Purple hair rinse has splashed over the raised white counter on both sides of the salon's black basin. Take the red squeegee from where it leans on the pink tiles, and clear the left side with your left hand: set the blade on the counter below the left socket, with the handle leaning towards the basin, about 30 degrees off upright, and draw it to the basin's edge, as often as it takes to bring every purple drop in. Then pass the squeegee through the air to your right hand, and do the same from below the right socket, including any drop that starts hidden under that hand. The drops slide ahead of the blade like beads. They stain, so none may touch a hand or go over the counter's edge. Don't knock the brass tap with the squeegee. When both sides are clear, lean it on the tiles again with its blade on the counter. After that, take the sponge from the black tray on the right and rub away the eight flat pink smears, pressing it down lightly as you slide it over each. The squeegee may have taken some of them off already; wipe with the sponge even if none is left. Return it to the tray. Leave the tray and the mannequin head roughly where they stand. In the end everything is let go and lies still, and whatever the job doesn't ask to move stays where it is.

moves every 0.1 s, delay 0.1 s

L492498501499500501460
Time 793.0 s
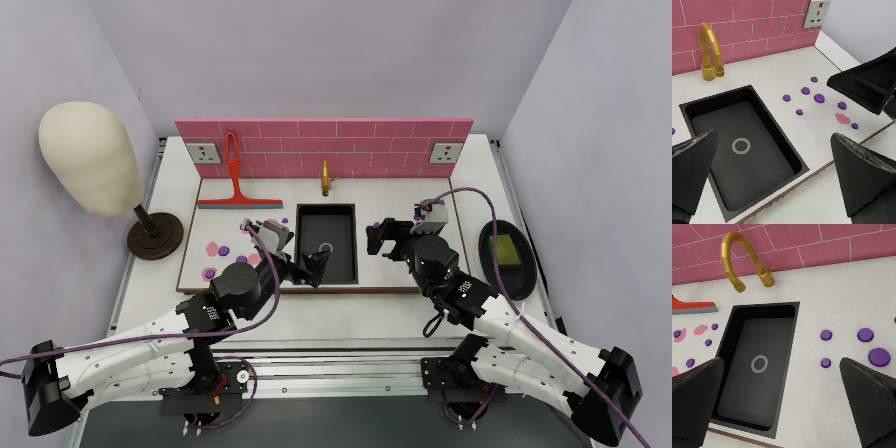C558 R531685364470520593591535522097 L487674348554503584583482448096

L484497502499499502460
L471493503498499504460
L462487503498499504483
L458485502497500505487
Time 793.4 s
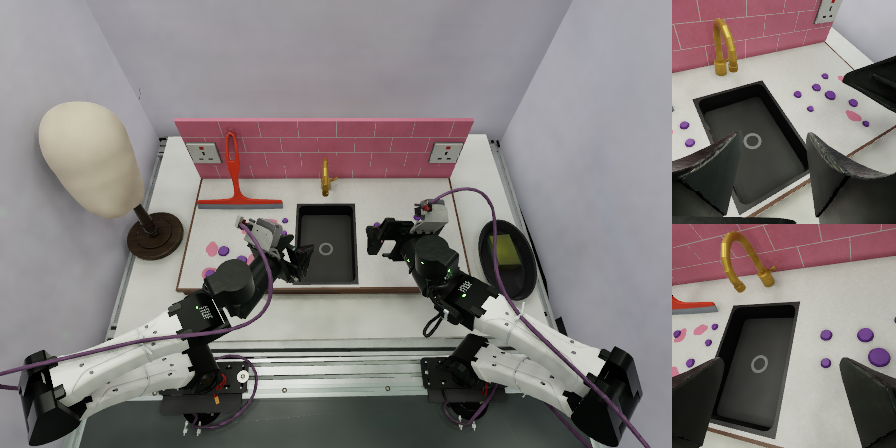C558 R531685364470520593591535522097 L481675350550507586586483451050

L459481501497501506495
L461481499497503507500
L462482497497504507500
R492501502500500499460 L463485496497505508500
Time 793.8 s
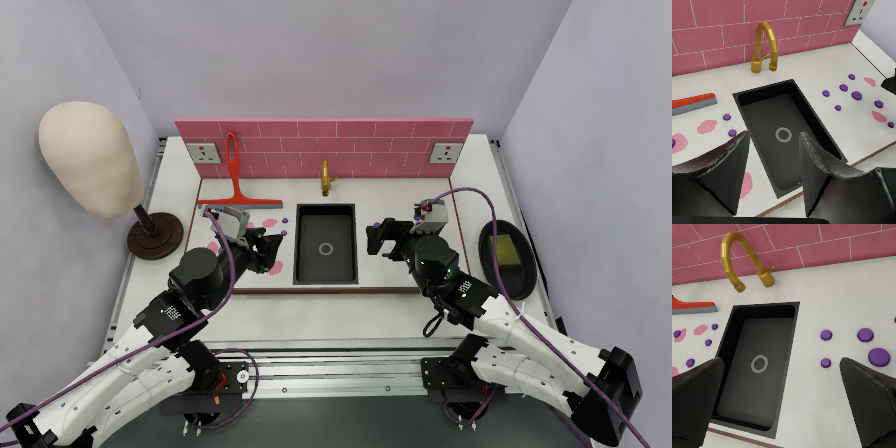C558 R531685364470520593591535522097 L465671353544511589589485458042

R485502504501500498460 L465485495497506508500
R472504508502500497467 L467482494497507507500
R463499511504500497494 L469481493498508507500
R458491515507501498500 L471480493498509507500
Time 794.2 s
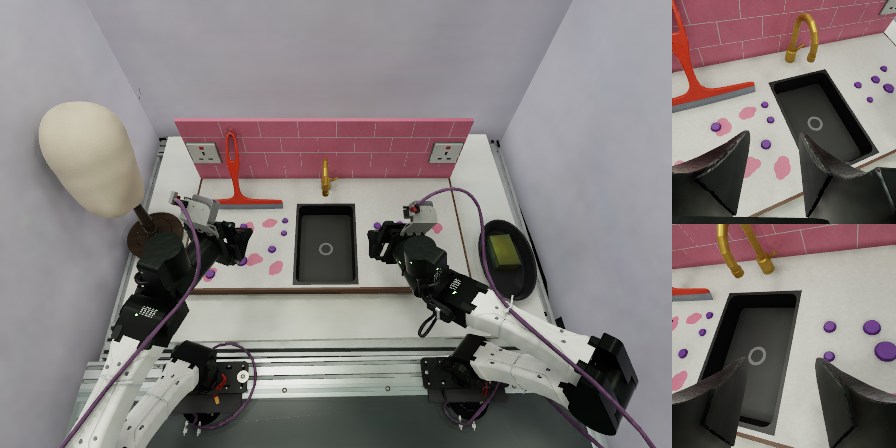C558 R526691364469525592592531523055 L449669355538518591593489464042

R457481518509503500500 L472482494498510507500
R456474520510504502500 L473484495497511507500
R456473521511504502500 L473484496498511507500
R456476520510504502500 L475483496498511507500
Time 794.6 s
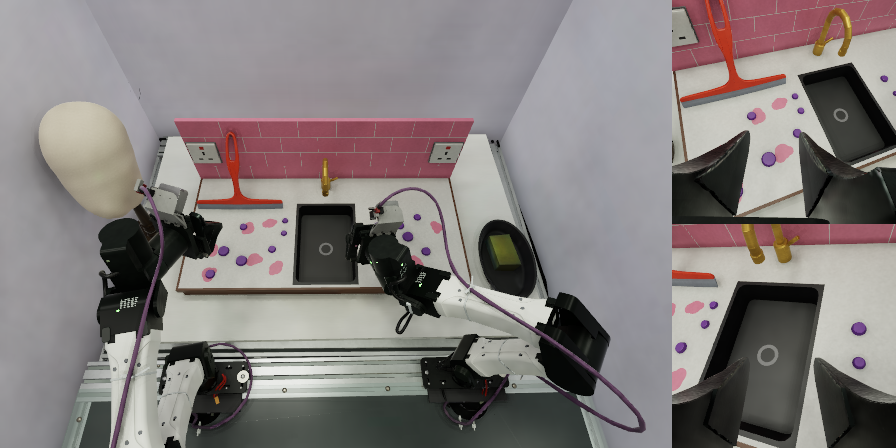C558 R513695367468527591594523526054 L434666355533525591594492468042

R457480519509503501500 L475481496499511507500
R456481518509503501500 L474481497499510508500
R456481518508503500500 L472482498500509508500
R455482518508503500500 L485486497501509506500
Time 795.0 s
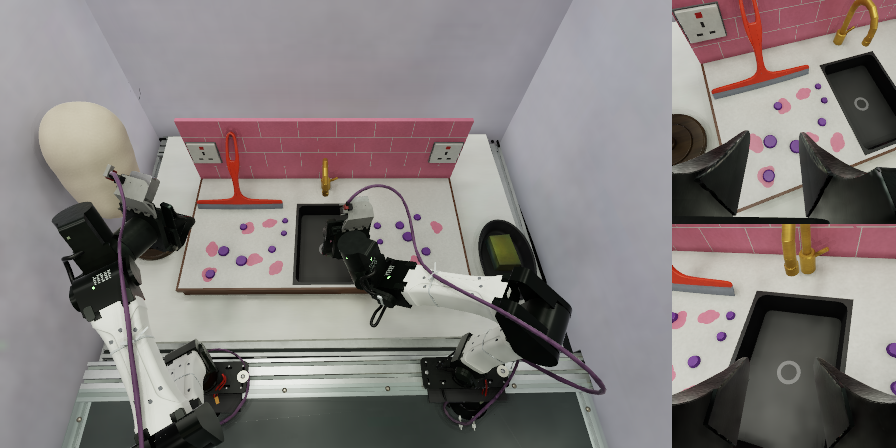C558 R500696371469525592594517528054 L421662356532531589594496467042

R455484517508503500500 L499490495502509504500
R455486516508503499500 L510491494502509502500
R455487516507503499500 L513489494503507501500
R455487516507502498500 L511486495504506501500
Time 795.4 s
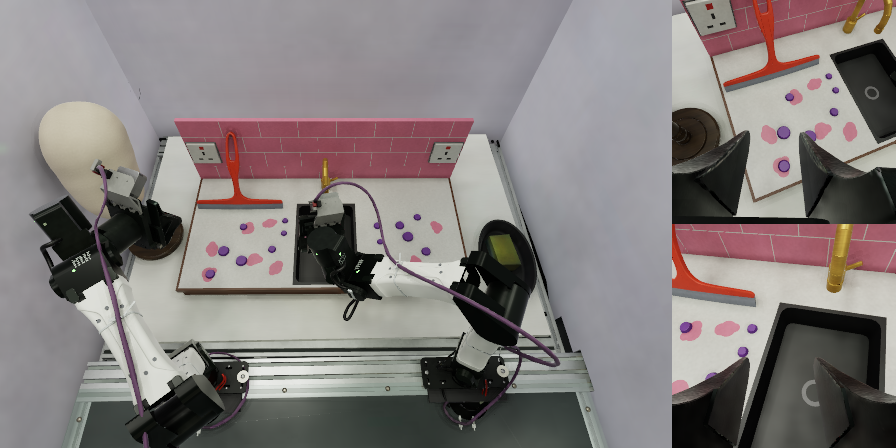C558 R486698375469523592595512529054 L416663356534535587594497465042

R455487516507502499500 L509486497504505501500
R457490516506502498500 L508487497504504501500
R456492516506502498500 L505492498503503501500
R457494517505502498500 L503497499
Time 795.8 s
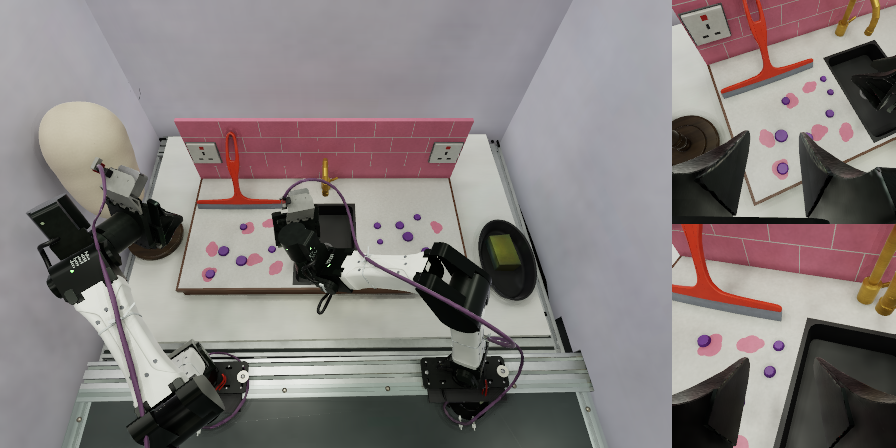C558 R471698379469521593595507531054 L418660356537533587592499461042

R458496518505502497500
R460499520504502497500
R462502521503502496500
R464504522502502496500
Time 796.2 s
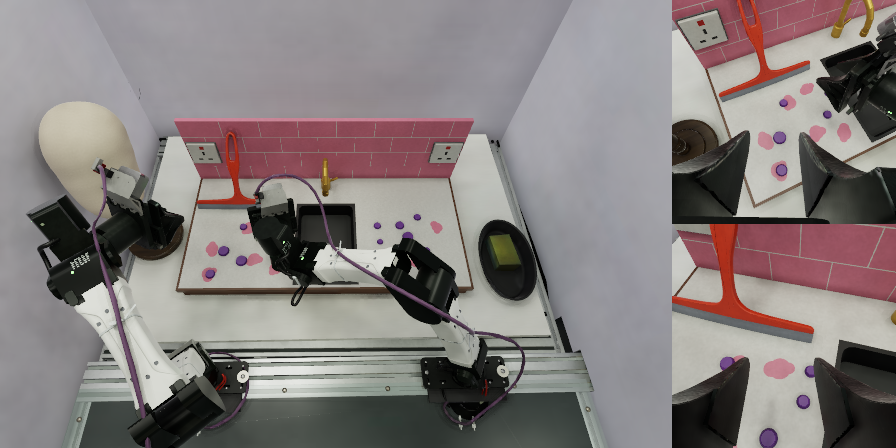C558 R458700385468518593595504532054 L419659355538532587592500460042

R465505524502503496500
R469505525502503497500
R475505524501503498500
R482505520501502498500
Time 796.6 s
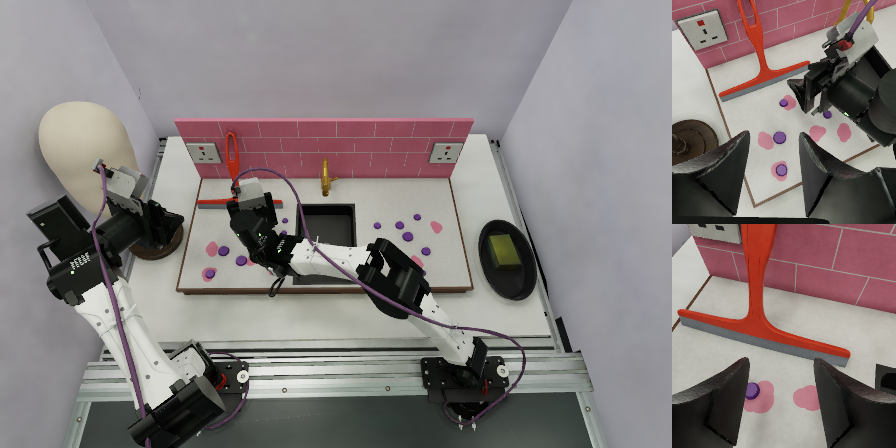C558 R445703391468517593595502532054 L419659355538532587592500460042

R490501514
R493499514
R494497514
R492496515
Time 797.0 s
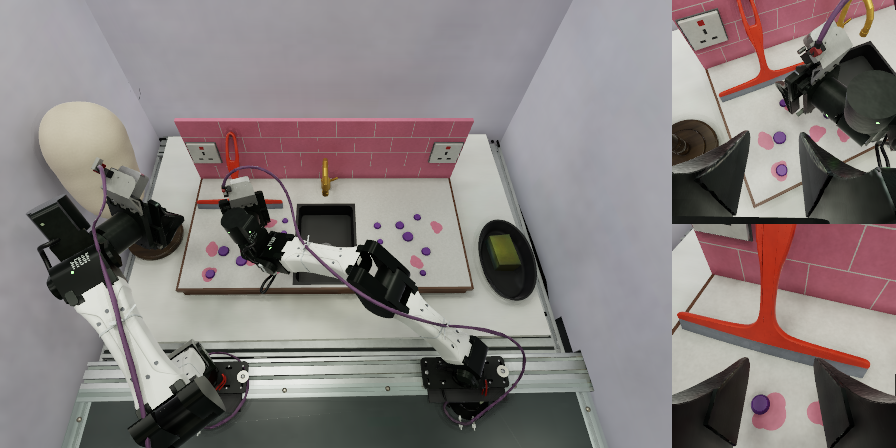C558 R440706394469518593595500532054 L419659355538532587592500460042

R493499513
R494500512
R494500511
R493499510
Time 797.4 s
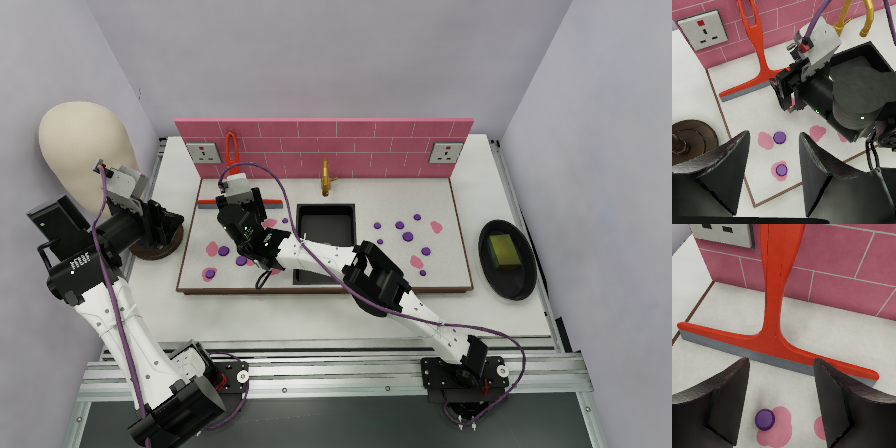C558 R438706397470517594595500531054 L419659355538532587592500460042

R493498510
R496497508
R498497506
R500497505
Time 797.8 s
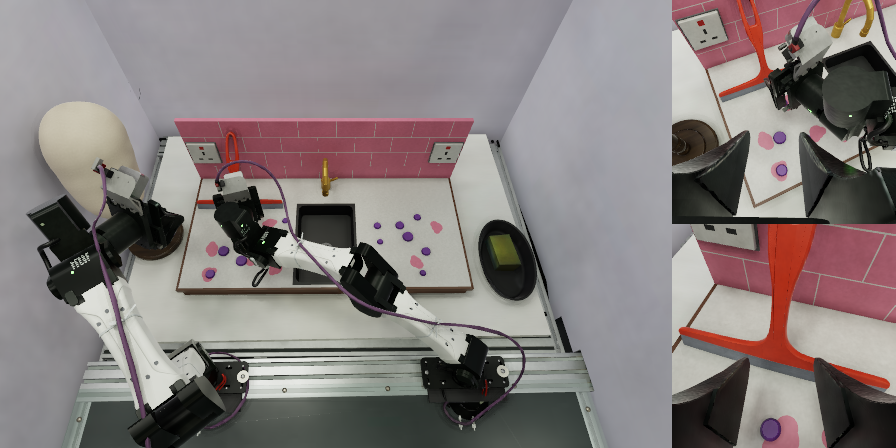C558 R436707399470517594595500531054 L419659355538532587592500460042

R500495505
R499494505
R499494505
R500494504
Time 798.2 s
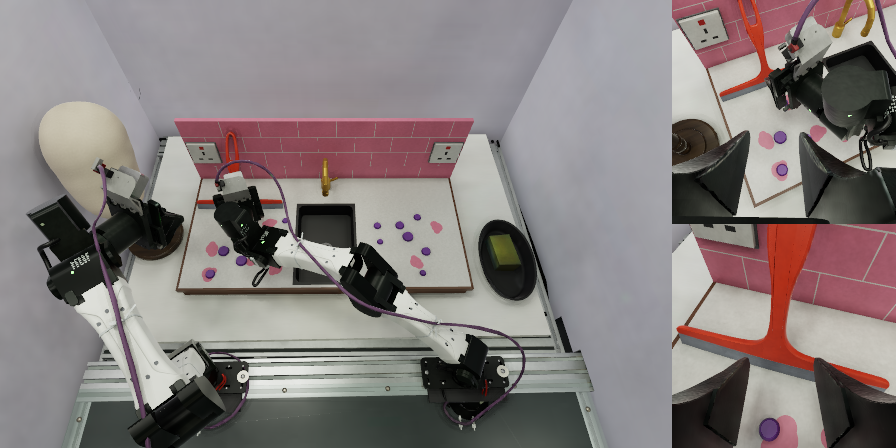C558 R436707399470518594595500531054 L419659355538532587592500460042

R501497503
R500500501
hold
hold
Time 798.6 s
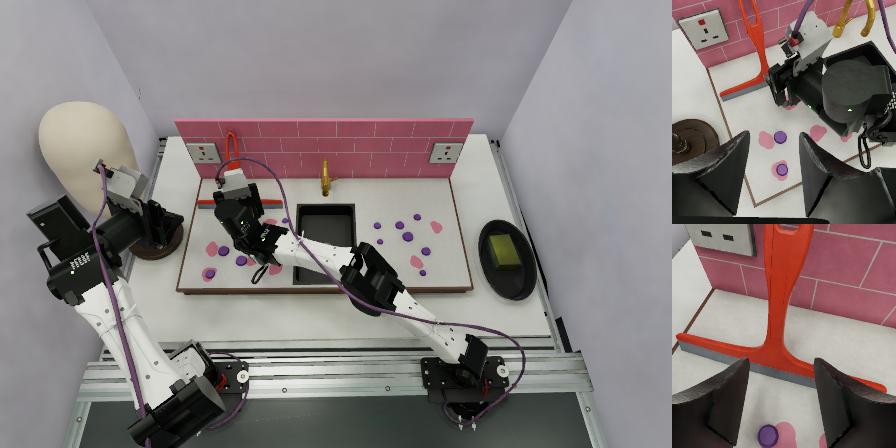C558 R436706400470517594595500530054 L419659355538532587592500460042

hold
hold
R498502506506499503500
R496505513512497506500
R493506523515496507500
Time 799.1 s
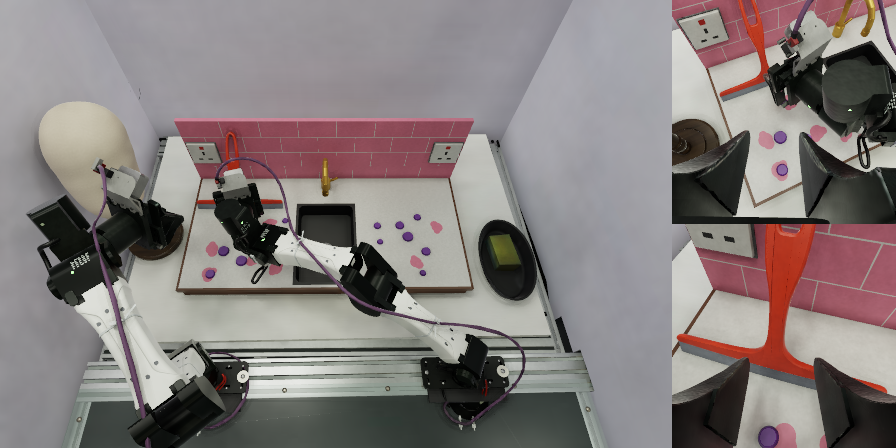C558 R436706401469515594595500531054 L419659355538532587592500460042

R492509531514496506500
R492506532510498504500
R492494529507498504500
R494487517504499503500
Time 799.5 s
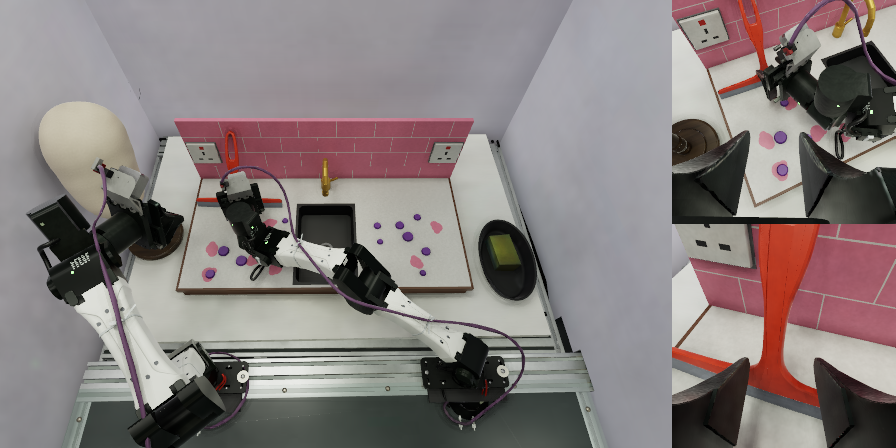C558 R434711410467503594594501533054 L419659356538532587592500460042

R497491507
R498498500
R498502497
R498502497
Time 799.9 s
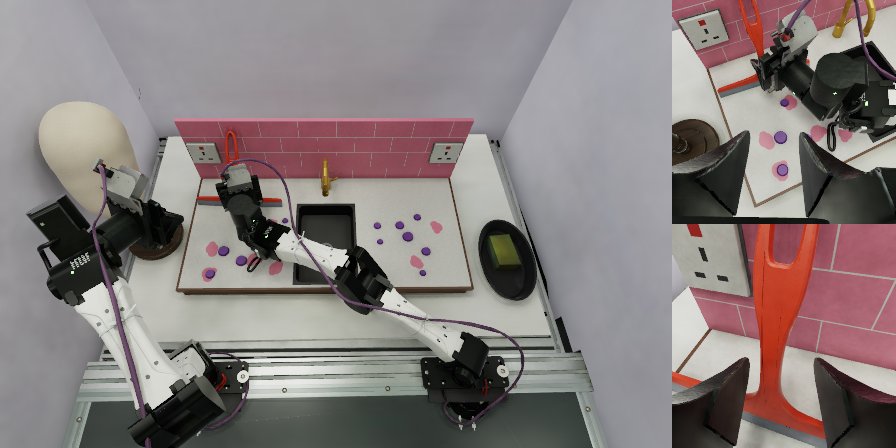C558 R433708413467500594594503533054 L419659356538532587592500460042

R498502497
R499501498500499499460
R499501499500499499460
R500501499500499500460
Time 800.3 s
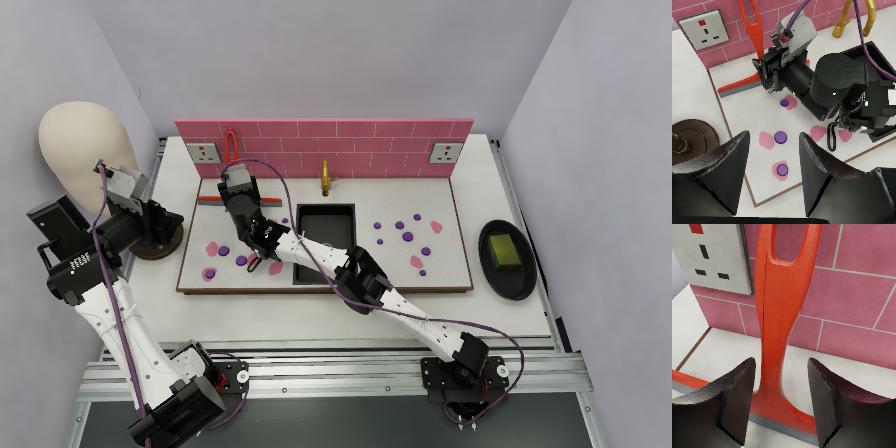C558 R433708413466500594594503534034 L419659356538532587592500460042

R501502500500500499478
R502502500500500499478
R502502499499500498478
R503496495
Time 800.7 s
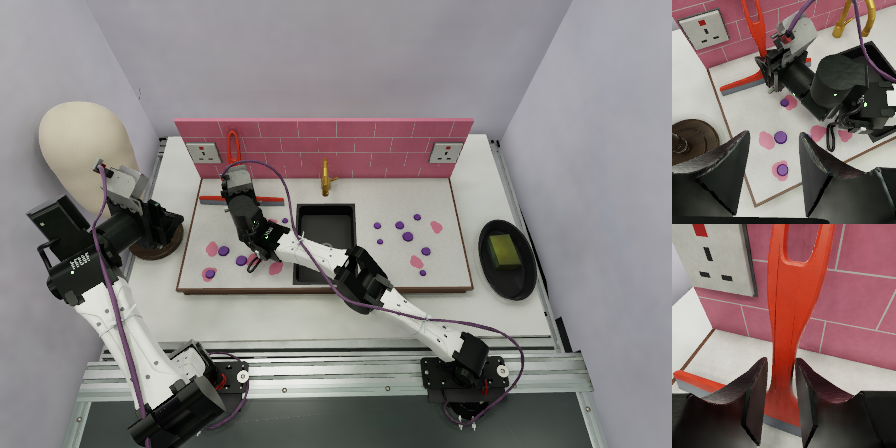C558 R432708413466498594594504534023 L419659356538532587592500460042

R504489491
R507479484
R509469478499499498490
R510462469501498499490
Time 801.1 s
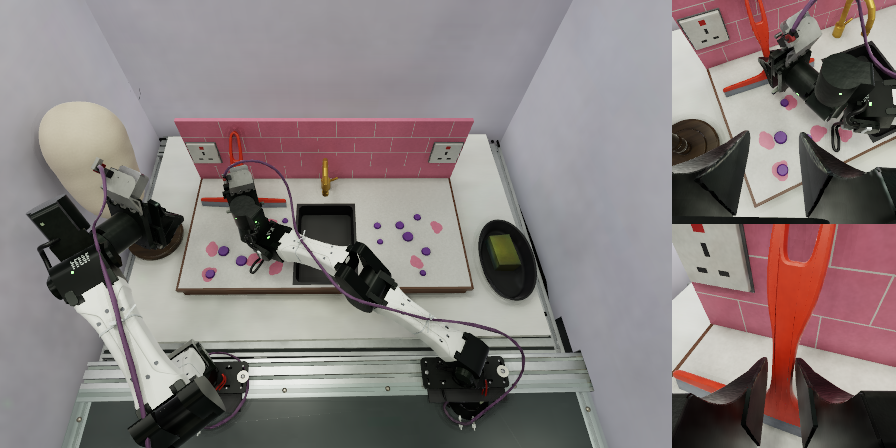C558 R435707411465501594594503535023 L419659356538532587592500460042

R508455463502496501490
R505451462503496504490
R503449466504496507490
R502448472505496510490
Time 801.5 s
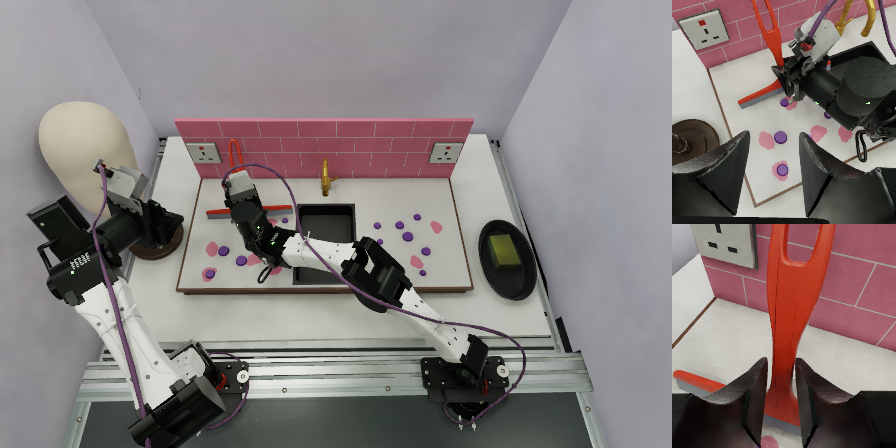C558 R438705401462508592592496539023 L419659356538532587592500460042

R502449483506498511490
R501447488506498513490
R500446490507499514490
R500447488506498513490
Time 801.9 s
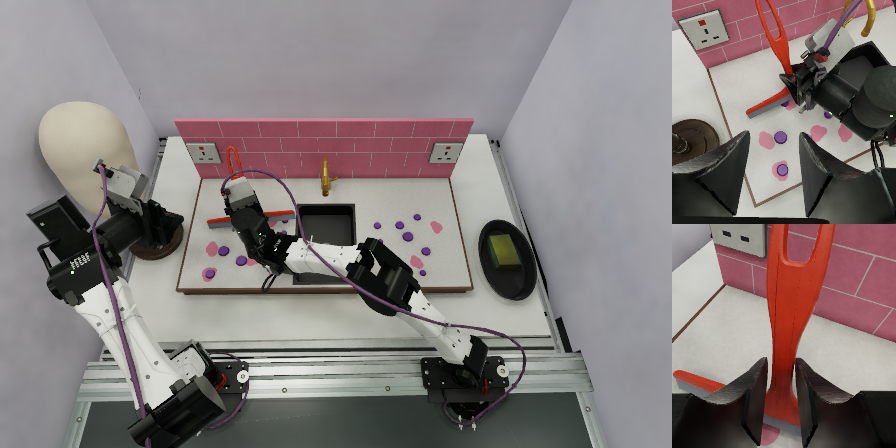C558 R440704395460510591591494541023 L419659356538532587592500460042

R498445488506498514490
R497444488506498514490
R497444489507498514490
R498446489506498514490
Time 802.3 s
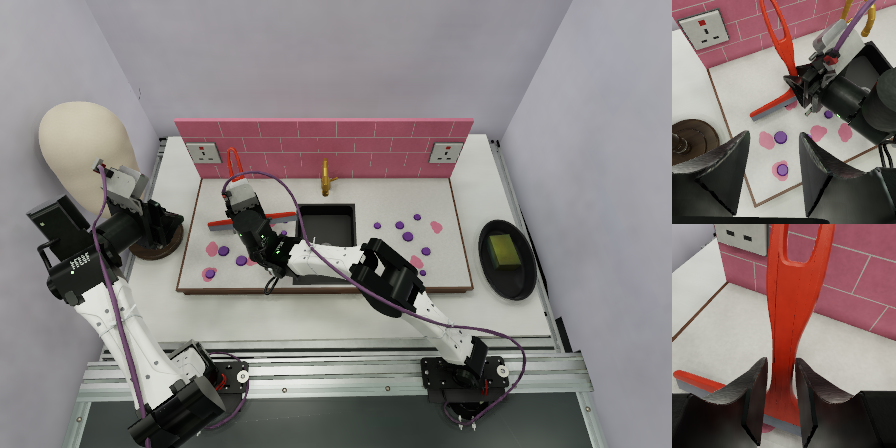C558 R441702393459510590590494542023 L419659356538532587592500460042

R498449490506498514490
R497450492506499514490
R496451495506499514490
R496452496506499514490
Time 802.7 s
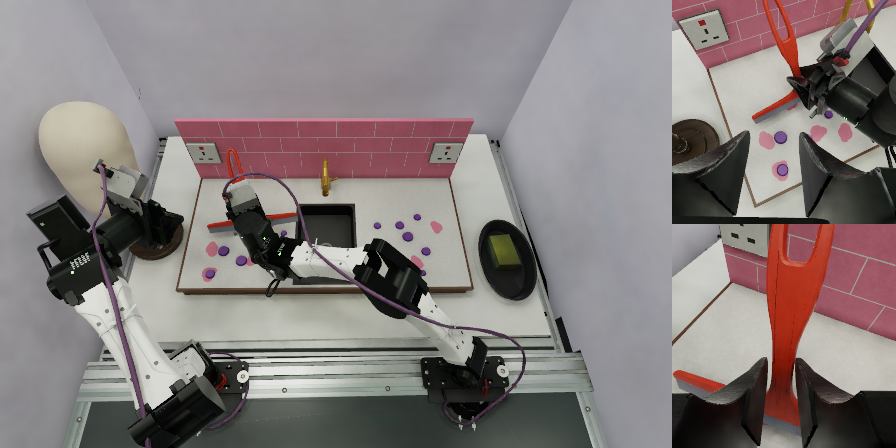C558 R442700391458510590590494543023 L419659356538532587592500460042

R496454497506500514490
R497454497506500514490
R496453498506500514490
R497456498505499513490
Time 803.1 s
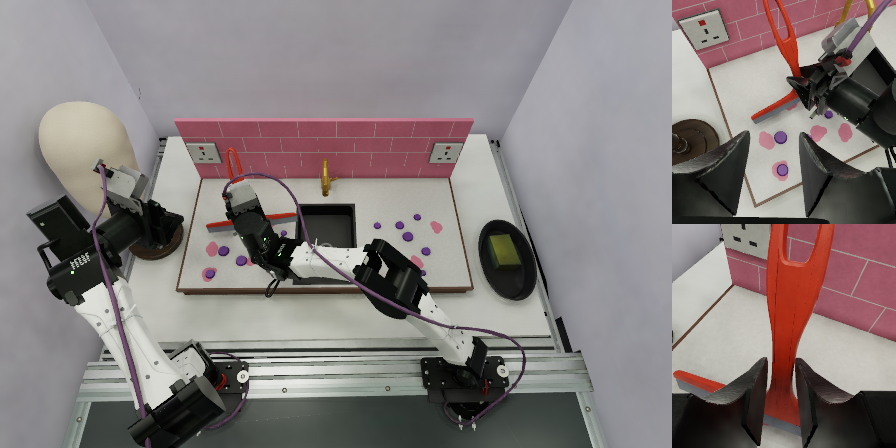C558 R441699390457508590590495543023 L419659356538532587592500460042

R497463499504500510490
R498476500503500507490
R498490501501500504490
R498501501
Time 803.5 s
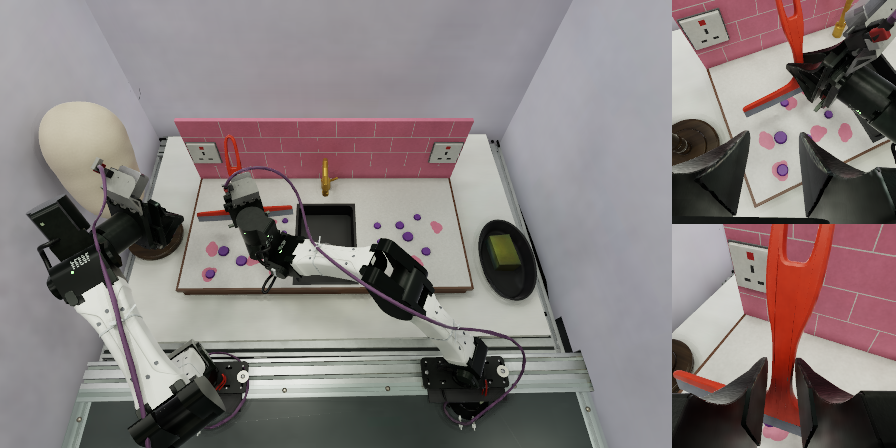C558 R441688390456500590590502544023 L419659356538532587592500460042

R498505501
R498505501
R498506501
R499508501
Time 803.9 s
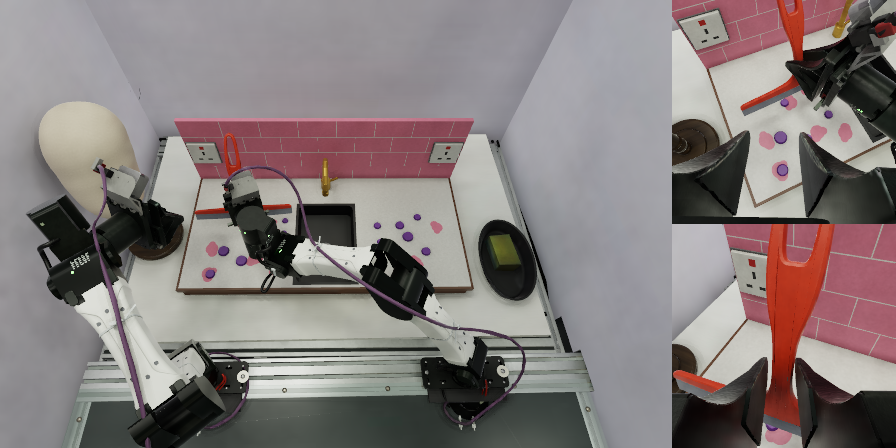C558 R441686390456498590590503544023 L419659356538532587592500460042

R499510501
R500510501
R500510500
R500510500
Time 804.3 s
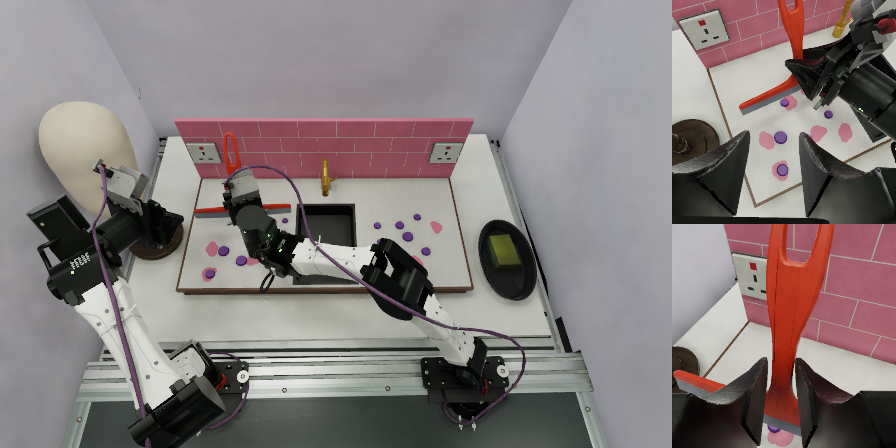C558 R440686390456498590590504544023 L419659356538532587592500460042

R500510501499500497490
R500510501
R500509500
R500508501
R499507501
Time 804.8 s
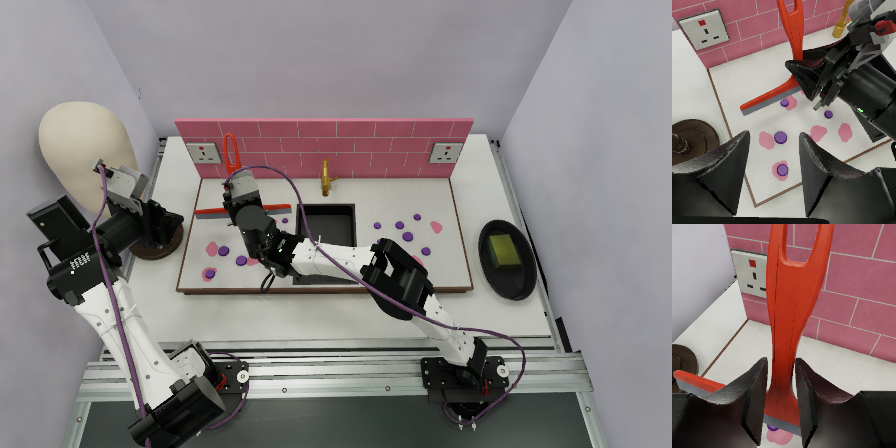C558 R440686390456499590590503544023 L419659356538532587592500460042

R499507501
R506506497501498499490
R514504494501495500490
R527502488502490501490
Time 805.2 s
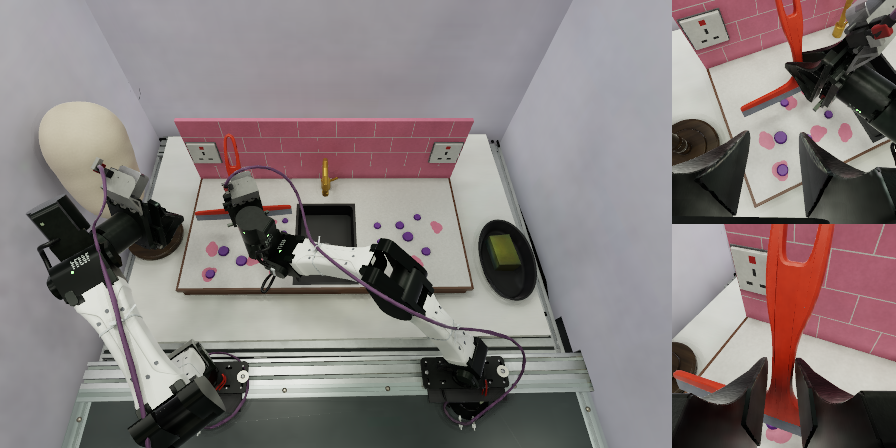C558 R441689389456500590590502544023 L419659356538532587592500460042

R537489484504486503490
R543462482507484509490
R544439484510483516490
R529435490511488517490
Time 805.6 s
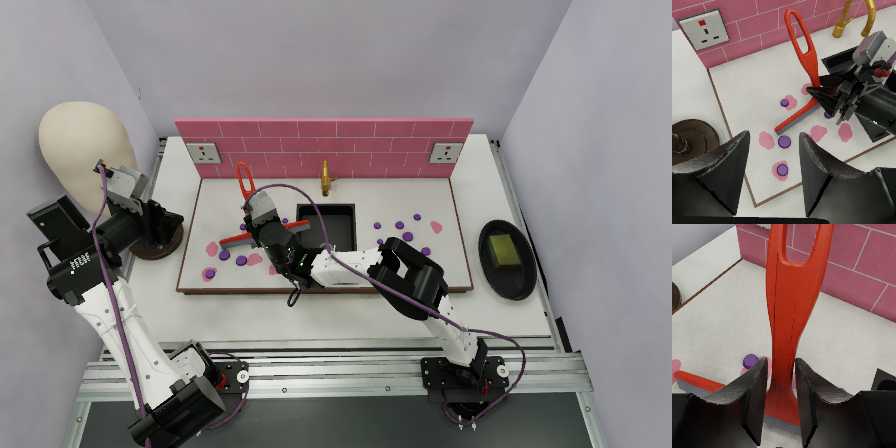C558 R451703384446510583584497555023 L419659356538532587592500460042

R527445487510486515490 L508501500499501499500
R527458483509485512490 L515502501498502497500
R539473479508483508490 L527503503497503496500
R543470478509482509490 L534505504496503494500
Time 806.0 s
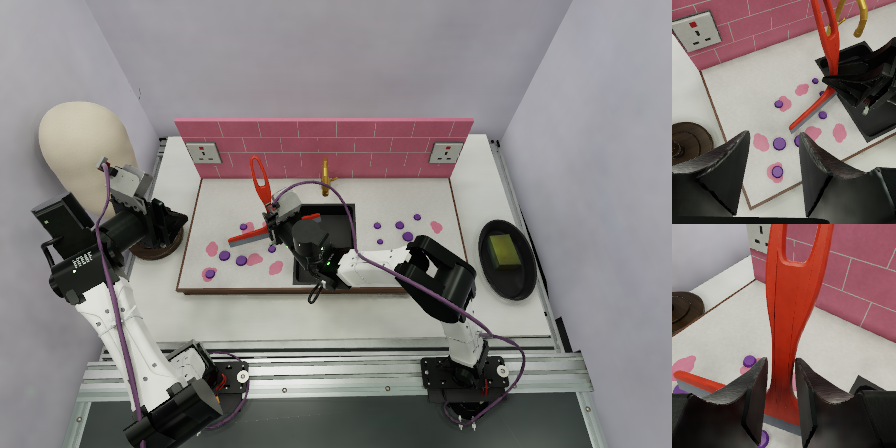C558 R460696380435502576576502565023 L422659356541532585590498457042

R543462480510482511490 L538508505495503493500
R541459478511481512490 L537512506493502492500
R540461475511480512490 L534514508492501492500
R540465473510480511490 L533513509492500493500
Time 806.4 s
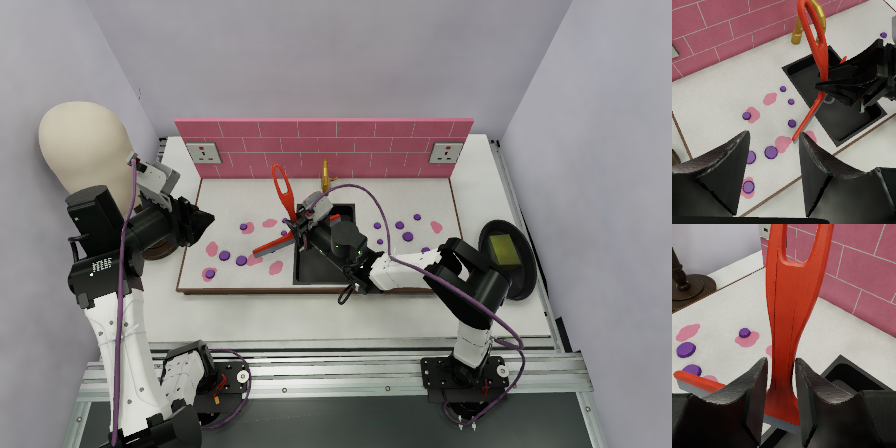C558 R474695376425499566566503575023 L437658356551531580585493448042

R540468472510479510490 L533513510492499493500
R539470471509479510490 L533513511493499493500
R539471470509479510490 L533513513493499493500
R540474469509479509490 L533514515493499493500
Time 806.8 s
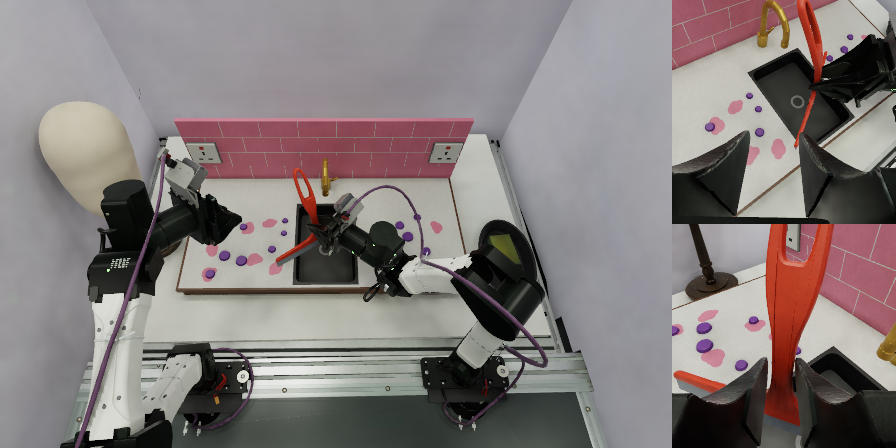C558 R487692372416494554554503584023 L451659356559532574580484442042

R527477473508483508490 L534514516493499493500
R514478478507487506490 L535513516494500493500
R502480482507491505490 L536512515494500493500
R500484485505494504490 L537510514495500493500
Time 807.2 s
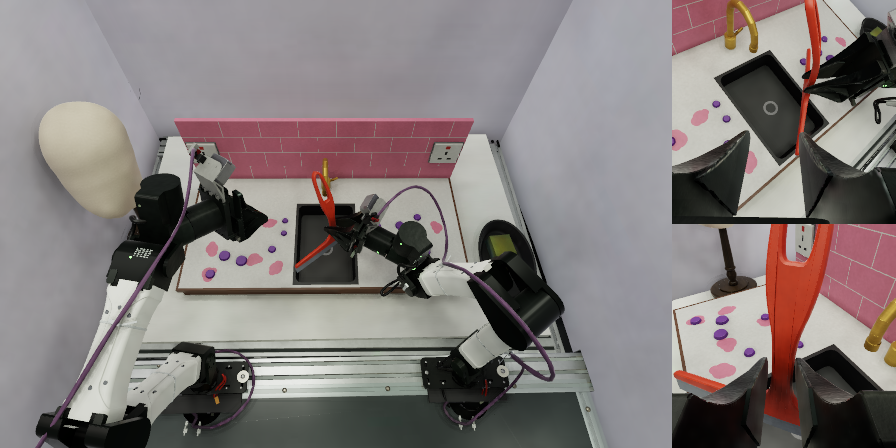C558 R496690369411488543543503590023 L463662358566533567575475439042

R502485490505497504490 L535510514495500493500
R503485492504498504490 L530509512496500494500
R503487493504499504490 L524508512497499495500
R502490496503500503490 L514507511499498497500
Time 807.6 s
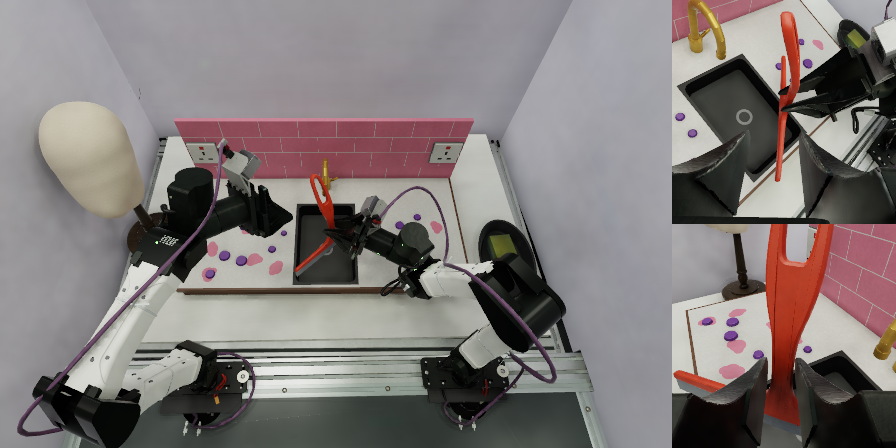C558 R496688366409486539540502592023 L475664360571533562570466437042

R501496498 L512507510499498497500
R500501500 L510507509500498498500
R500503501 L511508508499499498500
R500504501 L510510507
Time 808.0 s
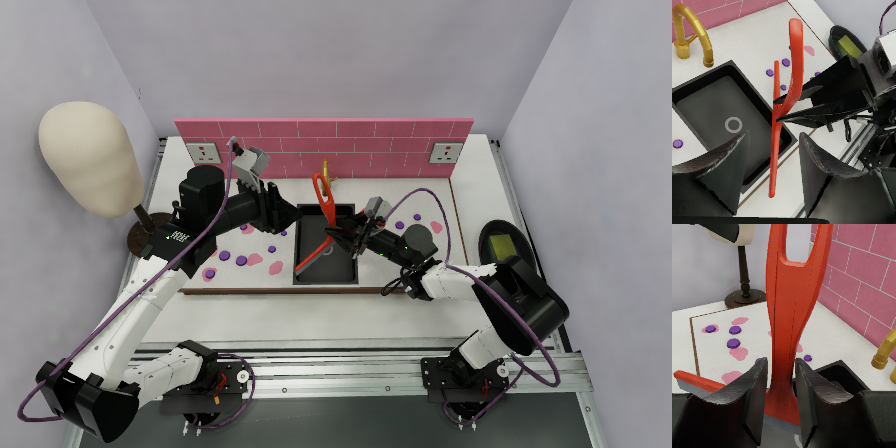C558 R496685365409482539539500592023 L480663362573531561568463437042

R500503501 L508510507499499499500
R499503501 L508509507
R500503501 L508508506499499499500
R500503501 L508509506
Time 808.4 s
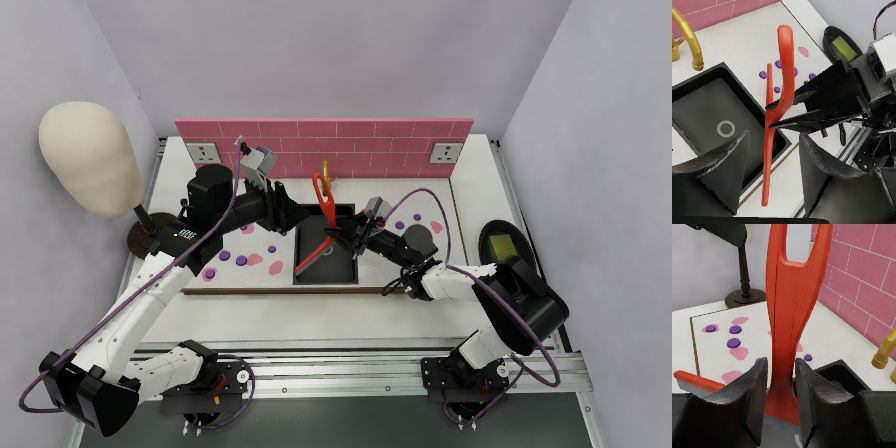C558 R496685365409482539539500592023 L483664362574531559567461436042

R500503501 L504509506
R500503501 L501507506
R500503501 L499506506
R500503501 L498506506
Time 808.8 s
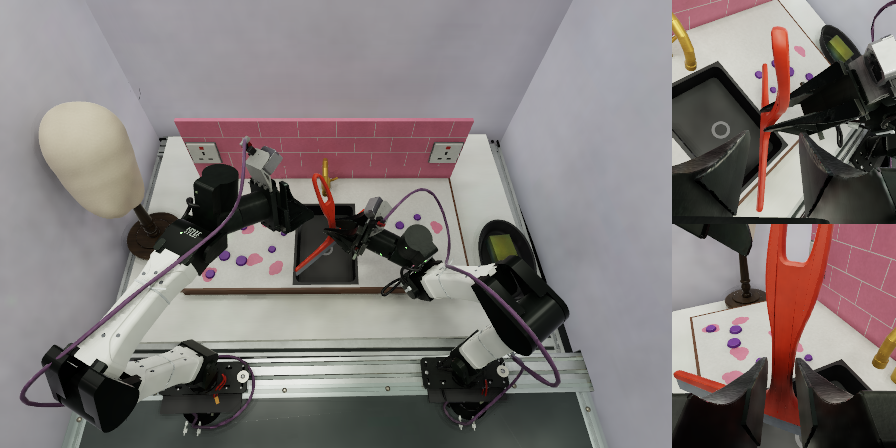C558 R496685365409482538539500592023 L485665362575531558566460436042

R500502501 L498506506
R500502501 L498506505
R500502501 L499507505
R500503501 L499507504
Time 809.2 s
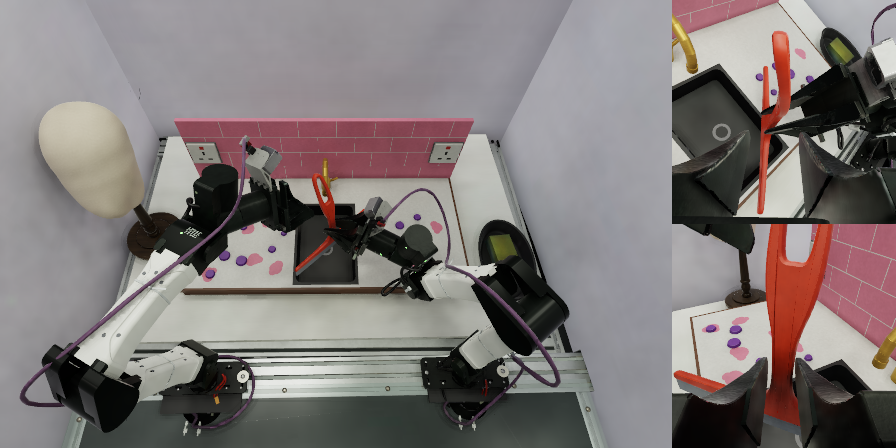C558 R496685365409482538539500592023 L485664363575530559566460437042

R500502501 L499505502
R500502501 L499502501
R500502501
R500502501
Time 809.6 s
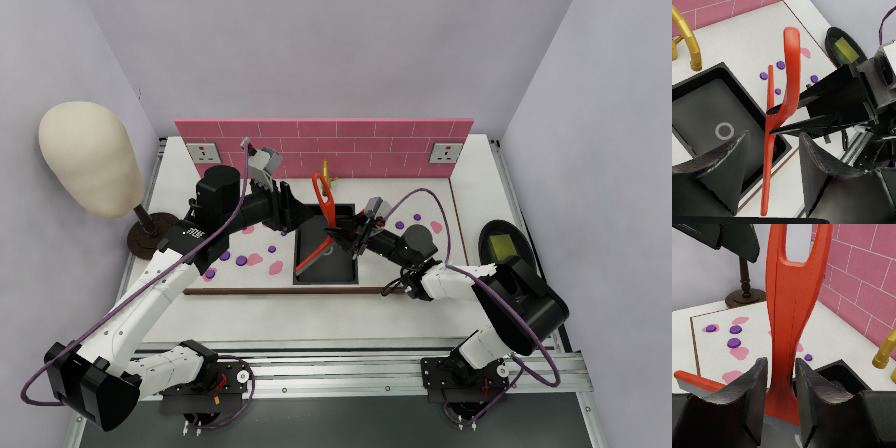C558 R496685365409482539539500592023 L485666364574531560568461438042

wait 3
L512499502
L524498505499501501500
L532502512
L535502519
L527494522502498498500
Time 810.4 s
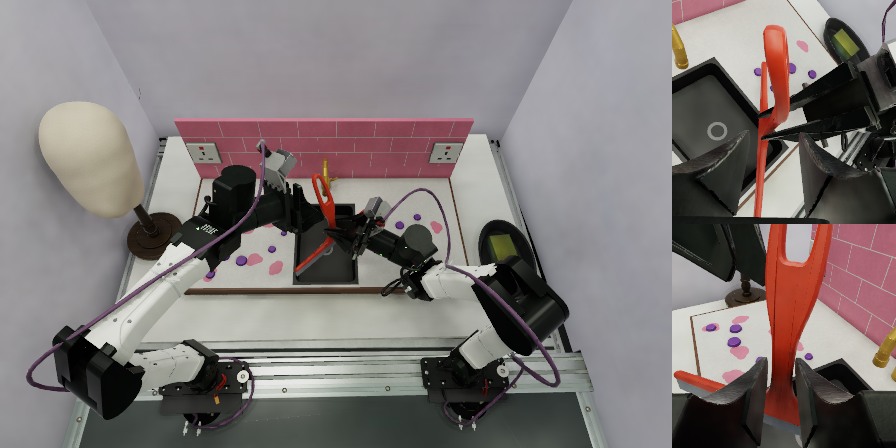C558 R496685365409483539539501592023 L491671365574535557567460437042

L522487521504498497500
L515480514505498496500
L510477509506499496500
L506478505505499496500
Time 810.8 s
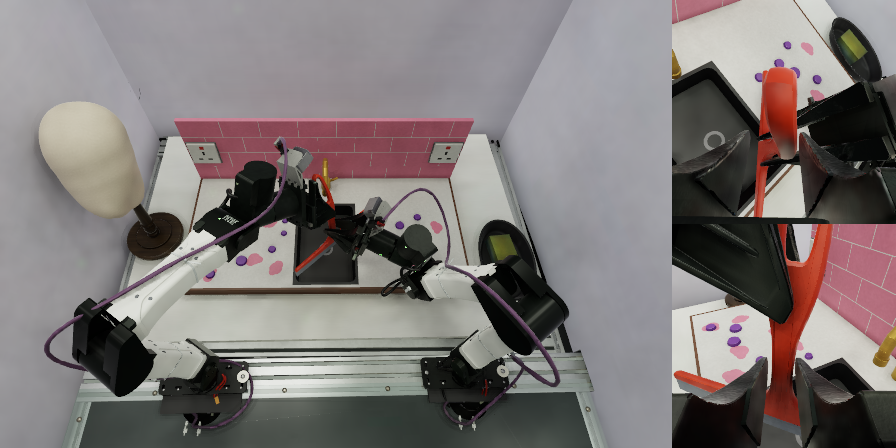C558 R496686365409483539539501592023 L497674369573537557568460439042

L505479503504500496500
L505480503504500497500
L505481502503500497500
L504484502503500497460
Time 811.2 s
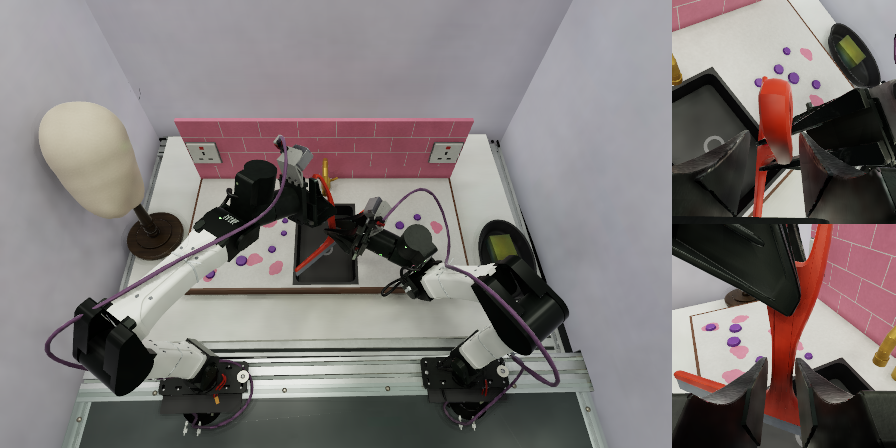C558 R496686365409483539539501592023 L497672370573535558568460438042

L503491501502500498460
L501499500500500500471
L500501500500500500490
L500501500500500500490
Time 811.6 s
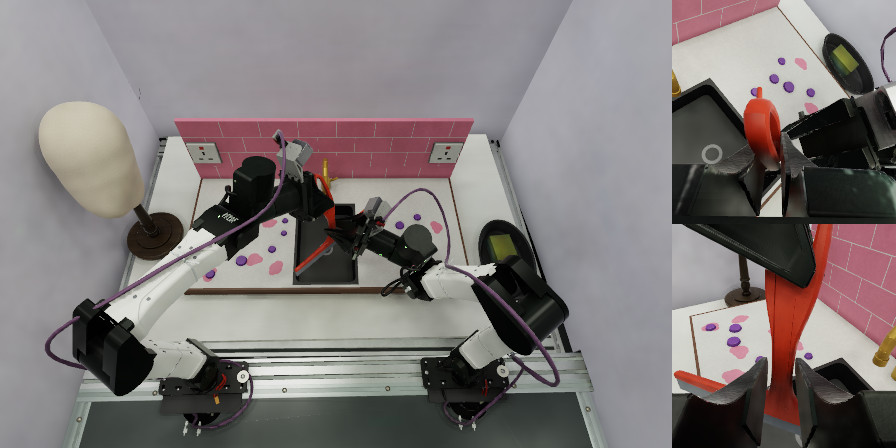C558 R496686365409483539539501592023 L498669371574532559567460437011

L500501500500500500490
R500500500500500500529
R500500500500500500529
R500500500500499500527
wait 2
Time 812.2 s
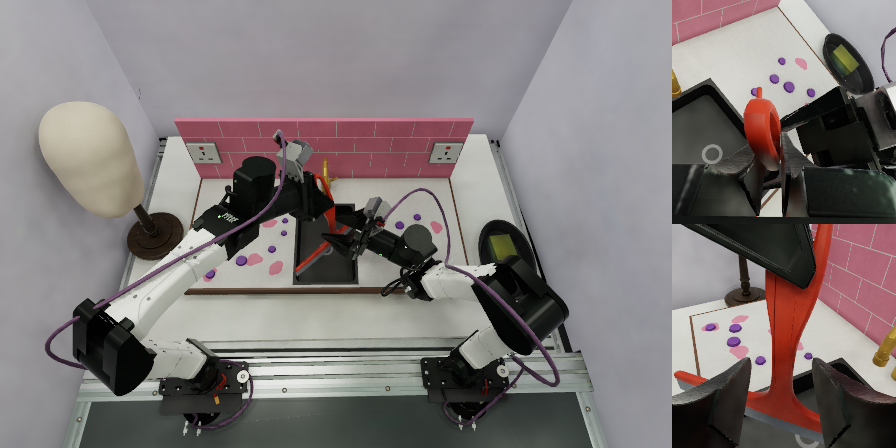C558 R496686365409483539539501592051 L498669371574532559567461437011

R499500498
R499499498
R511501493
R523504488
R534506483
R539501479
R539492479503499501500 L492501498501498502490
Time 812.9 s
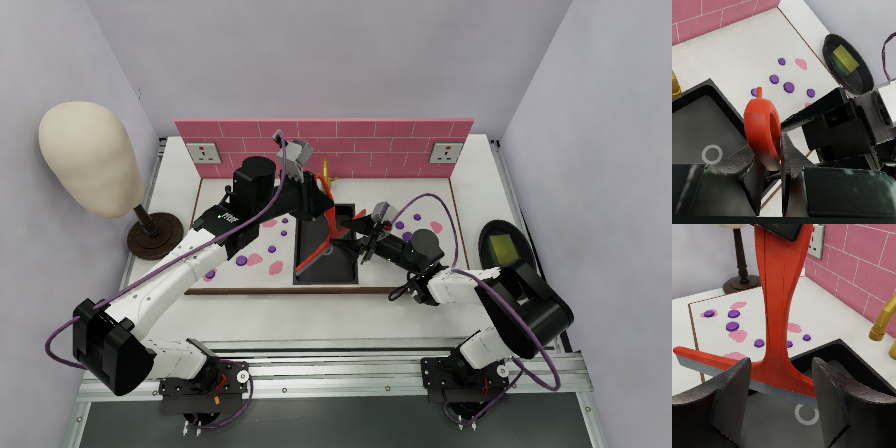C558 R503690364410487541541503591051 L498669371574532559567461437011

R539489481503498500500 L485500496503496504490
R539488487500499497500 L471500492505492507490
R538492494496500493500 L458500487507489510490
R536497498492500490500 L449501485509486513490
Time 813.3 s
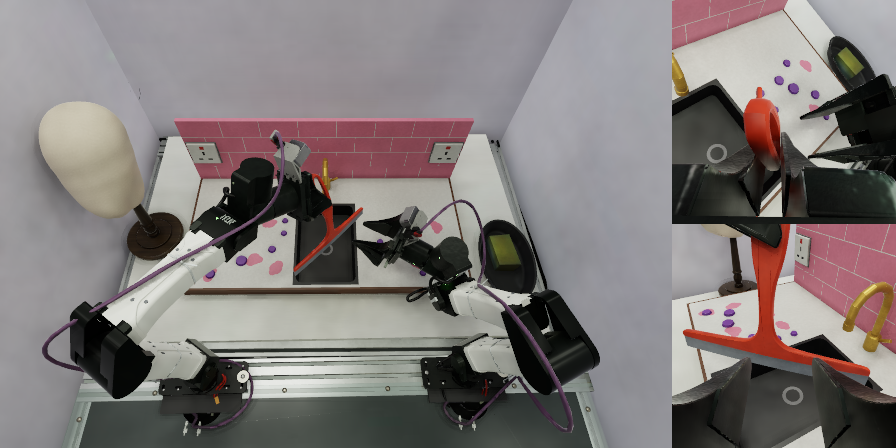C558 R516685362411483543543499590051 L496668370571532563570463439011

R534500501489500488500 L445503487509485515490
R533498504489500487500 L444509492508483518490
R533496505489500487500 L443516496506482520490
R534496503489500487500 L442520500505481521490
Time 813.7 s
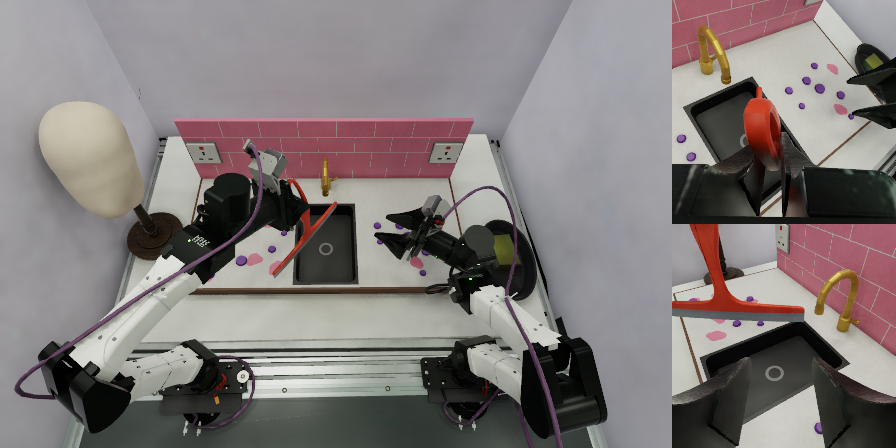C558 R528681364413492548548500588051 L483664366560529574580476445011

R534498502489500487500 L440521502504480522490
R534497500489500487500 L439520506504479522490
R534496499489499487500 L439518508504478522490
R521500495491498491500 L440519511503478522490
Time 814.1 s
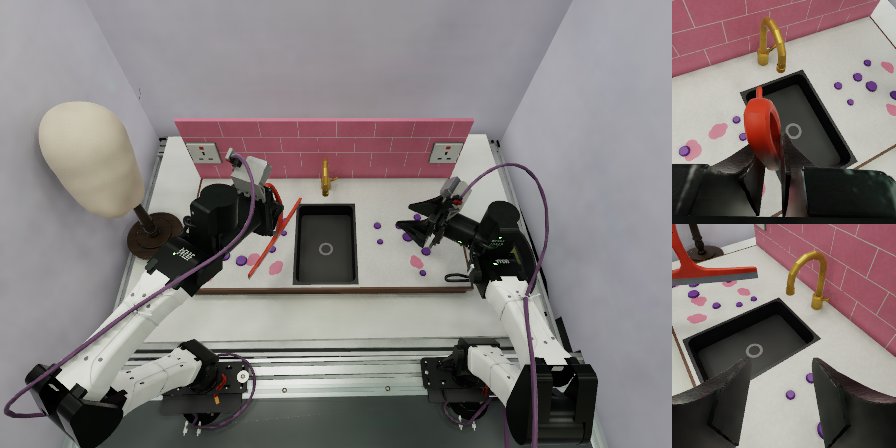C558 R540677369416505553554501584051 L469666366541532585591492459011

R509505491493496495500 L440519513502478523490
R498513488493495498500 L441518515501479522490
R496510490495495499500 L441518515501479522490
R497506492497496499500 L443519515501480522490
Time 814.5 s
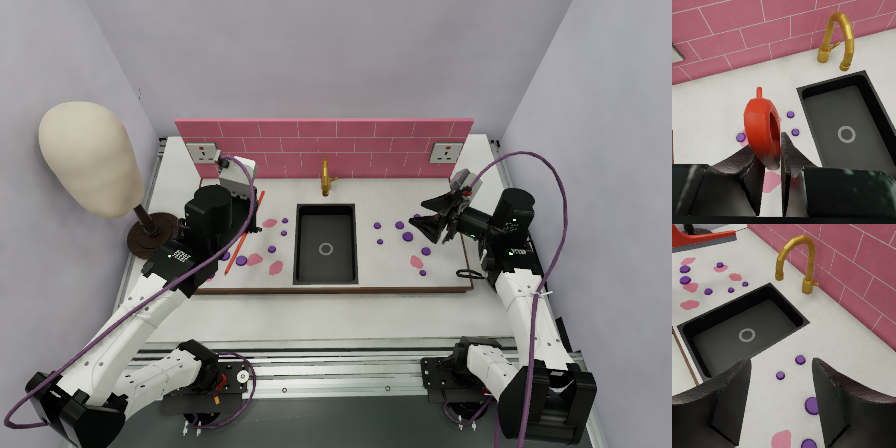C558 R546676369417513554555502584051 L454669371519533592597509477011

R497503494498496499500 L445519516501480521490
R498501495499497500500 L449521518501482520490
R498499497 L452522518501483518490
R499496499 L462528514501487515490
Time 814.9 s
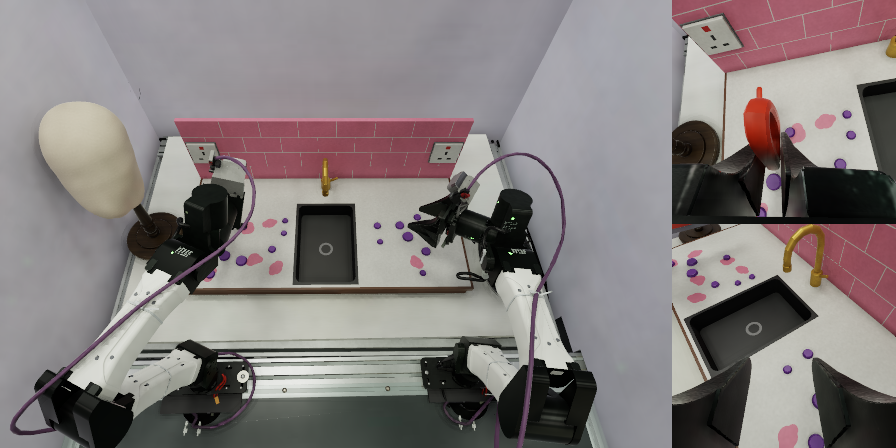C558 R545678368415515551552504585051 L440674375496534594597525495011

R499496500 L473529510500491511490
R500496501 L482527507500494508490
R500496501 L487517505500496506490
R500496501 L489514503500496504490
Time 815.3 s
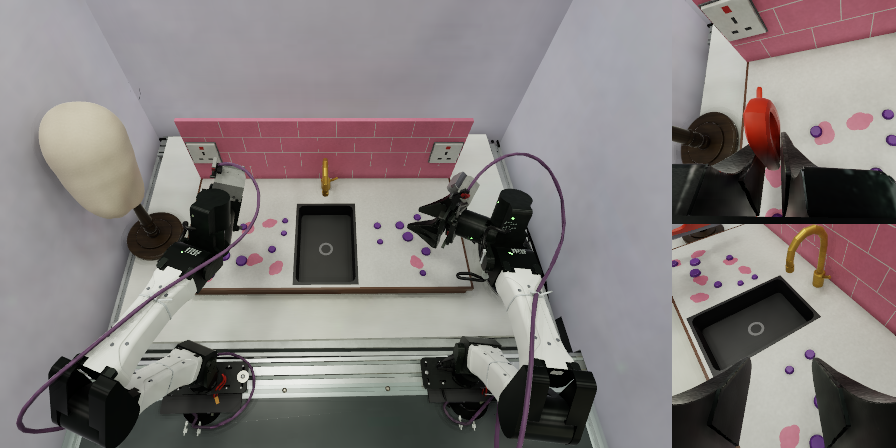C558 R545678367415515551552504586051 L434683378486534593594533502011

R500497501 L490513501500497504490
L491516500499497503490
L491518500498497504490
L491517500497497504490
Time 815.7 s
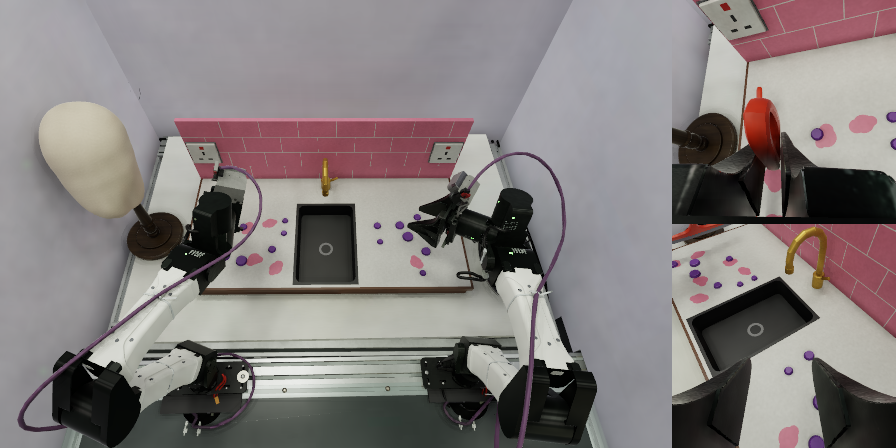C558 R545677367415514551552504586051 L434685379486533593594533503011

L491516500498498503490
L491516499498498503490
L491516498498498503490
L492513498498498503490
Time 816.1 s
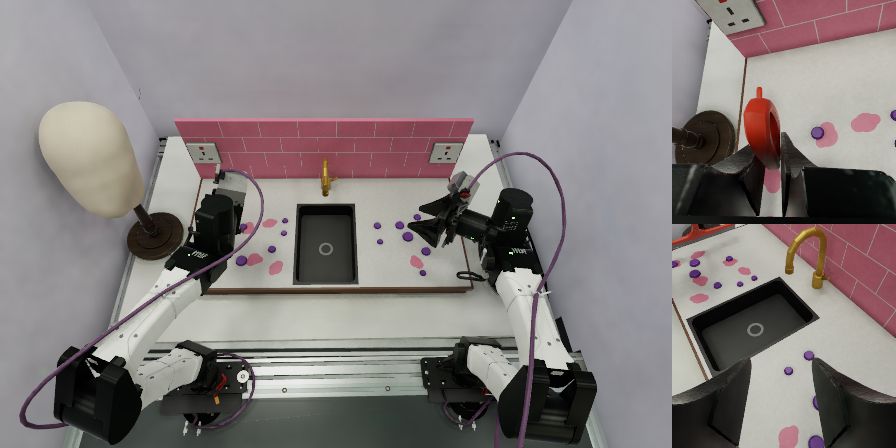C558 R545677367415514551552504586051 L433688380485533593594534503011

L493509499498498503490
L493508499498498503490
L493507498498498503490
L493507498497498503490
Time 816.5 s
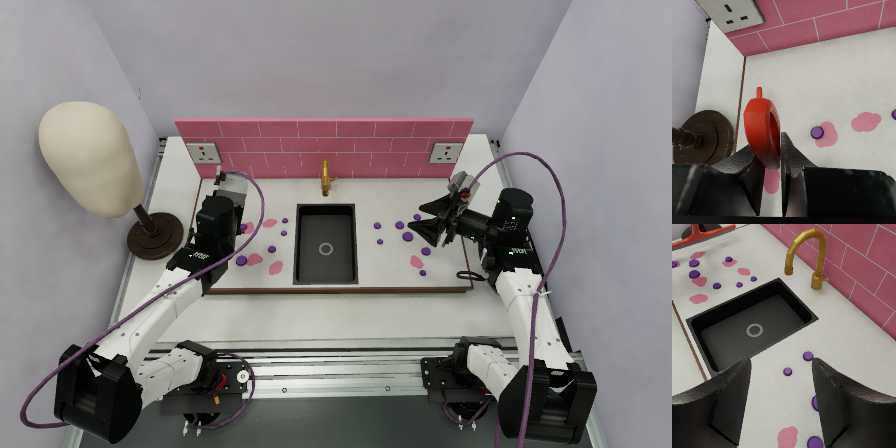C558 R545677368415514551552503586051 L433689380485533593594534503011

L493507498497498503490
L493507498497499503490
L494506497498499503490
L496505497498499502490
L498504498
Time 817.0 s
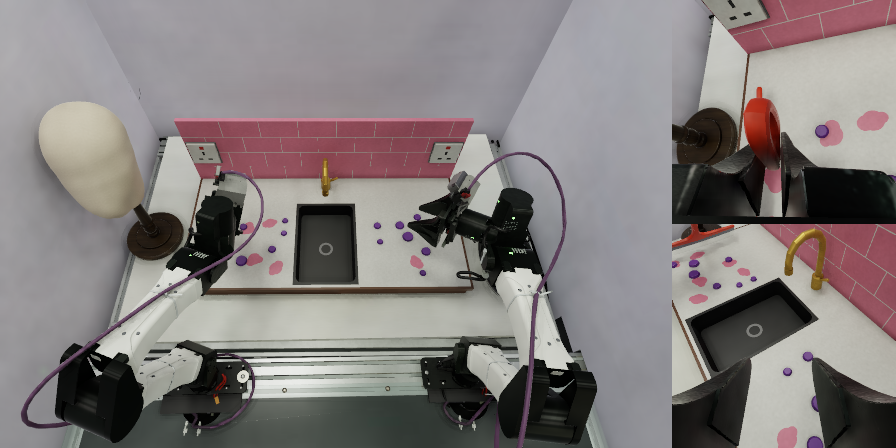C558 R545677368415514551552503586051 L432691380483534592593535504011

hold
hold
hold
L500508499
L500516499
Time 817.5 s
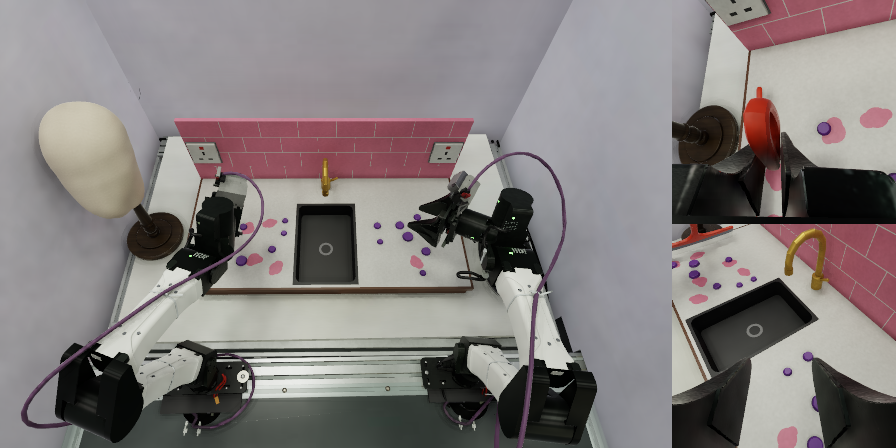C558 R545677368415514551552503586051 L431691379482535592593536504011

L500523499
L500524501
L501516502
L502514501
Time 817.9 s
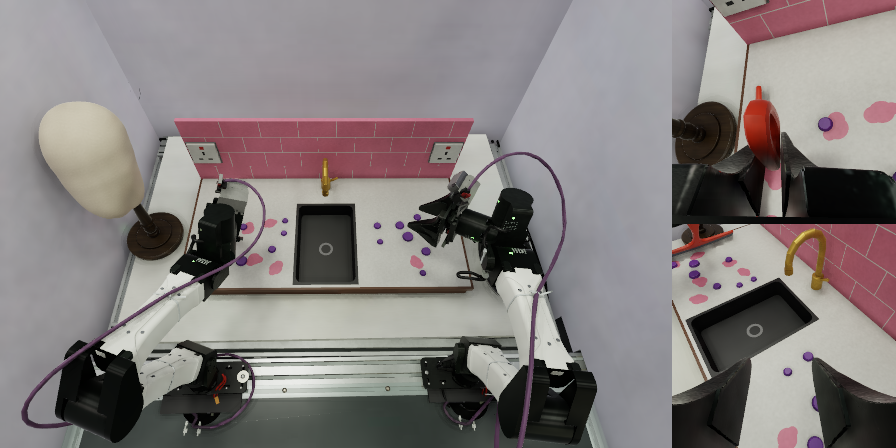C558 R545677368415514551552503586051 L431696379481533592593537505011

L512513501
L520513500497500498490
L533512501497500498490
L544511501497500497490
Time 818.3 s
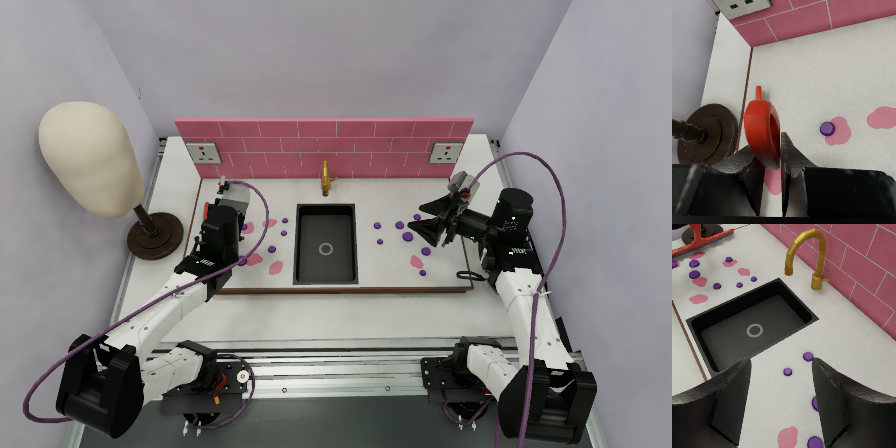C558 R545677368415514551552503586051 L431696380479531593591540508011

L551509502497501495490
L554506502498501493490
L553504502499500492490
L554503502499499491490
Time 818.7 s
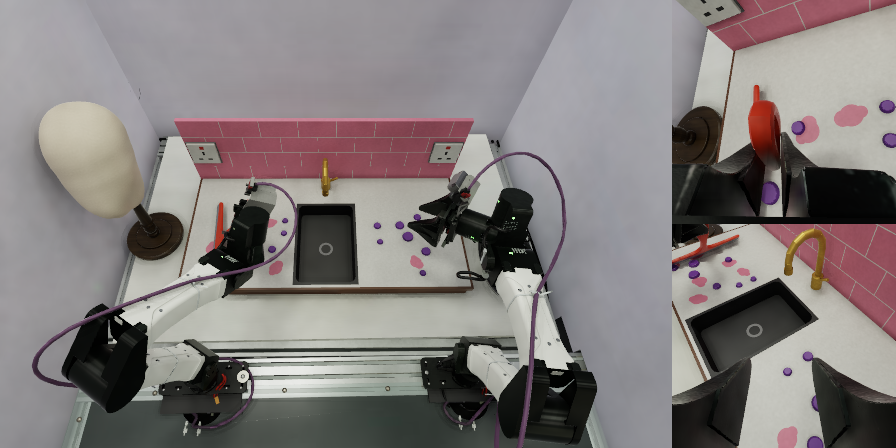C558 R545677368415514551552503586051 L444698380479532592590544506012

L554503503499499491490
L554503503499499491490
L554503502499500491490
L554503501499500491490
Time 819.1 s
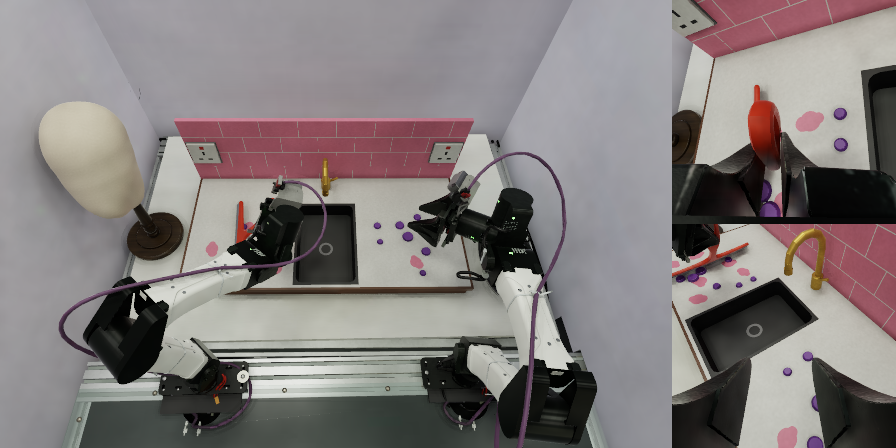C558 R545677368415514551552503586051 L458698382478532592589544506012

L555503501499500491490
L556503501500500492490
L556504501499500492490
L556504501499500492490
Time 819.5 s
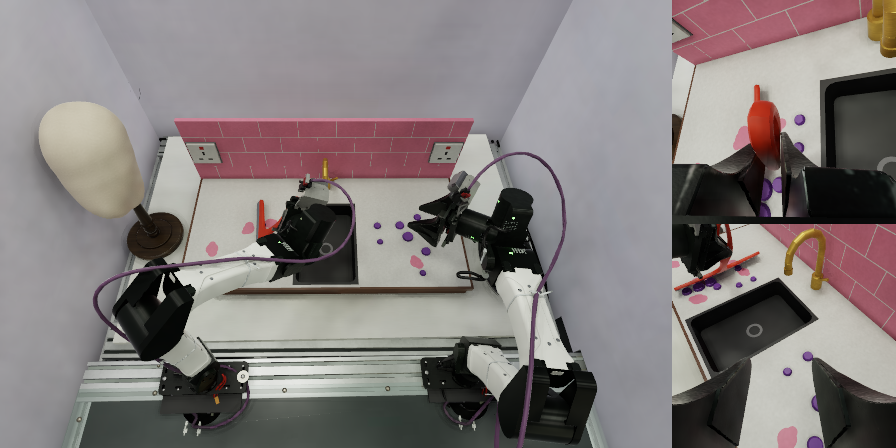C558 R545677368415514551552503586051 L472698383478532592590544506012

L555504501499500491490
L555504500499500491490
L554497498501500492490
L553490496502501492490
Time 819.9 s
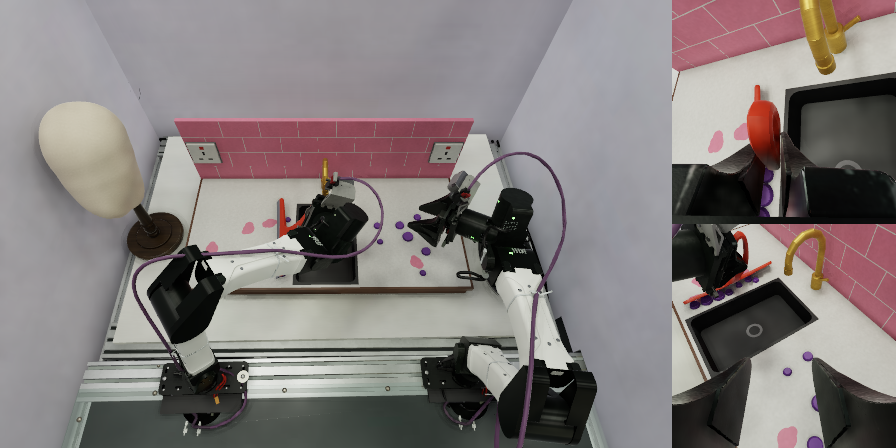C558 R545677368415514551552503586051 L486698384478531592590544506012

L541490495502501493490
L528489495502500494490
L515488496502498496490
L504477492502498498490
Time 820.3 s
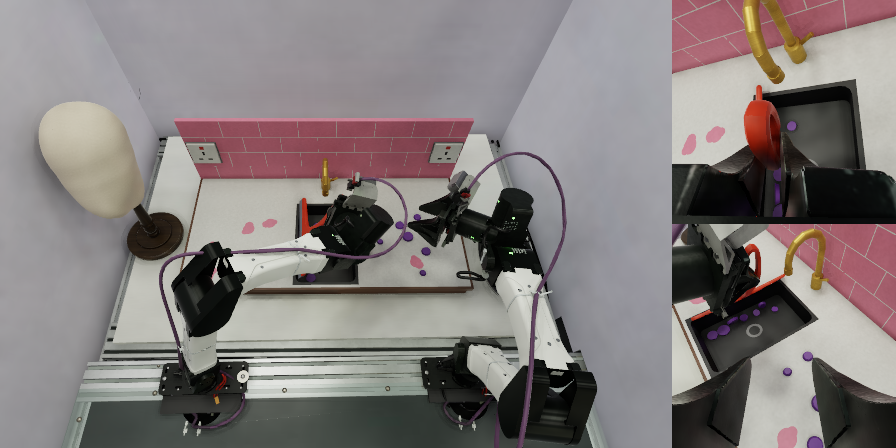C558 R545677368415514551552503586051 L499696384482531593592539504011

L498466486502498498490
L493460478502501498490
L488452472502505496490
L485450468503511492490
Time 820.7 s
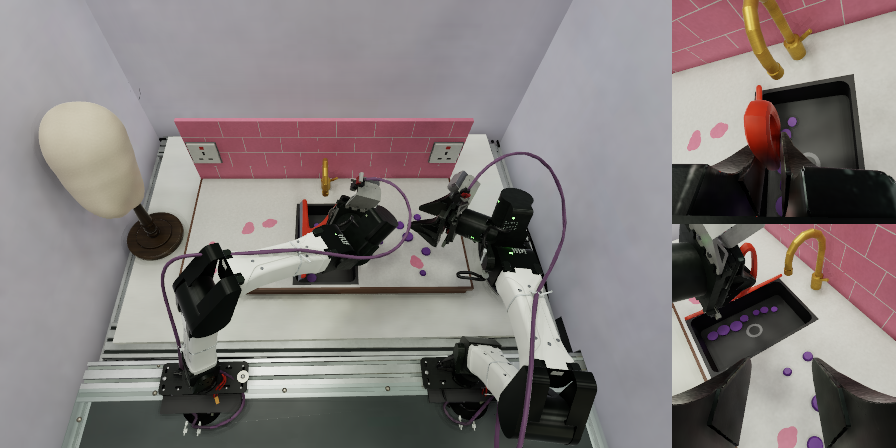C558 R545677368415514551552503586051 L499693381483532593591541503011

L482456465502517491490
L483470464500523492490
L491478466499527492490
R496501499500498500490 L496481467498529492490
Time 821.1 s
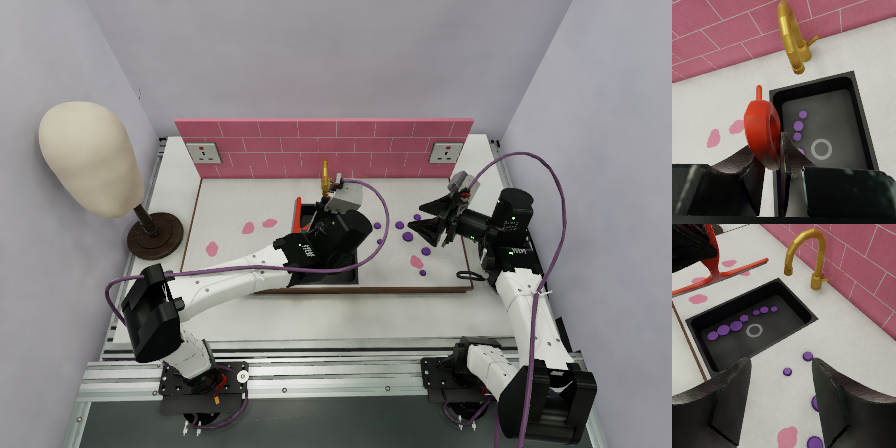C558 R545677368415514551552503586051 L491681371497531595594534492011

R492502498500496500490 L498480468498530491490
R484503497501493500492 L501480472497531491490
R479504498501491501500 L503483475497531491490
R476505498502489501500 L509487482495531492490
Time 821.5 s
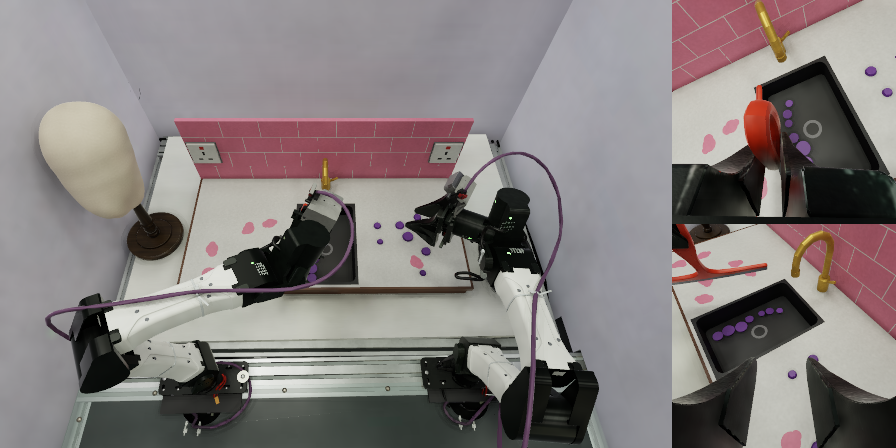C558 R542677366413514547548502588041 L488676362524533591591526467011

R476508500501489501500 L513492486494531494490
R476509499501489501500 L518494489492532494490
R476509498501489502500 L520496489491533495490
R475508497501488502500 L521494488491534494490
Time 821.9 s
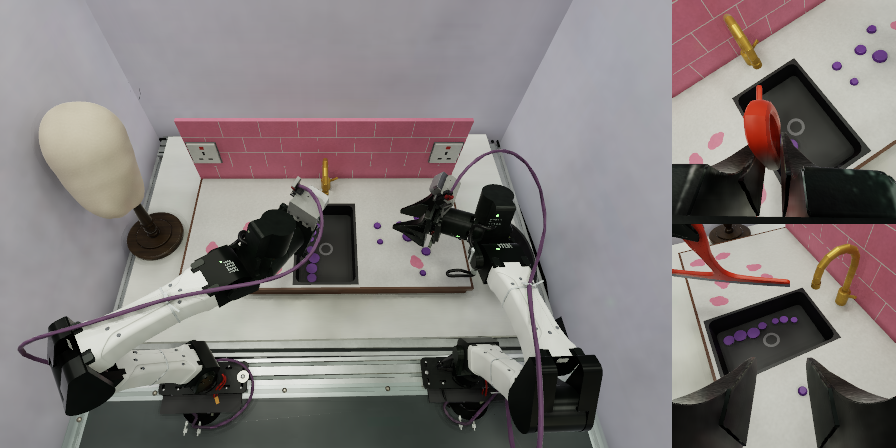C558 R534677366408513538539500592041 L487674361546536582582518446011

R475509496500488502500 L522488487491534493490
R475511495500487502500 L524482487492534491490
R475510495500487502500 L525477489493535490490
R475509495500487502500 L525478489493535490490
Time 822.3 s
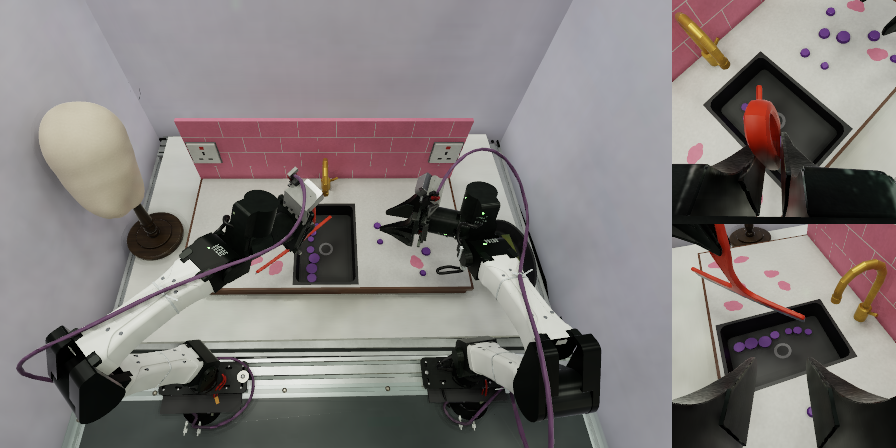C558 R526679365405511529529499596041 L489676361564542565568509427011

R474509495501487501500 L524480489493535490490
R474507494501486501500 L524480489493535490490
R474505495502486502500 L523479488493536490490
R476503496503487502500 L521479489493534490490
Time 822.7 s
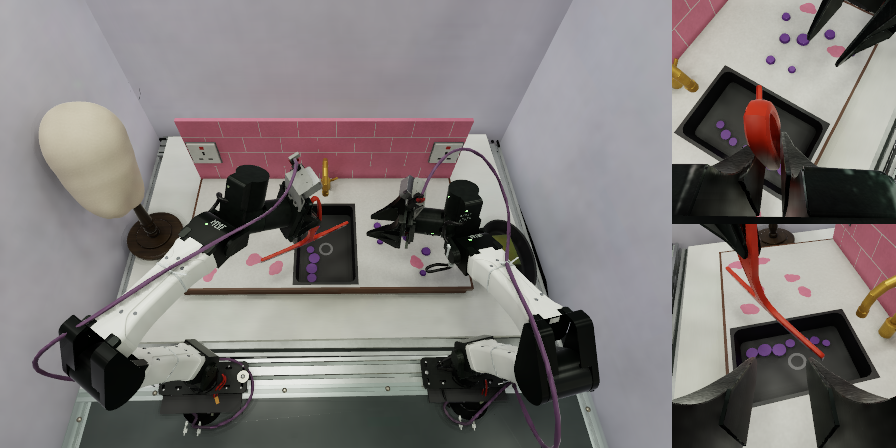C558 R518681364402510517517500598041 L493674363580542543548497413011

R479503496503489502500 L519480488494531490490
R483503497502490502500 L516481486495528491490
R489501498502493501500 L512483485497521492490
R491502498502493501500 L510482486497519493490
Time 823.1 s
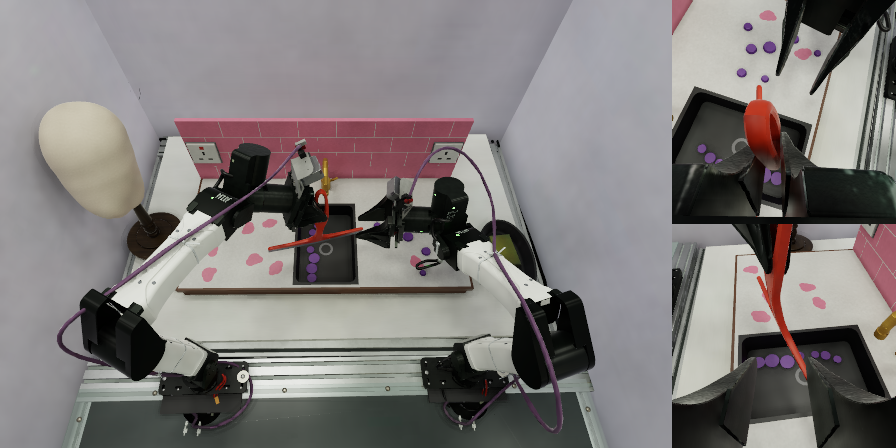C558 R512682363401509508508498600041 L496673364589540521528489405011

R491503497501494501500 L508483488497517493490
R490504497501493501500 L509483491497517493490
R489506497500493501500 L508485492497516494490
R489505498501493501500 L508487491496516494490
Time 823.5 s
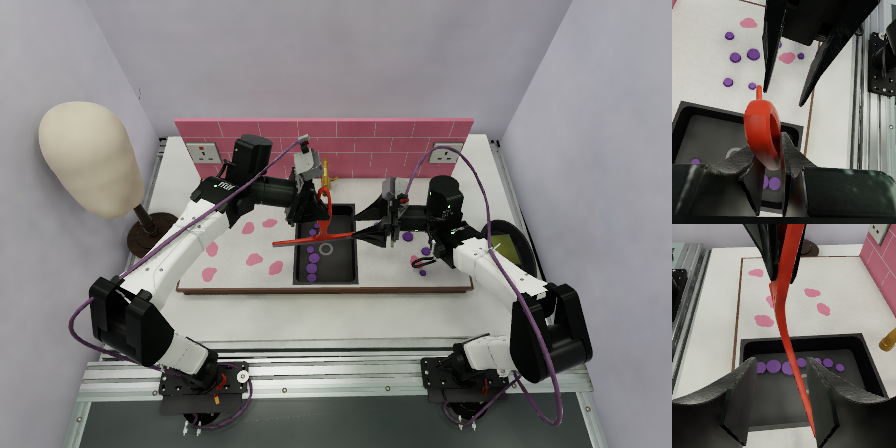C558 R509682362400508504504497600041 L498672364592537511517486402011

R492504498501494501500 L507486490497514494490
R495503498500495500500 L505486489497511494490
R498503499500496500500 L503486488498509495490
R499503499500497500500 L503485489498507495490
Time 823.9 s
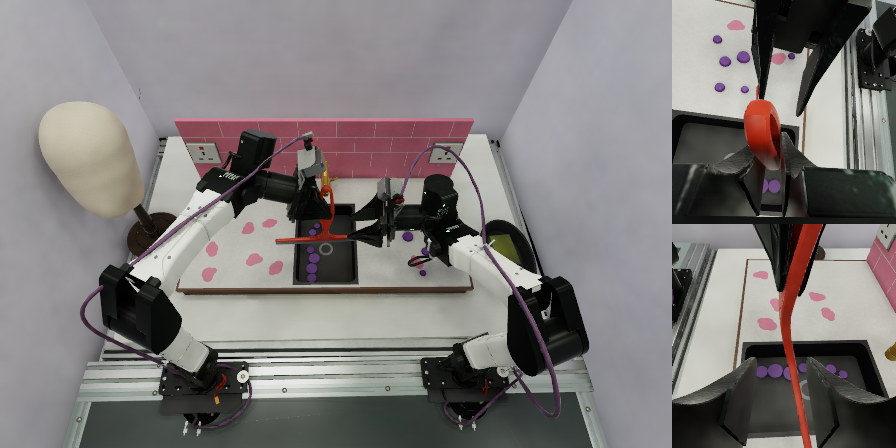C558 R507682362400507501501496600041 L499672364593536503510484402011

R499506498499497500500 L503485491499506495490
R499508498498497500500 L503486492498506495490
R499507498 L503488493499505496490
R500505499 L502491494499504497490
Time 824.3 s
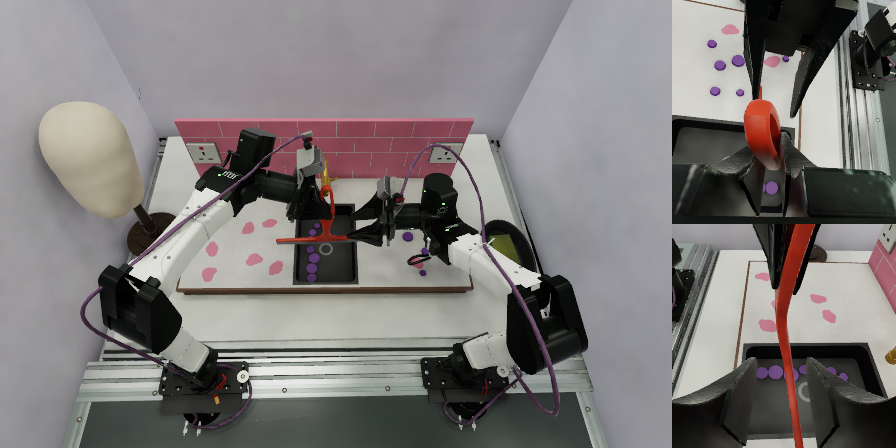C558 R507682362400507500499497600041 L499670363594534500507483402011

R500502499 L501497495499503498490
L501500497
hold
R501502500
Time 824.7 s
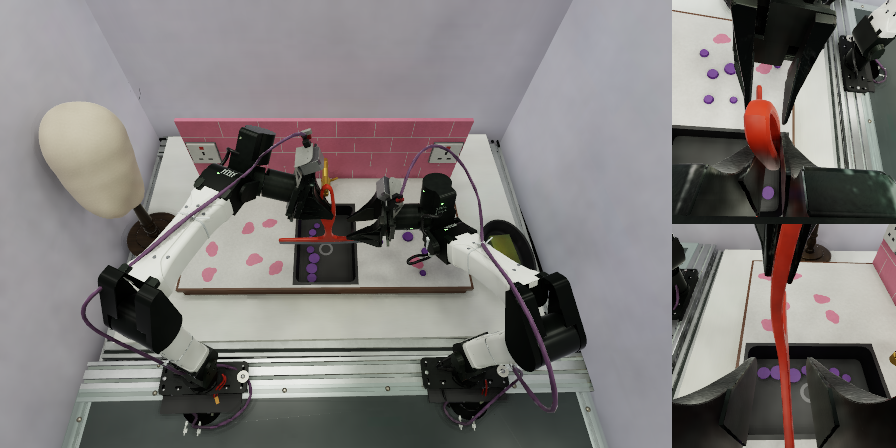C558 R507682362400507498498497600041 L500668361595532497503483402011

R501503500 L500502501
R501503500 L500502501
R501503500
R501503500
R501503499
R501503499
R500503499
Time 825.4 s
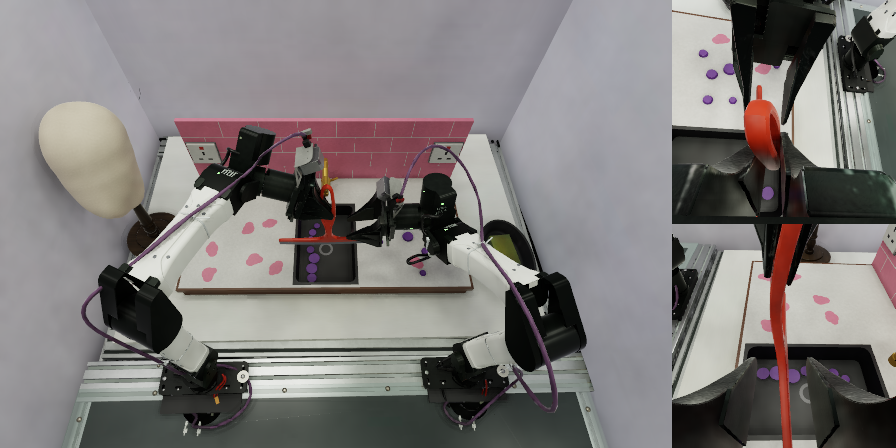C558 R507682362400507498498497600041 L500668361595531497502482402011

hold
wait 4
R489500499500500498500
R478500498499499497500
R468501498499499497500
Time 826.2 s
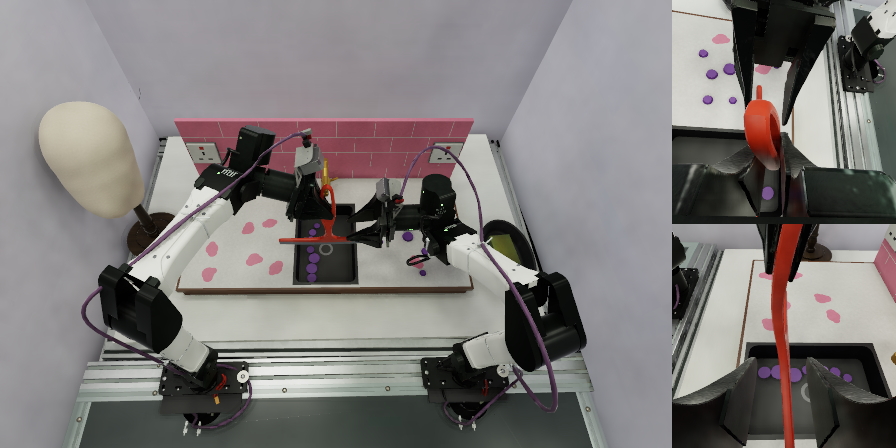C558 R506683361400507497497497600041 L500668361595532497502482402011

R463500502
R468496507
R473493510502504500500
R483488511503504502500
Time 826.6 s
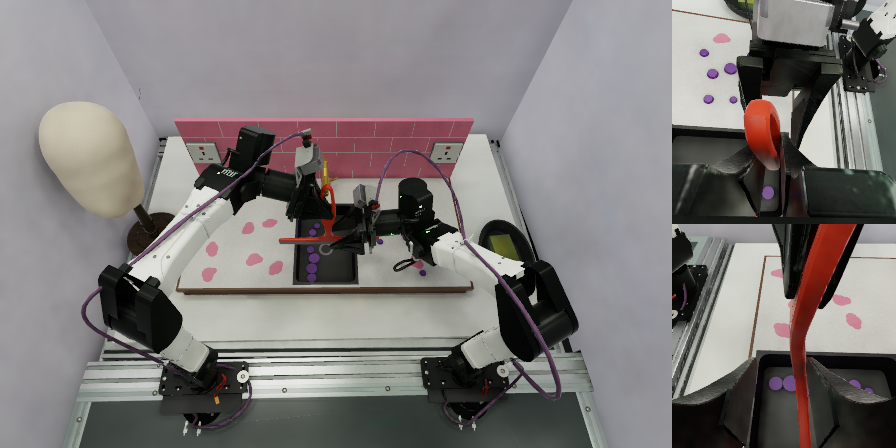C558 R496687358401511493493501600041 L500668361595532497503482402011

R489485511503503502500
R494484510503503503500
R495484509503502502500
R496485508503502502500
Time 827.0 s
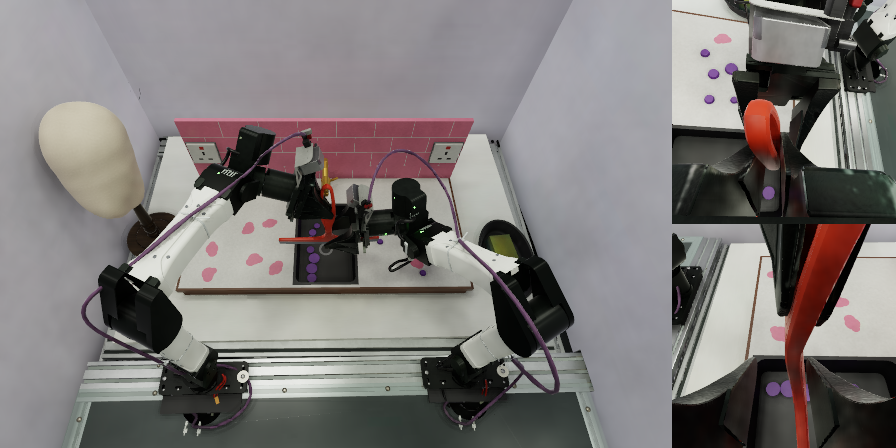C558 R494688359401511495495501600041 L500668362595532497503483402011

R496486507503502502500
R496488506503502502460
R497494503501501501460
R498497501501500500472
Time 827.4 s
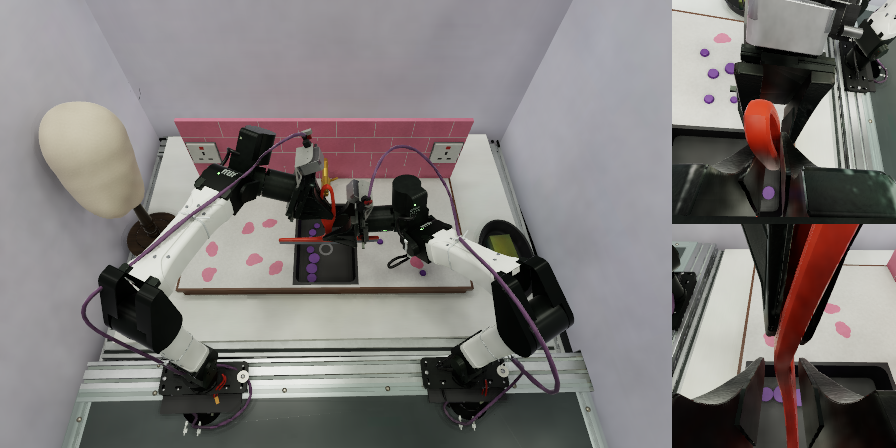C558 R493685361401510497497498600020 L500668362595532497503482402011

R499498499500499500489
R499498499500499500489
R499498499500500500488
R499498499 L500500501500500501529
R499498499 L500500500500500501529
R500498499 L500500500500500500527
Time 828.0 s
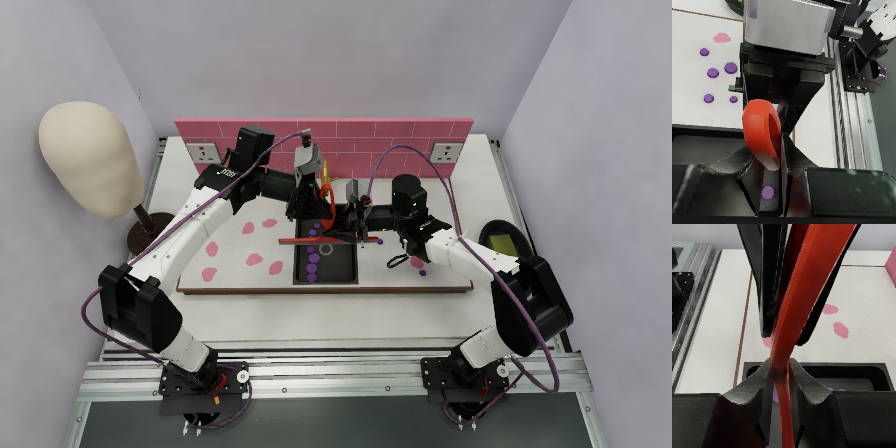C558 R493684361401510497497498600012 L500668362595532497503482402025

hold
R503503500
R503502500
R503502500
R502502500 L486495500
R502502499 L472490500
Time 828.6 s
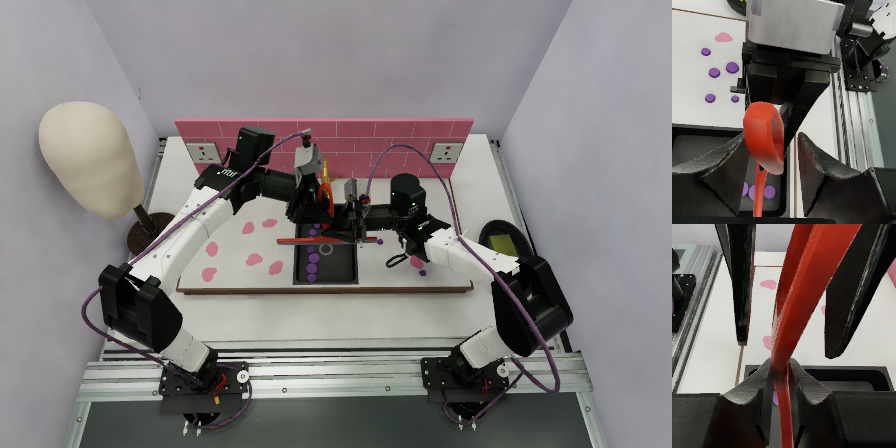C558 R492684361401510496496498600012 L500668362595532498503483402039

R501502499 L460486499
R501502499 L455479498
R507502499501504499490 L456479491499500499500
R513502500502508498490 L457485486497498500500
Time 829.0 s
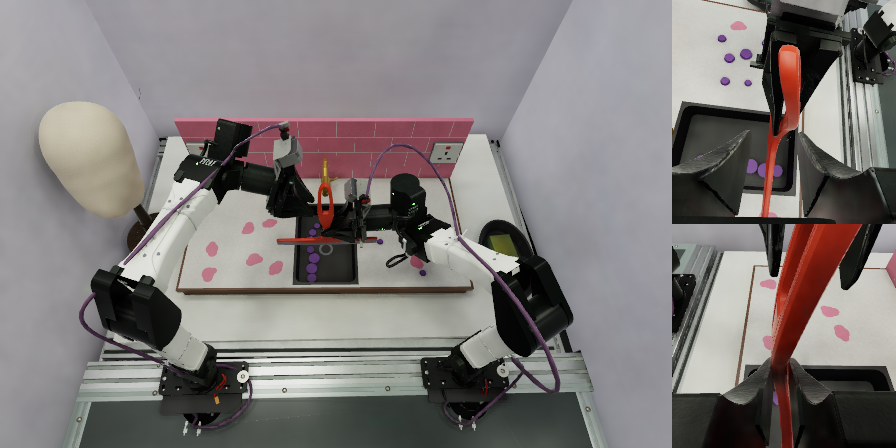C558 R492684361401510497496498600012 L488665366594534503508485402039

R523502502504515496490 L457492482495490501500
R531500505507521495490 L458492480496484501500
R536500509509525494490 L458489478498480502500
R538504511509527493490 L458490479498477503500
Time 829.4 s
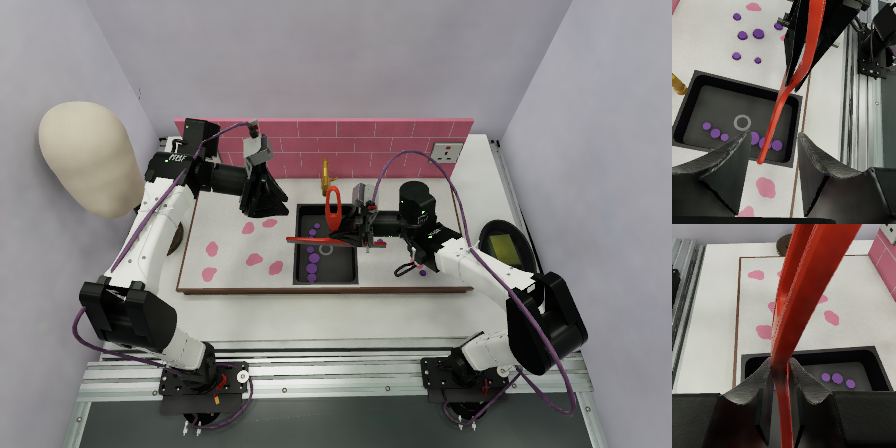C558 R498684360401513510509495599012 L474665364592536512520481404039

R538507514508528492490 L458493487498474504500
R539510516507529491490 L457501492495473504500
R540511517506530491490 L456505493494472504500
R541510518507530491490 L456504494494472504500
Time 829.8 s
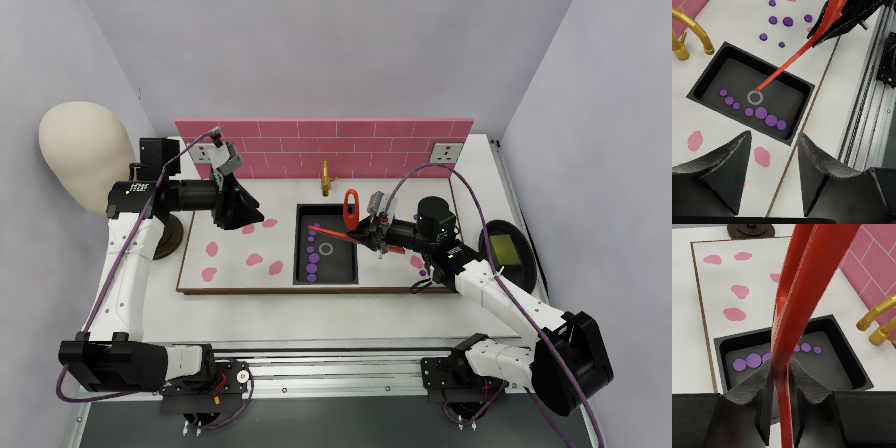C558 R509683361408517534532485594012 L461662359585539534544483412039

R542510518507530491490 L456503493495472505500
R542510518507530491490 L456502492495472505500
R543509519507530491490 L456504490494472504500
R542508518507530491490 L455507489493471504500
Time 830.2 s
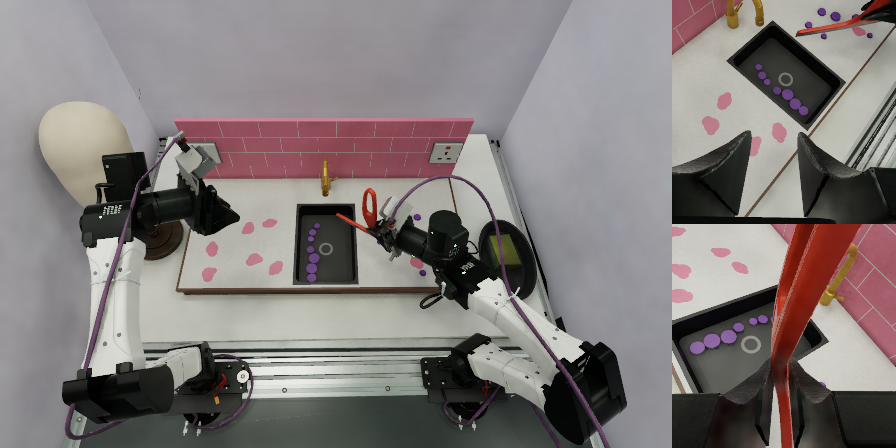C558 R521685365422520560555476580012 L447662359570544556567485427039

R543507518508530491490 L456509488492471503500
R544506518508530491490 L456508488493472503500
R545505518509530491490 L456508488493472503500
R546502519509530491490 L456508488493472503500
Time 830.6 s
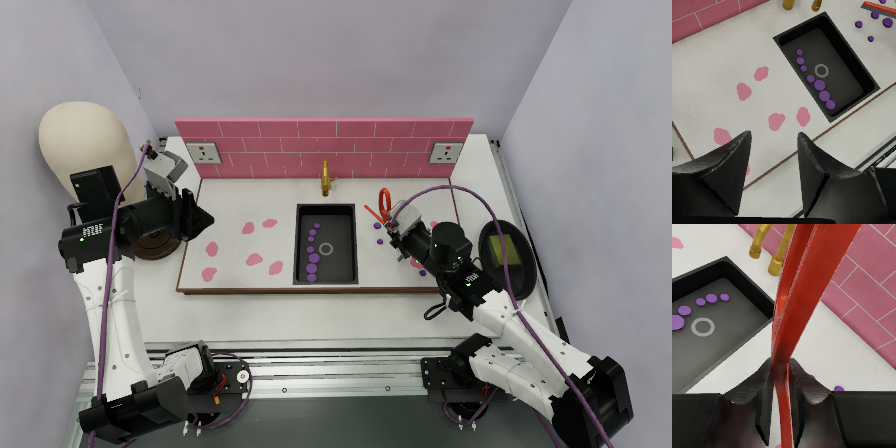C558 R532687369443522579571466561012 L433662356550548572585487449039

R546500519510530492490 L456508488493472503500
R547496519511530493490 L456508488494471503500
R547493519513530493490 L455507488494471503500
R547492520513530493490 L455507488495471503500
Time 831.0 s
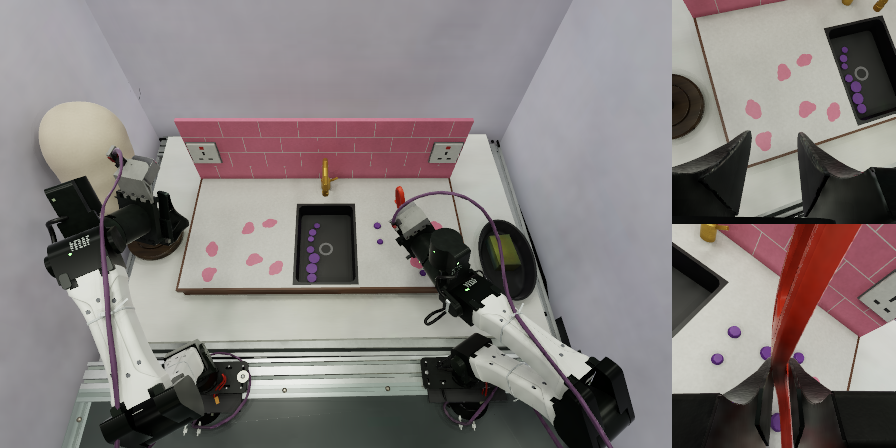C558 R545690373468522592581456539012 L419663354527553581596490475039

R547495520512530493490 L454506489495471503500
R548500520512530493490 L454505489496471503500
R539509516509524495490 L456504491497472504500
R529514512508517498490 L460502492498474504500
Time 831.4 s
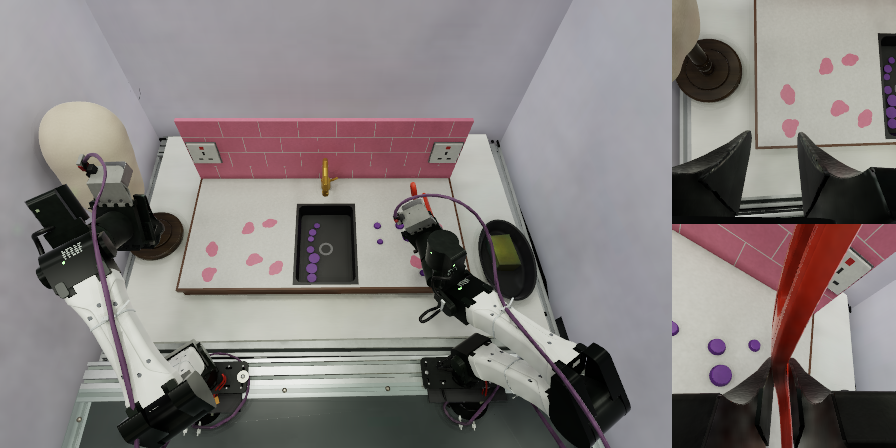C558 R557693377493517598583446515012 L406664350503557582600493502039

R518514508507511500490 L465500494499478504500
R511505506507507501490 L474499496500484503500
R506502505506505502490 L478498497501486503500
R504500505506503502490 L480498498501488502500
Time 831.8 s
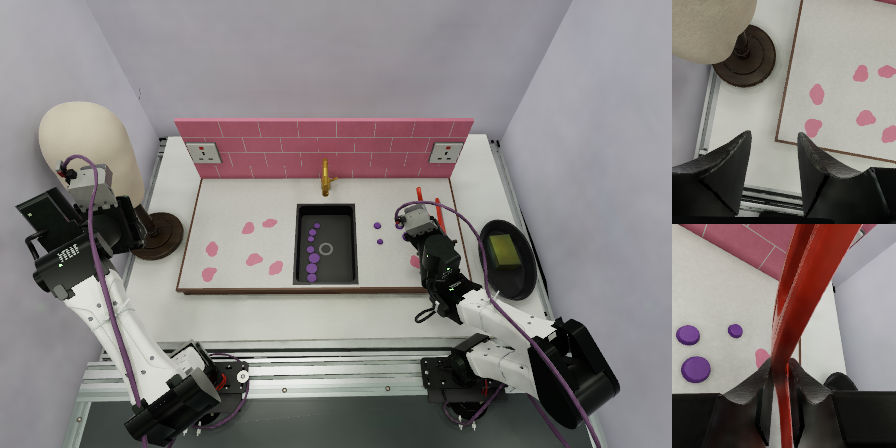C558 R562700379503516599582443506012 L397665348486560579598497520039

R504504504505503502490 L481499498501488502500
R504508503503502501490 L482499498501489502500
R504507503503502501490 L484499499501490502500
R503504503503502501490 L485499499501491502500
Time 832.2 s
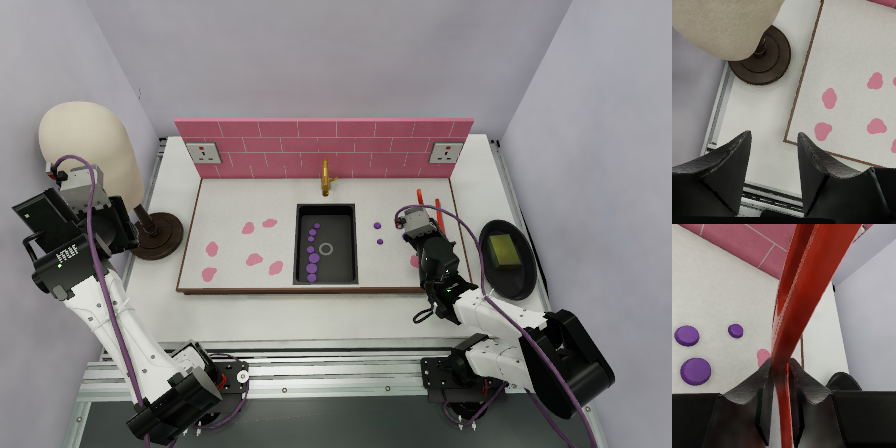C558 R562702379504514599582443505012 L393665347478560577596499528039

R502504503503502501490 L484499499501491502500
R502506502502502501490 L484500499501491501500
R502504502502502501490 L487500500501492501500
R503501501503502501490 L490500501501494501500
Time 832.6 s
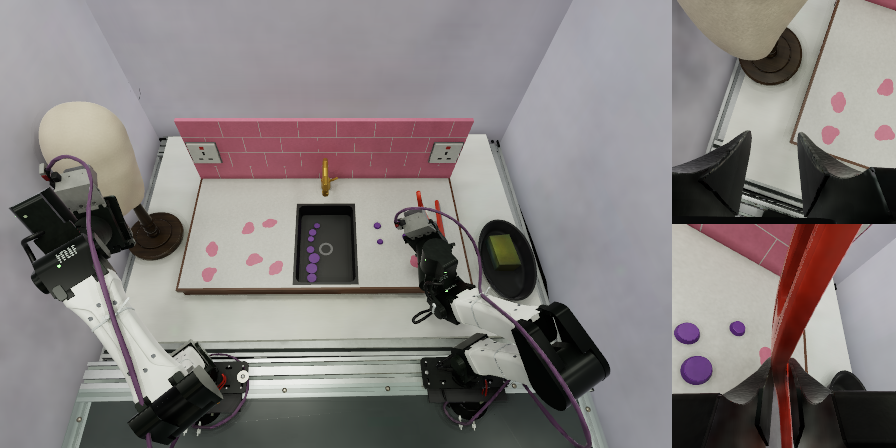C558 R562704380505515599582443504012 L391665346473560576594500533039

R502498502503502501490 L493500502501496500500
R503498501503502501490 L495499502501497500500
R502498501502502501490 L495499502501497500500
R502499501 L496499502502497501500
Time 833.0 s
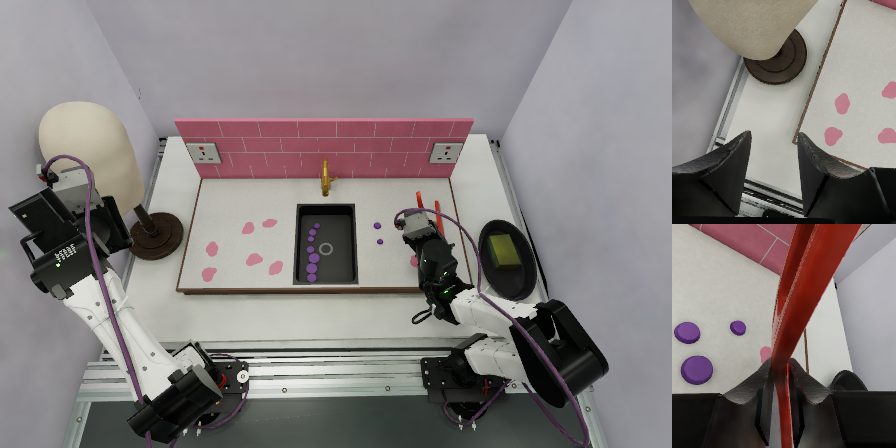C558 R562705380505514599582444504012 L389665346471560575593500536039

R502499501 L497498501
L498499501
L499498499
L500497499
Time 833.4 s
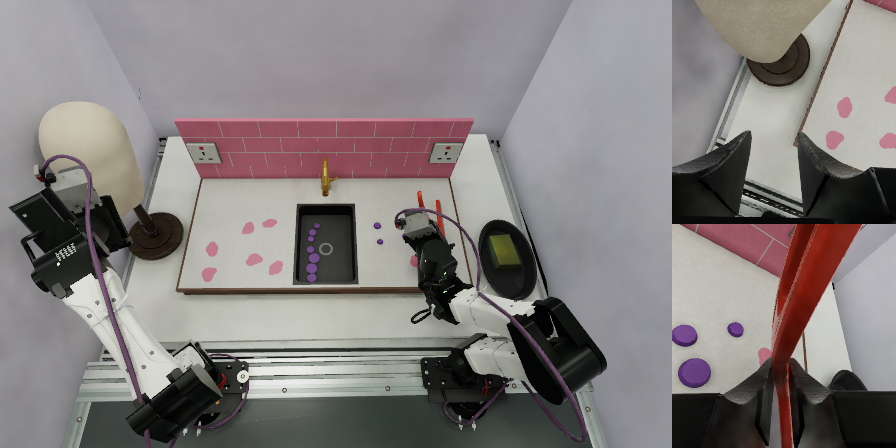C558 R563704380506513599583444502012 L388666347469560574592500538039

L501498499
hold
hold
hold
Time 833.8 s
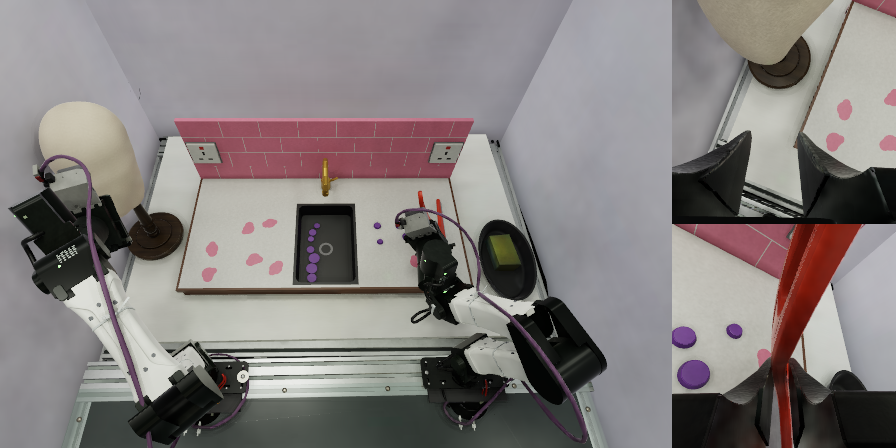C558 R563704380506512599583444501012 L388665347469558575592501538039

hold
R501510500
R502519500
R503527500501500500490
R502526501
R500513502504499502490
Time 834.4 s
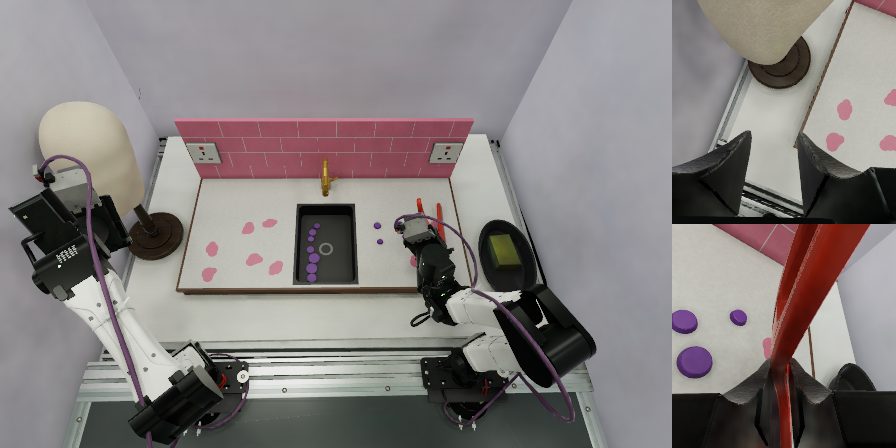C558 R564710380507512599582443501012 L388665347469558575592501538039

R500513499
R491513497497499501490
R483514498495498500490
R469515499494498500490
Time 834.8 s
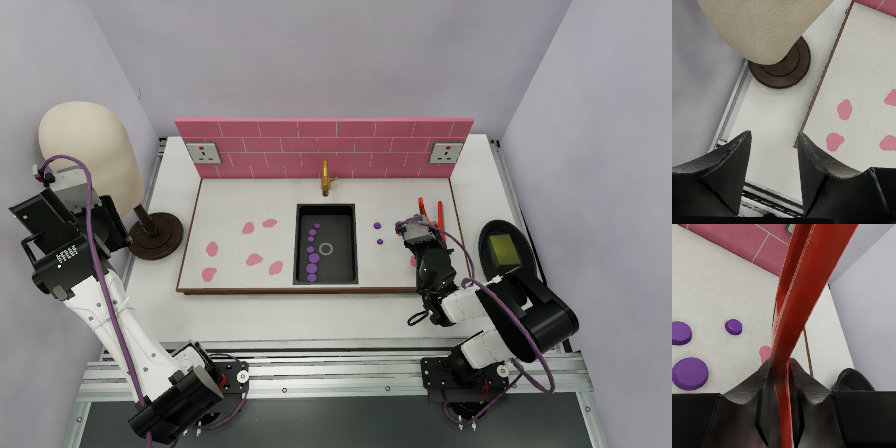C558 R564709380509506599583444496012 L388665347469558575592501538039

R458515501494498500490
R451514502494499501490
R451513502495499501490
R453513501495500502490
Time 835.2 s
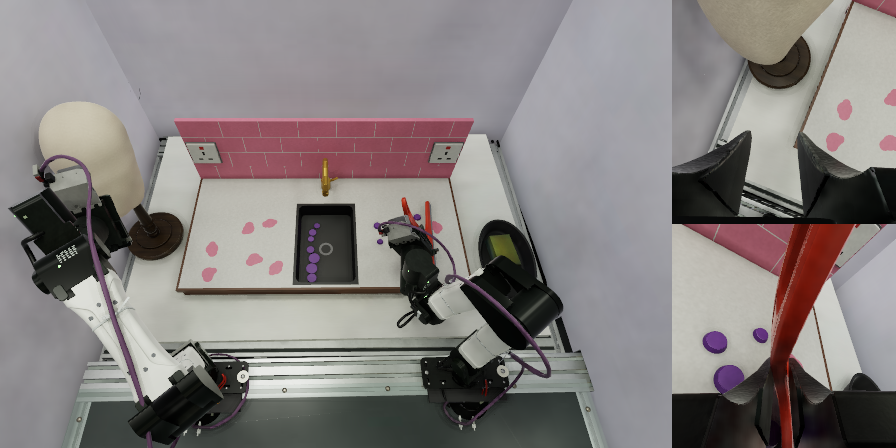C558 R553710381508506600582443497012 L388665347469558575592501538039

R454513501495500501490
R453514501494500501490
R452514501494499500490
R451514501494499500490
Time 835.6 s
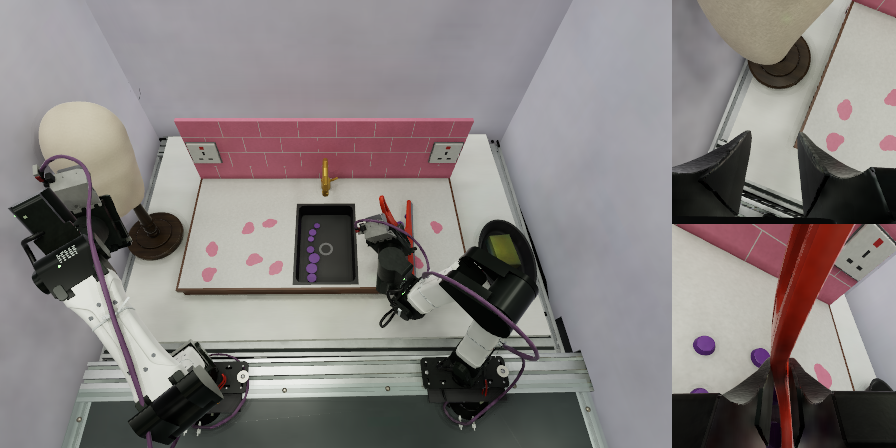C558 R540709382509506599583444496012 L388665347469558575592501538039

R451514501495499499490
R450514500495498499490
R450514500495498499490
R449514499495498499490
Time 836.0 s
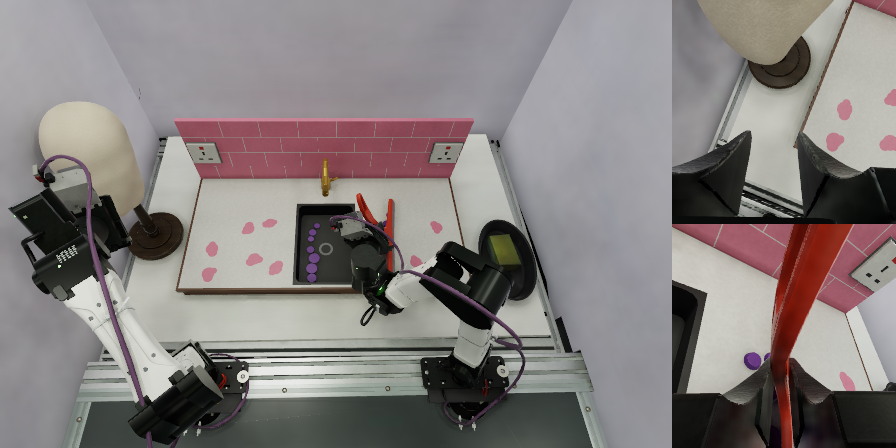C558 R527709383510506599583444495012 L388665347469558575592501538039

R449515500495498499490
R449515499495497498490
R449515499495497498490
R449508497497497498490
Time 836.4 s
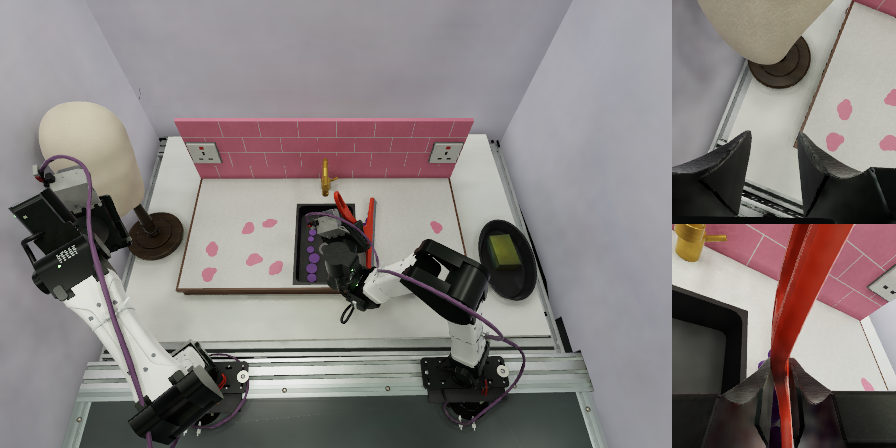C558 R514709383511506599583444494012 L388665347469558575592501538039

R448501497498497498490
R460500496498496498490
R472498496499497498490
R484494497
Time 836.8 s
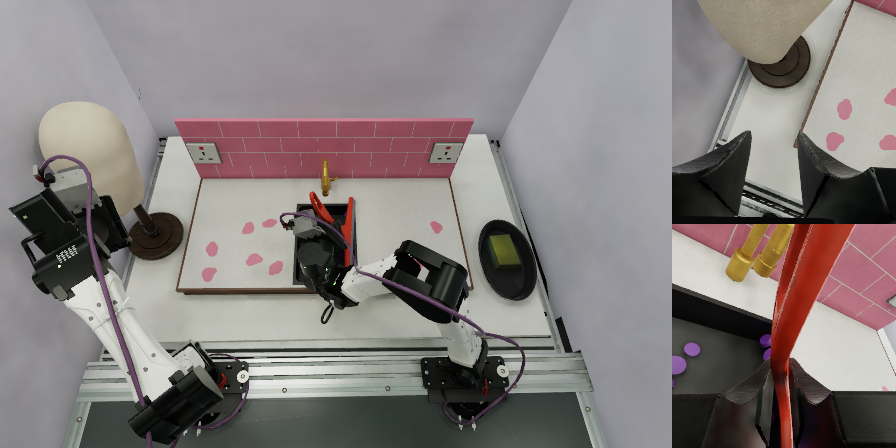C558 R500709383508506600583444497012 L388665347469559575592501538039

R489479499
R491465499
R503460499499494502490
R515456499498489507490
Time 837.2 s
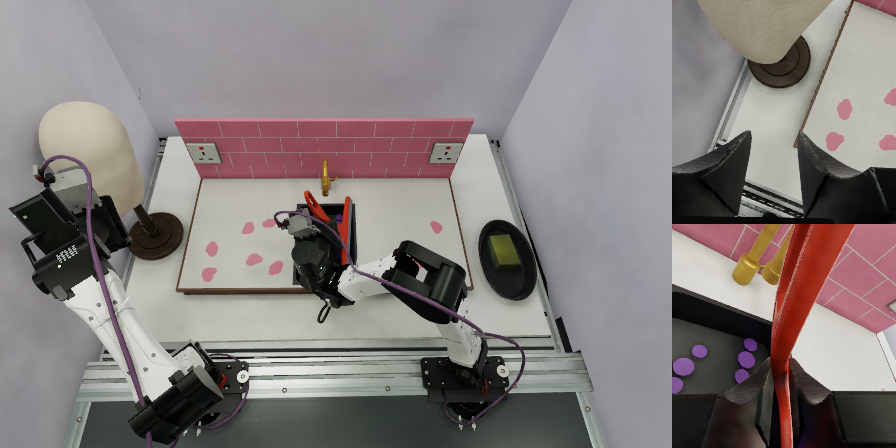C558 R498708383508507599582443498012 L388665347469559575592501538039

R527457500498482514490
R534466502496478517490
R535479504495475517490
R530488503494473517490
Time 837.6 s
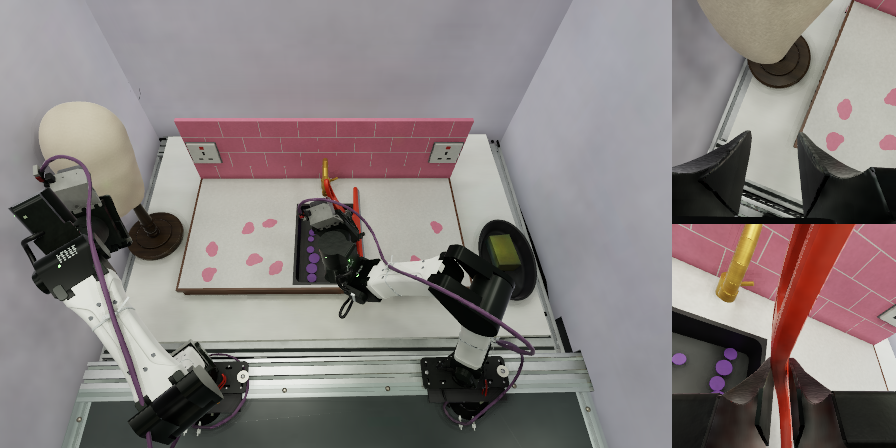C558 R509696383496508600588453508012 L388665347469559575592501538039

R525491501493470517490
R522491500493468518490
R521489499494467518490
R519490498494466518490
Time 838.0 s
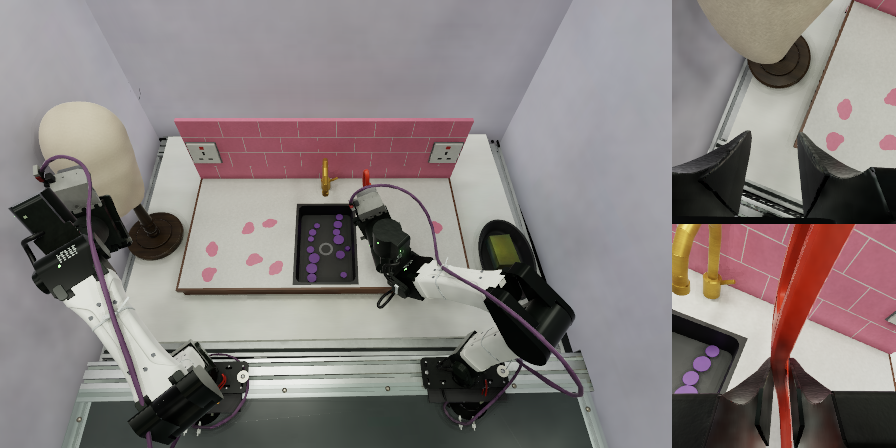C558 R525694387477511597591468525012 L388665347469559575592501538039

R514494499493465517490
R509497499492463517490
R501501502490462516490
R495503503489461515490
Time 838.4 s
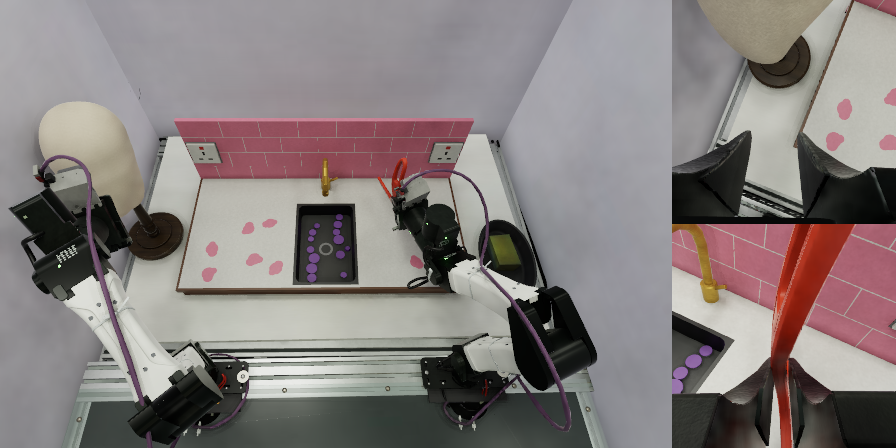C558 R539692392457510590588485544012 L388665347469559575592501538039

R488505508488460513490
R485498514490460513490
R486492517492461513490
R488492517492462512490
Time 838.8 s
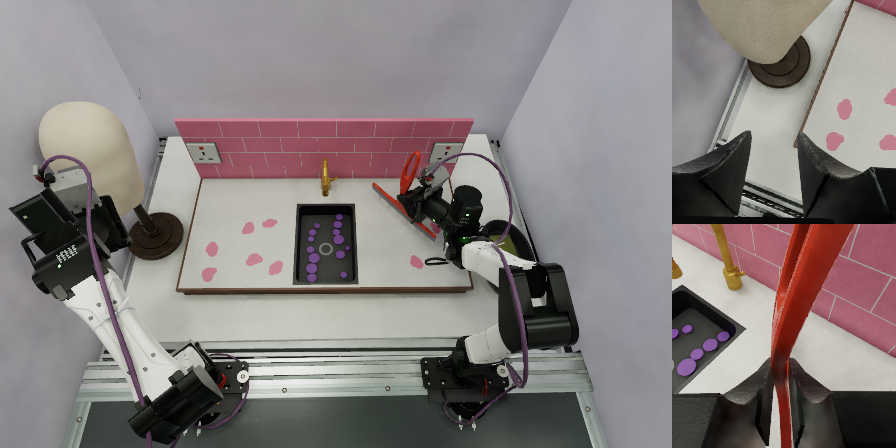C558 R543698399434514574575503566012 L388665347469559575592501538039

R490495514492464511490
R492497509491468510490
R493498504491472509490
R492496496493478507490
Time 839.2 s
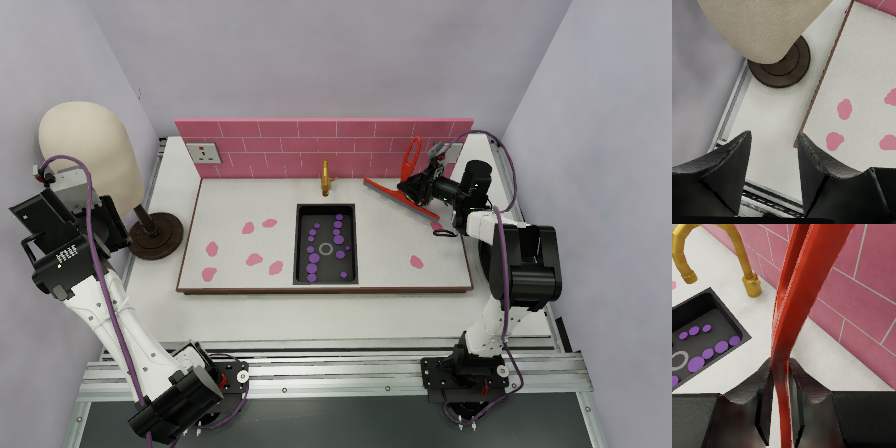C558 R543700409416511554555514583012 L388665347469559575592501538039

R493495496494481506490
R494495496494483505490
R496495500494485505490
R499497501494487504490
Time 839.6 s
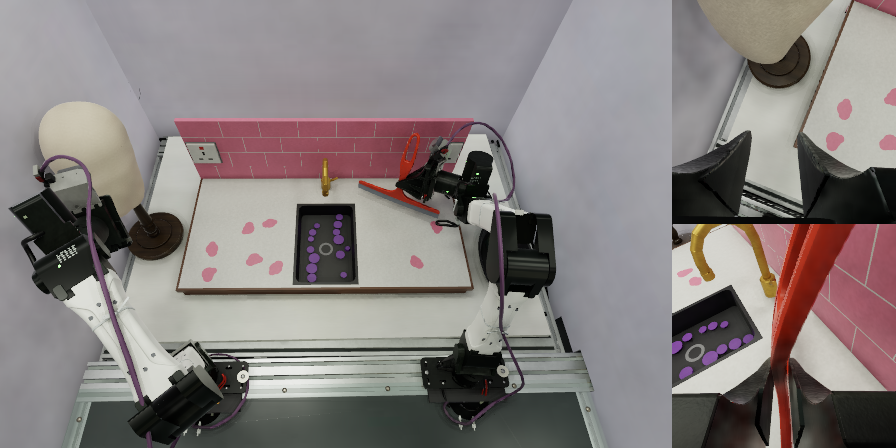C558 R542700410409509541542520588012 L388665347469559575592501538039

R499499500494487504490
R499499500494487504490
R499498500495487504490
R499497497496490503490
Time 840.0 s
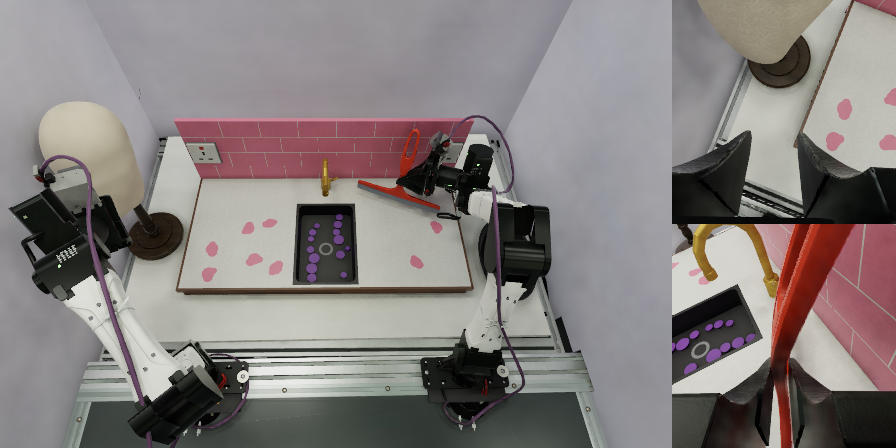C558 R543701413406508534535525590012 L388665347469559575592501538039

R498496494497491503490
R498494493498493502490
R497494494498493502490
R498494495498494502490
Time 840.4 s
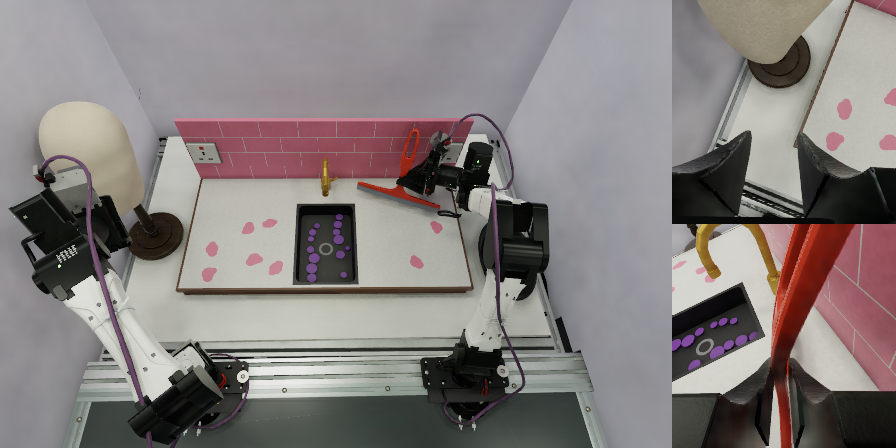C558 R543702413405508531532527591012 L388665347469559575592501538039

R498494495498494502490
R498495495499495502490
R499498495499497501490
R499500497
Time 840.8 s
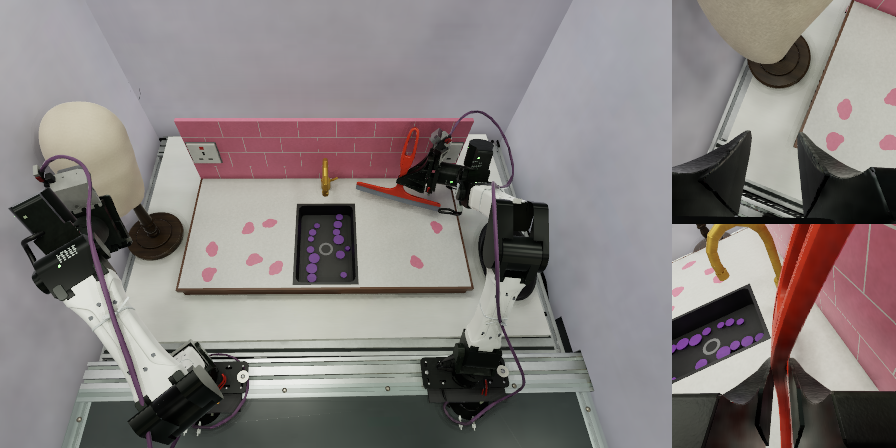C558 R542700413404506527528527592012 L388665347469559575592501538039

hold
hold
hold
hold
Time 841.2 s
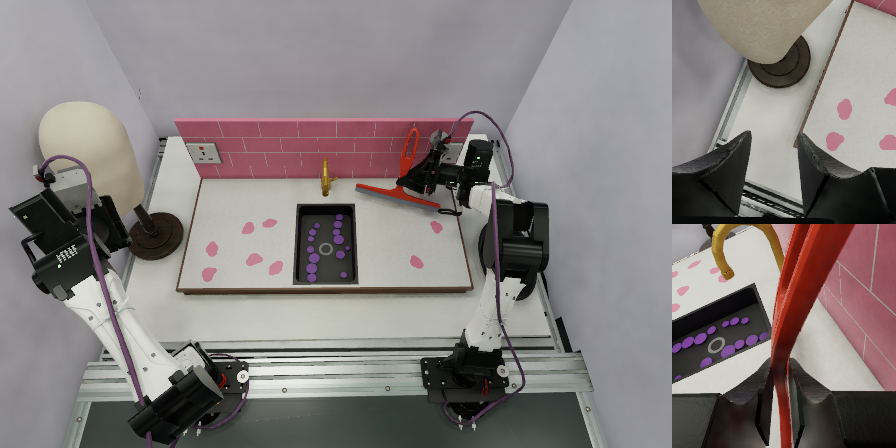C558 R542700412404506526527529592012 L388665347469559575592501538039

R501504506
R501508509502500499490
R501510512
R501510511
R501509508
R500507507502499500490
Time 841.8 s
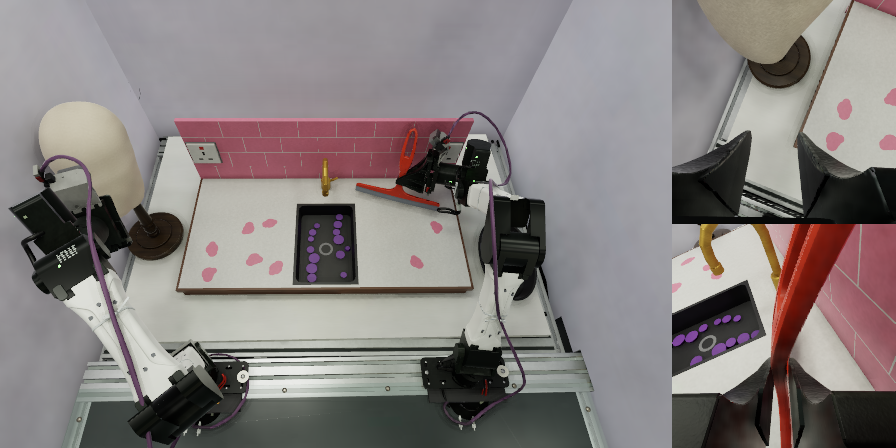C558 R542703415404507526527528592012 L388665347469559575592501538039

R500506506
R500506507
R500505506503500499490
R500501505504500499490
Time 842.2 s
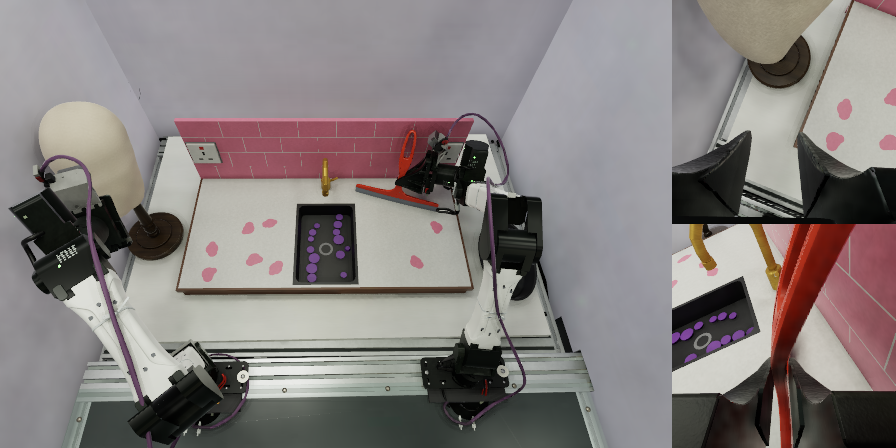C558 R542706416403507525526529592012 L388665347469559575592501538039

R500501504503500499490
R500501503
R500501502
hold
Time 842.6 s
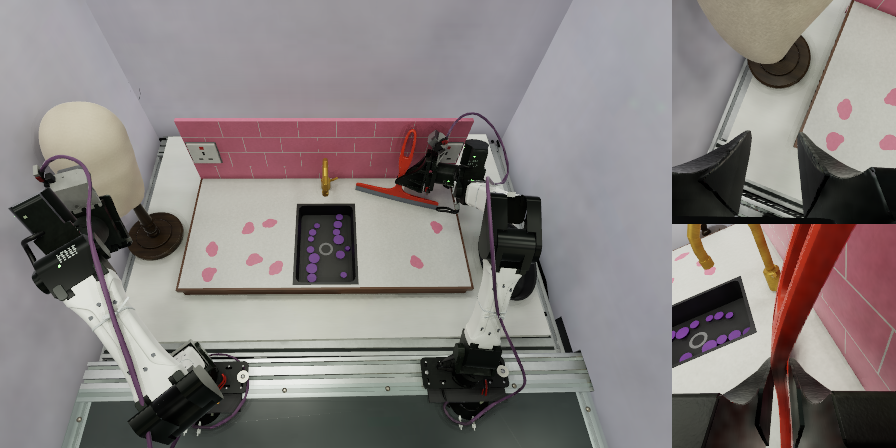C558 R543706417403506525526526593012 L388665347469559575592501538039

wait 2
R500501501500500500527
R500501501500500500527
R500501501500500500525
hold
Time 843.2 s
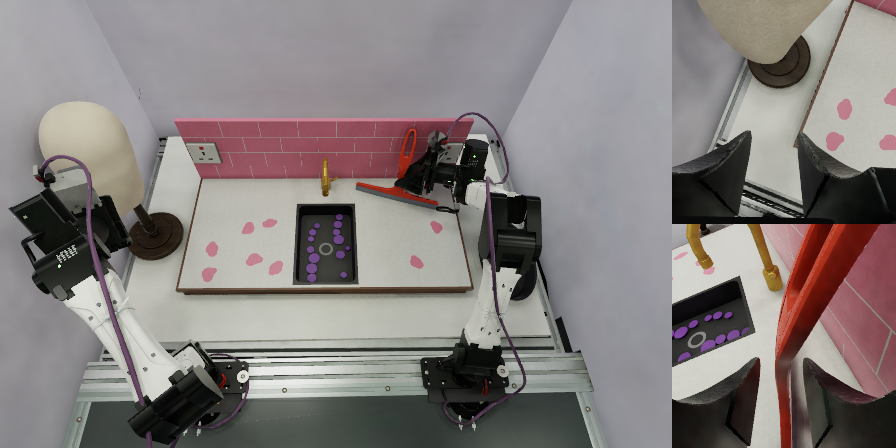C558 R543706417403506525526525593037 L388665347469559575592501538039

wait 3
R507498497
R514497494
R527494489
R537490485500501500500
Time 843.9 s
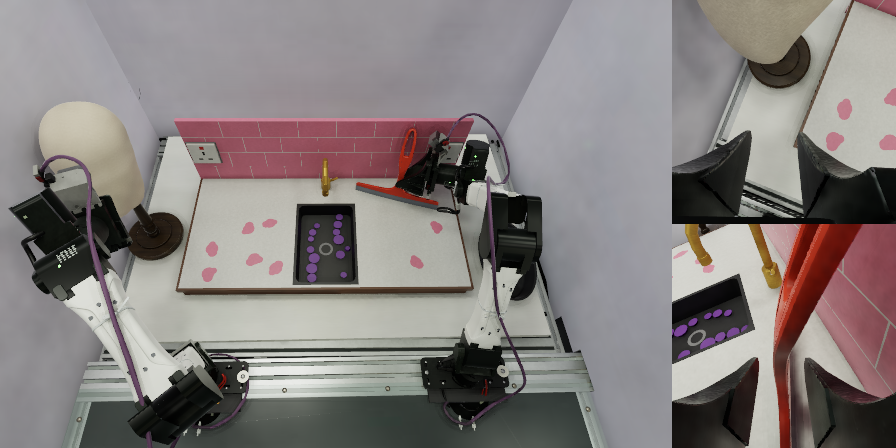C558 R545707417403507525526526593038 L388665347469559575592501538039

R541488478500506498536
R540486472500510495536
R536484466500514493527
R533486464499517491500
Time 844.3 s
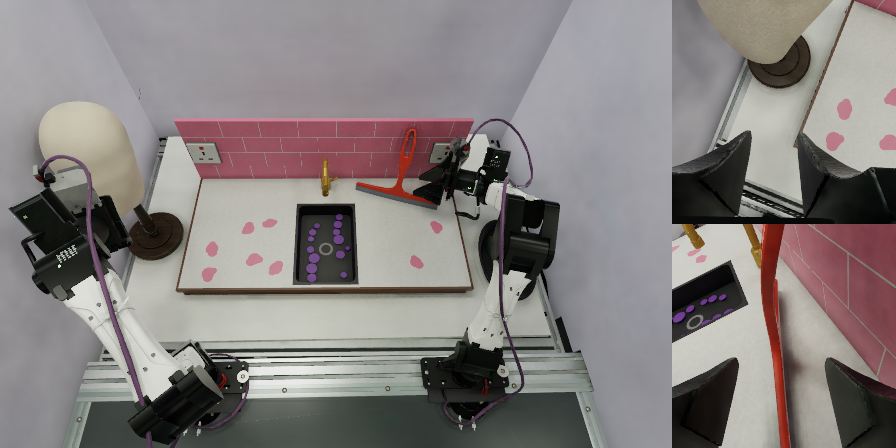C558 R558708413406509533534528590073 L388665347469559575592501538039

R534493466498520490500
R537499470497522489500
R539502471496523489500
R540503472496524489500
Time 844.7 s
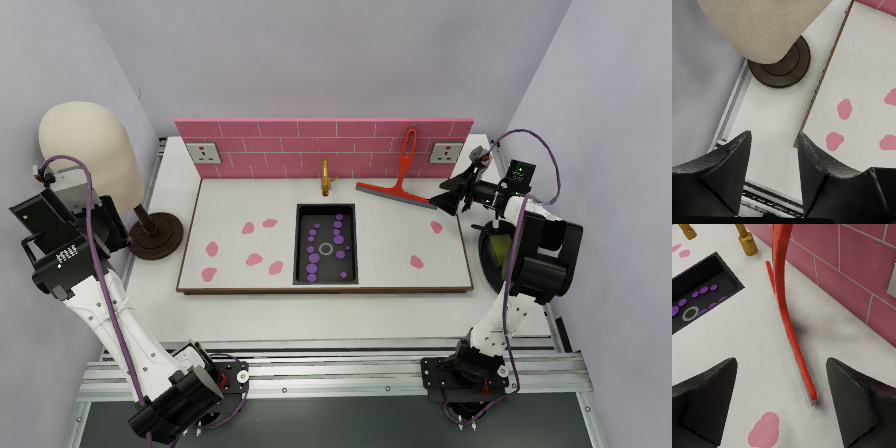C558 R569705404414516548551526582074 L388665347469559575592501538039

R540502471496524489500
R539503471495524489500
R539503471495523489500
R539505470495523489500
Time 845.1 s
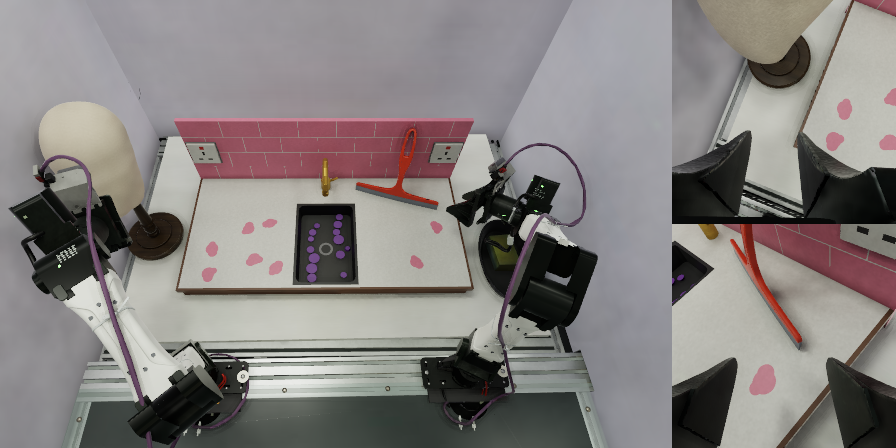C558 R582704396429526565570523568074 L388665347469559575592501538039

R539509469494523489500
R539513468494523489500
R538518469494523490500
R537522470494523490500
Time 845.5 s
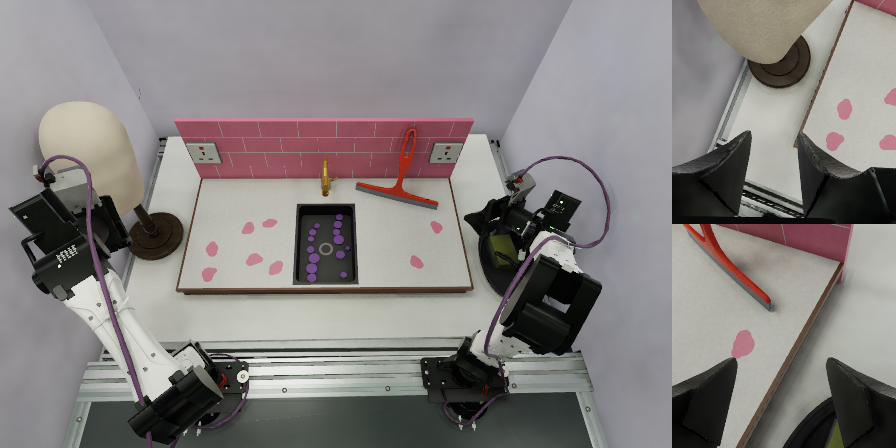C558 R594705389447534578585518550074 L388665347469559575592501538039

R536526471494522490500
R536527473495521490500
R534525477497519489500
R531522480499517489500
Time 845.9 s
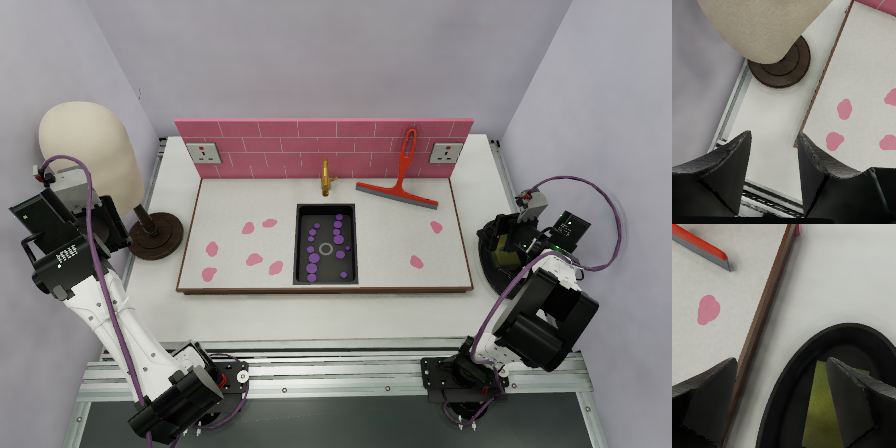C558 R604713380466543584594516531074 L388665347469559575592501538039

R527518485500514489500
R519509490501510491500
R518506493502508491500
R515504493502507492500
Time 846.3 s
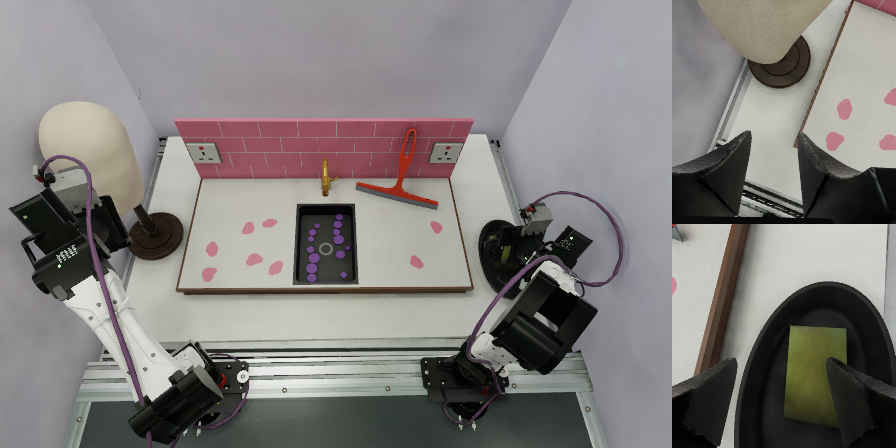C558 R611719375478547585598512519074 L388665347469559575592501538039

R514506492501507493500
R512507491501507493500
R511506492501507494500
R510506492501506494500
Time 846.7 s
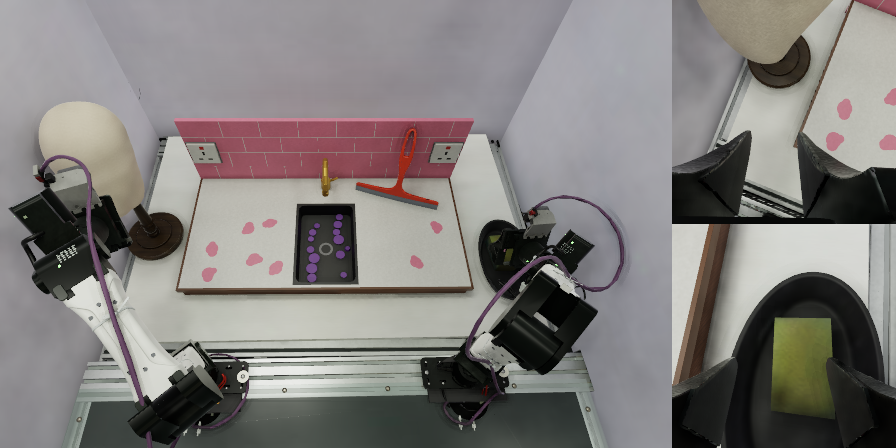C558 R614721374483548586599509514074 L388665347469559575592501538039

R511504493501506494500
R511504493501506494500
R508503494501505495500
R505502495501504495500
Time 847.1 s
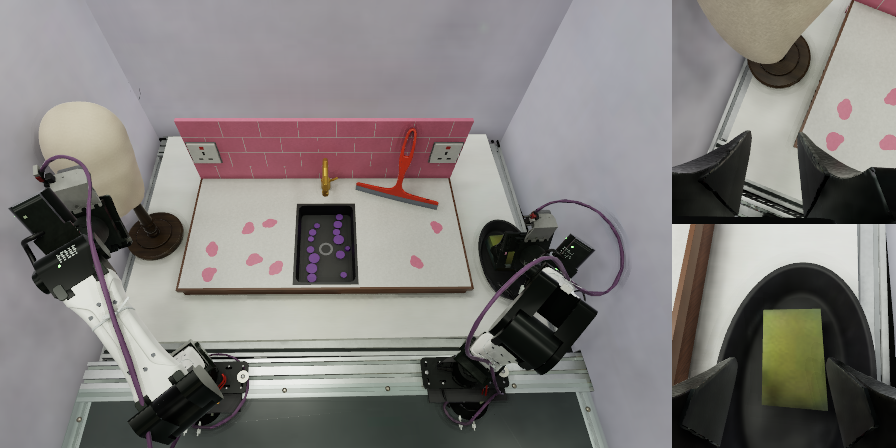C558 R616722372488548587599507511074 L388665347469559575592501538039

R504501496501503496500
R503500496501503496500
R502500496501502496500
R502500496501502496500
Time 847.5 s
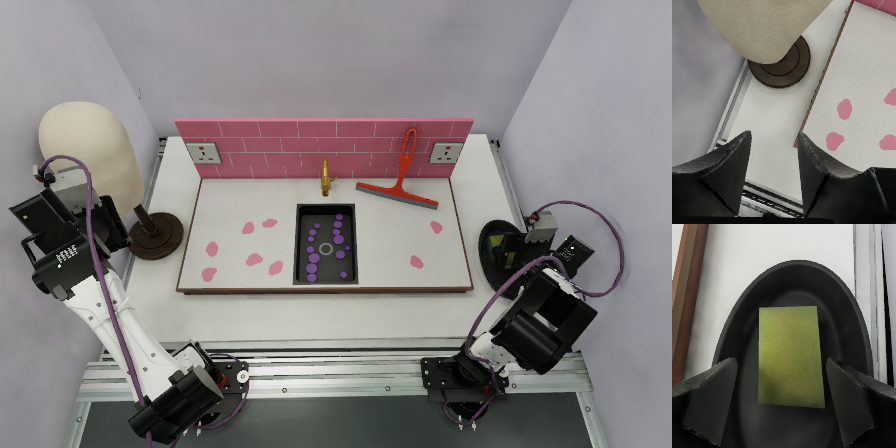C558 R617723372489549587599506509074 L388665347469559575592501538039

R502500497501502497500
R503498499501502497500
R503498500
hold
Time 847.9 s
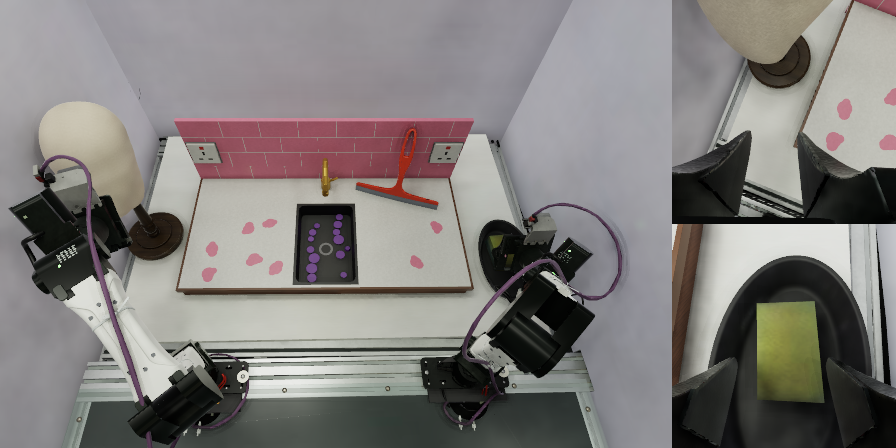C558 R617723371492548587600503508074 L388665347469559575592501538039

hold
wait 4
R501509504500498501500
R503516508499497501500
R503525510499496501500
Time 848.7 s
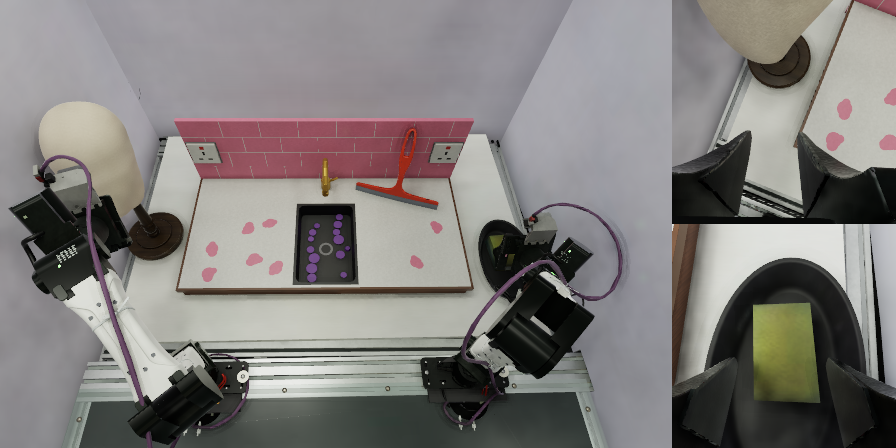C558 R618723372493548588600501507074 L388665347469559575592501538039

R501531511499497501500
R500524511501497500500
R500519510502497499500
R500510508502498499500
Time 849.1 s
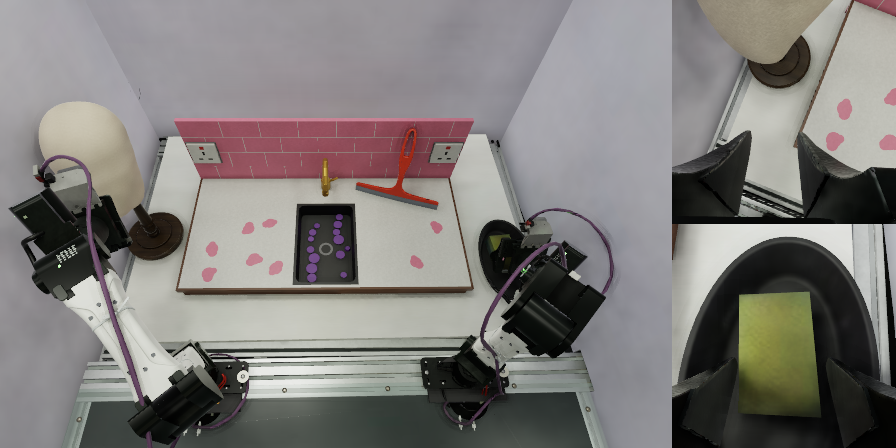C558 R619732373492550586600504508074 L388665347469559575592501538039

R499505507502498499500
R497503505
R496504504
R495505503
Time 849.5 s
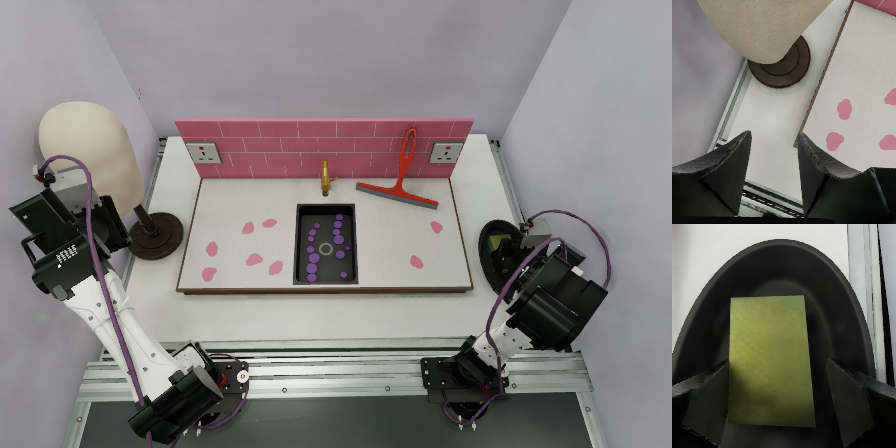C558 R620732374493548587600501508074 L388665347469559575592501538039

R494506502
R495506501499498501460
R496504500499499501460
R498502500500499501460
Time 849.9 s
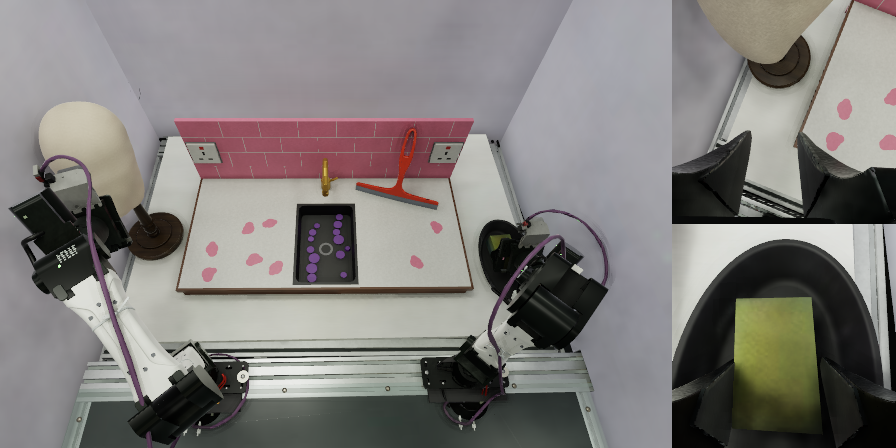C558 R619733375491548587600502509057 L388665347469559575592501538039

R499501500500499501460
R499501500500499501460
R498501500500499501460
R498488499
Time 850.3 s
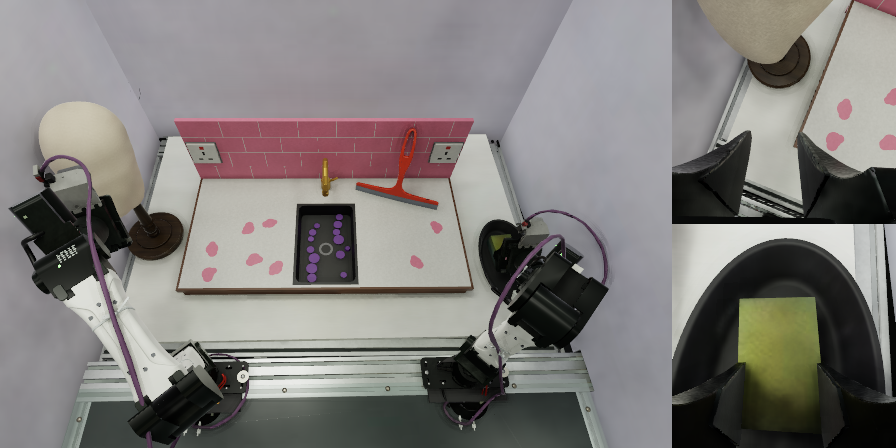C558 R619733375491548587600502509050 L388665347469559575592501538039

R498476499
R498454499
R500434501
R491423504502498499490
R477426502501496499490
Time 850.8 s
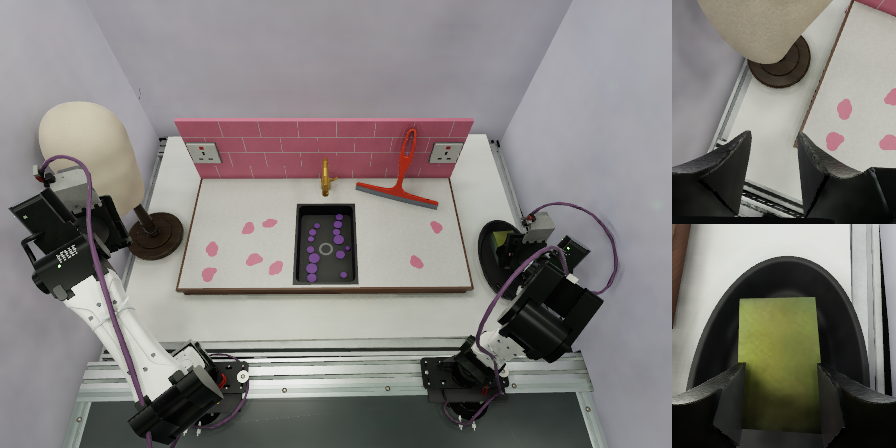C558 R619723375491548587600502509050 L388665347469559575592501538039

R458454497498493502490
R451477494496493504490
R453491493496495504490
R456496494497496503490
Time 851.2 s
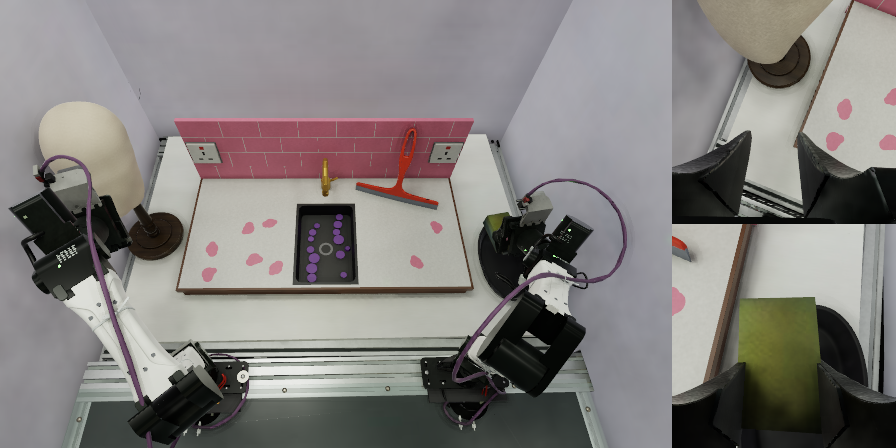C558 R607708377482546587598500520050 L388665347469559575592501538039

R456497493497497502490
R457497494498498501490
R459495495499498500490
R460496496499499500490
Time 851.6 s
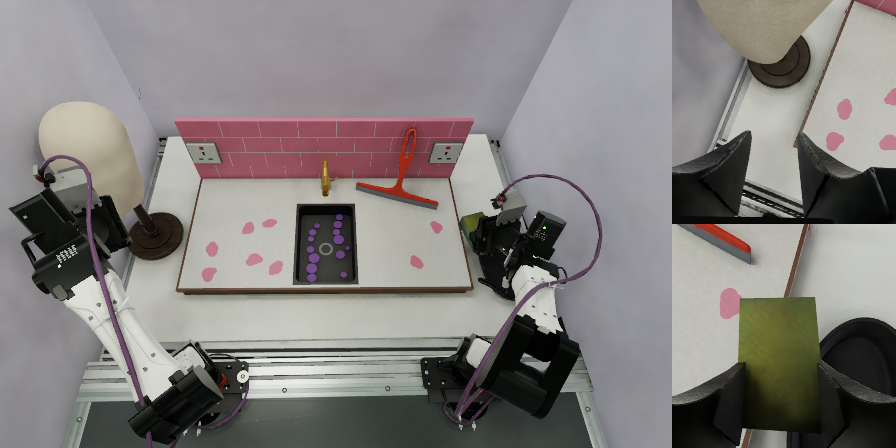C558 R591708376473548584595502530050 L388665347469559575592501538039

R462495497499499500490
R462495498499499500490
R463495498500499500490
R464495498500500500490
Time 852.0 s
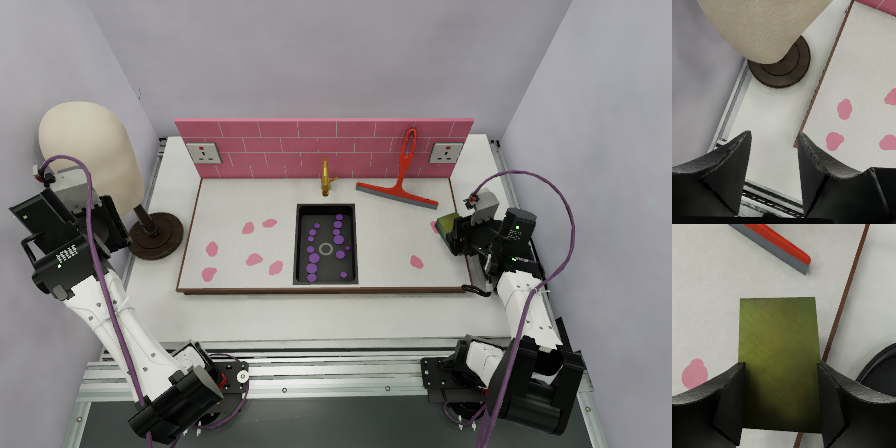C558 R576708375465549580592503539050 L388665347469559575592501538039

R464494499501500499490
R464491502502500499490
R465490503503500499490
R466488505504501500490
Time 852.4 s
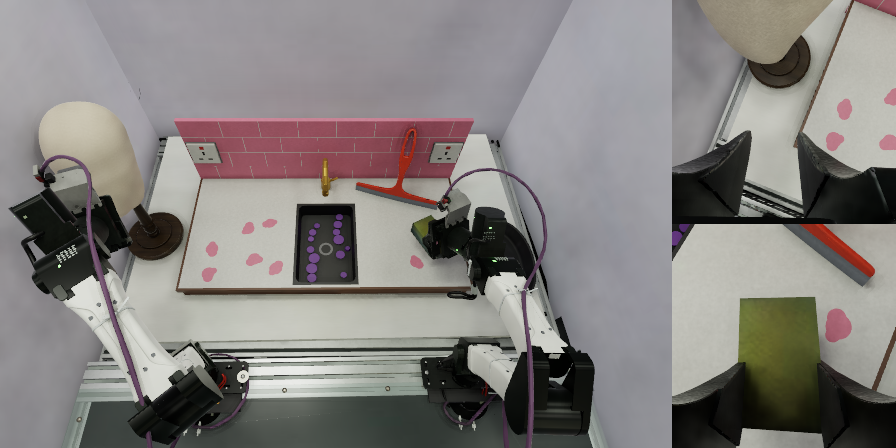C558 R561709373458552575588504547050 L388665347469559575592501538039

R465487508505501500490
R465487509505501501490
R464486511505501501490
R463482513506501501490
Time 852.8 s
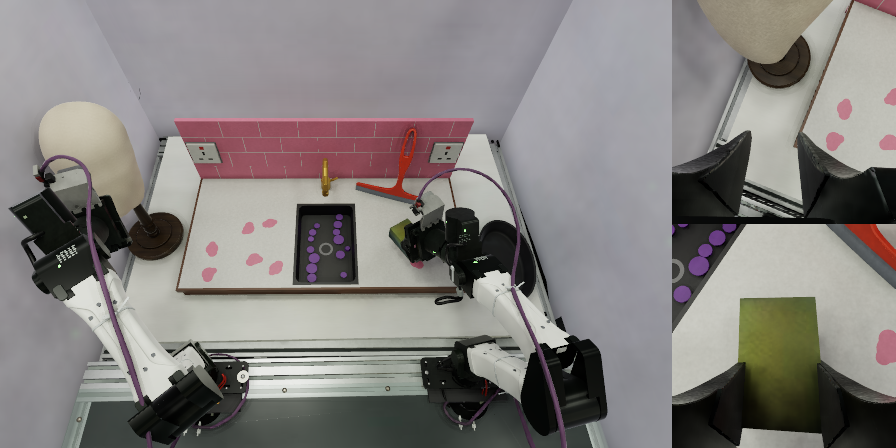C558 R546711371452553570584504555050 L388665347469559575592501538039

R462477515507501502490
R460472517508500503490
R459470518509500504490
R458471518509500504490
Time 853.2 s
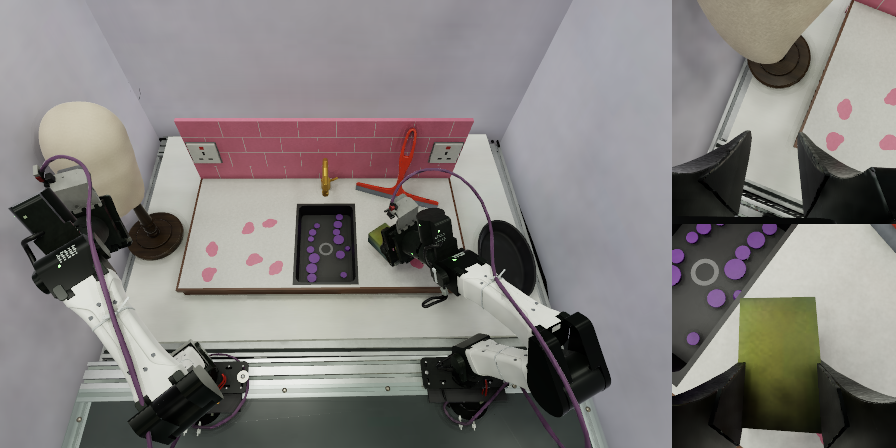C558 R533712369448556565579503561050 L388665347469559575592501538039

R456473516508500504490
R455473515508500504490
R455472514508500504490
R454472514508499505490
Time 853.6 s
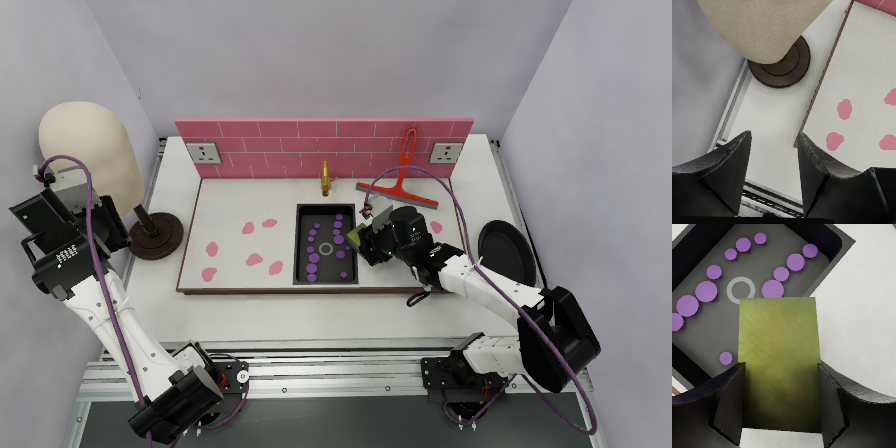C558 R519712369443556561574503567050 L388665347469559575592501538039

R454473513508499505490
R454473512507499506490
R453474510507499506490
R452473510507499506490
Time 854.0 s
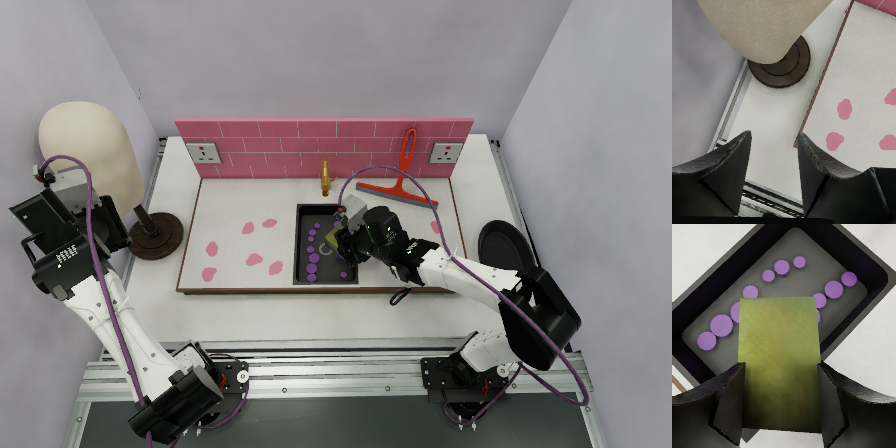C558 R505712368439556556569502573050 L388665347469559575592501538039

R452474509507499506490
R451474508506499506490
R451475507506499506490
R451475507506499506490
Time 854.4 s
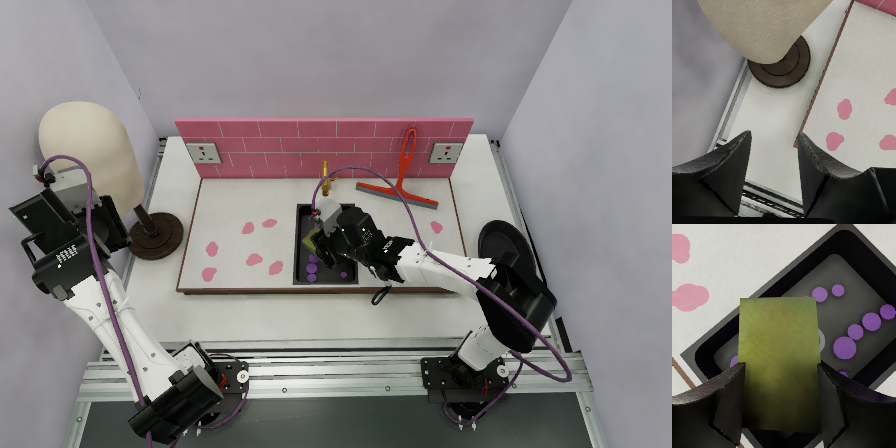C558 R491712366434555551563502578050 L388665347469559575592501538039

R451476505506499506490
R451477504505499506490
R451477503505499506490
R451477503505499506490
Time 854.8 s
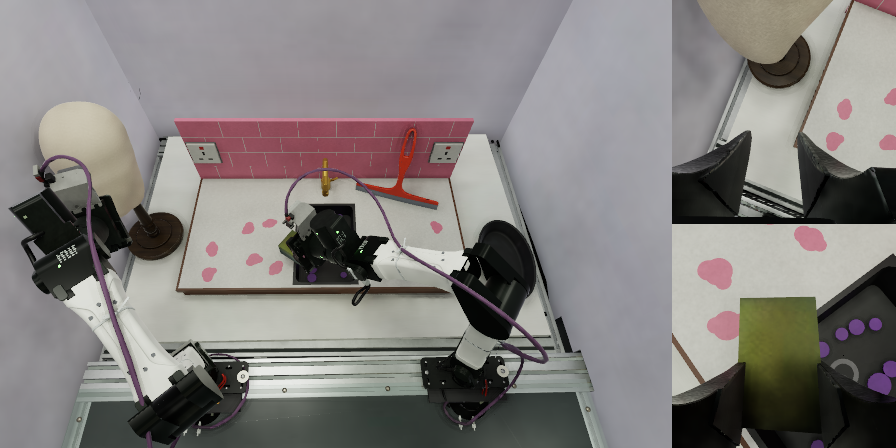C558 R476712363431555547557501582050 L388665347469559575592501538039

R451478501505499506490
R452479500504498505490
R452481499503498505490
R453482498503498504490
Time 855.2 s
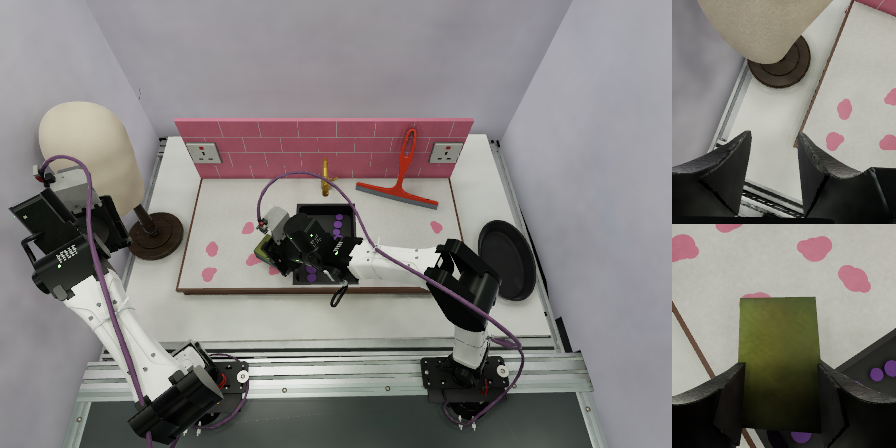C558 R461712360426553542550501586050 L388665347469559575592501538040

R454483498503498504490
R454485496502498503490
R454485495502497503490
R455485495502497503490
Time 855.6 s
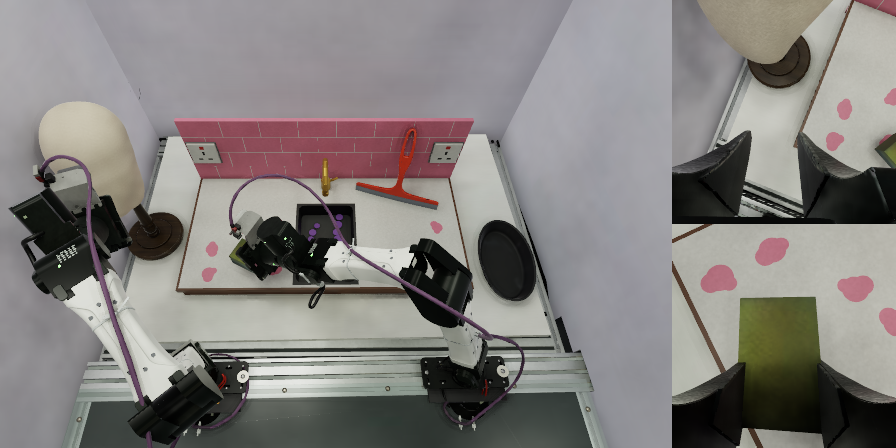C558 R447712357423552537544501590050 L388665347469559575592501538040

R455486494502497502490
R455486494502496502490
R454486493502496502490
R455488492501496502490
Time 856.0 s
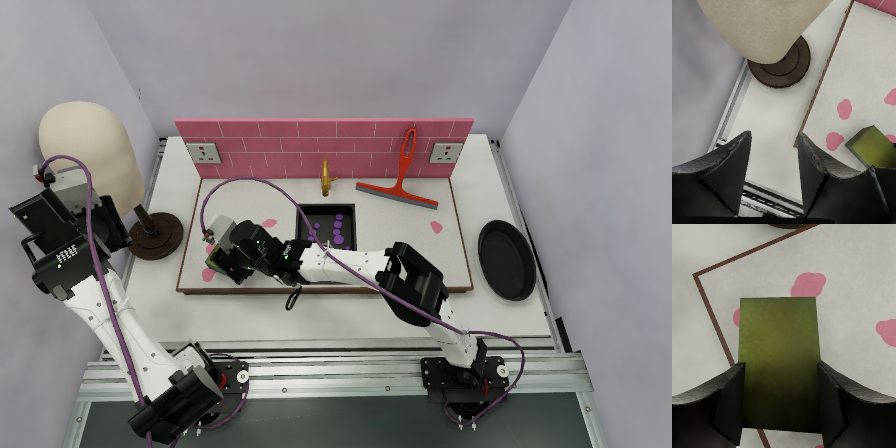C558 R432712354420551533539501592050 L388665347469559575592501538040

R457489492501495502490
R460490492501495501490
R471490494501496501490
R481497497
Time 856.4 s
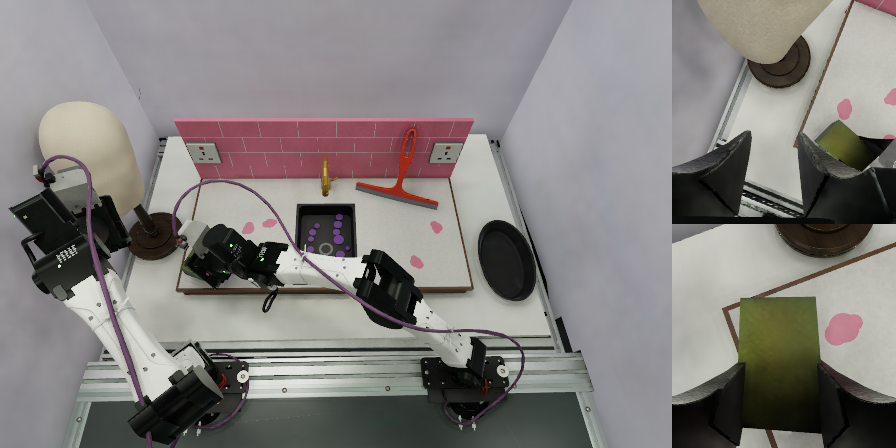C558 R418713351418550528534502594050 L388665347469559575592501538040

R490502498
R492502501502500501490
R491500502502500502490
R490495503503500504490
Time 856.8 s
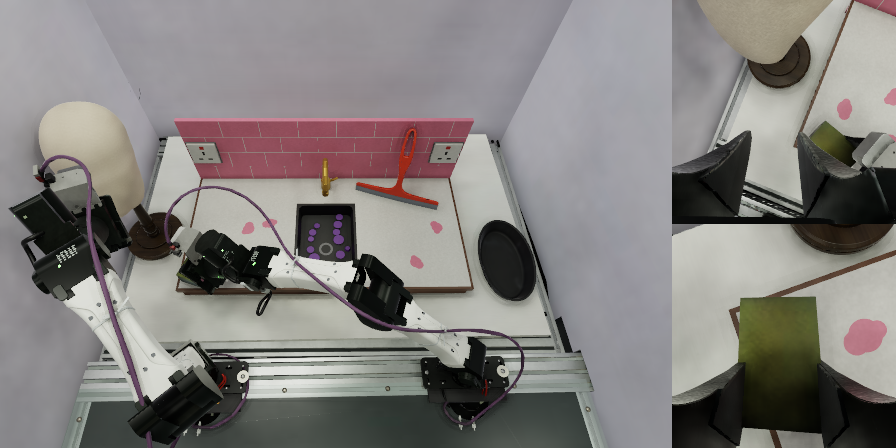C558 R416719349419553526532502595050 L388665347469559575592501538040

R489489503503500505490
R488488503503500505490
R488490502503500505490
R488493502503500505490
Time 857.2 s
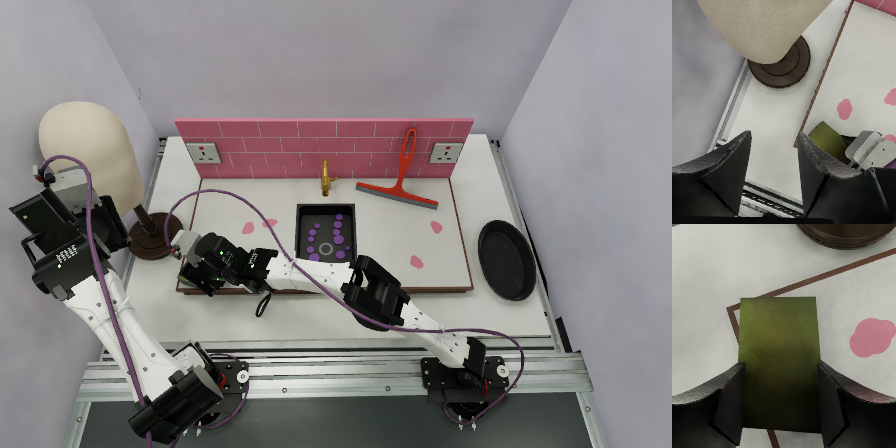C558 R415721349419553526531502595050 L388665347469559575592501538040

R490494501503500504490
R491493502502500504490
R493493502502500503490
R493492502502500503490
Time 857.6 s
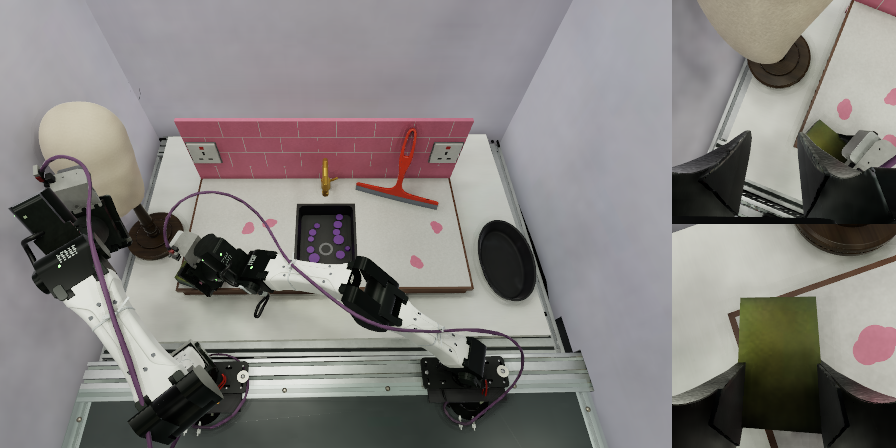C558 R414721349418552526531502595050 L388665347469559575592501538040

R494492502502500503490
R494492501502500503490
R495493501
R496493501
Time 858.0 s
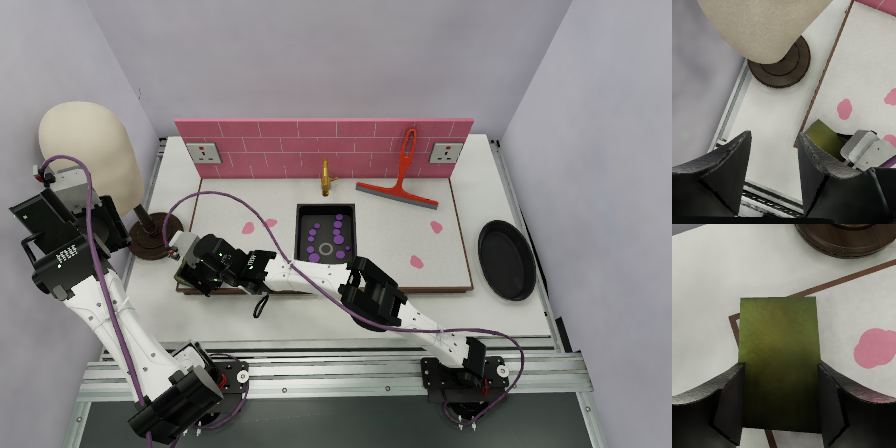C558 R413721349418551526531502595050 L388665347469559575592501538040

R497493501
R498493502
R499494502
R500495502
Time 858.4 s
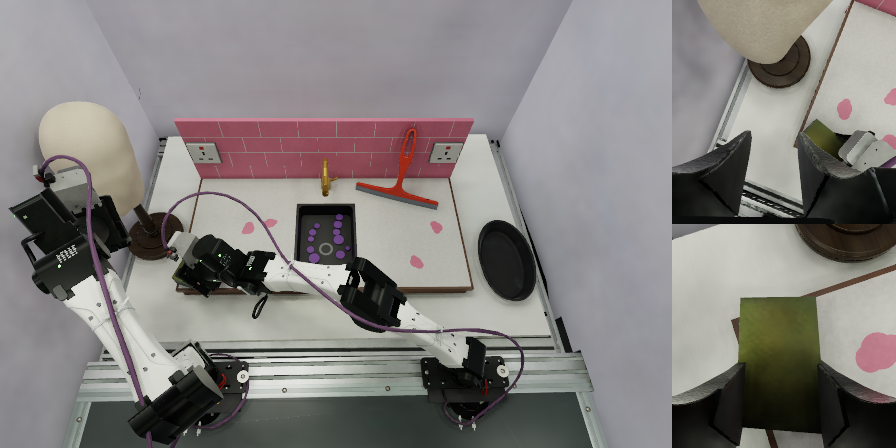C558 R412721349417550525530501595050 L388665347469559575592501538040

R500495502
R500495502
R500496502
R500496501
R500496501
R500496501
R500497501
R501497501
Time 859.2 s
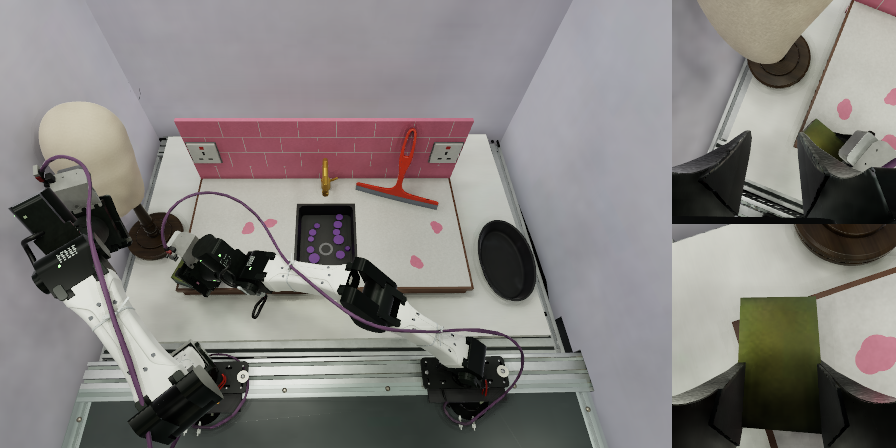C558 R412721349417549526530501595050 L388665347469559575592501538040

R501497501
R501497501
R501498501
R501498501
R501498501
R501498501
R504507499
R507516498
R510525497
R513530496
R516529507499502496490
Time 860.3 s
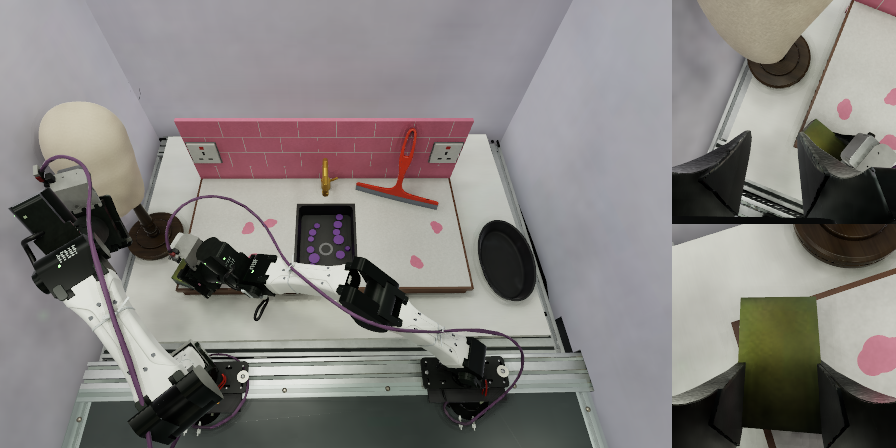C558 R412722349415545526530501595050 L388665347469559575592501538040

R520528518498504494490
R520529519497504492490
R520529519497504491490
R521529520497505491490
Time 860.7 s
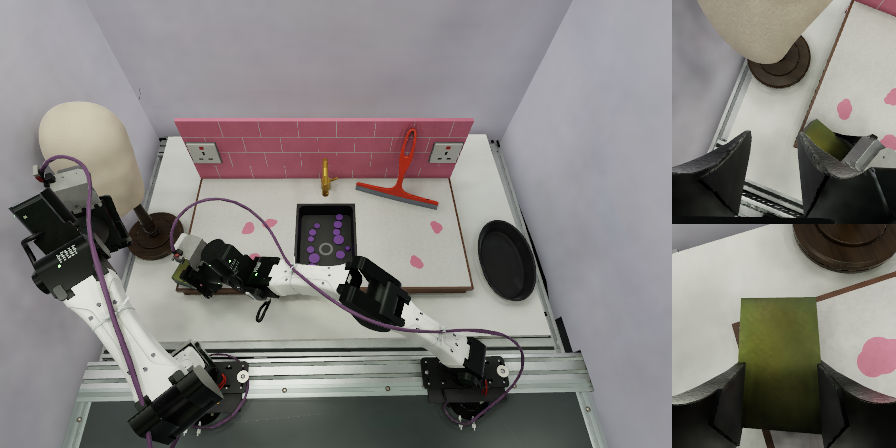C558 R412721349413542526530502596050 L388665347469559575592501538040

R521529520497505491490
R521530519497505491490
R521530519497505490490
R525530529497507490490
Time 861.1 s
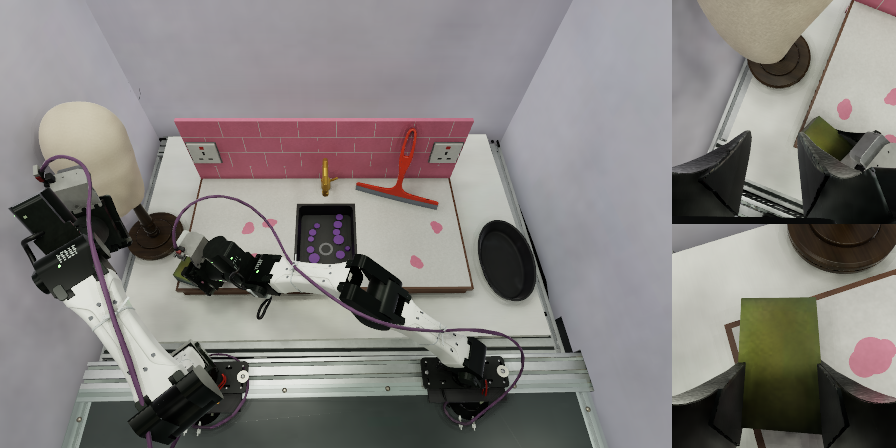C558 R412721351413541527530502595050 L388665347469559575592501538040

R530529538497509490490
R534530547497511490490
R538531555497512490490
R537533548497511489490
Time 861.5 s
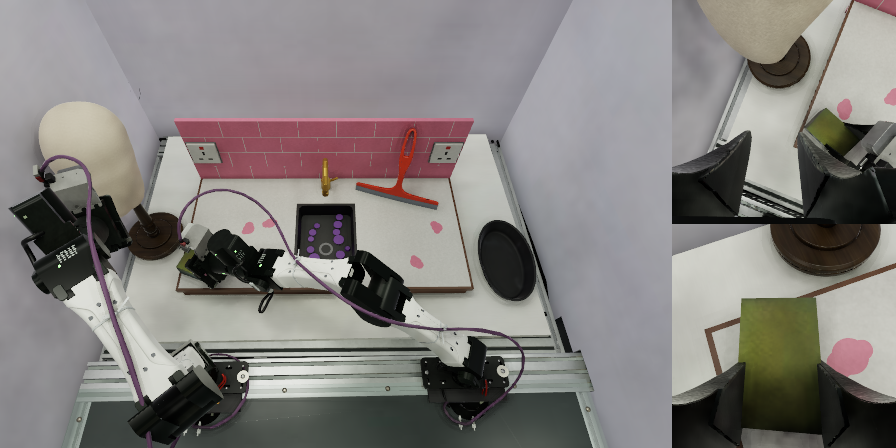C558 R414720357413540530533502594050 L388665347469559575592501538040

R533533536496509489490
R527533521496507489490
R522533509496505489490
R520533505496504489490
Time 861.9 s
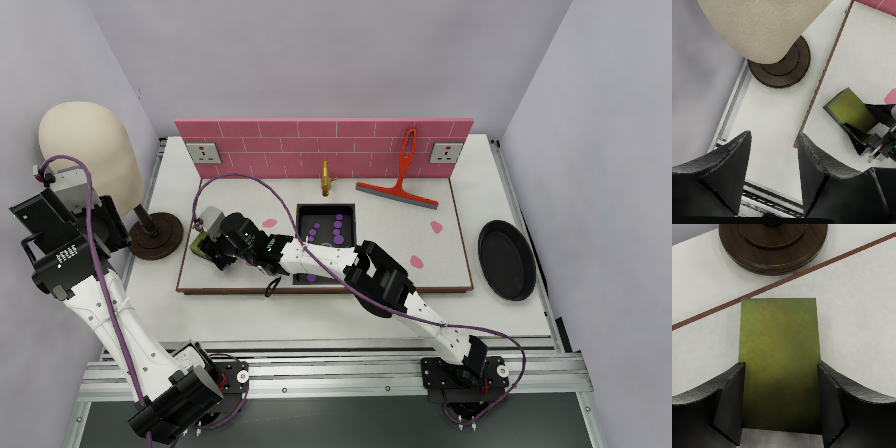C558 R419721368416540536540502592050 L388665347469559575592501538040

R520531506496504489490
R529530510496505490490
R539530514496506490490
R552530518496508490490
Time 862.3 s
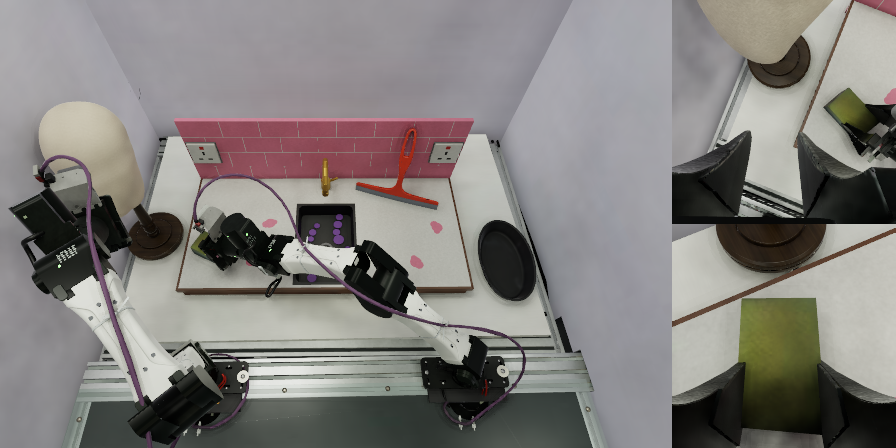C558 R420721369416540536540502591050 L388665347469559575592501538040

R562530522495510489490
R557532520495509489490
R554533524495510489490
R551532528495510490490
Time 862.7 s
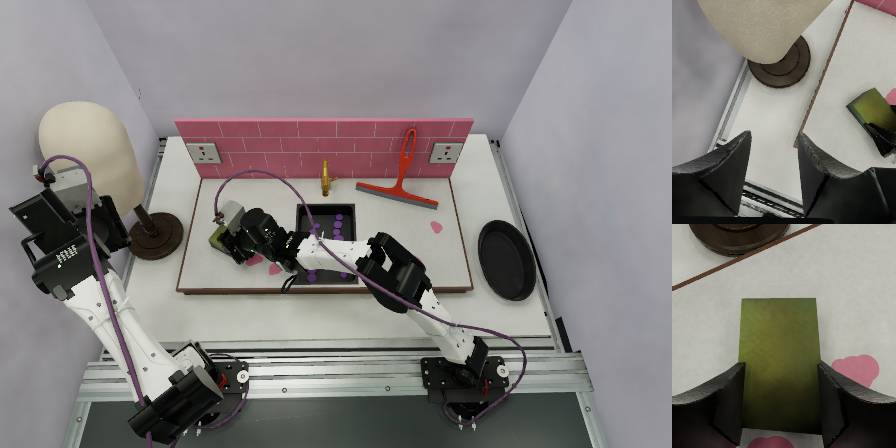C558 R431720374418540541546502589050 L388665347469559575592501538040

R544532523495509490490
R541531523495509490490
R537531522494508489490
R531531516494507490490
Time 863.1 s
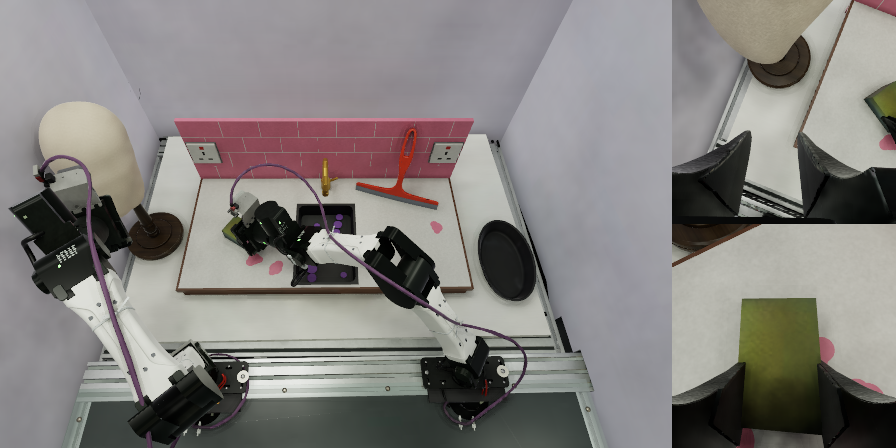C558 R438721380420540545550502586050 L388665347469559575592501538040

R528530512494506490490
R526530508494505490490
R524530505494505490490
R523530504494504490490
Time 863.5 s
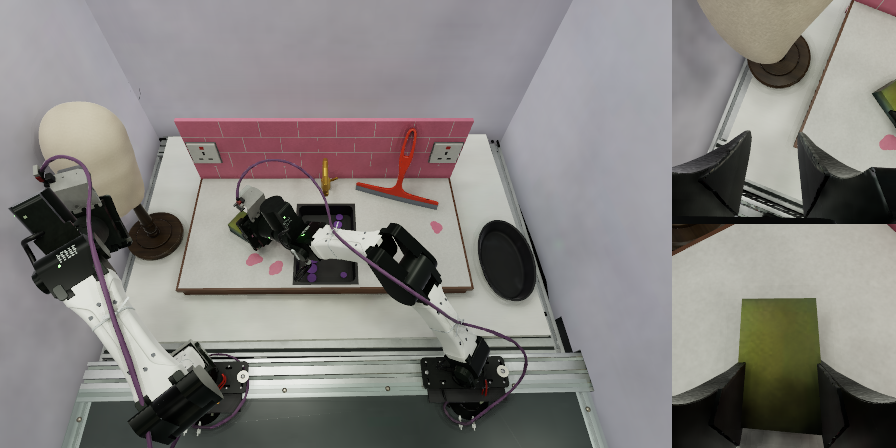C558 R441721384422540548553502585050 L388665347469559575592501538040

R523529504494504490490
R531529516494507490490
R540528527494509491490
R541528528494510491490
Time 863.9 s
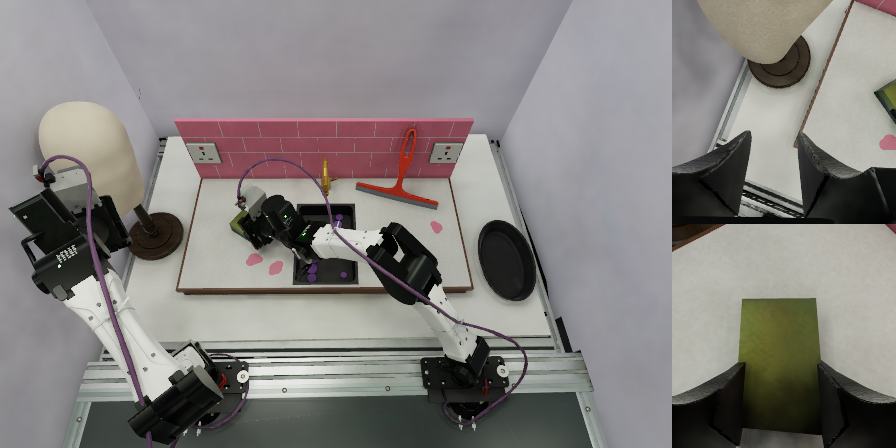C558 R442721386422541548554502584050 L388665347469559575592501538040

R540529527494510490490
R535530518494508490490
R528531509494506490490
R524531504494505490490
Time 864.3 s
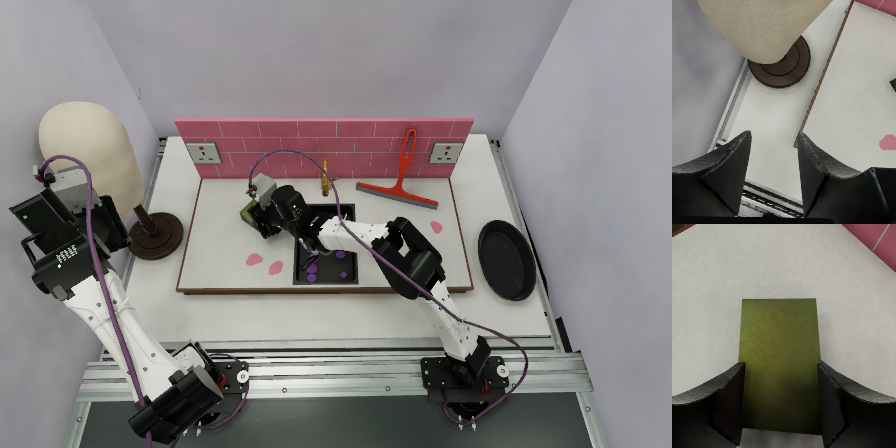C558 R448721394425540553559502581050 L388665347469559575592501538040

R522530502494504491490
R521529492494503491490
R521529482494501491490
R519528467494499491490
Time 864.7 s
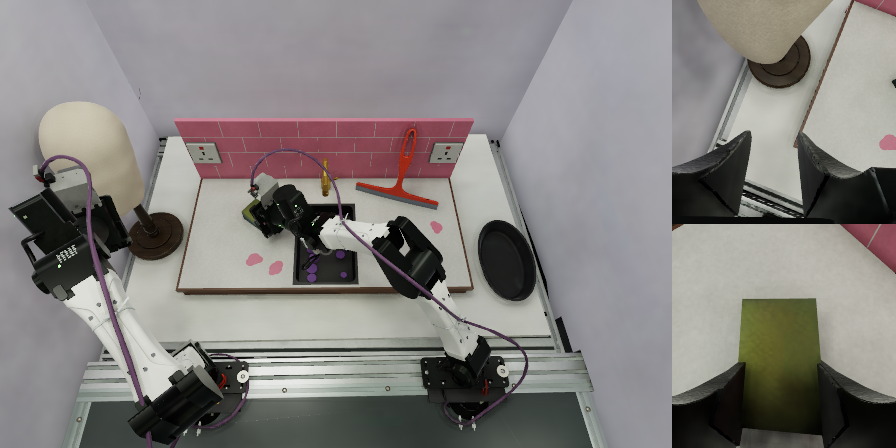C558 R449721394426540553559502581050 L388665347469559575592501538040

R516529454494496490490
R514529456494496490490
R508530448494494490490
R506529444494492491490
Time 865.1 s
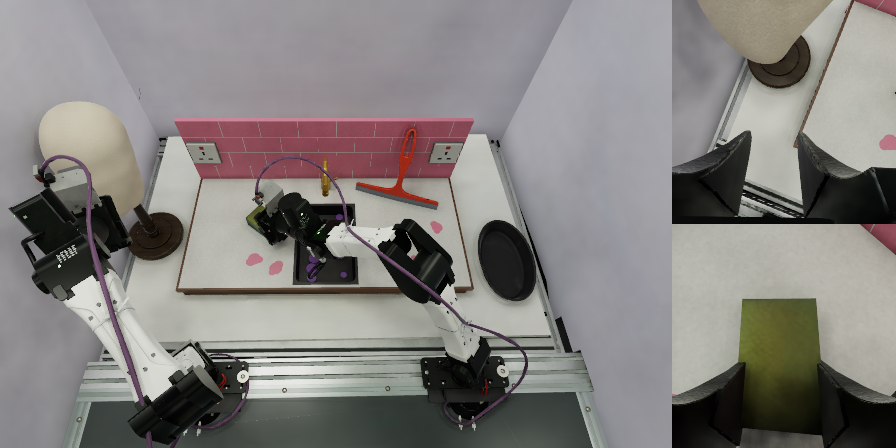C558 R452721388426540553559501581050 L388665347469559575592501538040

R506529448494493491490
R501529445493491491490
R496529445493491491490
R497528452494492491490
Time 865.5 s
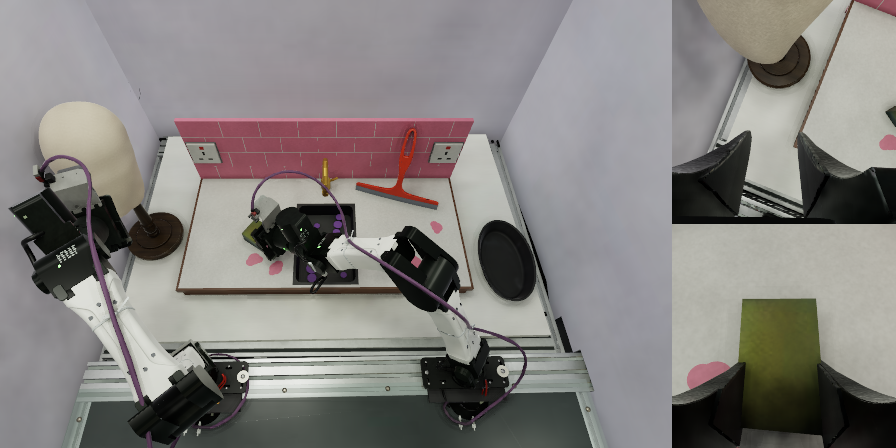C558 R451721376423541549553500585050 L388665347469559575592501538040

R498528457494493491490
R500529462494493491490
R503528470494495491490
R506528474494496491490
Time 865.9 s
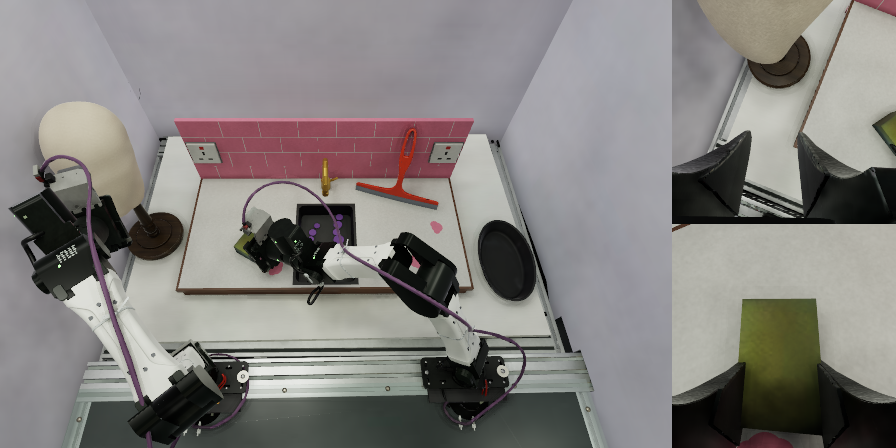C558 R447721368420541545549499587050 L388665347469559575592501538040

R507528476494496491490
R507528477494496491490
R512527474494496491490
R516527470494496491490
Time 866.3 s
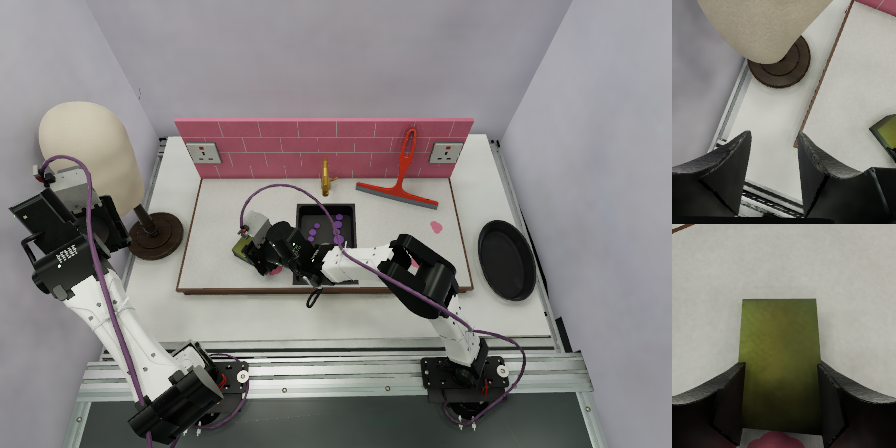C558 R446721366420541544548499588050 L388665347469559575592501538040

R527527462494495491490
R536528456494495491490
R536528459494495491490
R537528471494498491490
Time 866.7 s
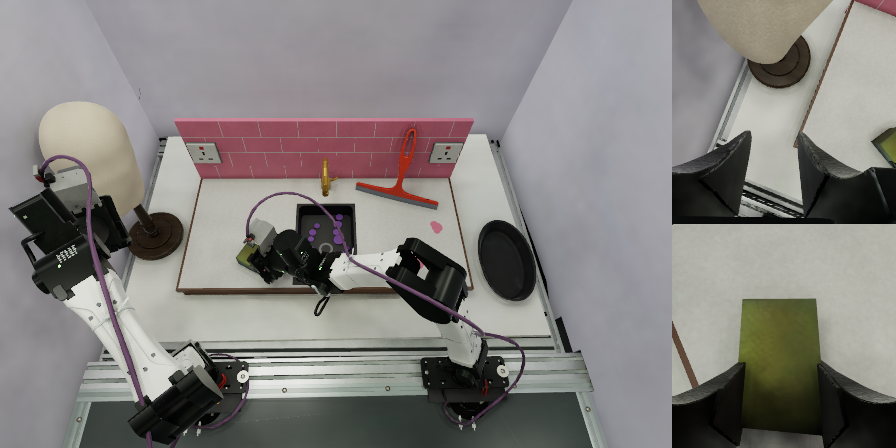C558 R451721359419541541545499589050 L388665347469559575592501538040

R535528482494500491490
R534527489494501492490
R531527496494502491490
R526526500494502491490
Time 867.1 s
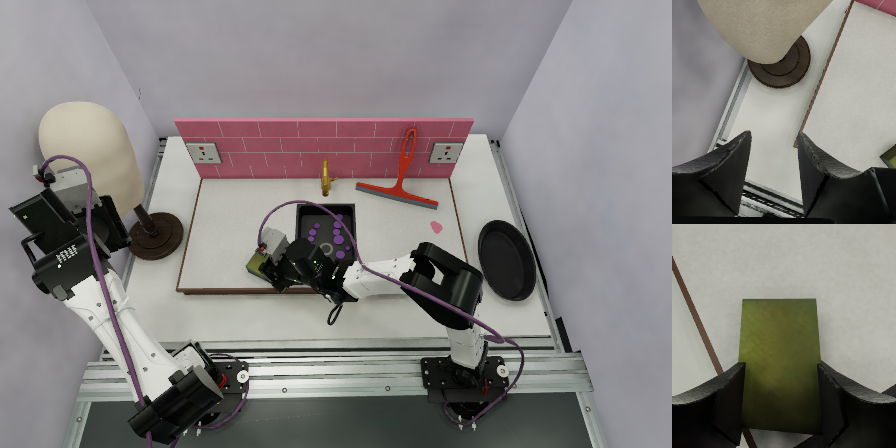C558 R458721355418541541544499590050 L388665347469559575592501538040

R522526504494503491490
R521526504494503492490
R521525504494503492490
R522525504494503491490
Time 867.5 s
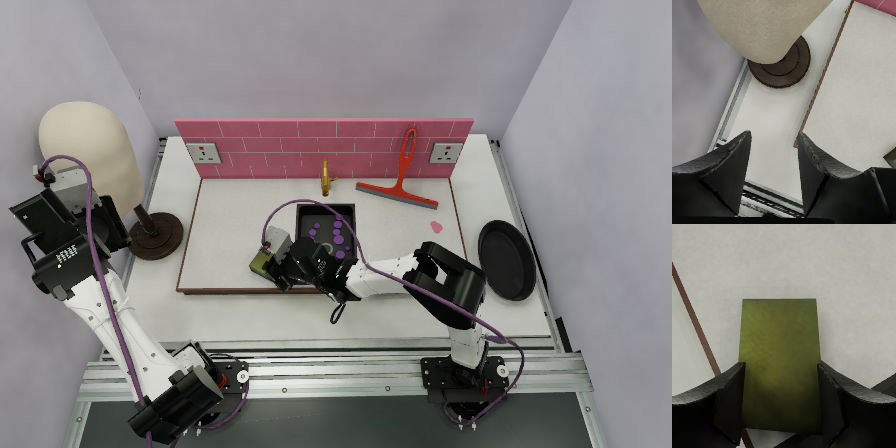C558 R459721356418541540544500590050 L388665347469559575592501538040

R522525504495504491490
R521525504495504491490
R521525504495504491490
R522525504495504491490
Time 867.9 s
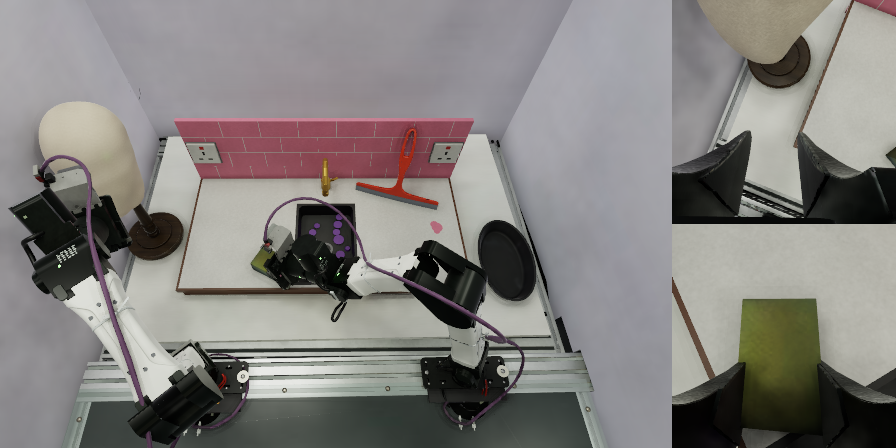C558 R460721357418541541545501589050 L388665347469559575592501538040

R521525503495504491490
R520525502495503491490
R519525501495503491490
R519525500495503491490
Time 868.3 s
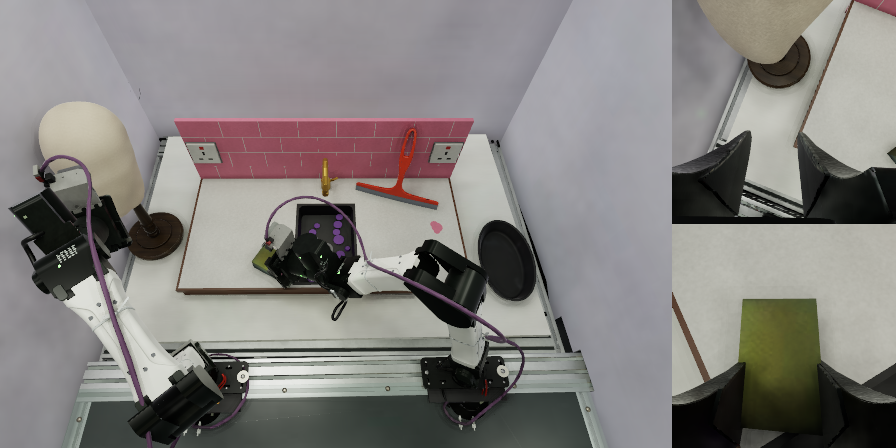C558 R460721358419541542546501589050 L388665347469559575592501538040

R519525499495503491490
R518525498495503491490
R518524498495503492490
R516524498495502492490
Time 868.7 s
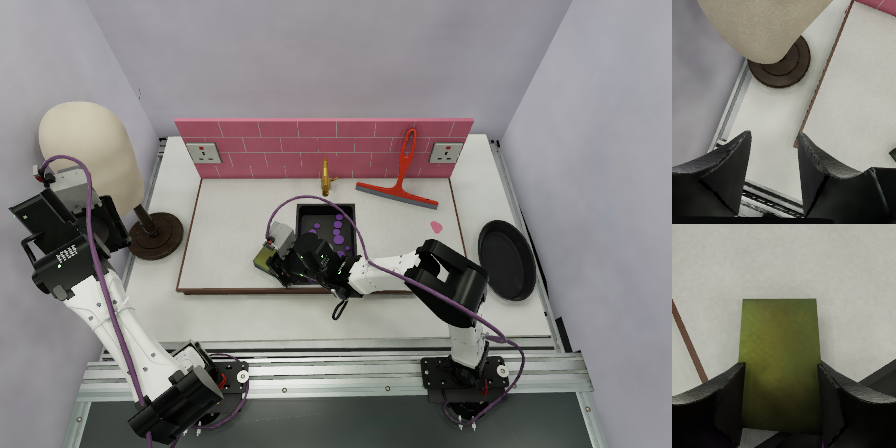C558 R461721359419541542546501589050 L388665347469559575592501538040

R514523498495502492490
R512523497496501492490
R510522497496501492490
R510521497496501492490
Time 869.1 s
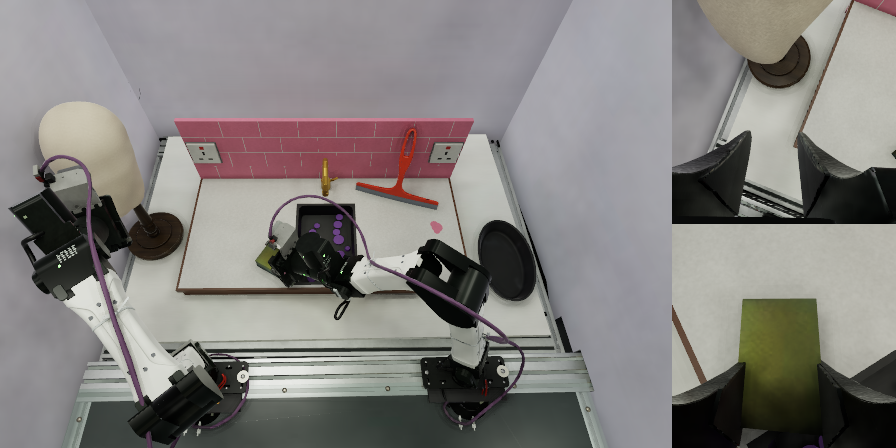C558 R463722359420542542547502588050 L388665347469559575592501538040

R510521497496501493490
R509521496497501493490
R508499497497501493490
R506479498497501493490
R517465502497504493490
R524455506498506495490
R531459510500509499490
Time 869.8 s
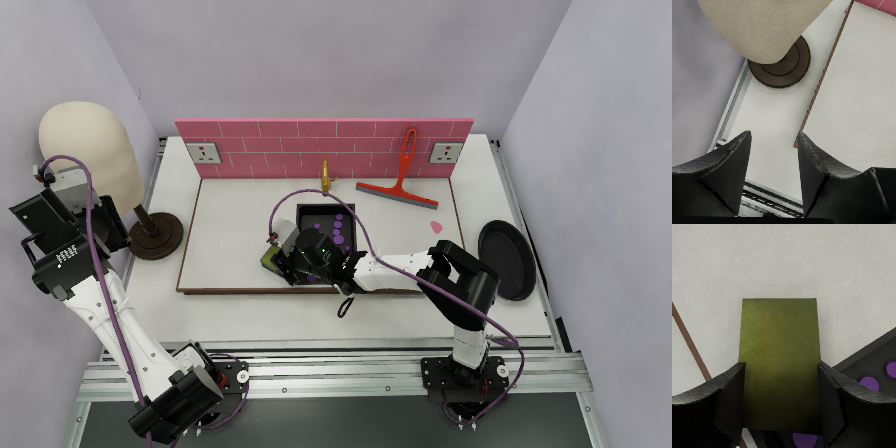C558 R468720359425550542550501587050 L388665347469559575592501538040

R532461514502510504490
R529466513504510507490
R530475512504511507490
R529476513504511508490
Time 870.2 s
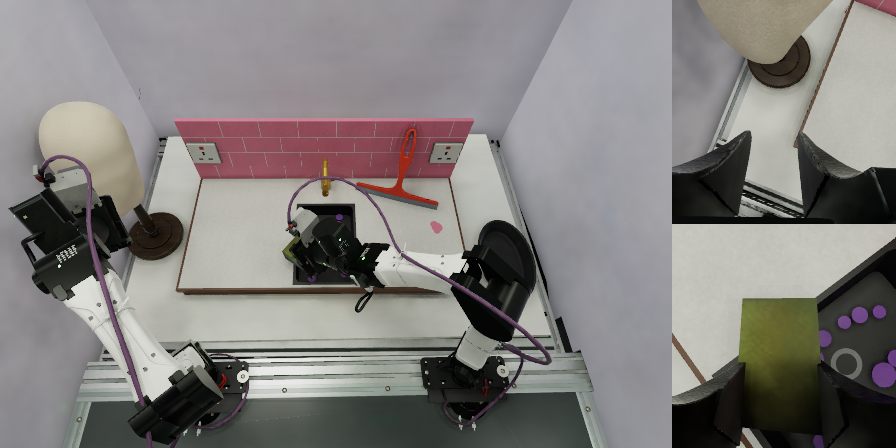C558 R482716362434556549559499580050 L388665347469559575592501538040

R526473514505511509490
R526470516506511510490
R526468517507511511490
R525470517507510510490
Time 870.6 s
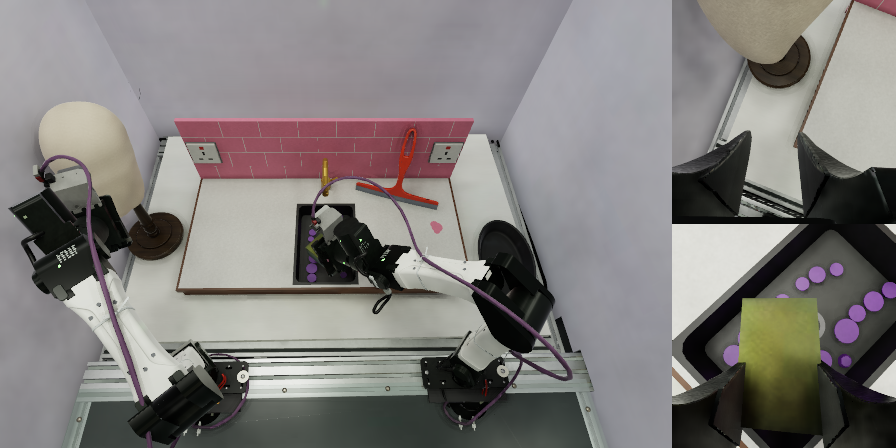C558 R496717364442558557569499572050 L388665347469559575592501538040

R526471517507510510490
R527471518507511509490
R525473517507510509490
R527473517507510509490
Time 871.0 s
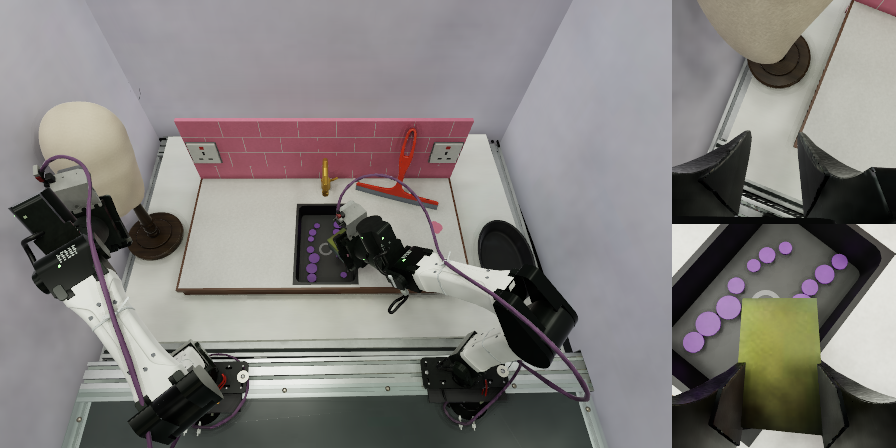C558 R510716368449557564578498563050 L388665347469559575592501538040

R527474518507510509490
R527475517507510508490
R527475518508510508490
R527475518508510507490
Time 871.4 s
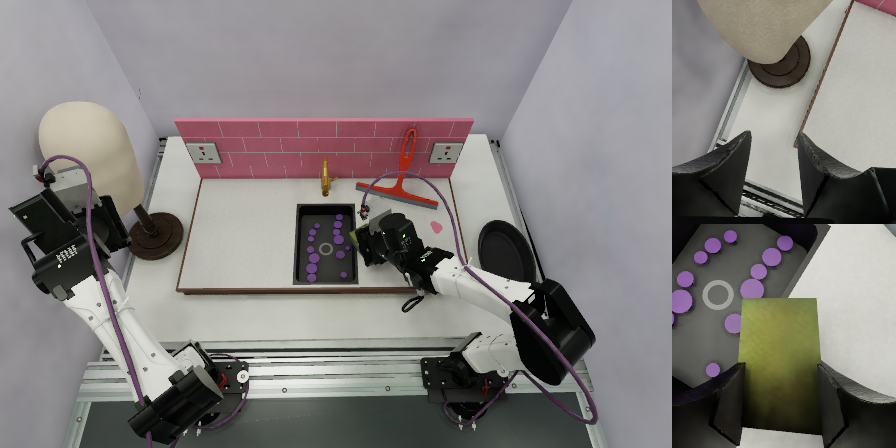C558 R524715371458557571585498552050 L388665347469559575592501538040

R527476518508509507490
R528476519508509507490
R529476520508509506490
R527477519508508506490
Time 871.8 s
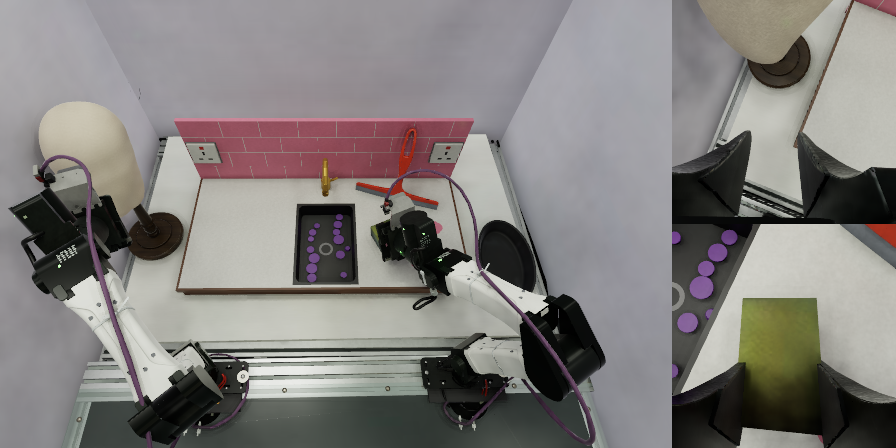C558 R537715374468556576592498540050 L388665347469559575592501538040

R526477519508507506490
R526477519509506506490
R525477519509505505490
R526477520509505504490
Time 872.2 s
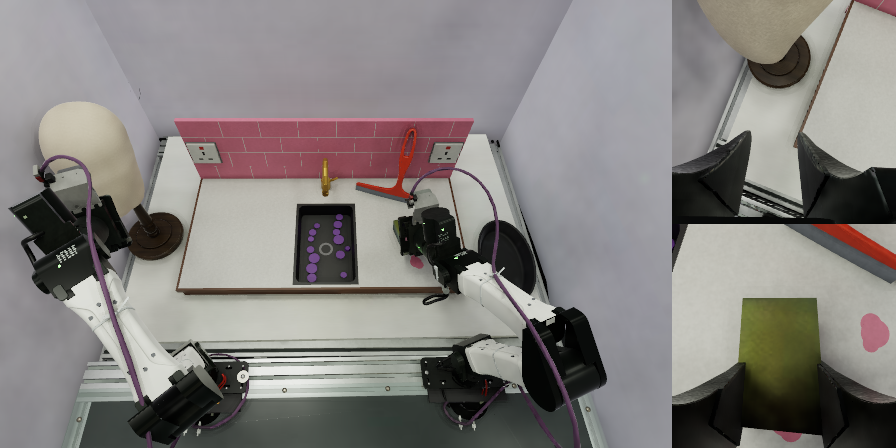C558 R552715377480556580597499525050 L388665347469559575592501538040

R526477521509505504490
R525477521509504504490
R519490520510502503490
R512503519510500503490
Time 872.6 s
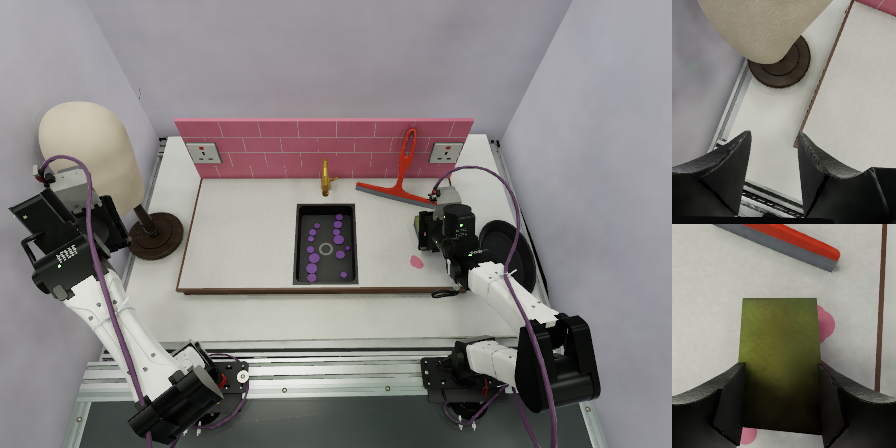C558 R565715380490556582599499512050 L388665347469559575592501538040

R503508518510498503490
R496507518511496503490
R492505515511495502490
R491513508509495501490
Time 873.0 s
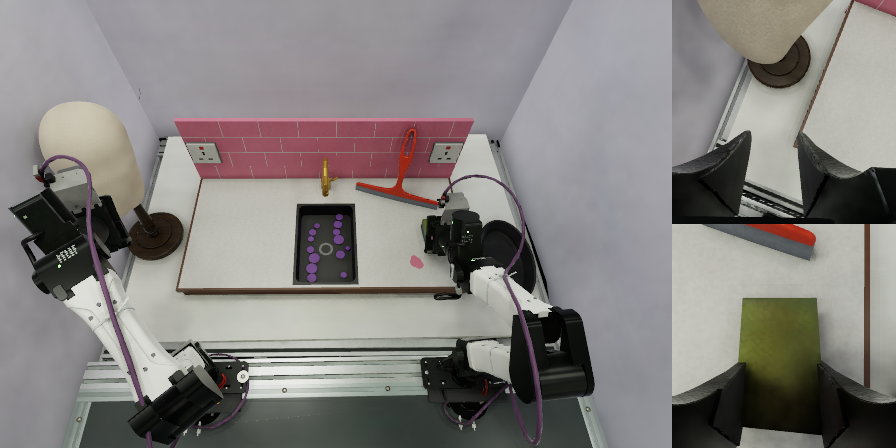C558 R569721380492554584600501509050 L388665347469559575592501538040

R492520502506496501490
R503518502503499501490
R514516501499503500490
R516515500496503500490
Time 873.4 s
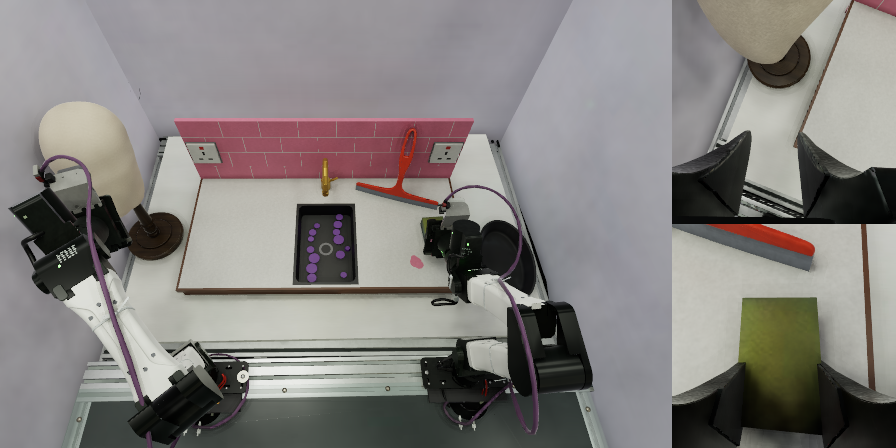C558 R569722382491545589600502510050 L388665347469559575592501538040

R517516499495504499490
R513517497494504498490
R510517496494503498490
R506517493494502498490
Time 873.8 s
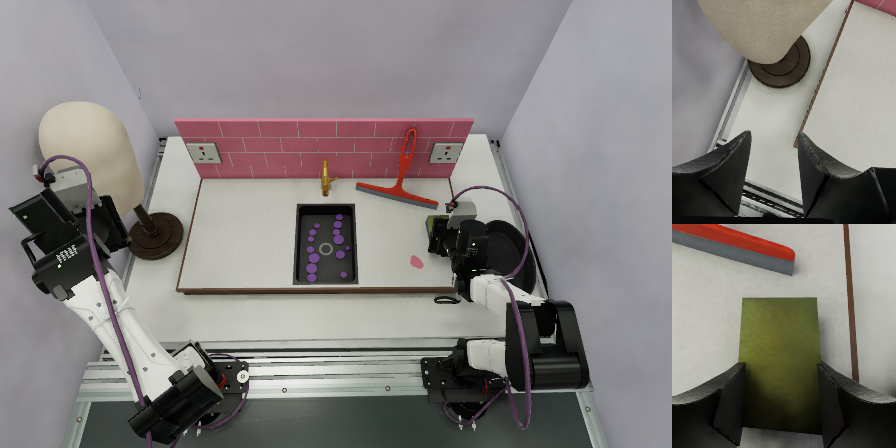C558 R573722383492543590600503507050 L388665347469559575592501538040

R505516489494501498490
R495516477494497498490
R485516466494493498490
R482517465493492498490
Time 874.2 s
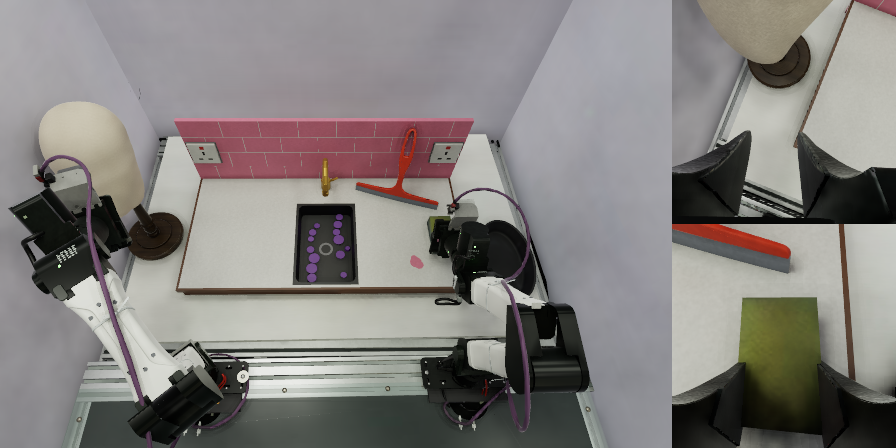C558 R574722381493542590600503506050 L388665347469559575592501538040

R475519462492489497490
R469520460491487498490
R470520464491487498490
R463520466491484499490
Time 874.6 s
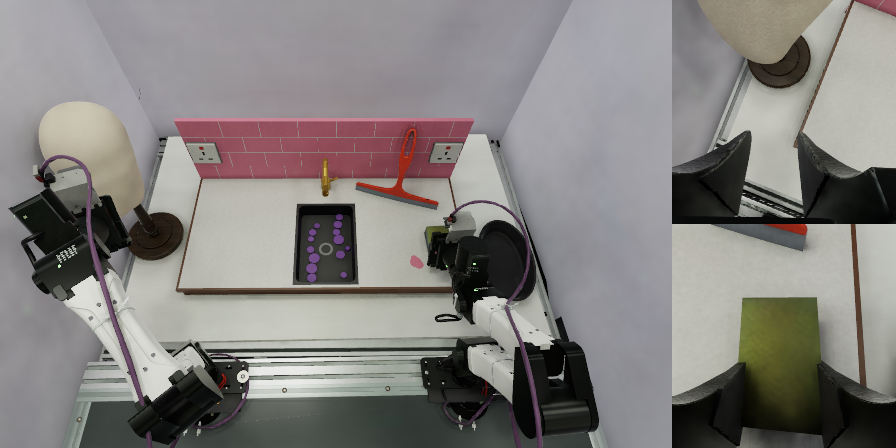C558 R570721372490541591599501511050 L388665347469559575592501538040

R457520472490481499490
R461518478491483499490
R465518480491484500490
R471518482491486500490
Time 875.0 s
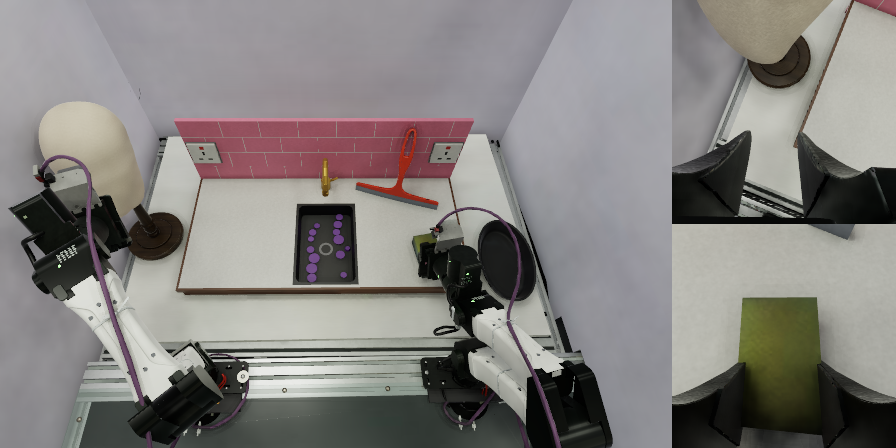C558 R562721367481542589598498521050 L388665347469559575592501538040

R475518484492488500490
R477517485492488500490
R479517486492489500490
R480516486492489501490
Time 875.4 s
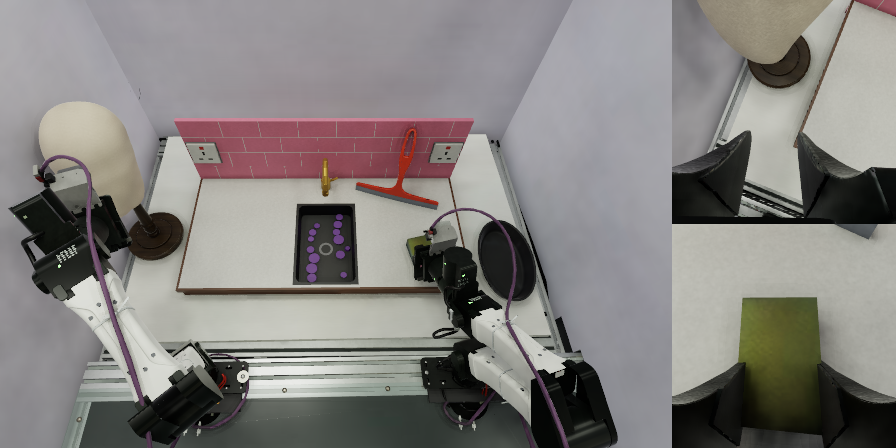C558 R559722366478542588597498525050 L388665347469559575592501538040

R479516486492489501490
R479516486492489501490
R479495487492489501490
R480473489492490501490
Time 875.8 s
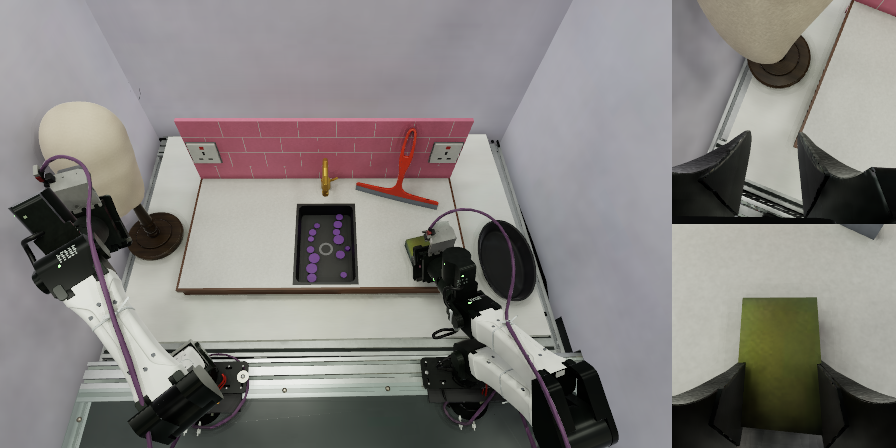C558 R558722366477543587596498527050 L388665347469559575592501538040

R493460492493492501490
R507450498495496502490
R522457504500500503490
R530465508503502502490
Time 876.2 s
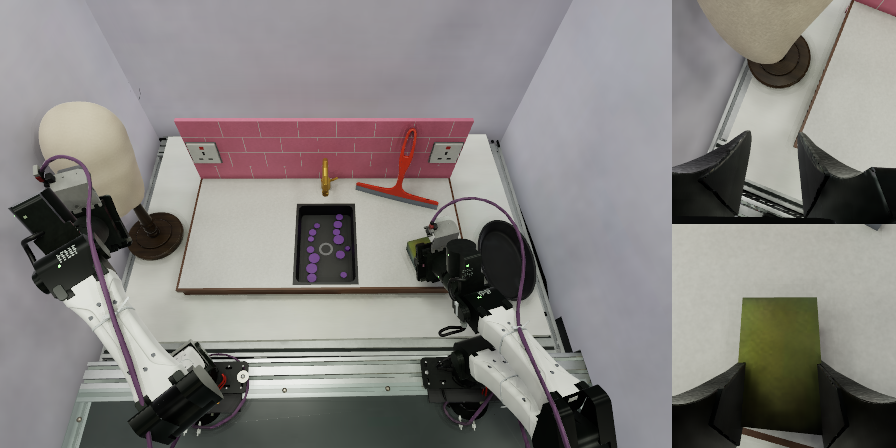C558 R560716362477552582596500527050 L388665347469559575592501538040

R528474508505500502490
R527475511506498502490
R527470515509497502490
R527465518511497501490
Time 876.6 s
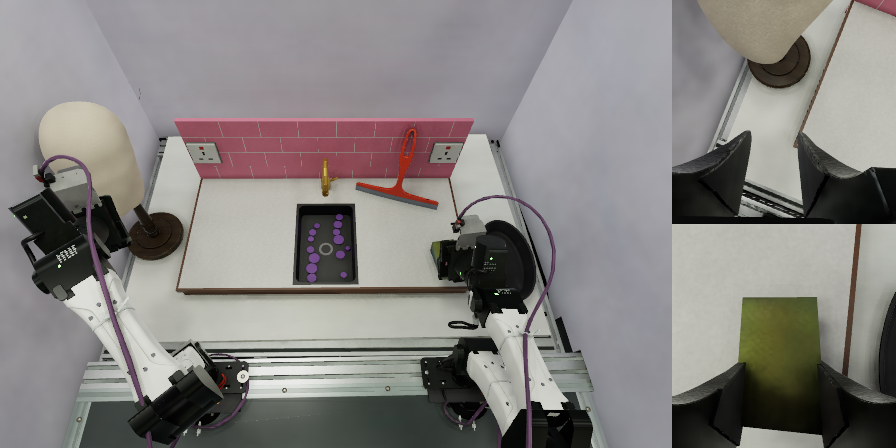C558 R575717360487557581599502515050 L388665347469559575592501538040

R528463521513496500490
R529463523513496500490
R530464523513496499490
R533463525513496498490
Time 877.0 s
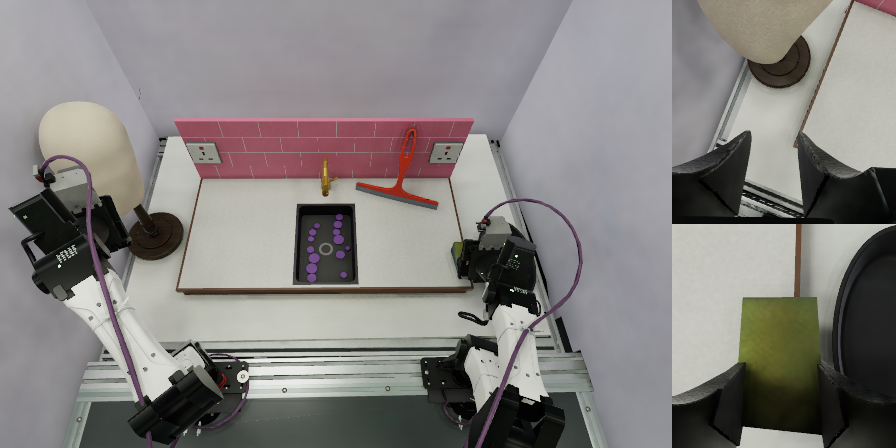C558 R588717360493558581600505505050 L388665347469559575592501538040

R535461526514496496490
R536461527514497496490
R539462528515497494490
R542463529515498493490
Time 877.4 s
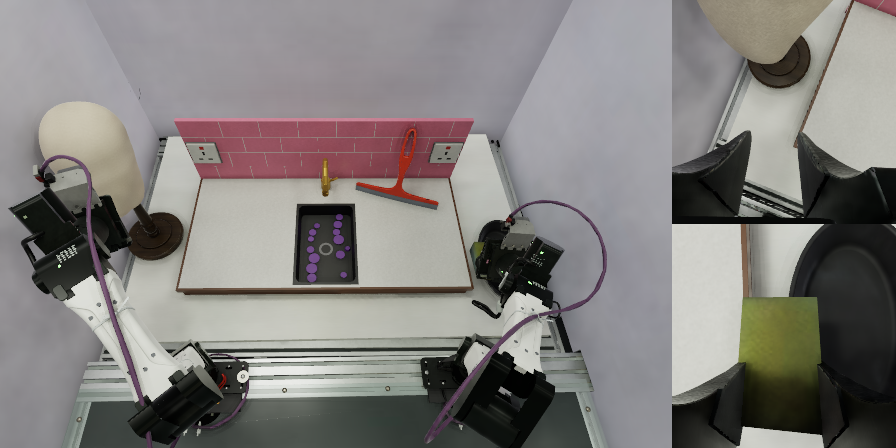C558 R600717360497560580600508497050 L388665347469559575592501538040

R544463530515498493490
R541474530515497492490
R536484531515496491490
R530492530515495491490
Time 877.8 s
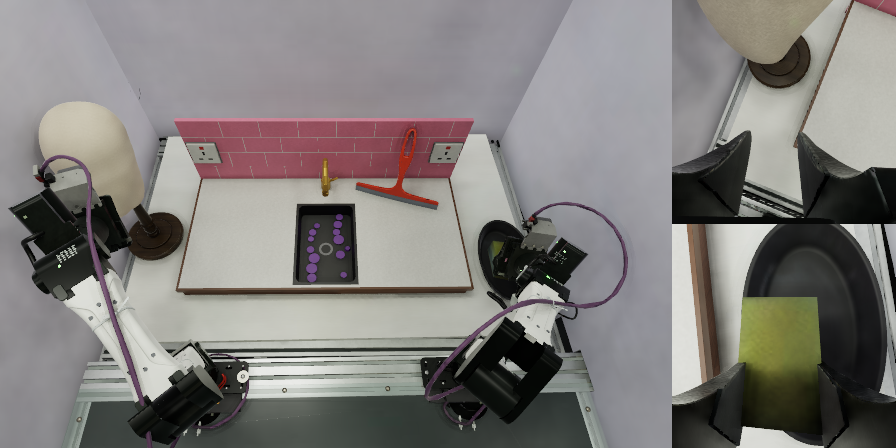C558 R612718361503560580599510490050 L388665347469559575592501538040

R521488528515494491490
R513492524514494491490
R507492523513493491490
R506494523513493492490
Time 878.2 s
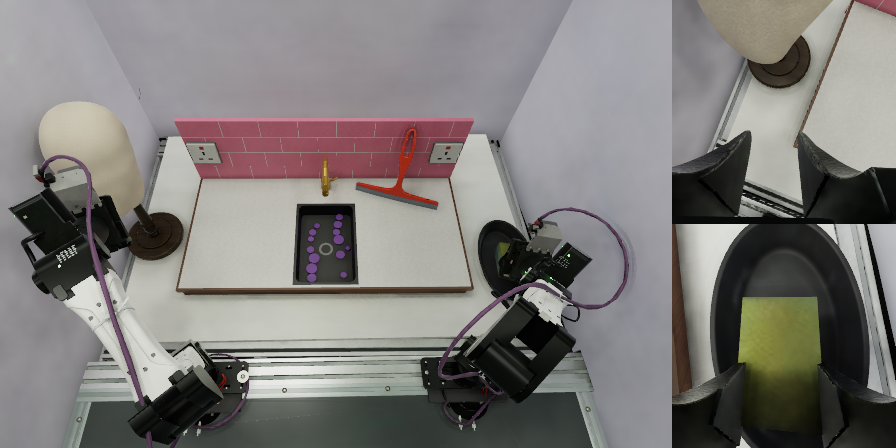C558 R617723362505558582599508488050 L388665347469559575592501538040

R505494522512493493490
R506490523512493493490
R506486523512493492490
R506485523512493492490
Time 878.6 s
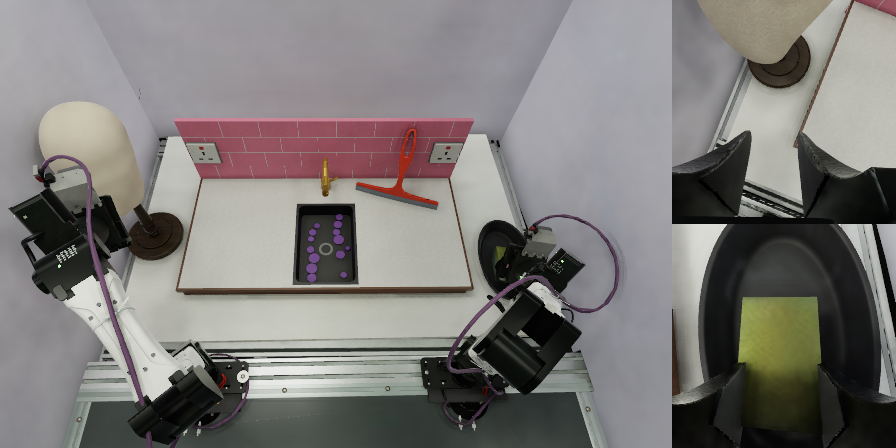C558 R617728362505557582599508488050 L388665347469559575592501538040

R505487521511493493490
R504488520511493494490
R504488520511493494490
R504485520511493494490
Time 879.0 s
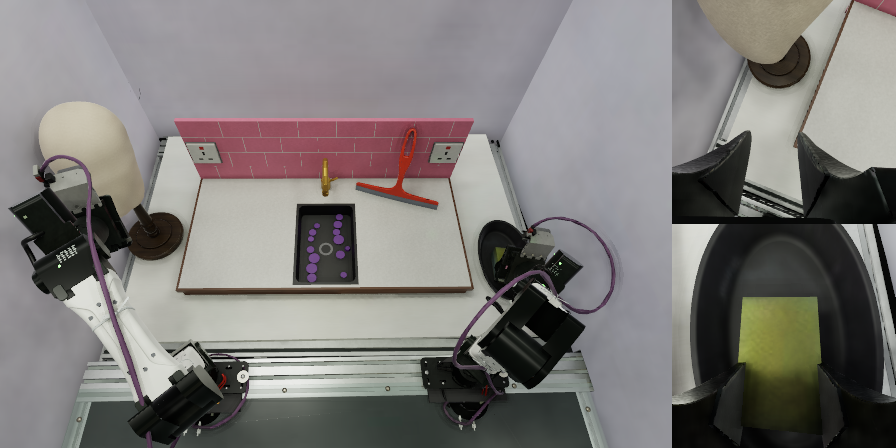C558 R617731363505557582599507489049 L388665347469559575592501538040

R504481521511493493490
R504479521511493493490
R503479520510493494490
R503480520510493494490
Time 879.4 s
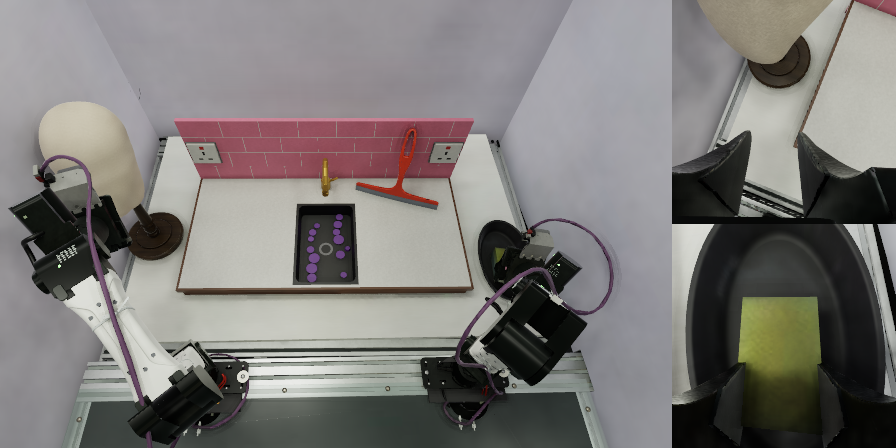C558 R617732363506556583599507489049 L388665347469559575592501538040

R502481519510493494490
R503481518509494495490
R504482515508496495490
R505485512506497496490
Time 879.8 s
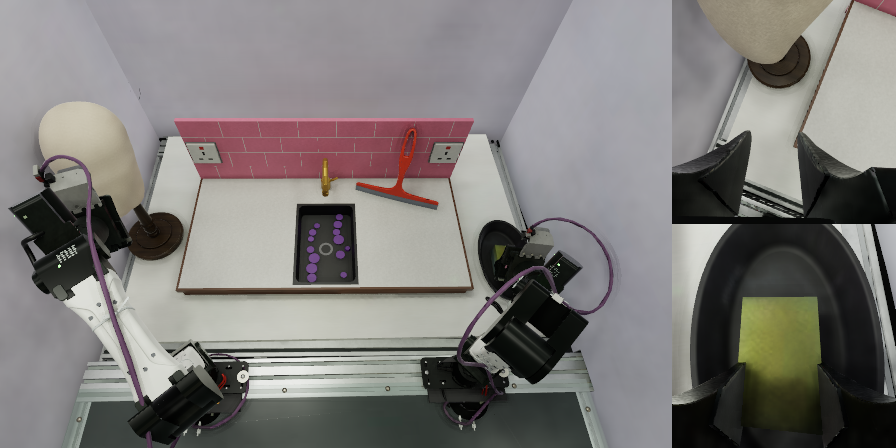C558 R617730365503553585600506492049 L388665347469559575592501538040

R505487510505499496490
R504491507503499497490
R503495504
R501499501
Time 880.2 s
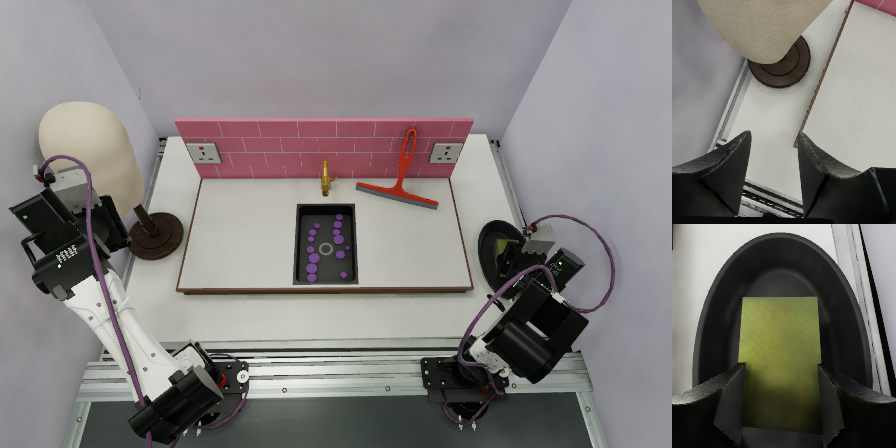C558 R618727367503548588600503495049 L388665347469559575592501538040

hold
R500502498
R500503498
R500503498
R500502498
R500502498
R500502498
R500502498
R500502498
R500502498
R500502499
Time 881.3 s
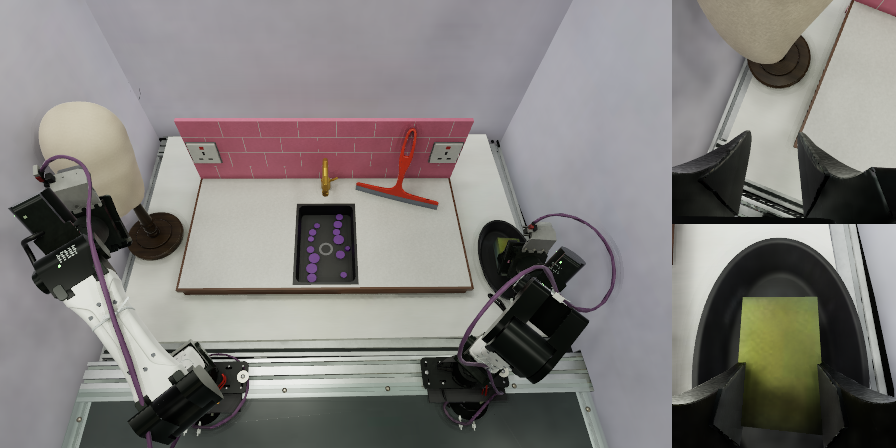C558 R618726368503548588600502495049 L388665347469559575592501538040

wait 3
R501507499
R500513499
R501518499
R500520500
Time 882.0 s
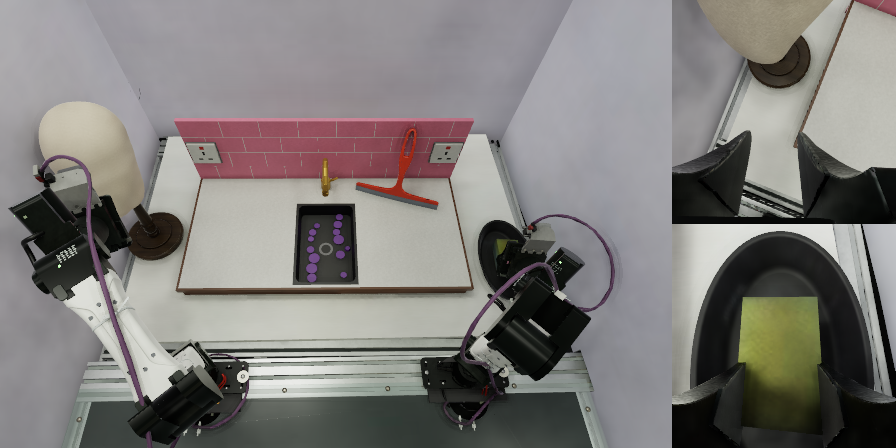C558 R618728368502549587600504495049 L388665347469559575592501538040

R499515499
R499508499
R501501499502501498490
hold
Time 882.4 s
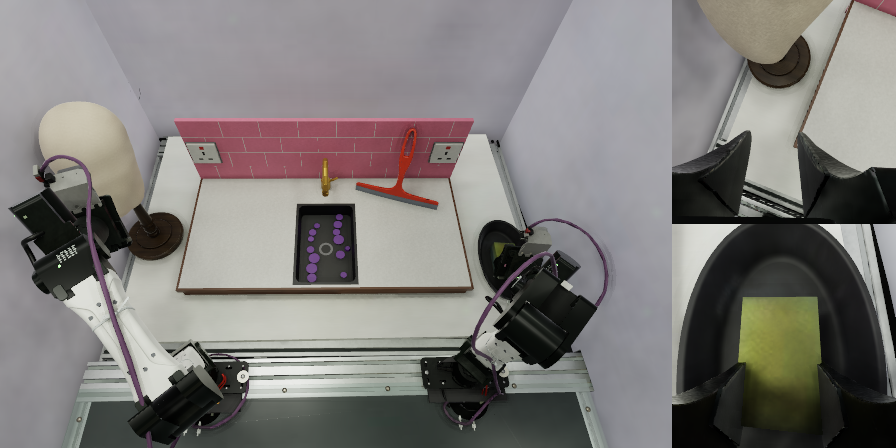C558 R618732368502549587600504495049 L388665347469559575592501538040

R499501498501501499522
R498502498501501499522
R498502498500501499521
R499501498
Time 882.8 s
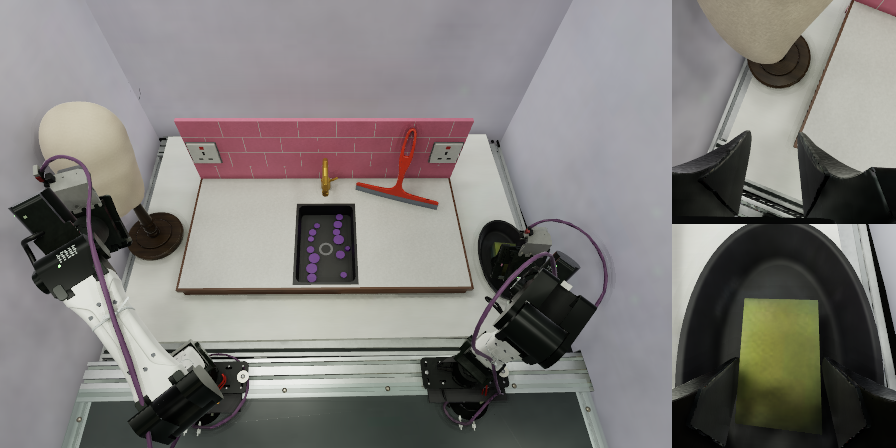C558 R618733368503548587600503495069 L388665347469559575592501538040

hold
hold
hold
R499491499
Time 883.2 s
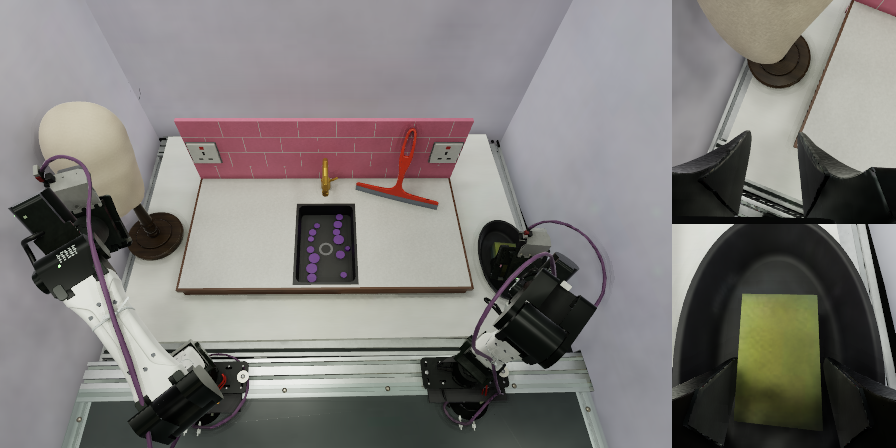C558 R619733367504549587600502494070 L388665347469559575592501538040

R499484497
R499472494
R500465491
R500461487
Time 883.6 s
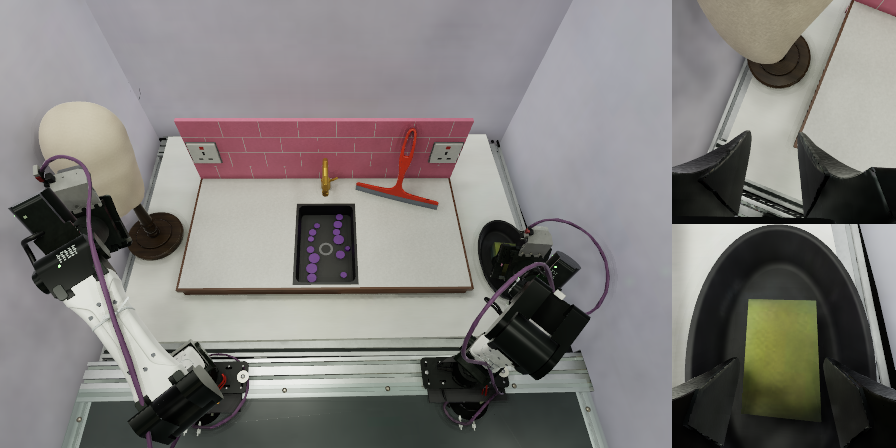C558 R618728367505547588600501494070 L388665347469559575592501538040

R501460484499499503500
R498463479498498504500
R494467476497497506500
R492467476497496506500
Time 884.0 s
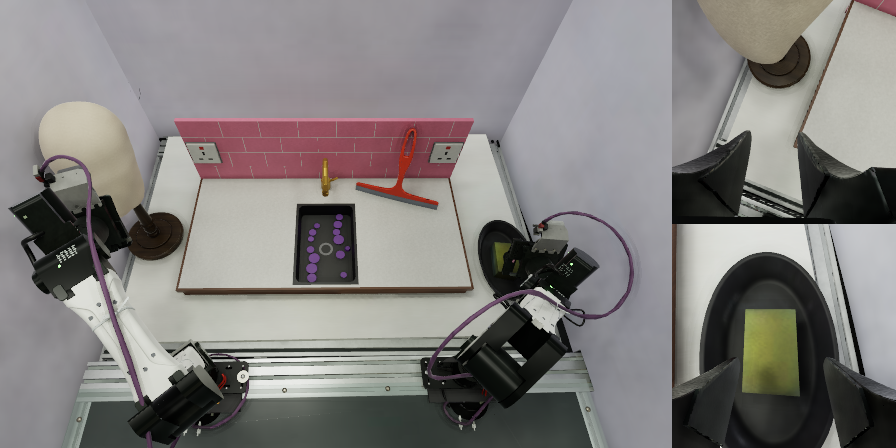C558 R621715362509546589600498491070 L388665347469559575592501538040

R491466476497495506500
R489477483498495505500
R488487490498494505500
R487497495498494506500
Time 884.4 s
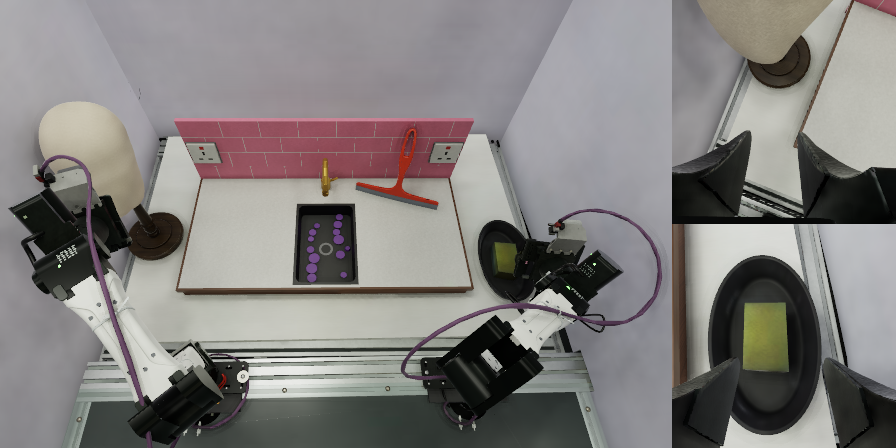C558 R622706356509547588600498490070 L388665347469559575592501538040

R491499498499495505500
R494495500500496503500
R496493502501497502500
R498493502501498502500
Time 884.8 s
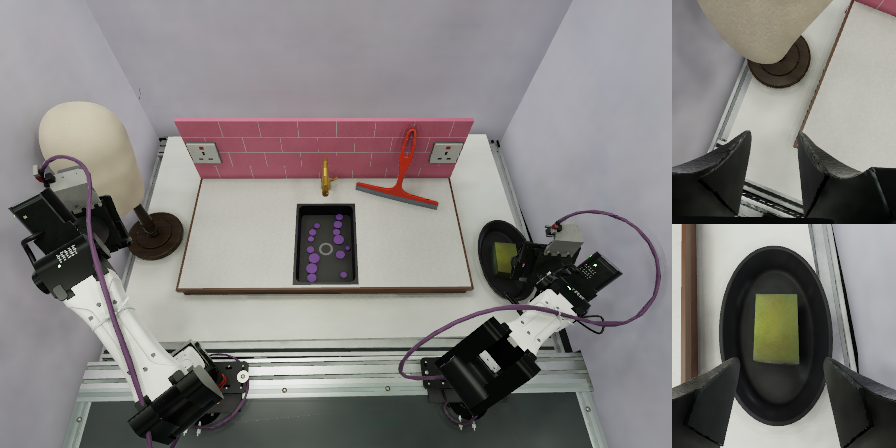C558 R619706355505549587600501493070 L388665347469559575592501538040

R499496501
hold
R500502499
hold
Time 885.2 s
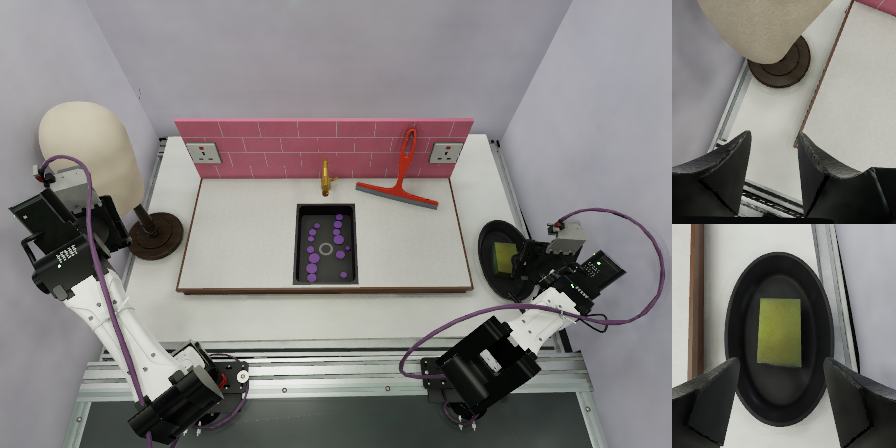C558 R619705356503548588600503495070 L388665347469559575592501538040

hold
hold
hold
hold
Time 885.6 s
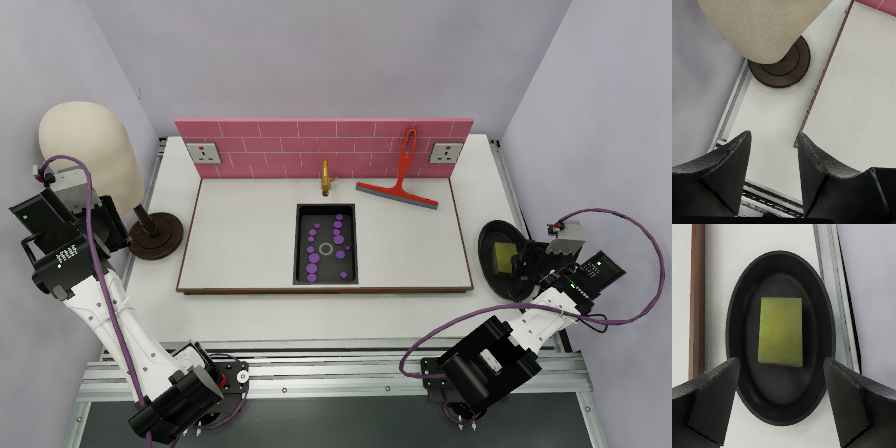C558 R619705356503548588600503495070 L388665347469559575592501538040

hold
hold
hold
hold
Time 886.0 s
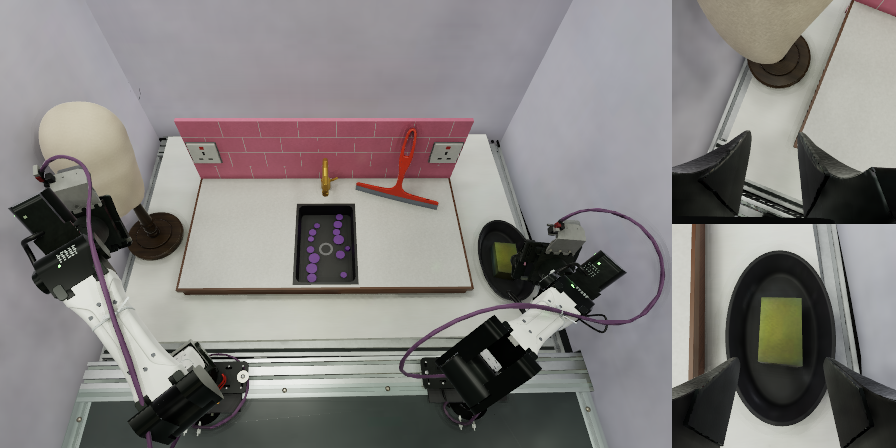C558 R619705356503548588600503495070 L388665347469559575592501538040

hold
hold
hold
hold
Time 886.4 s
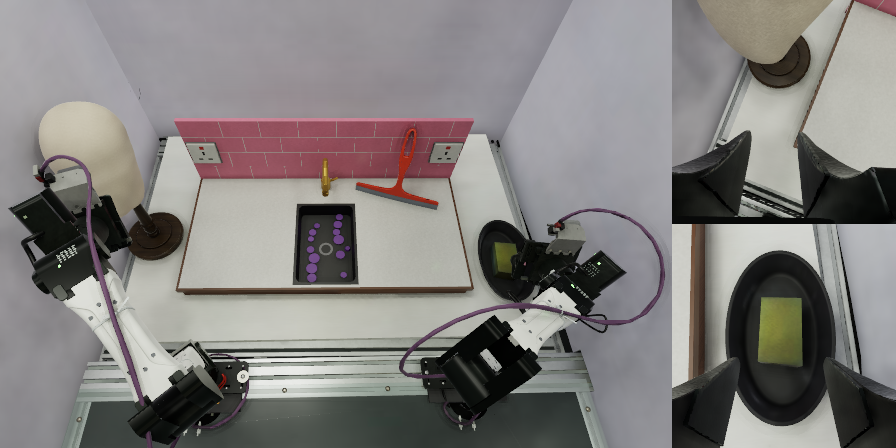C558 R619705356503548588600503495070 L388665347469559575592501538040

done
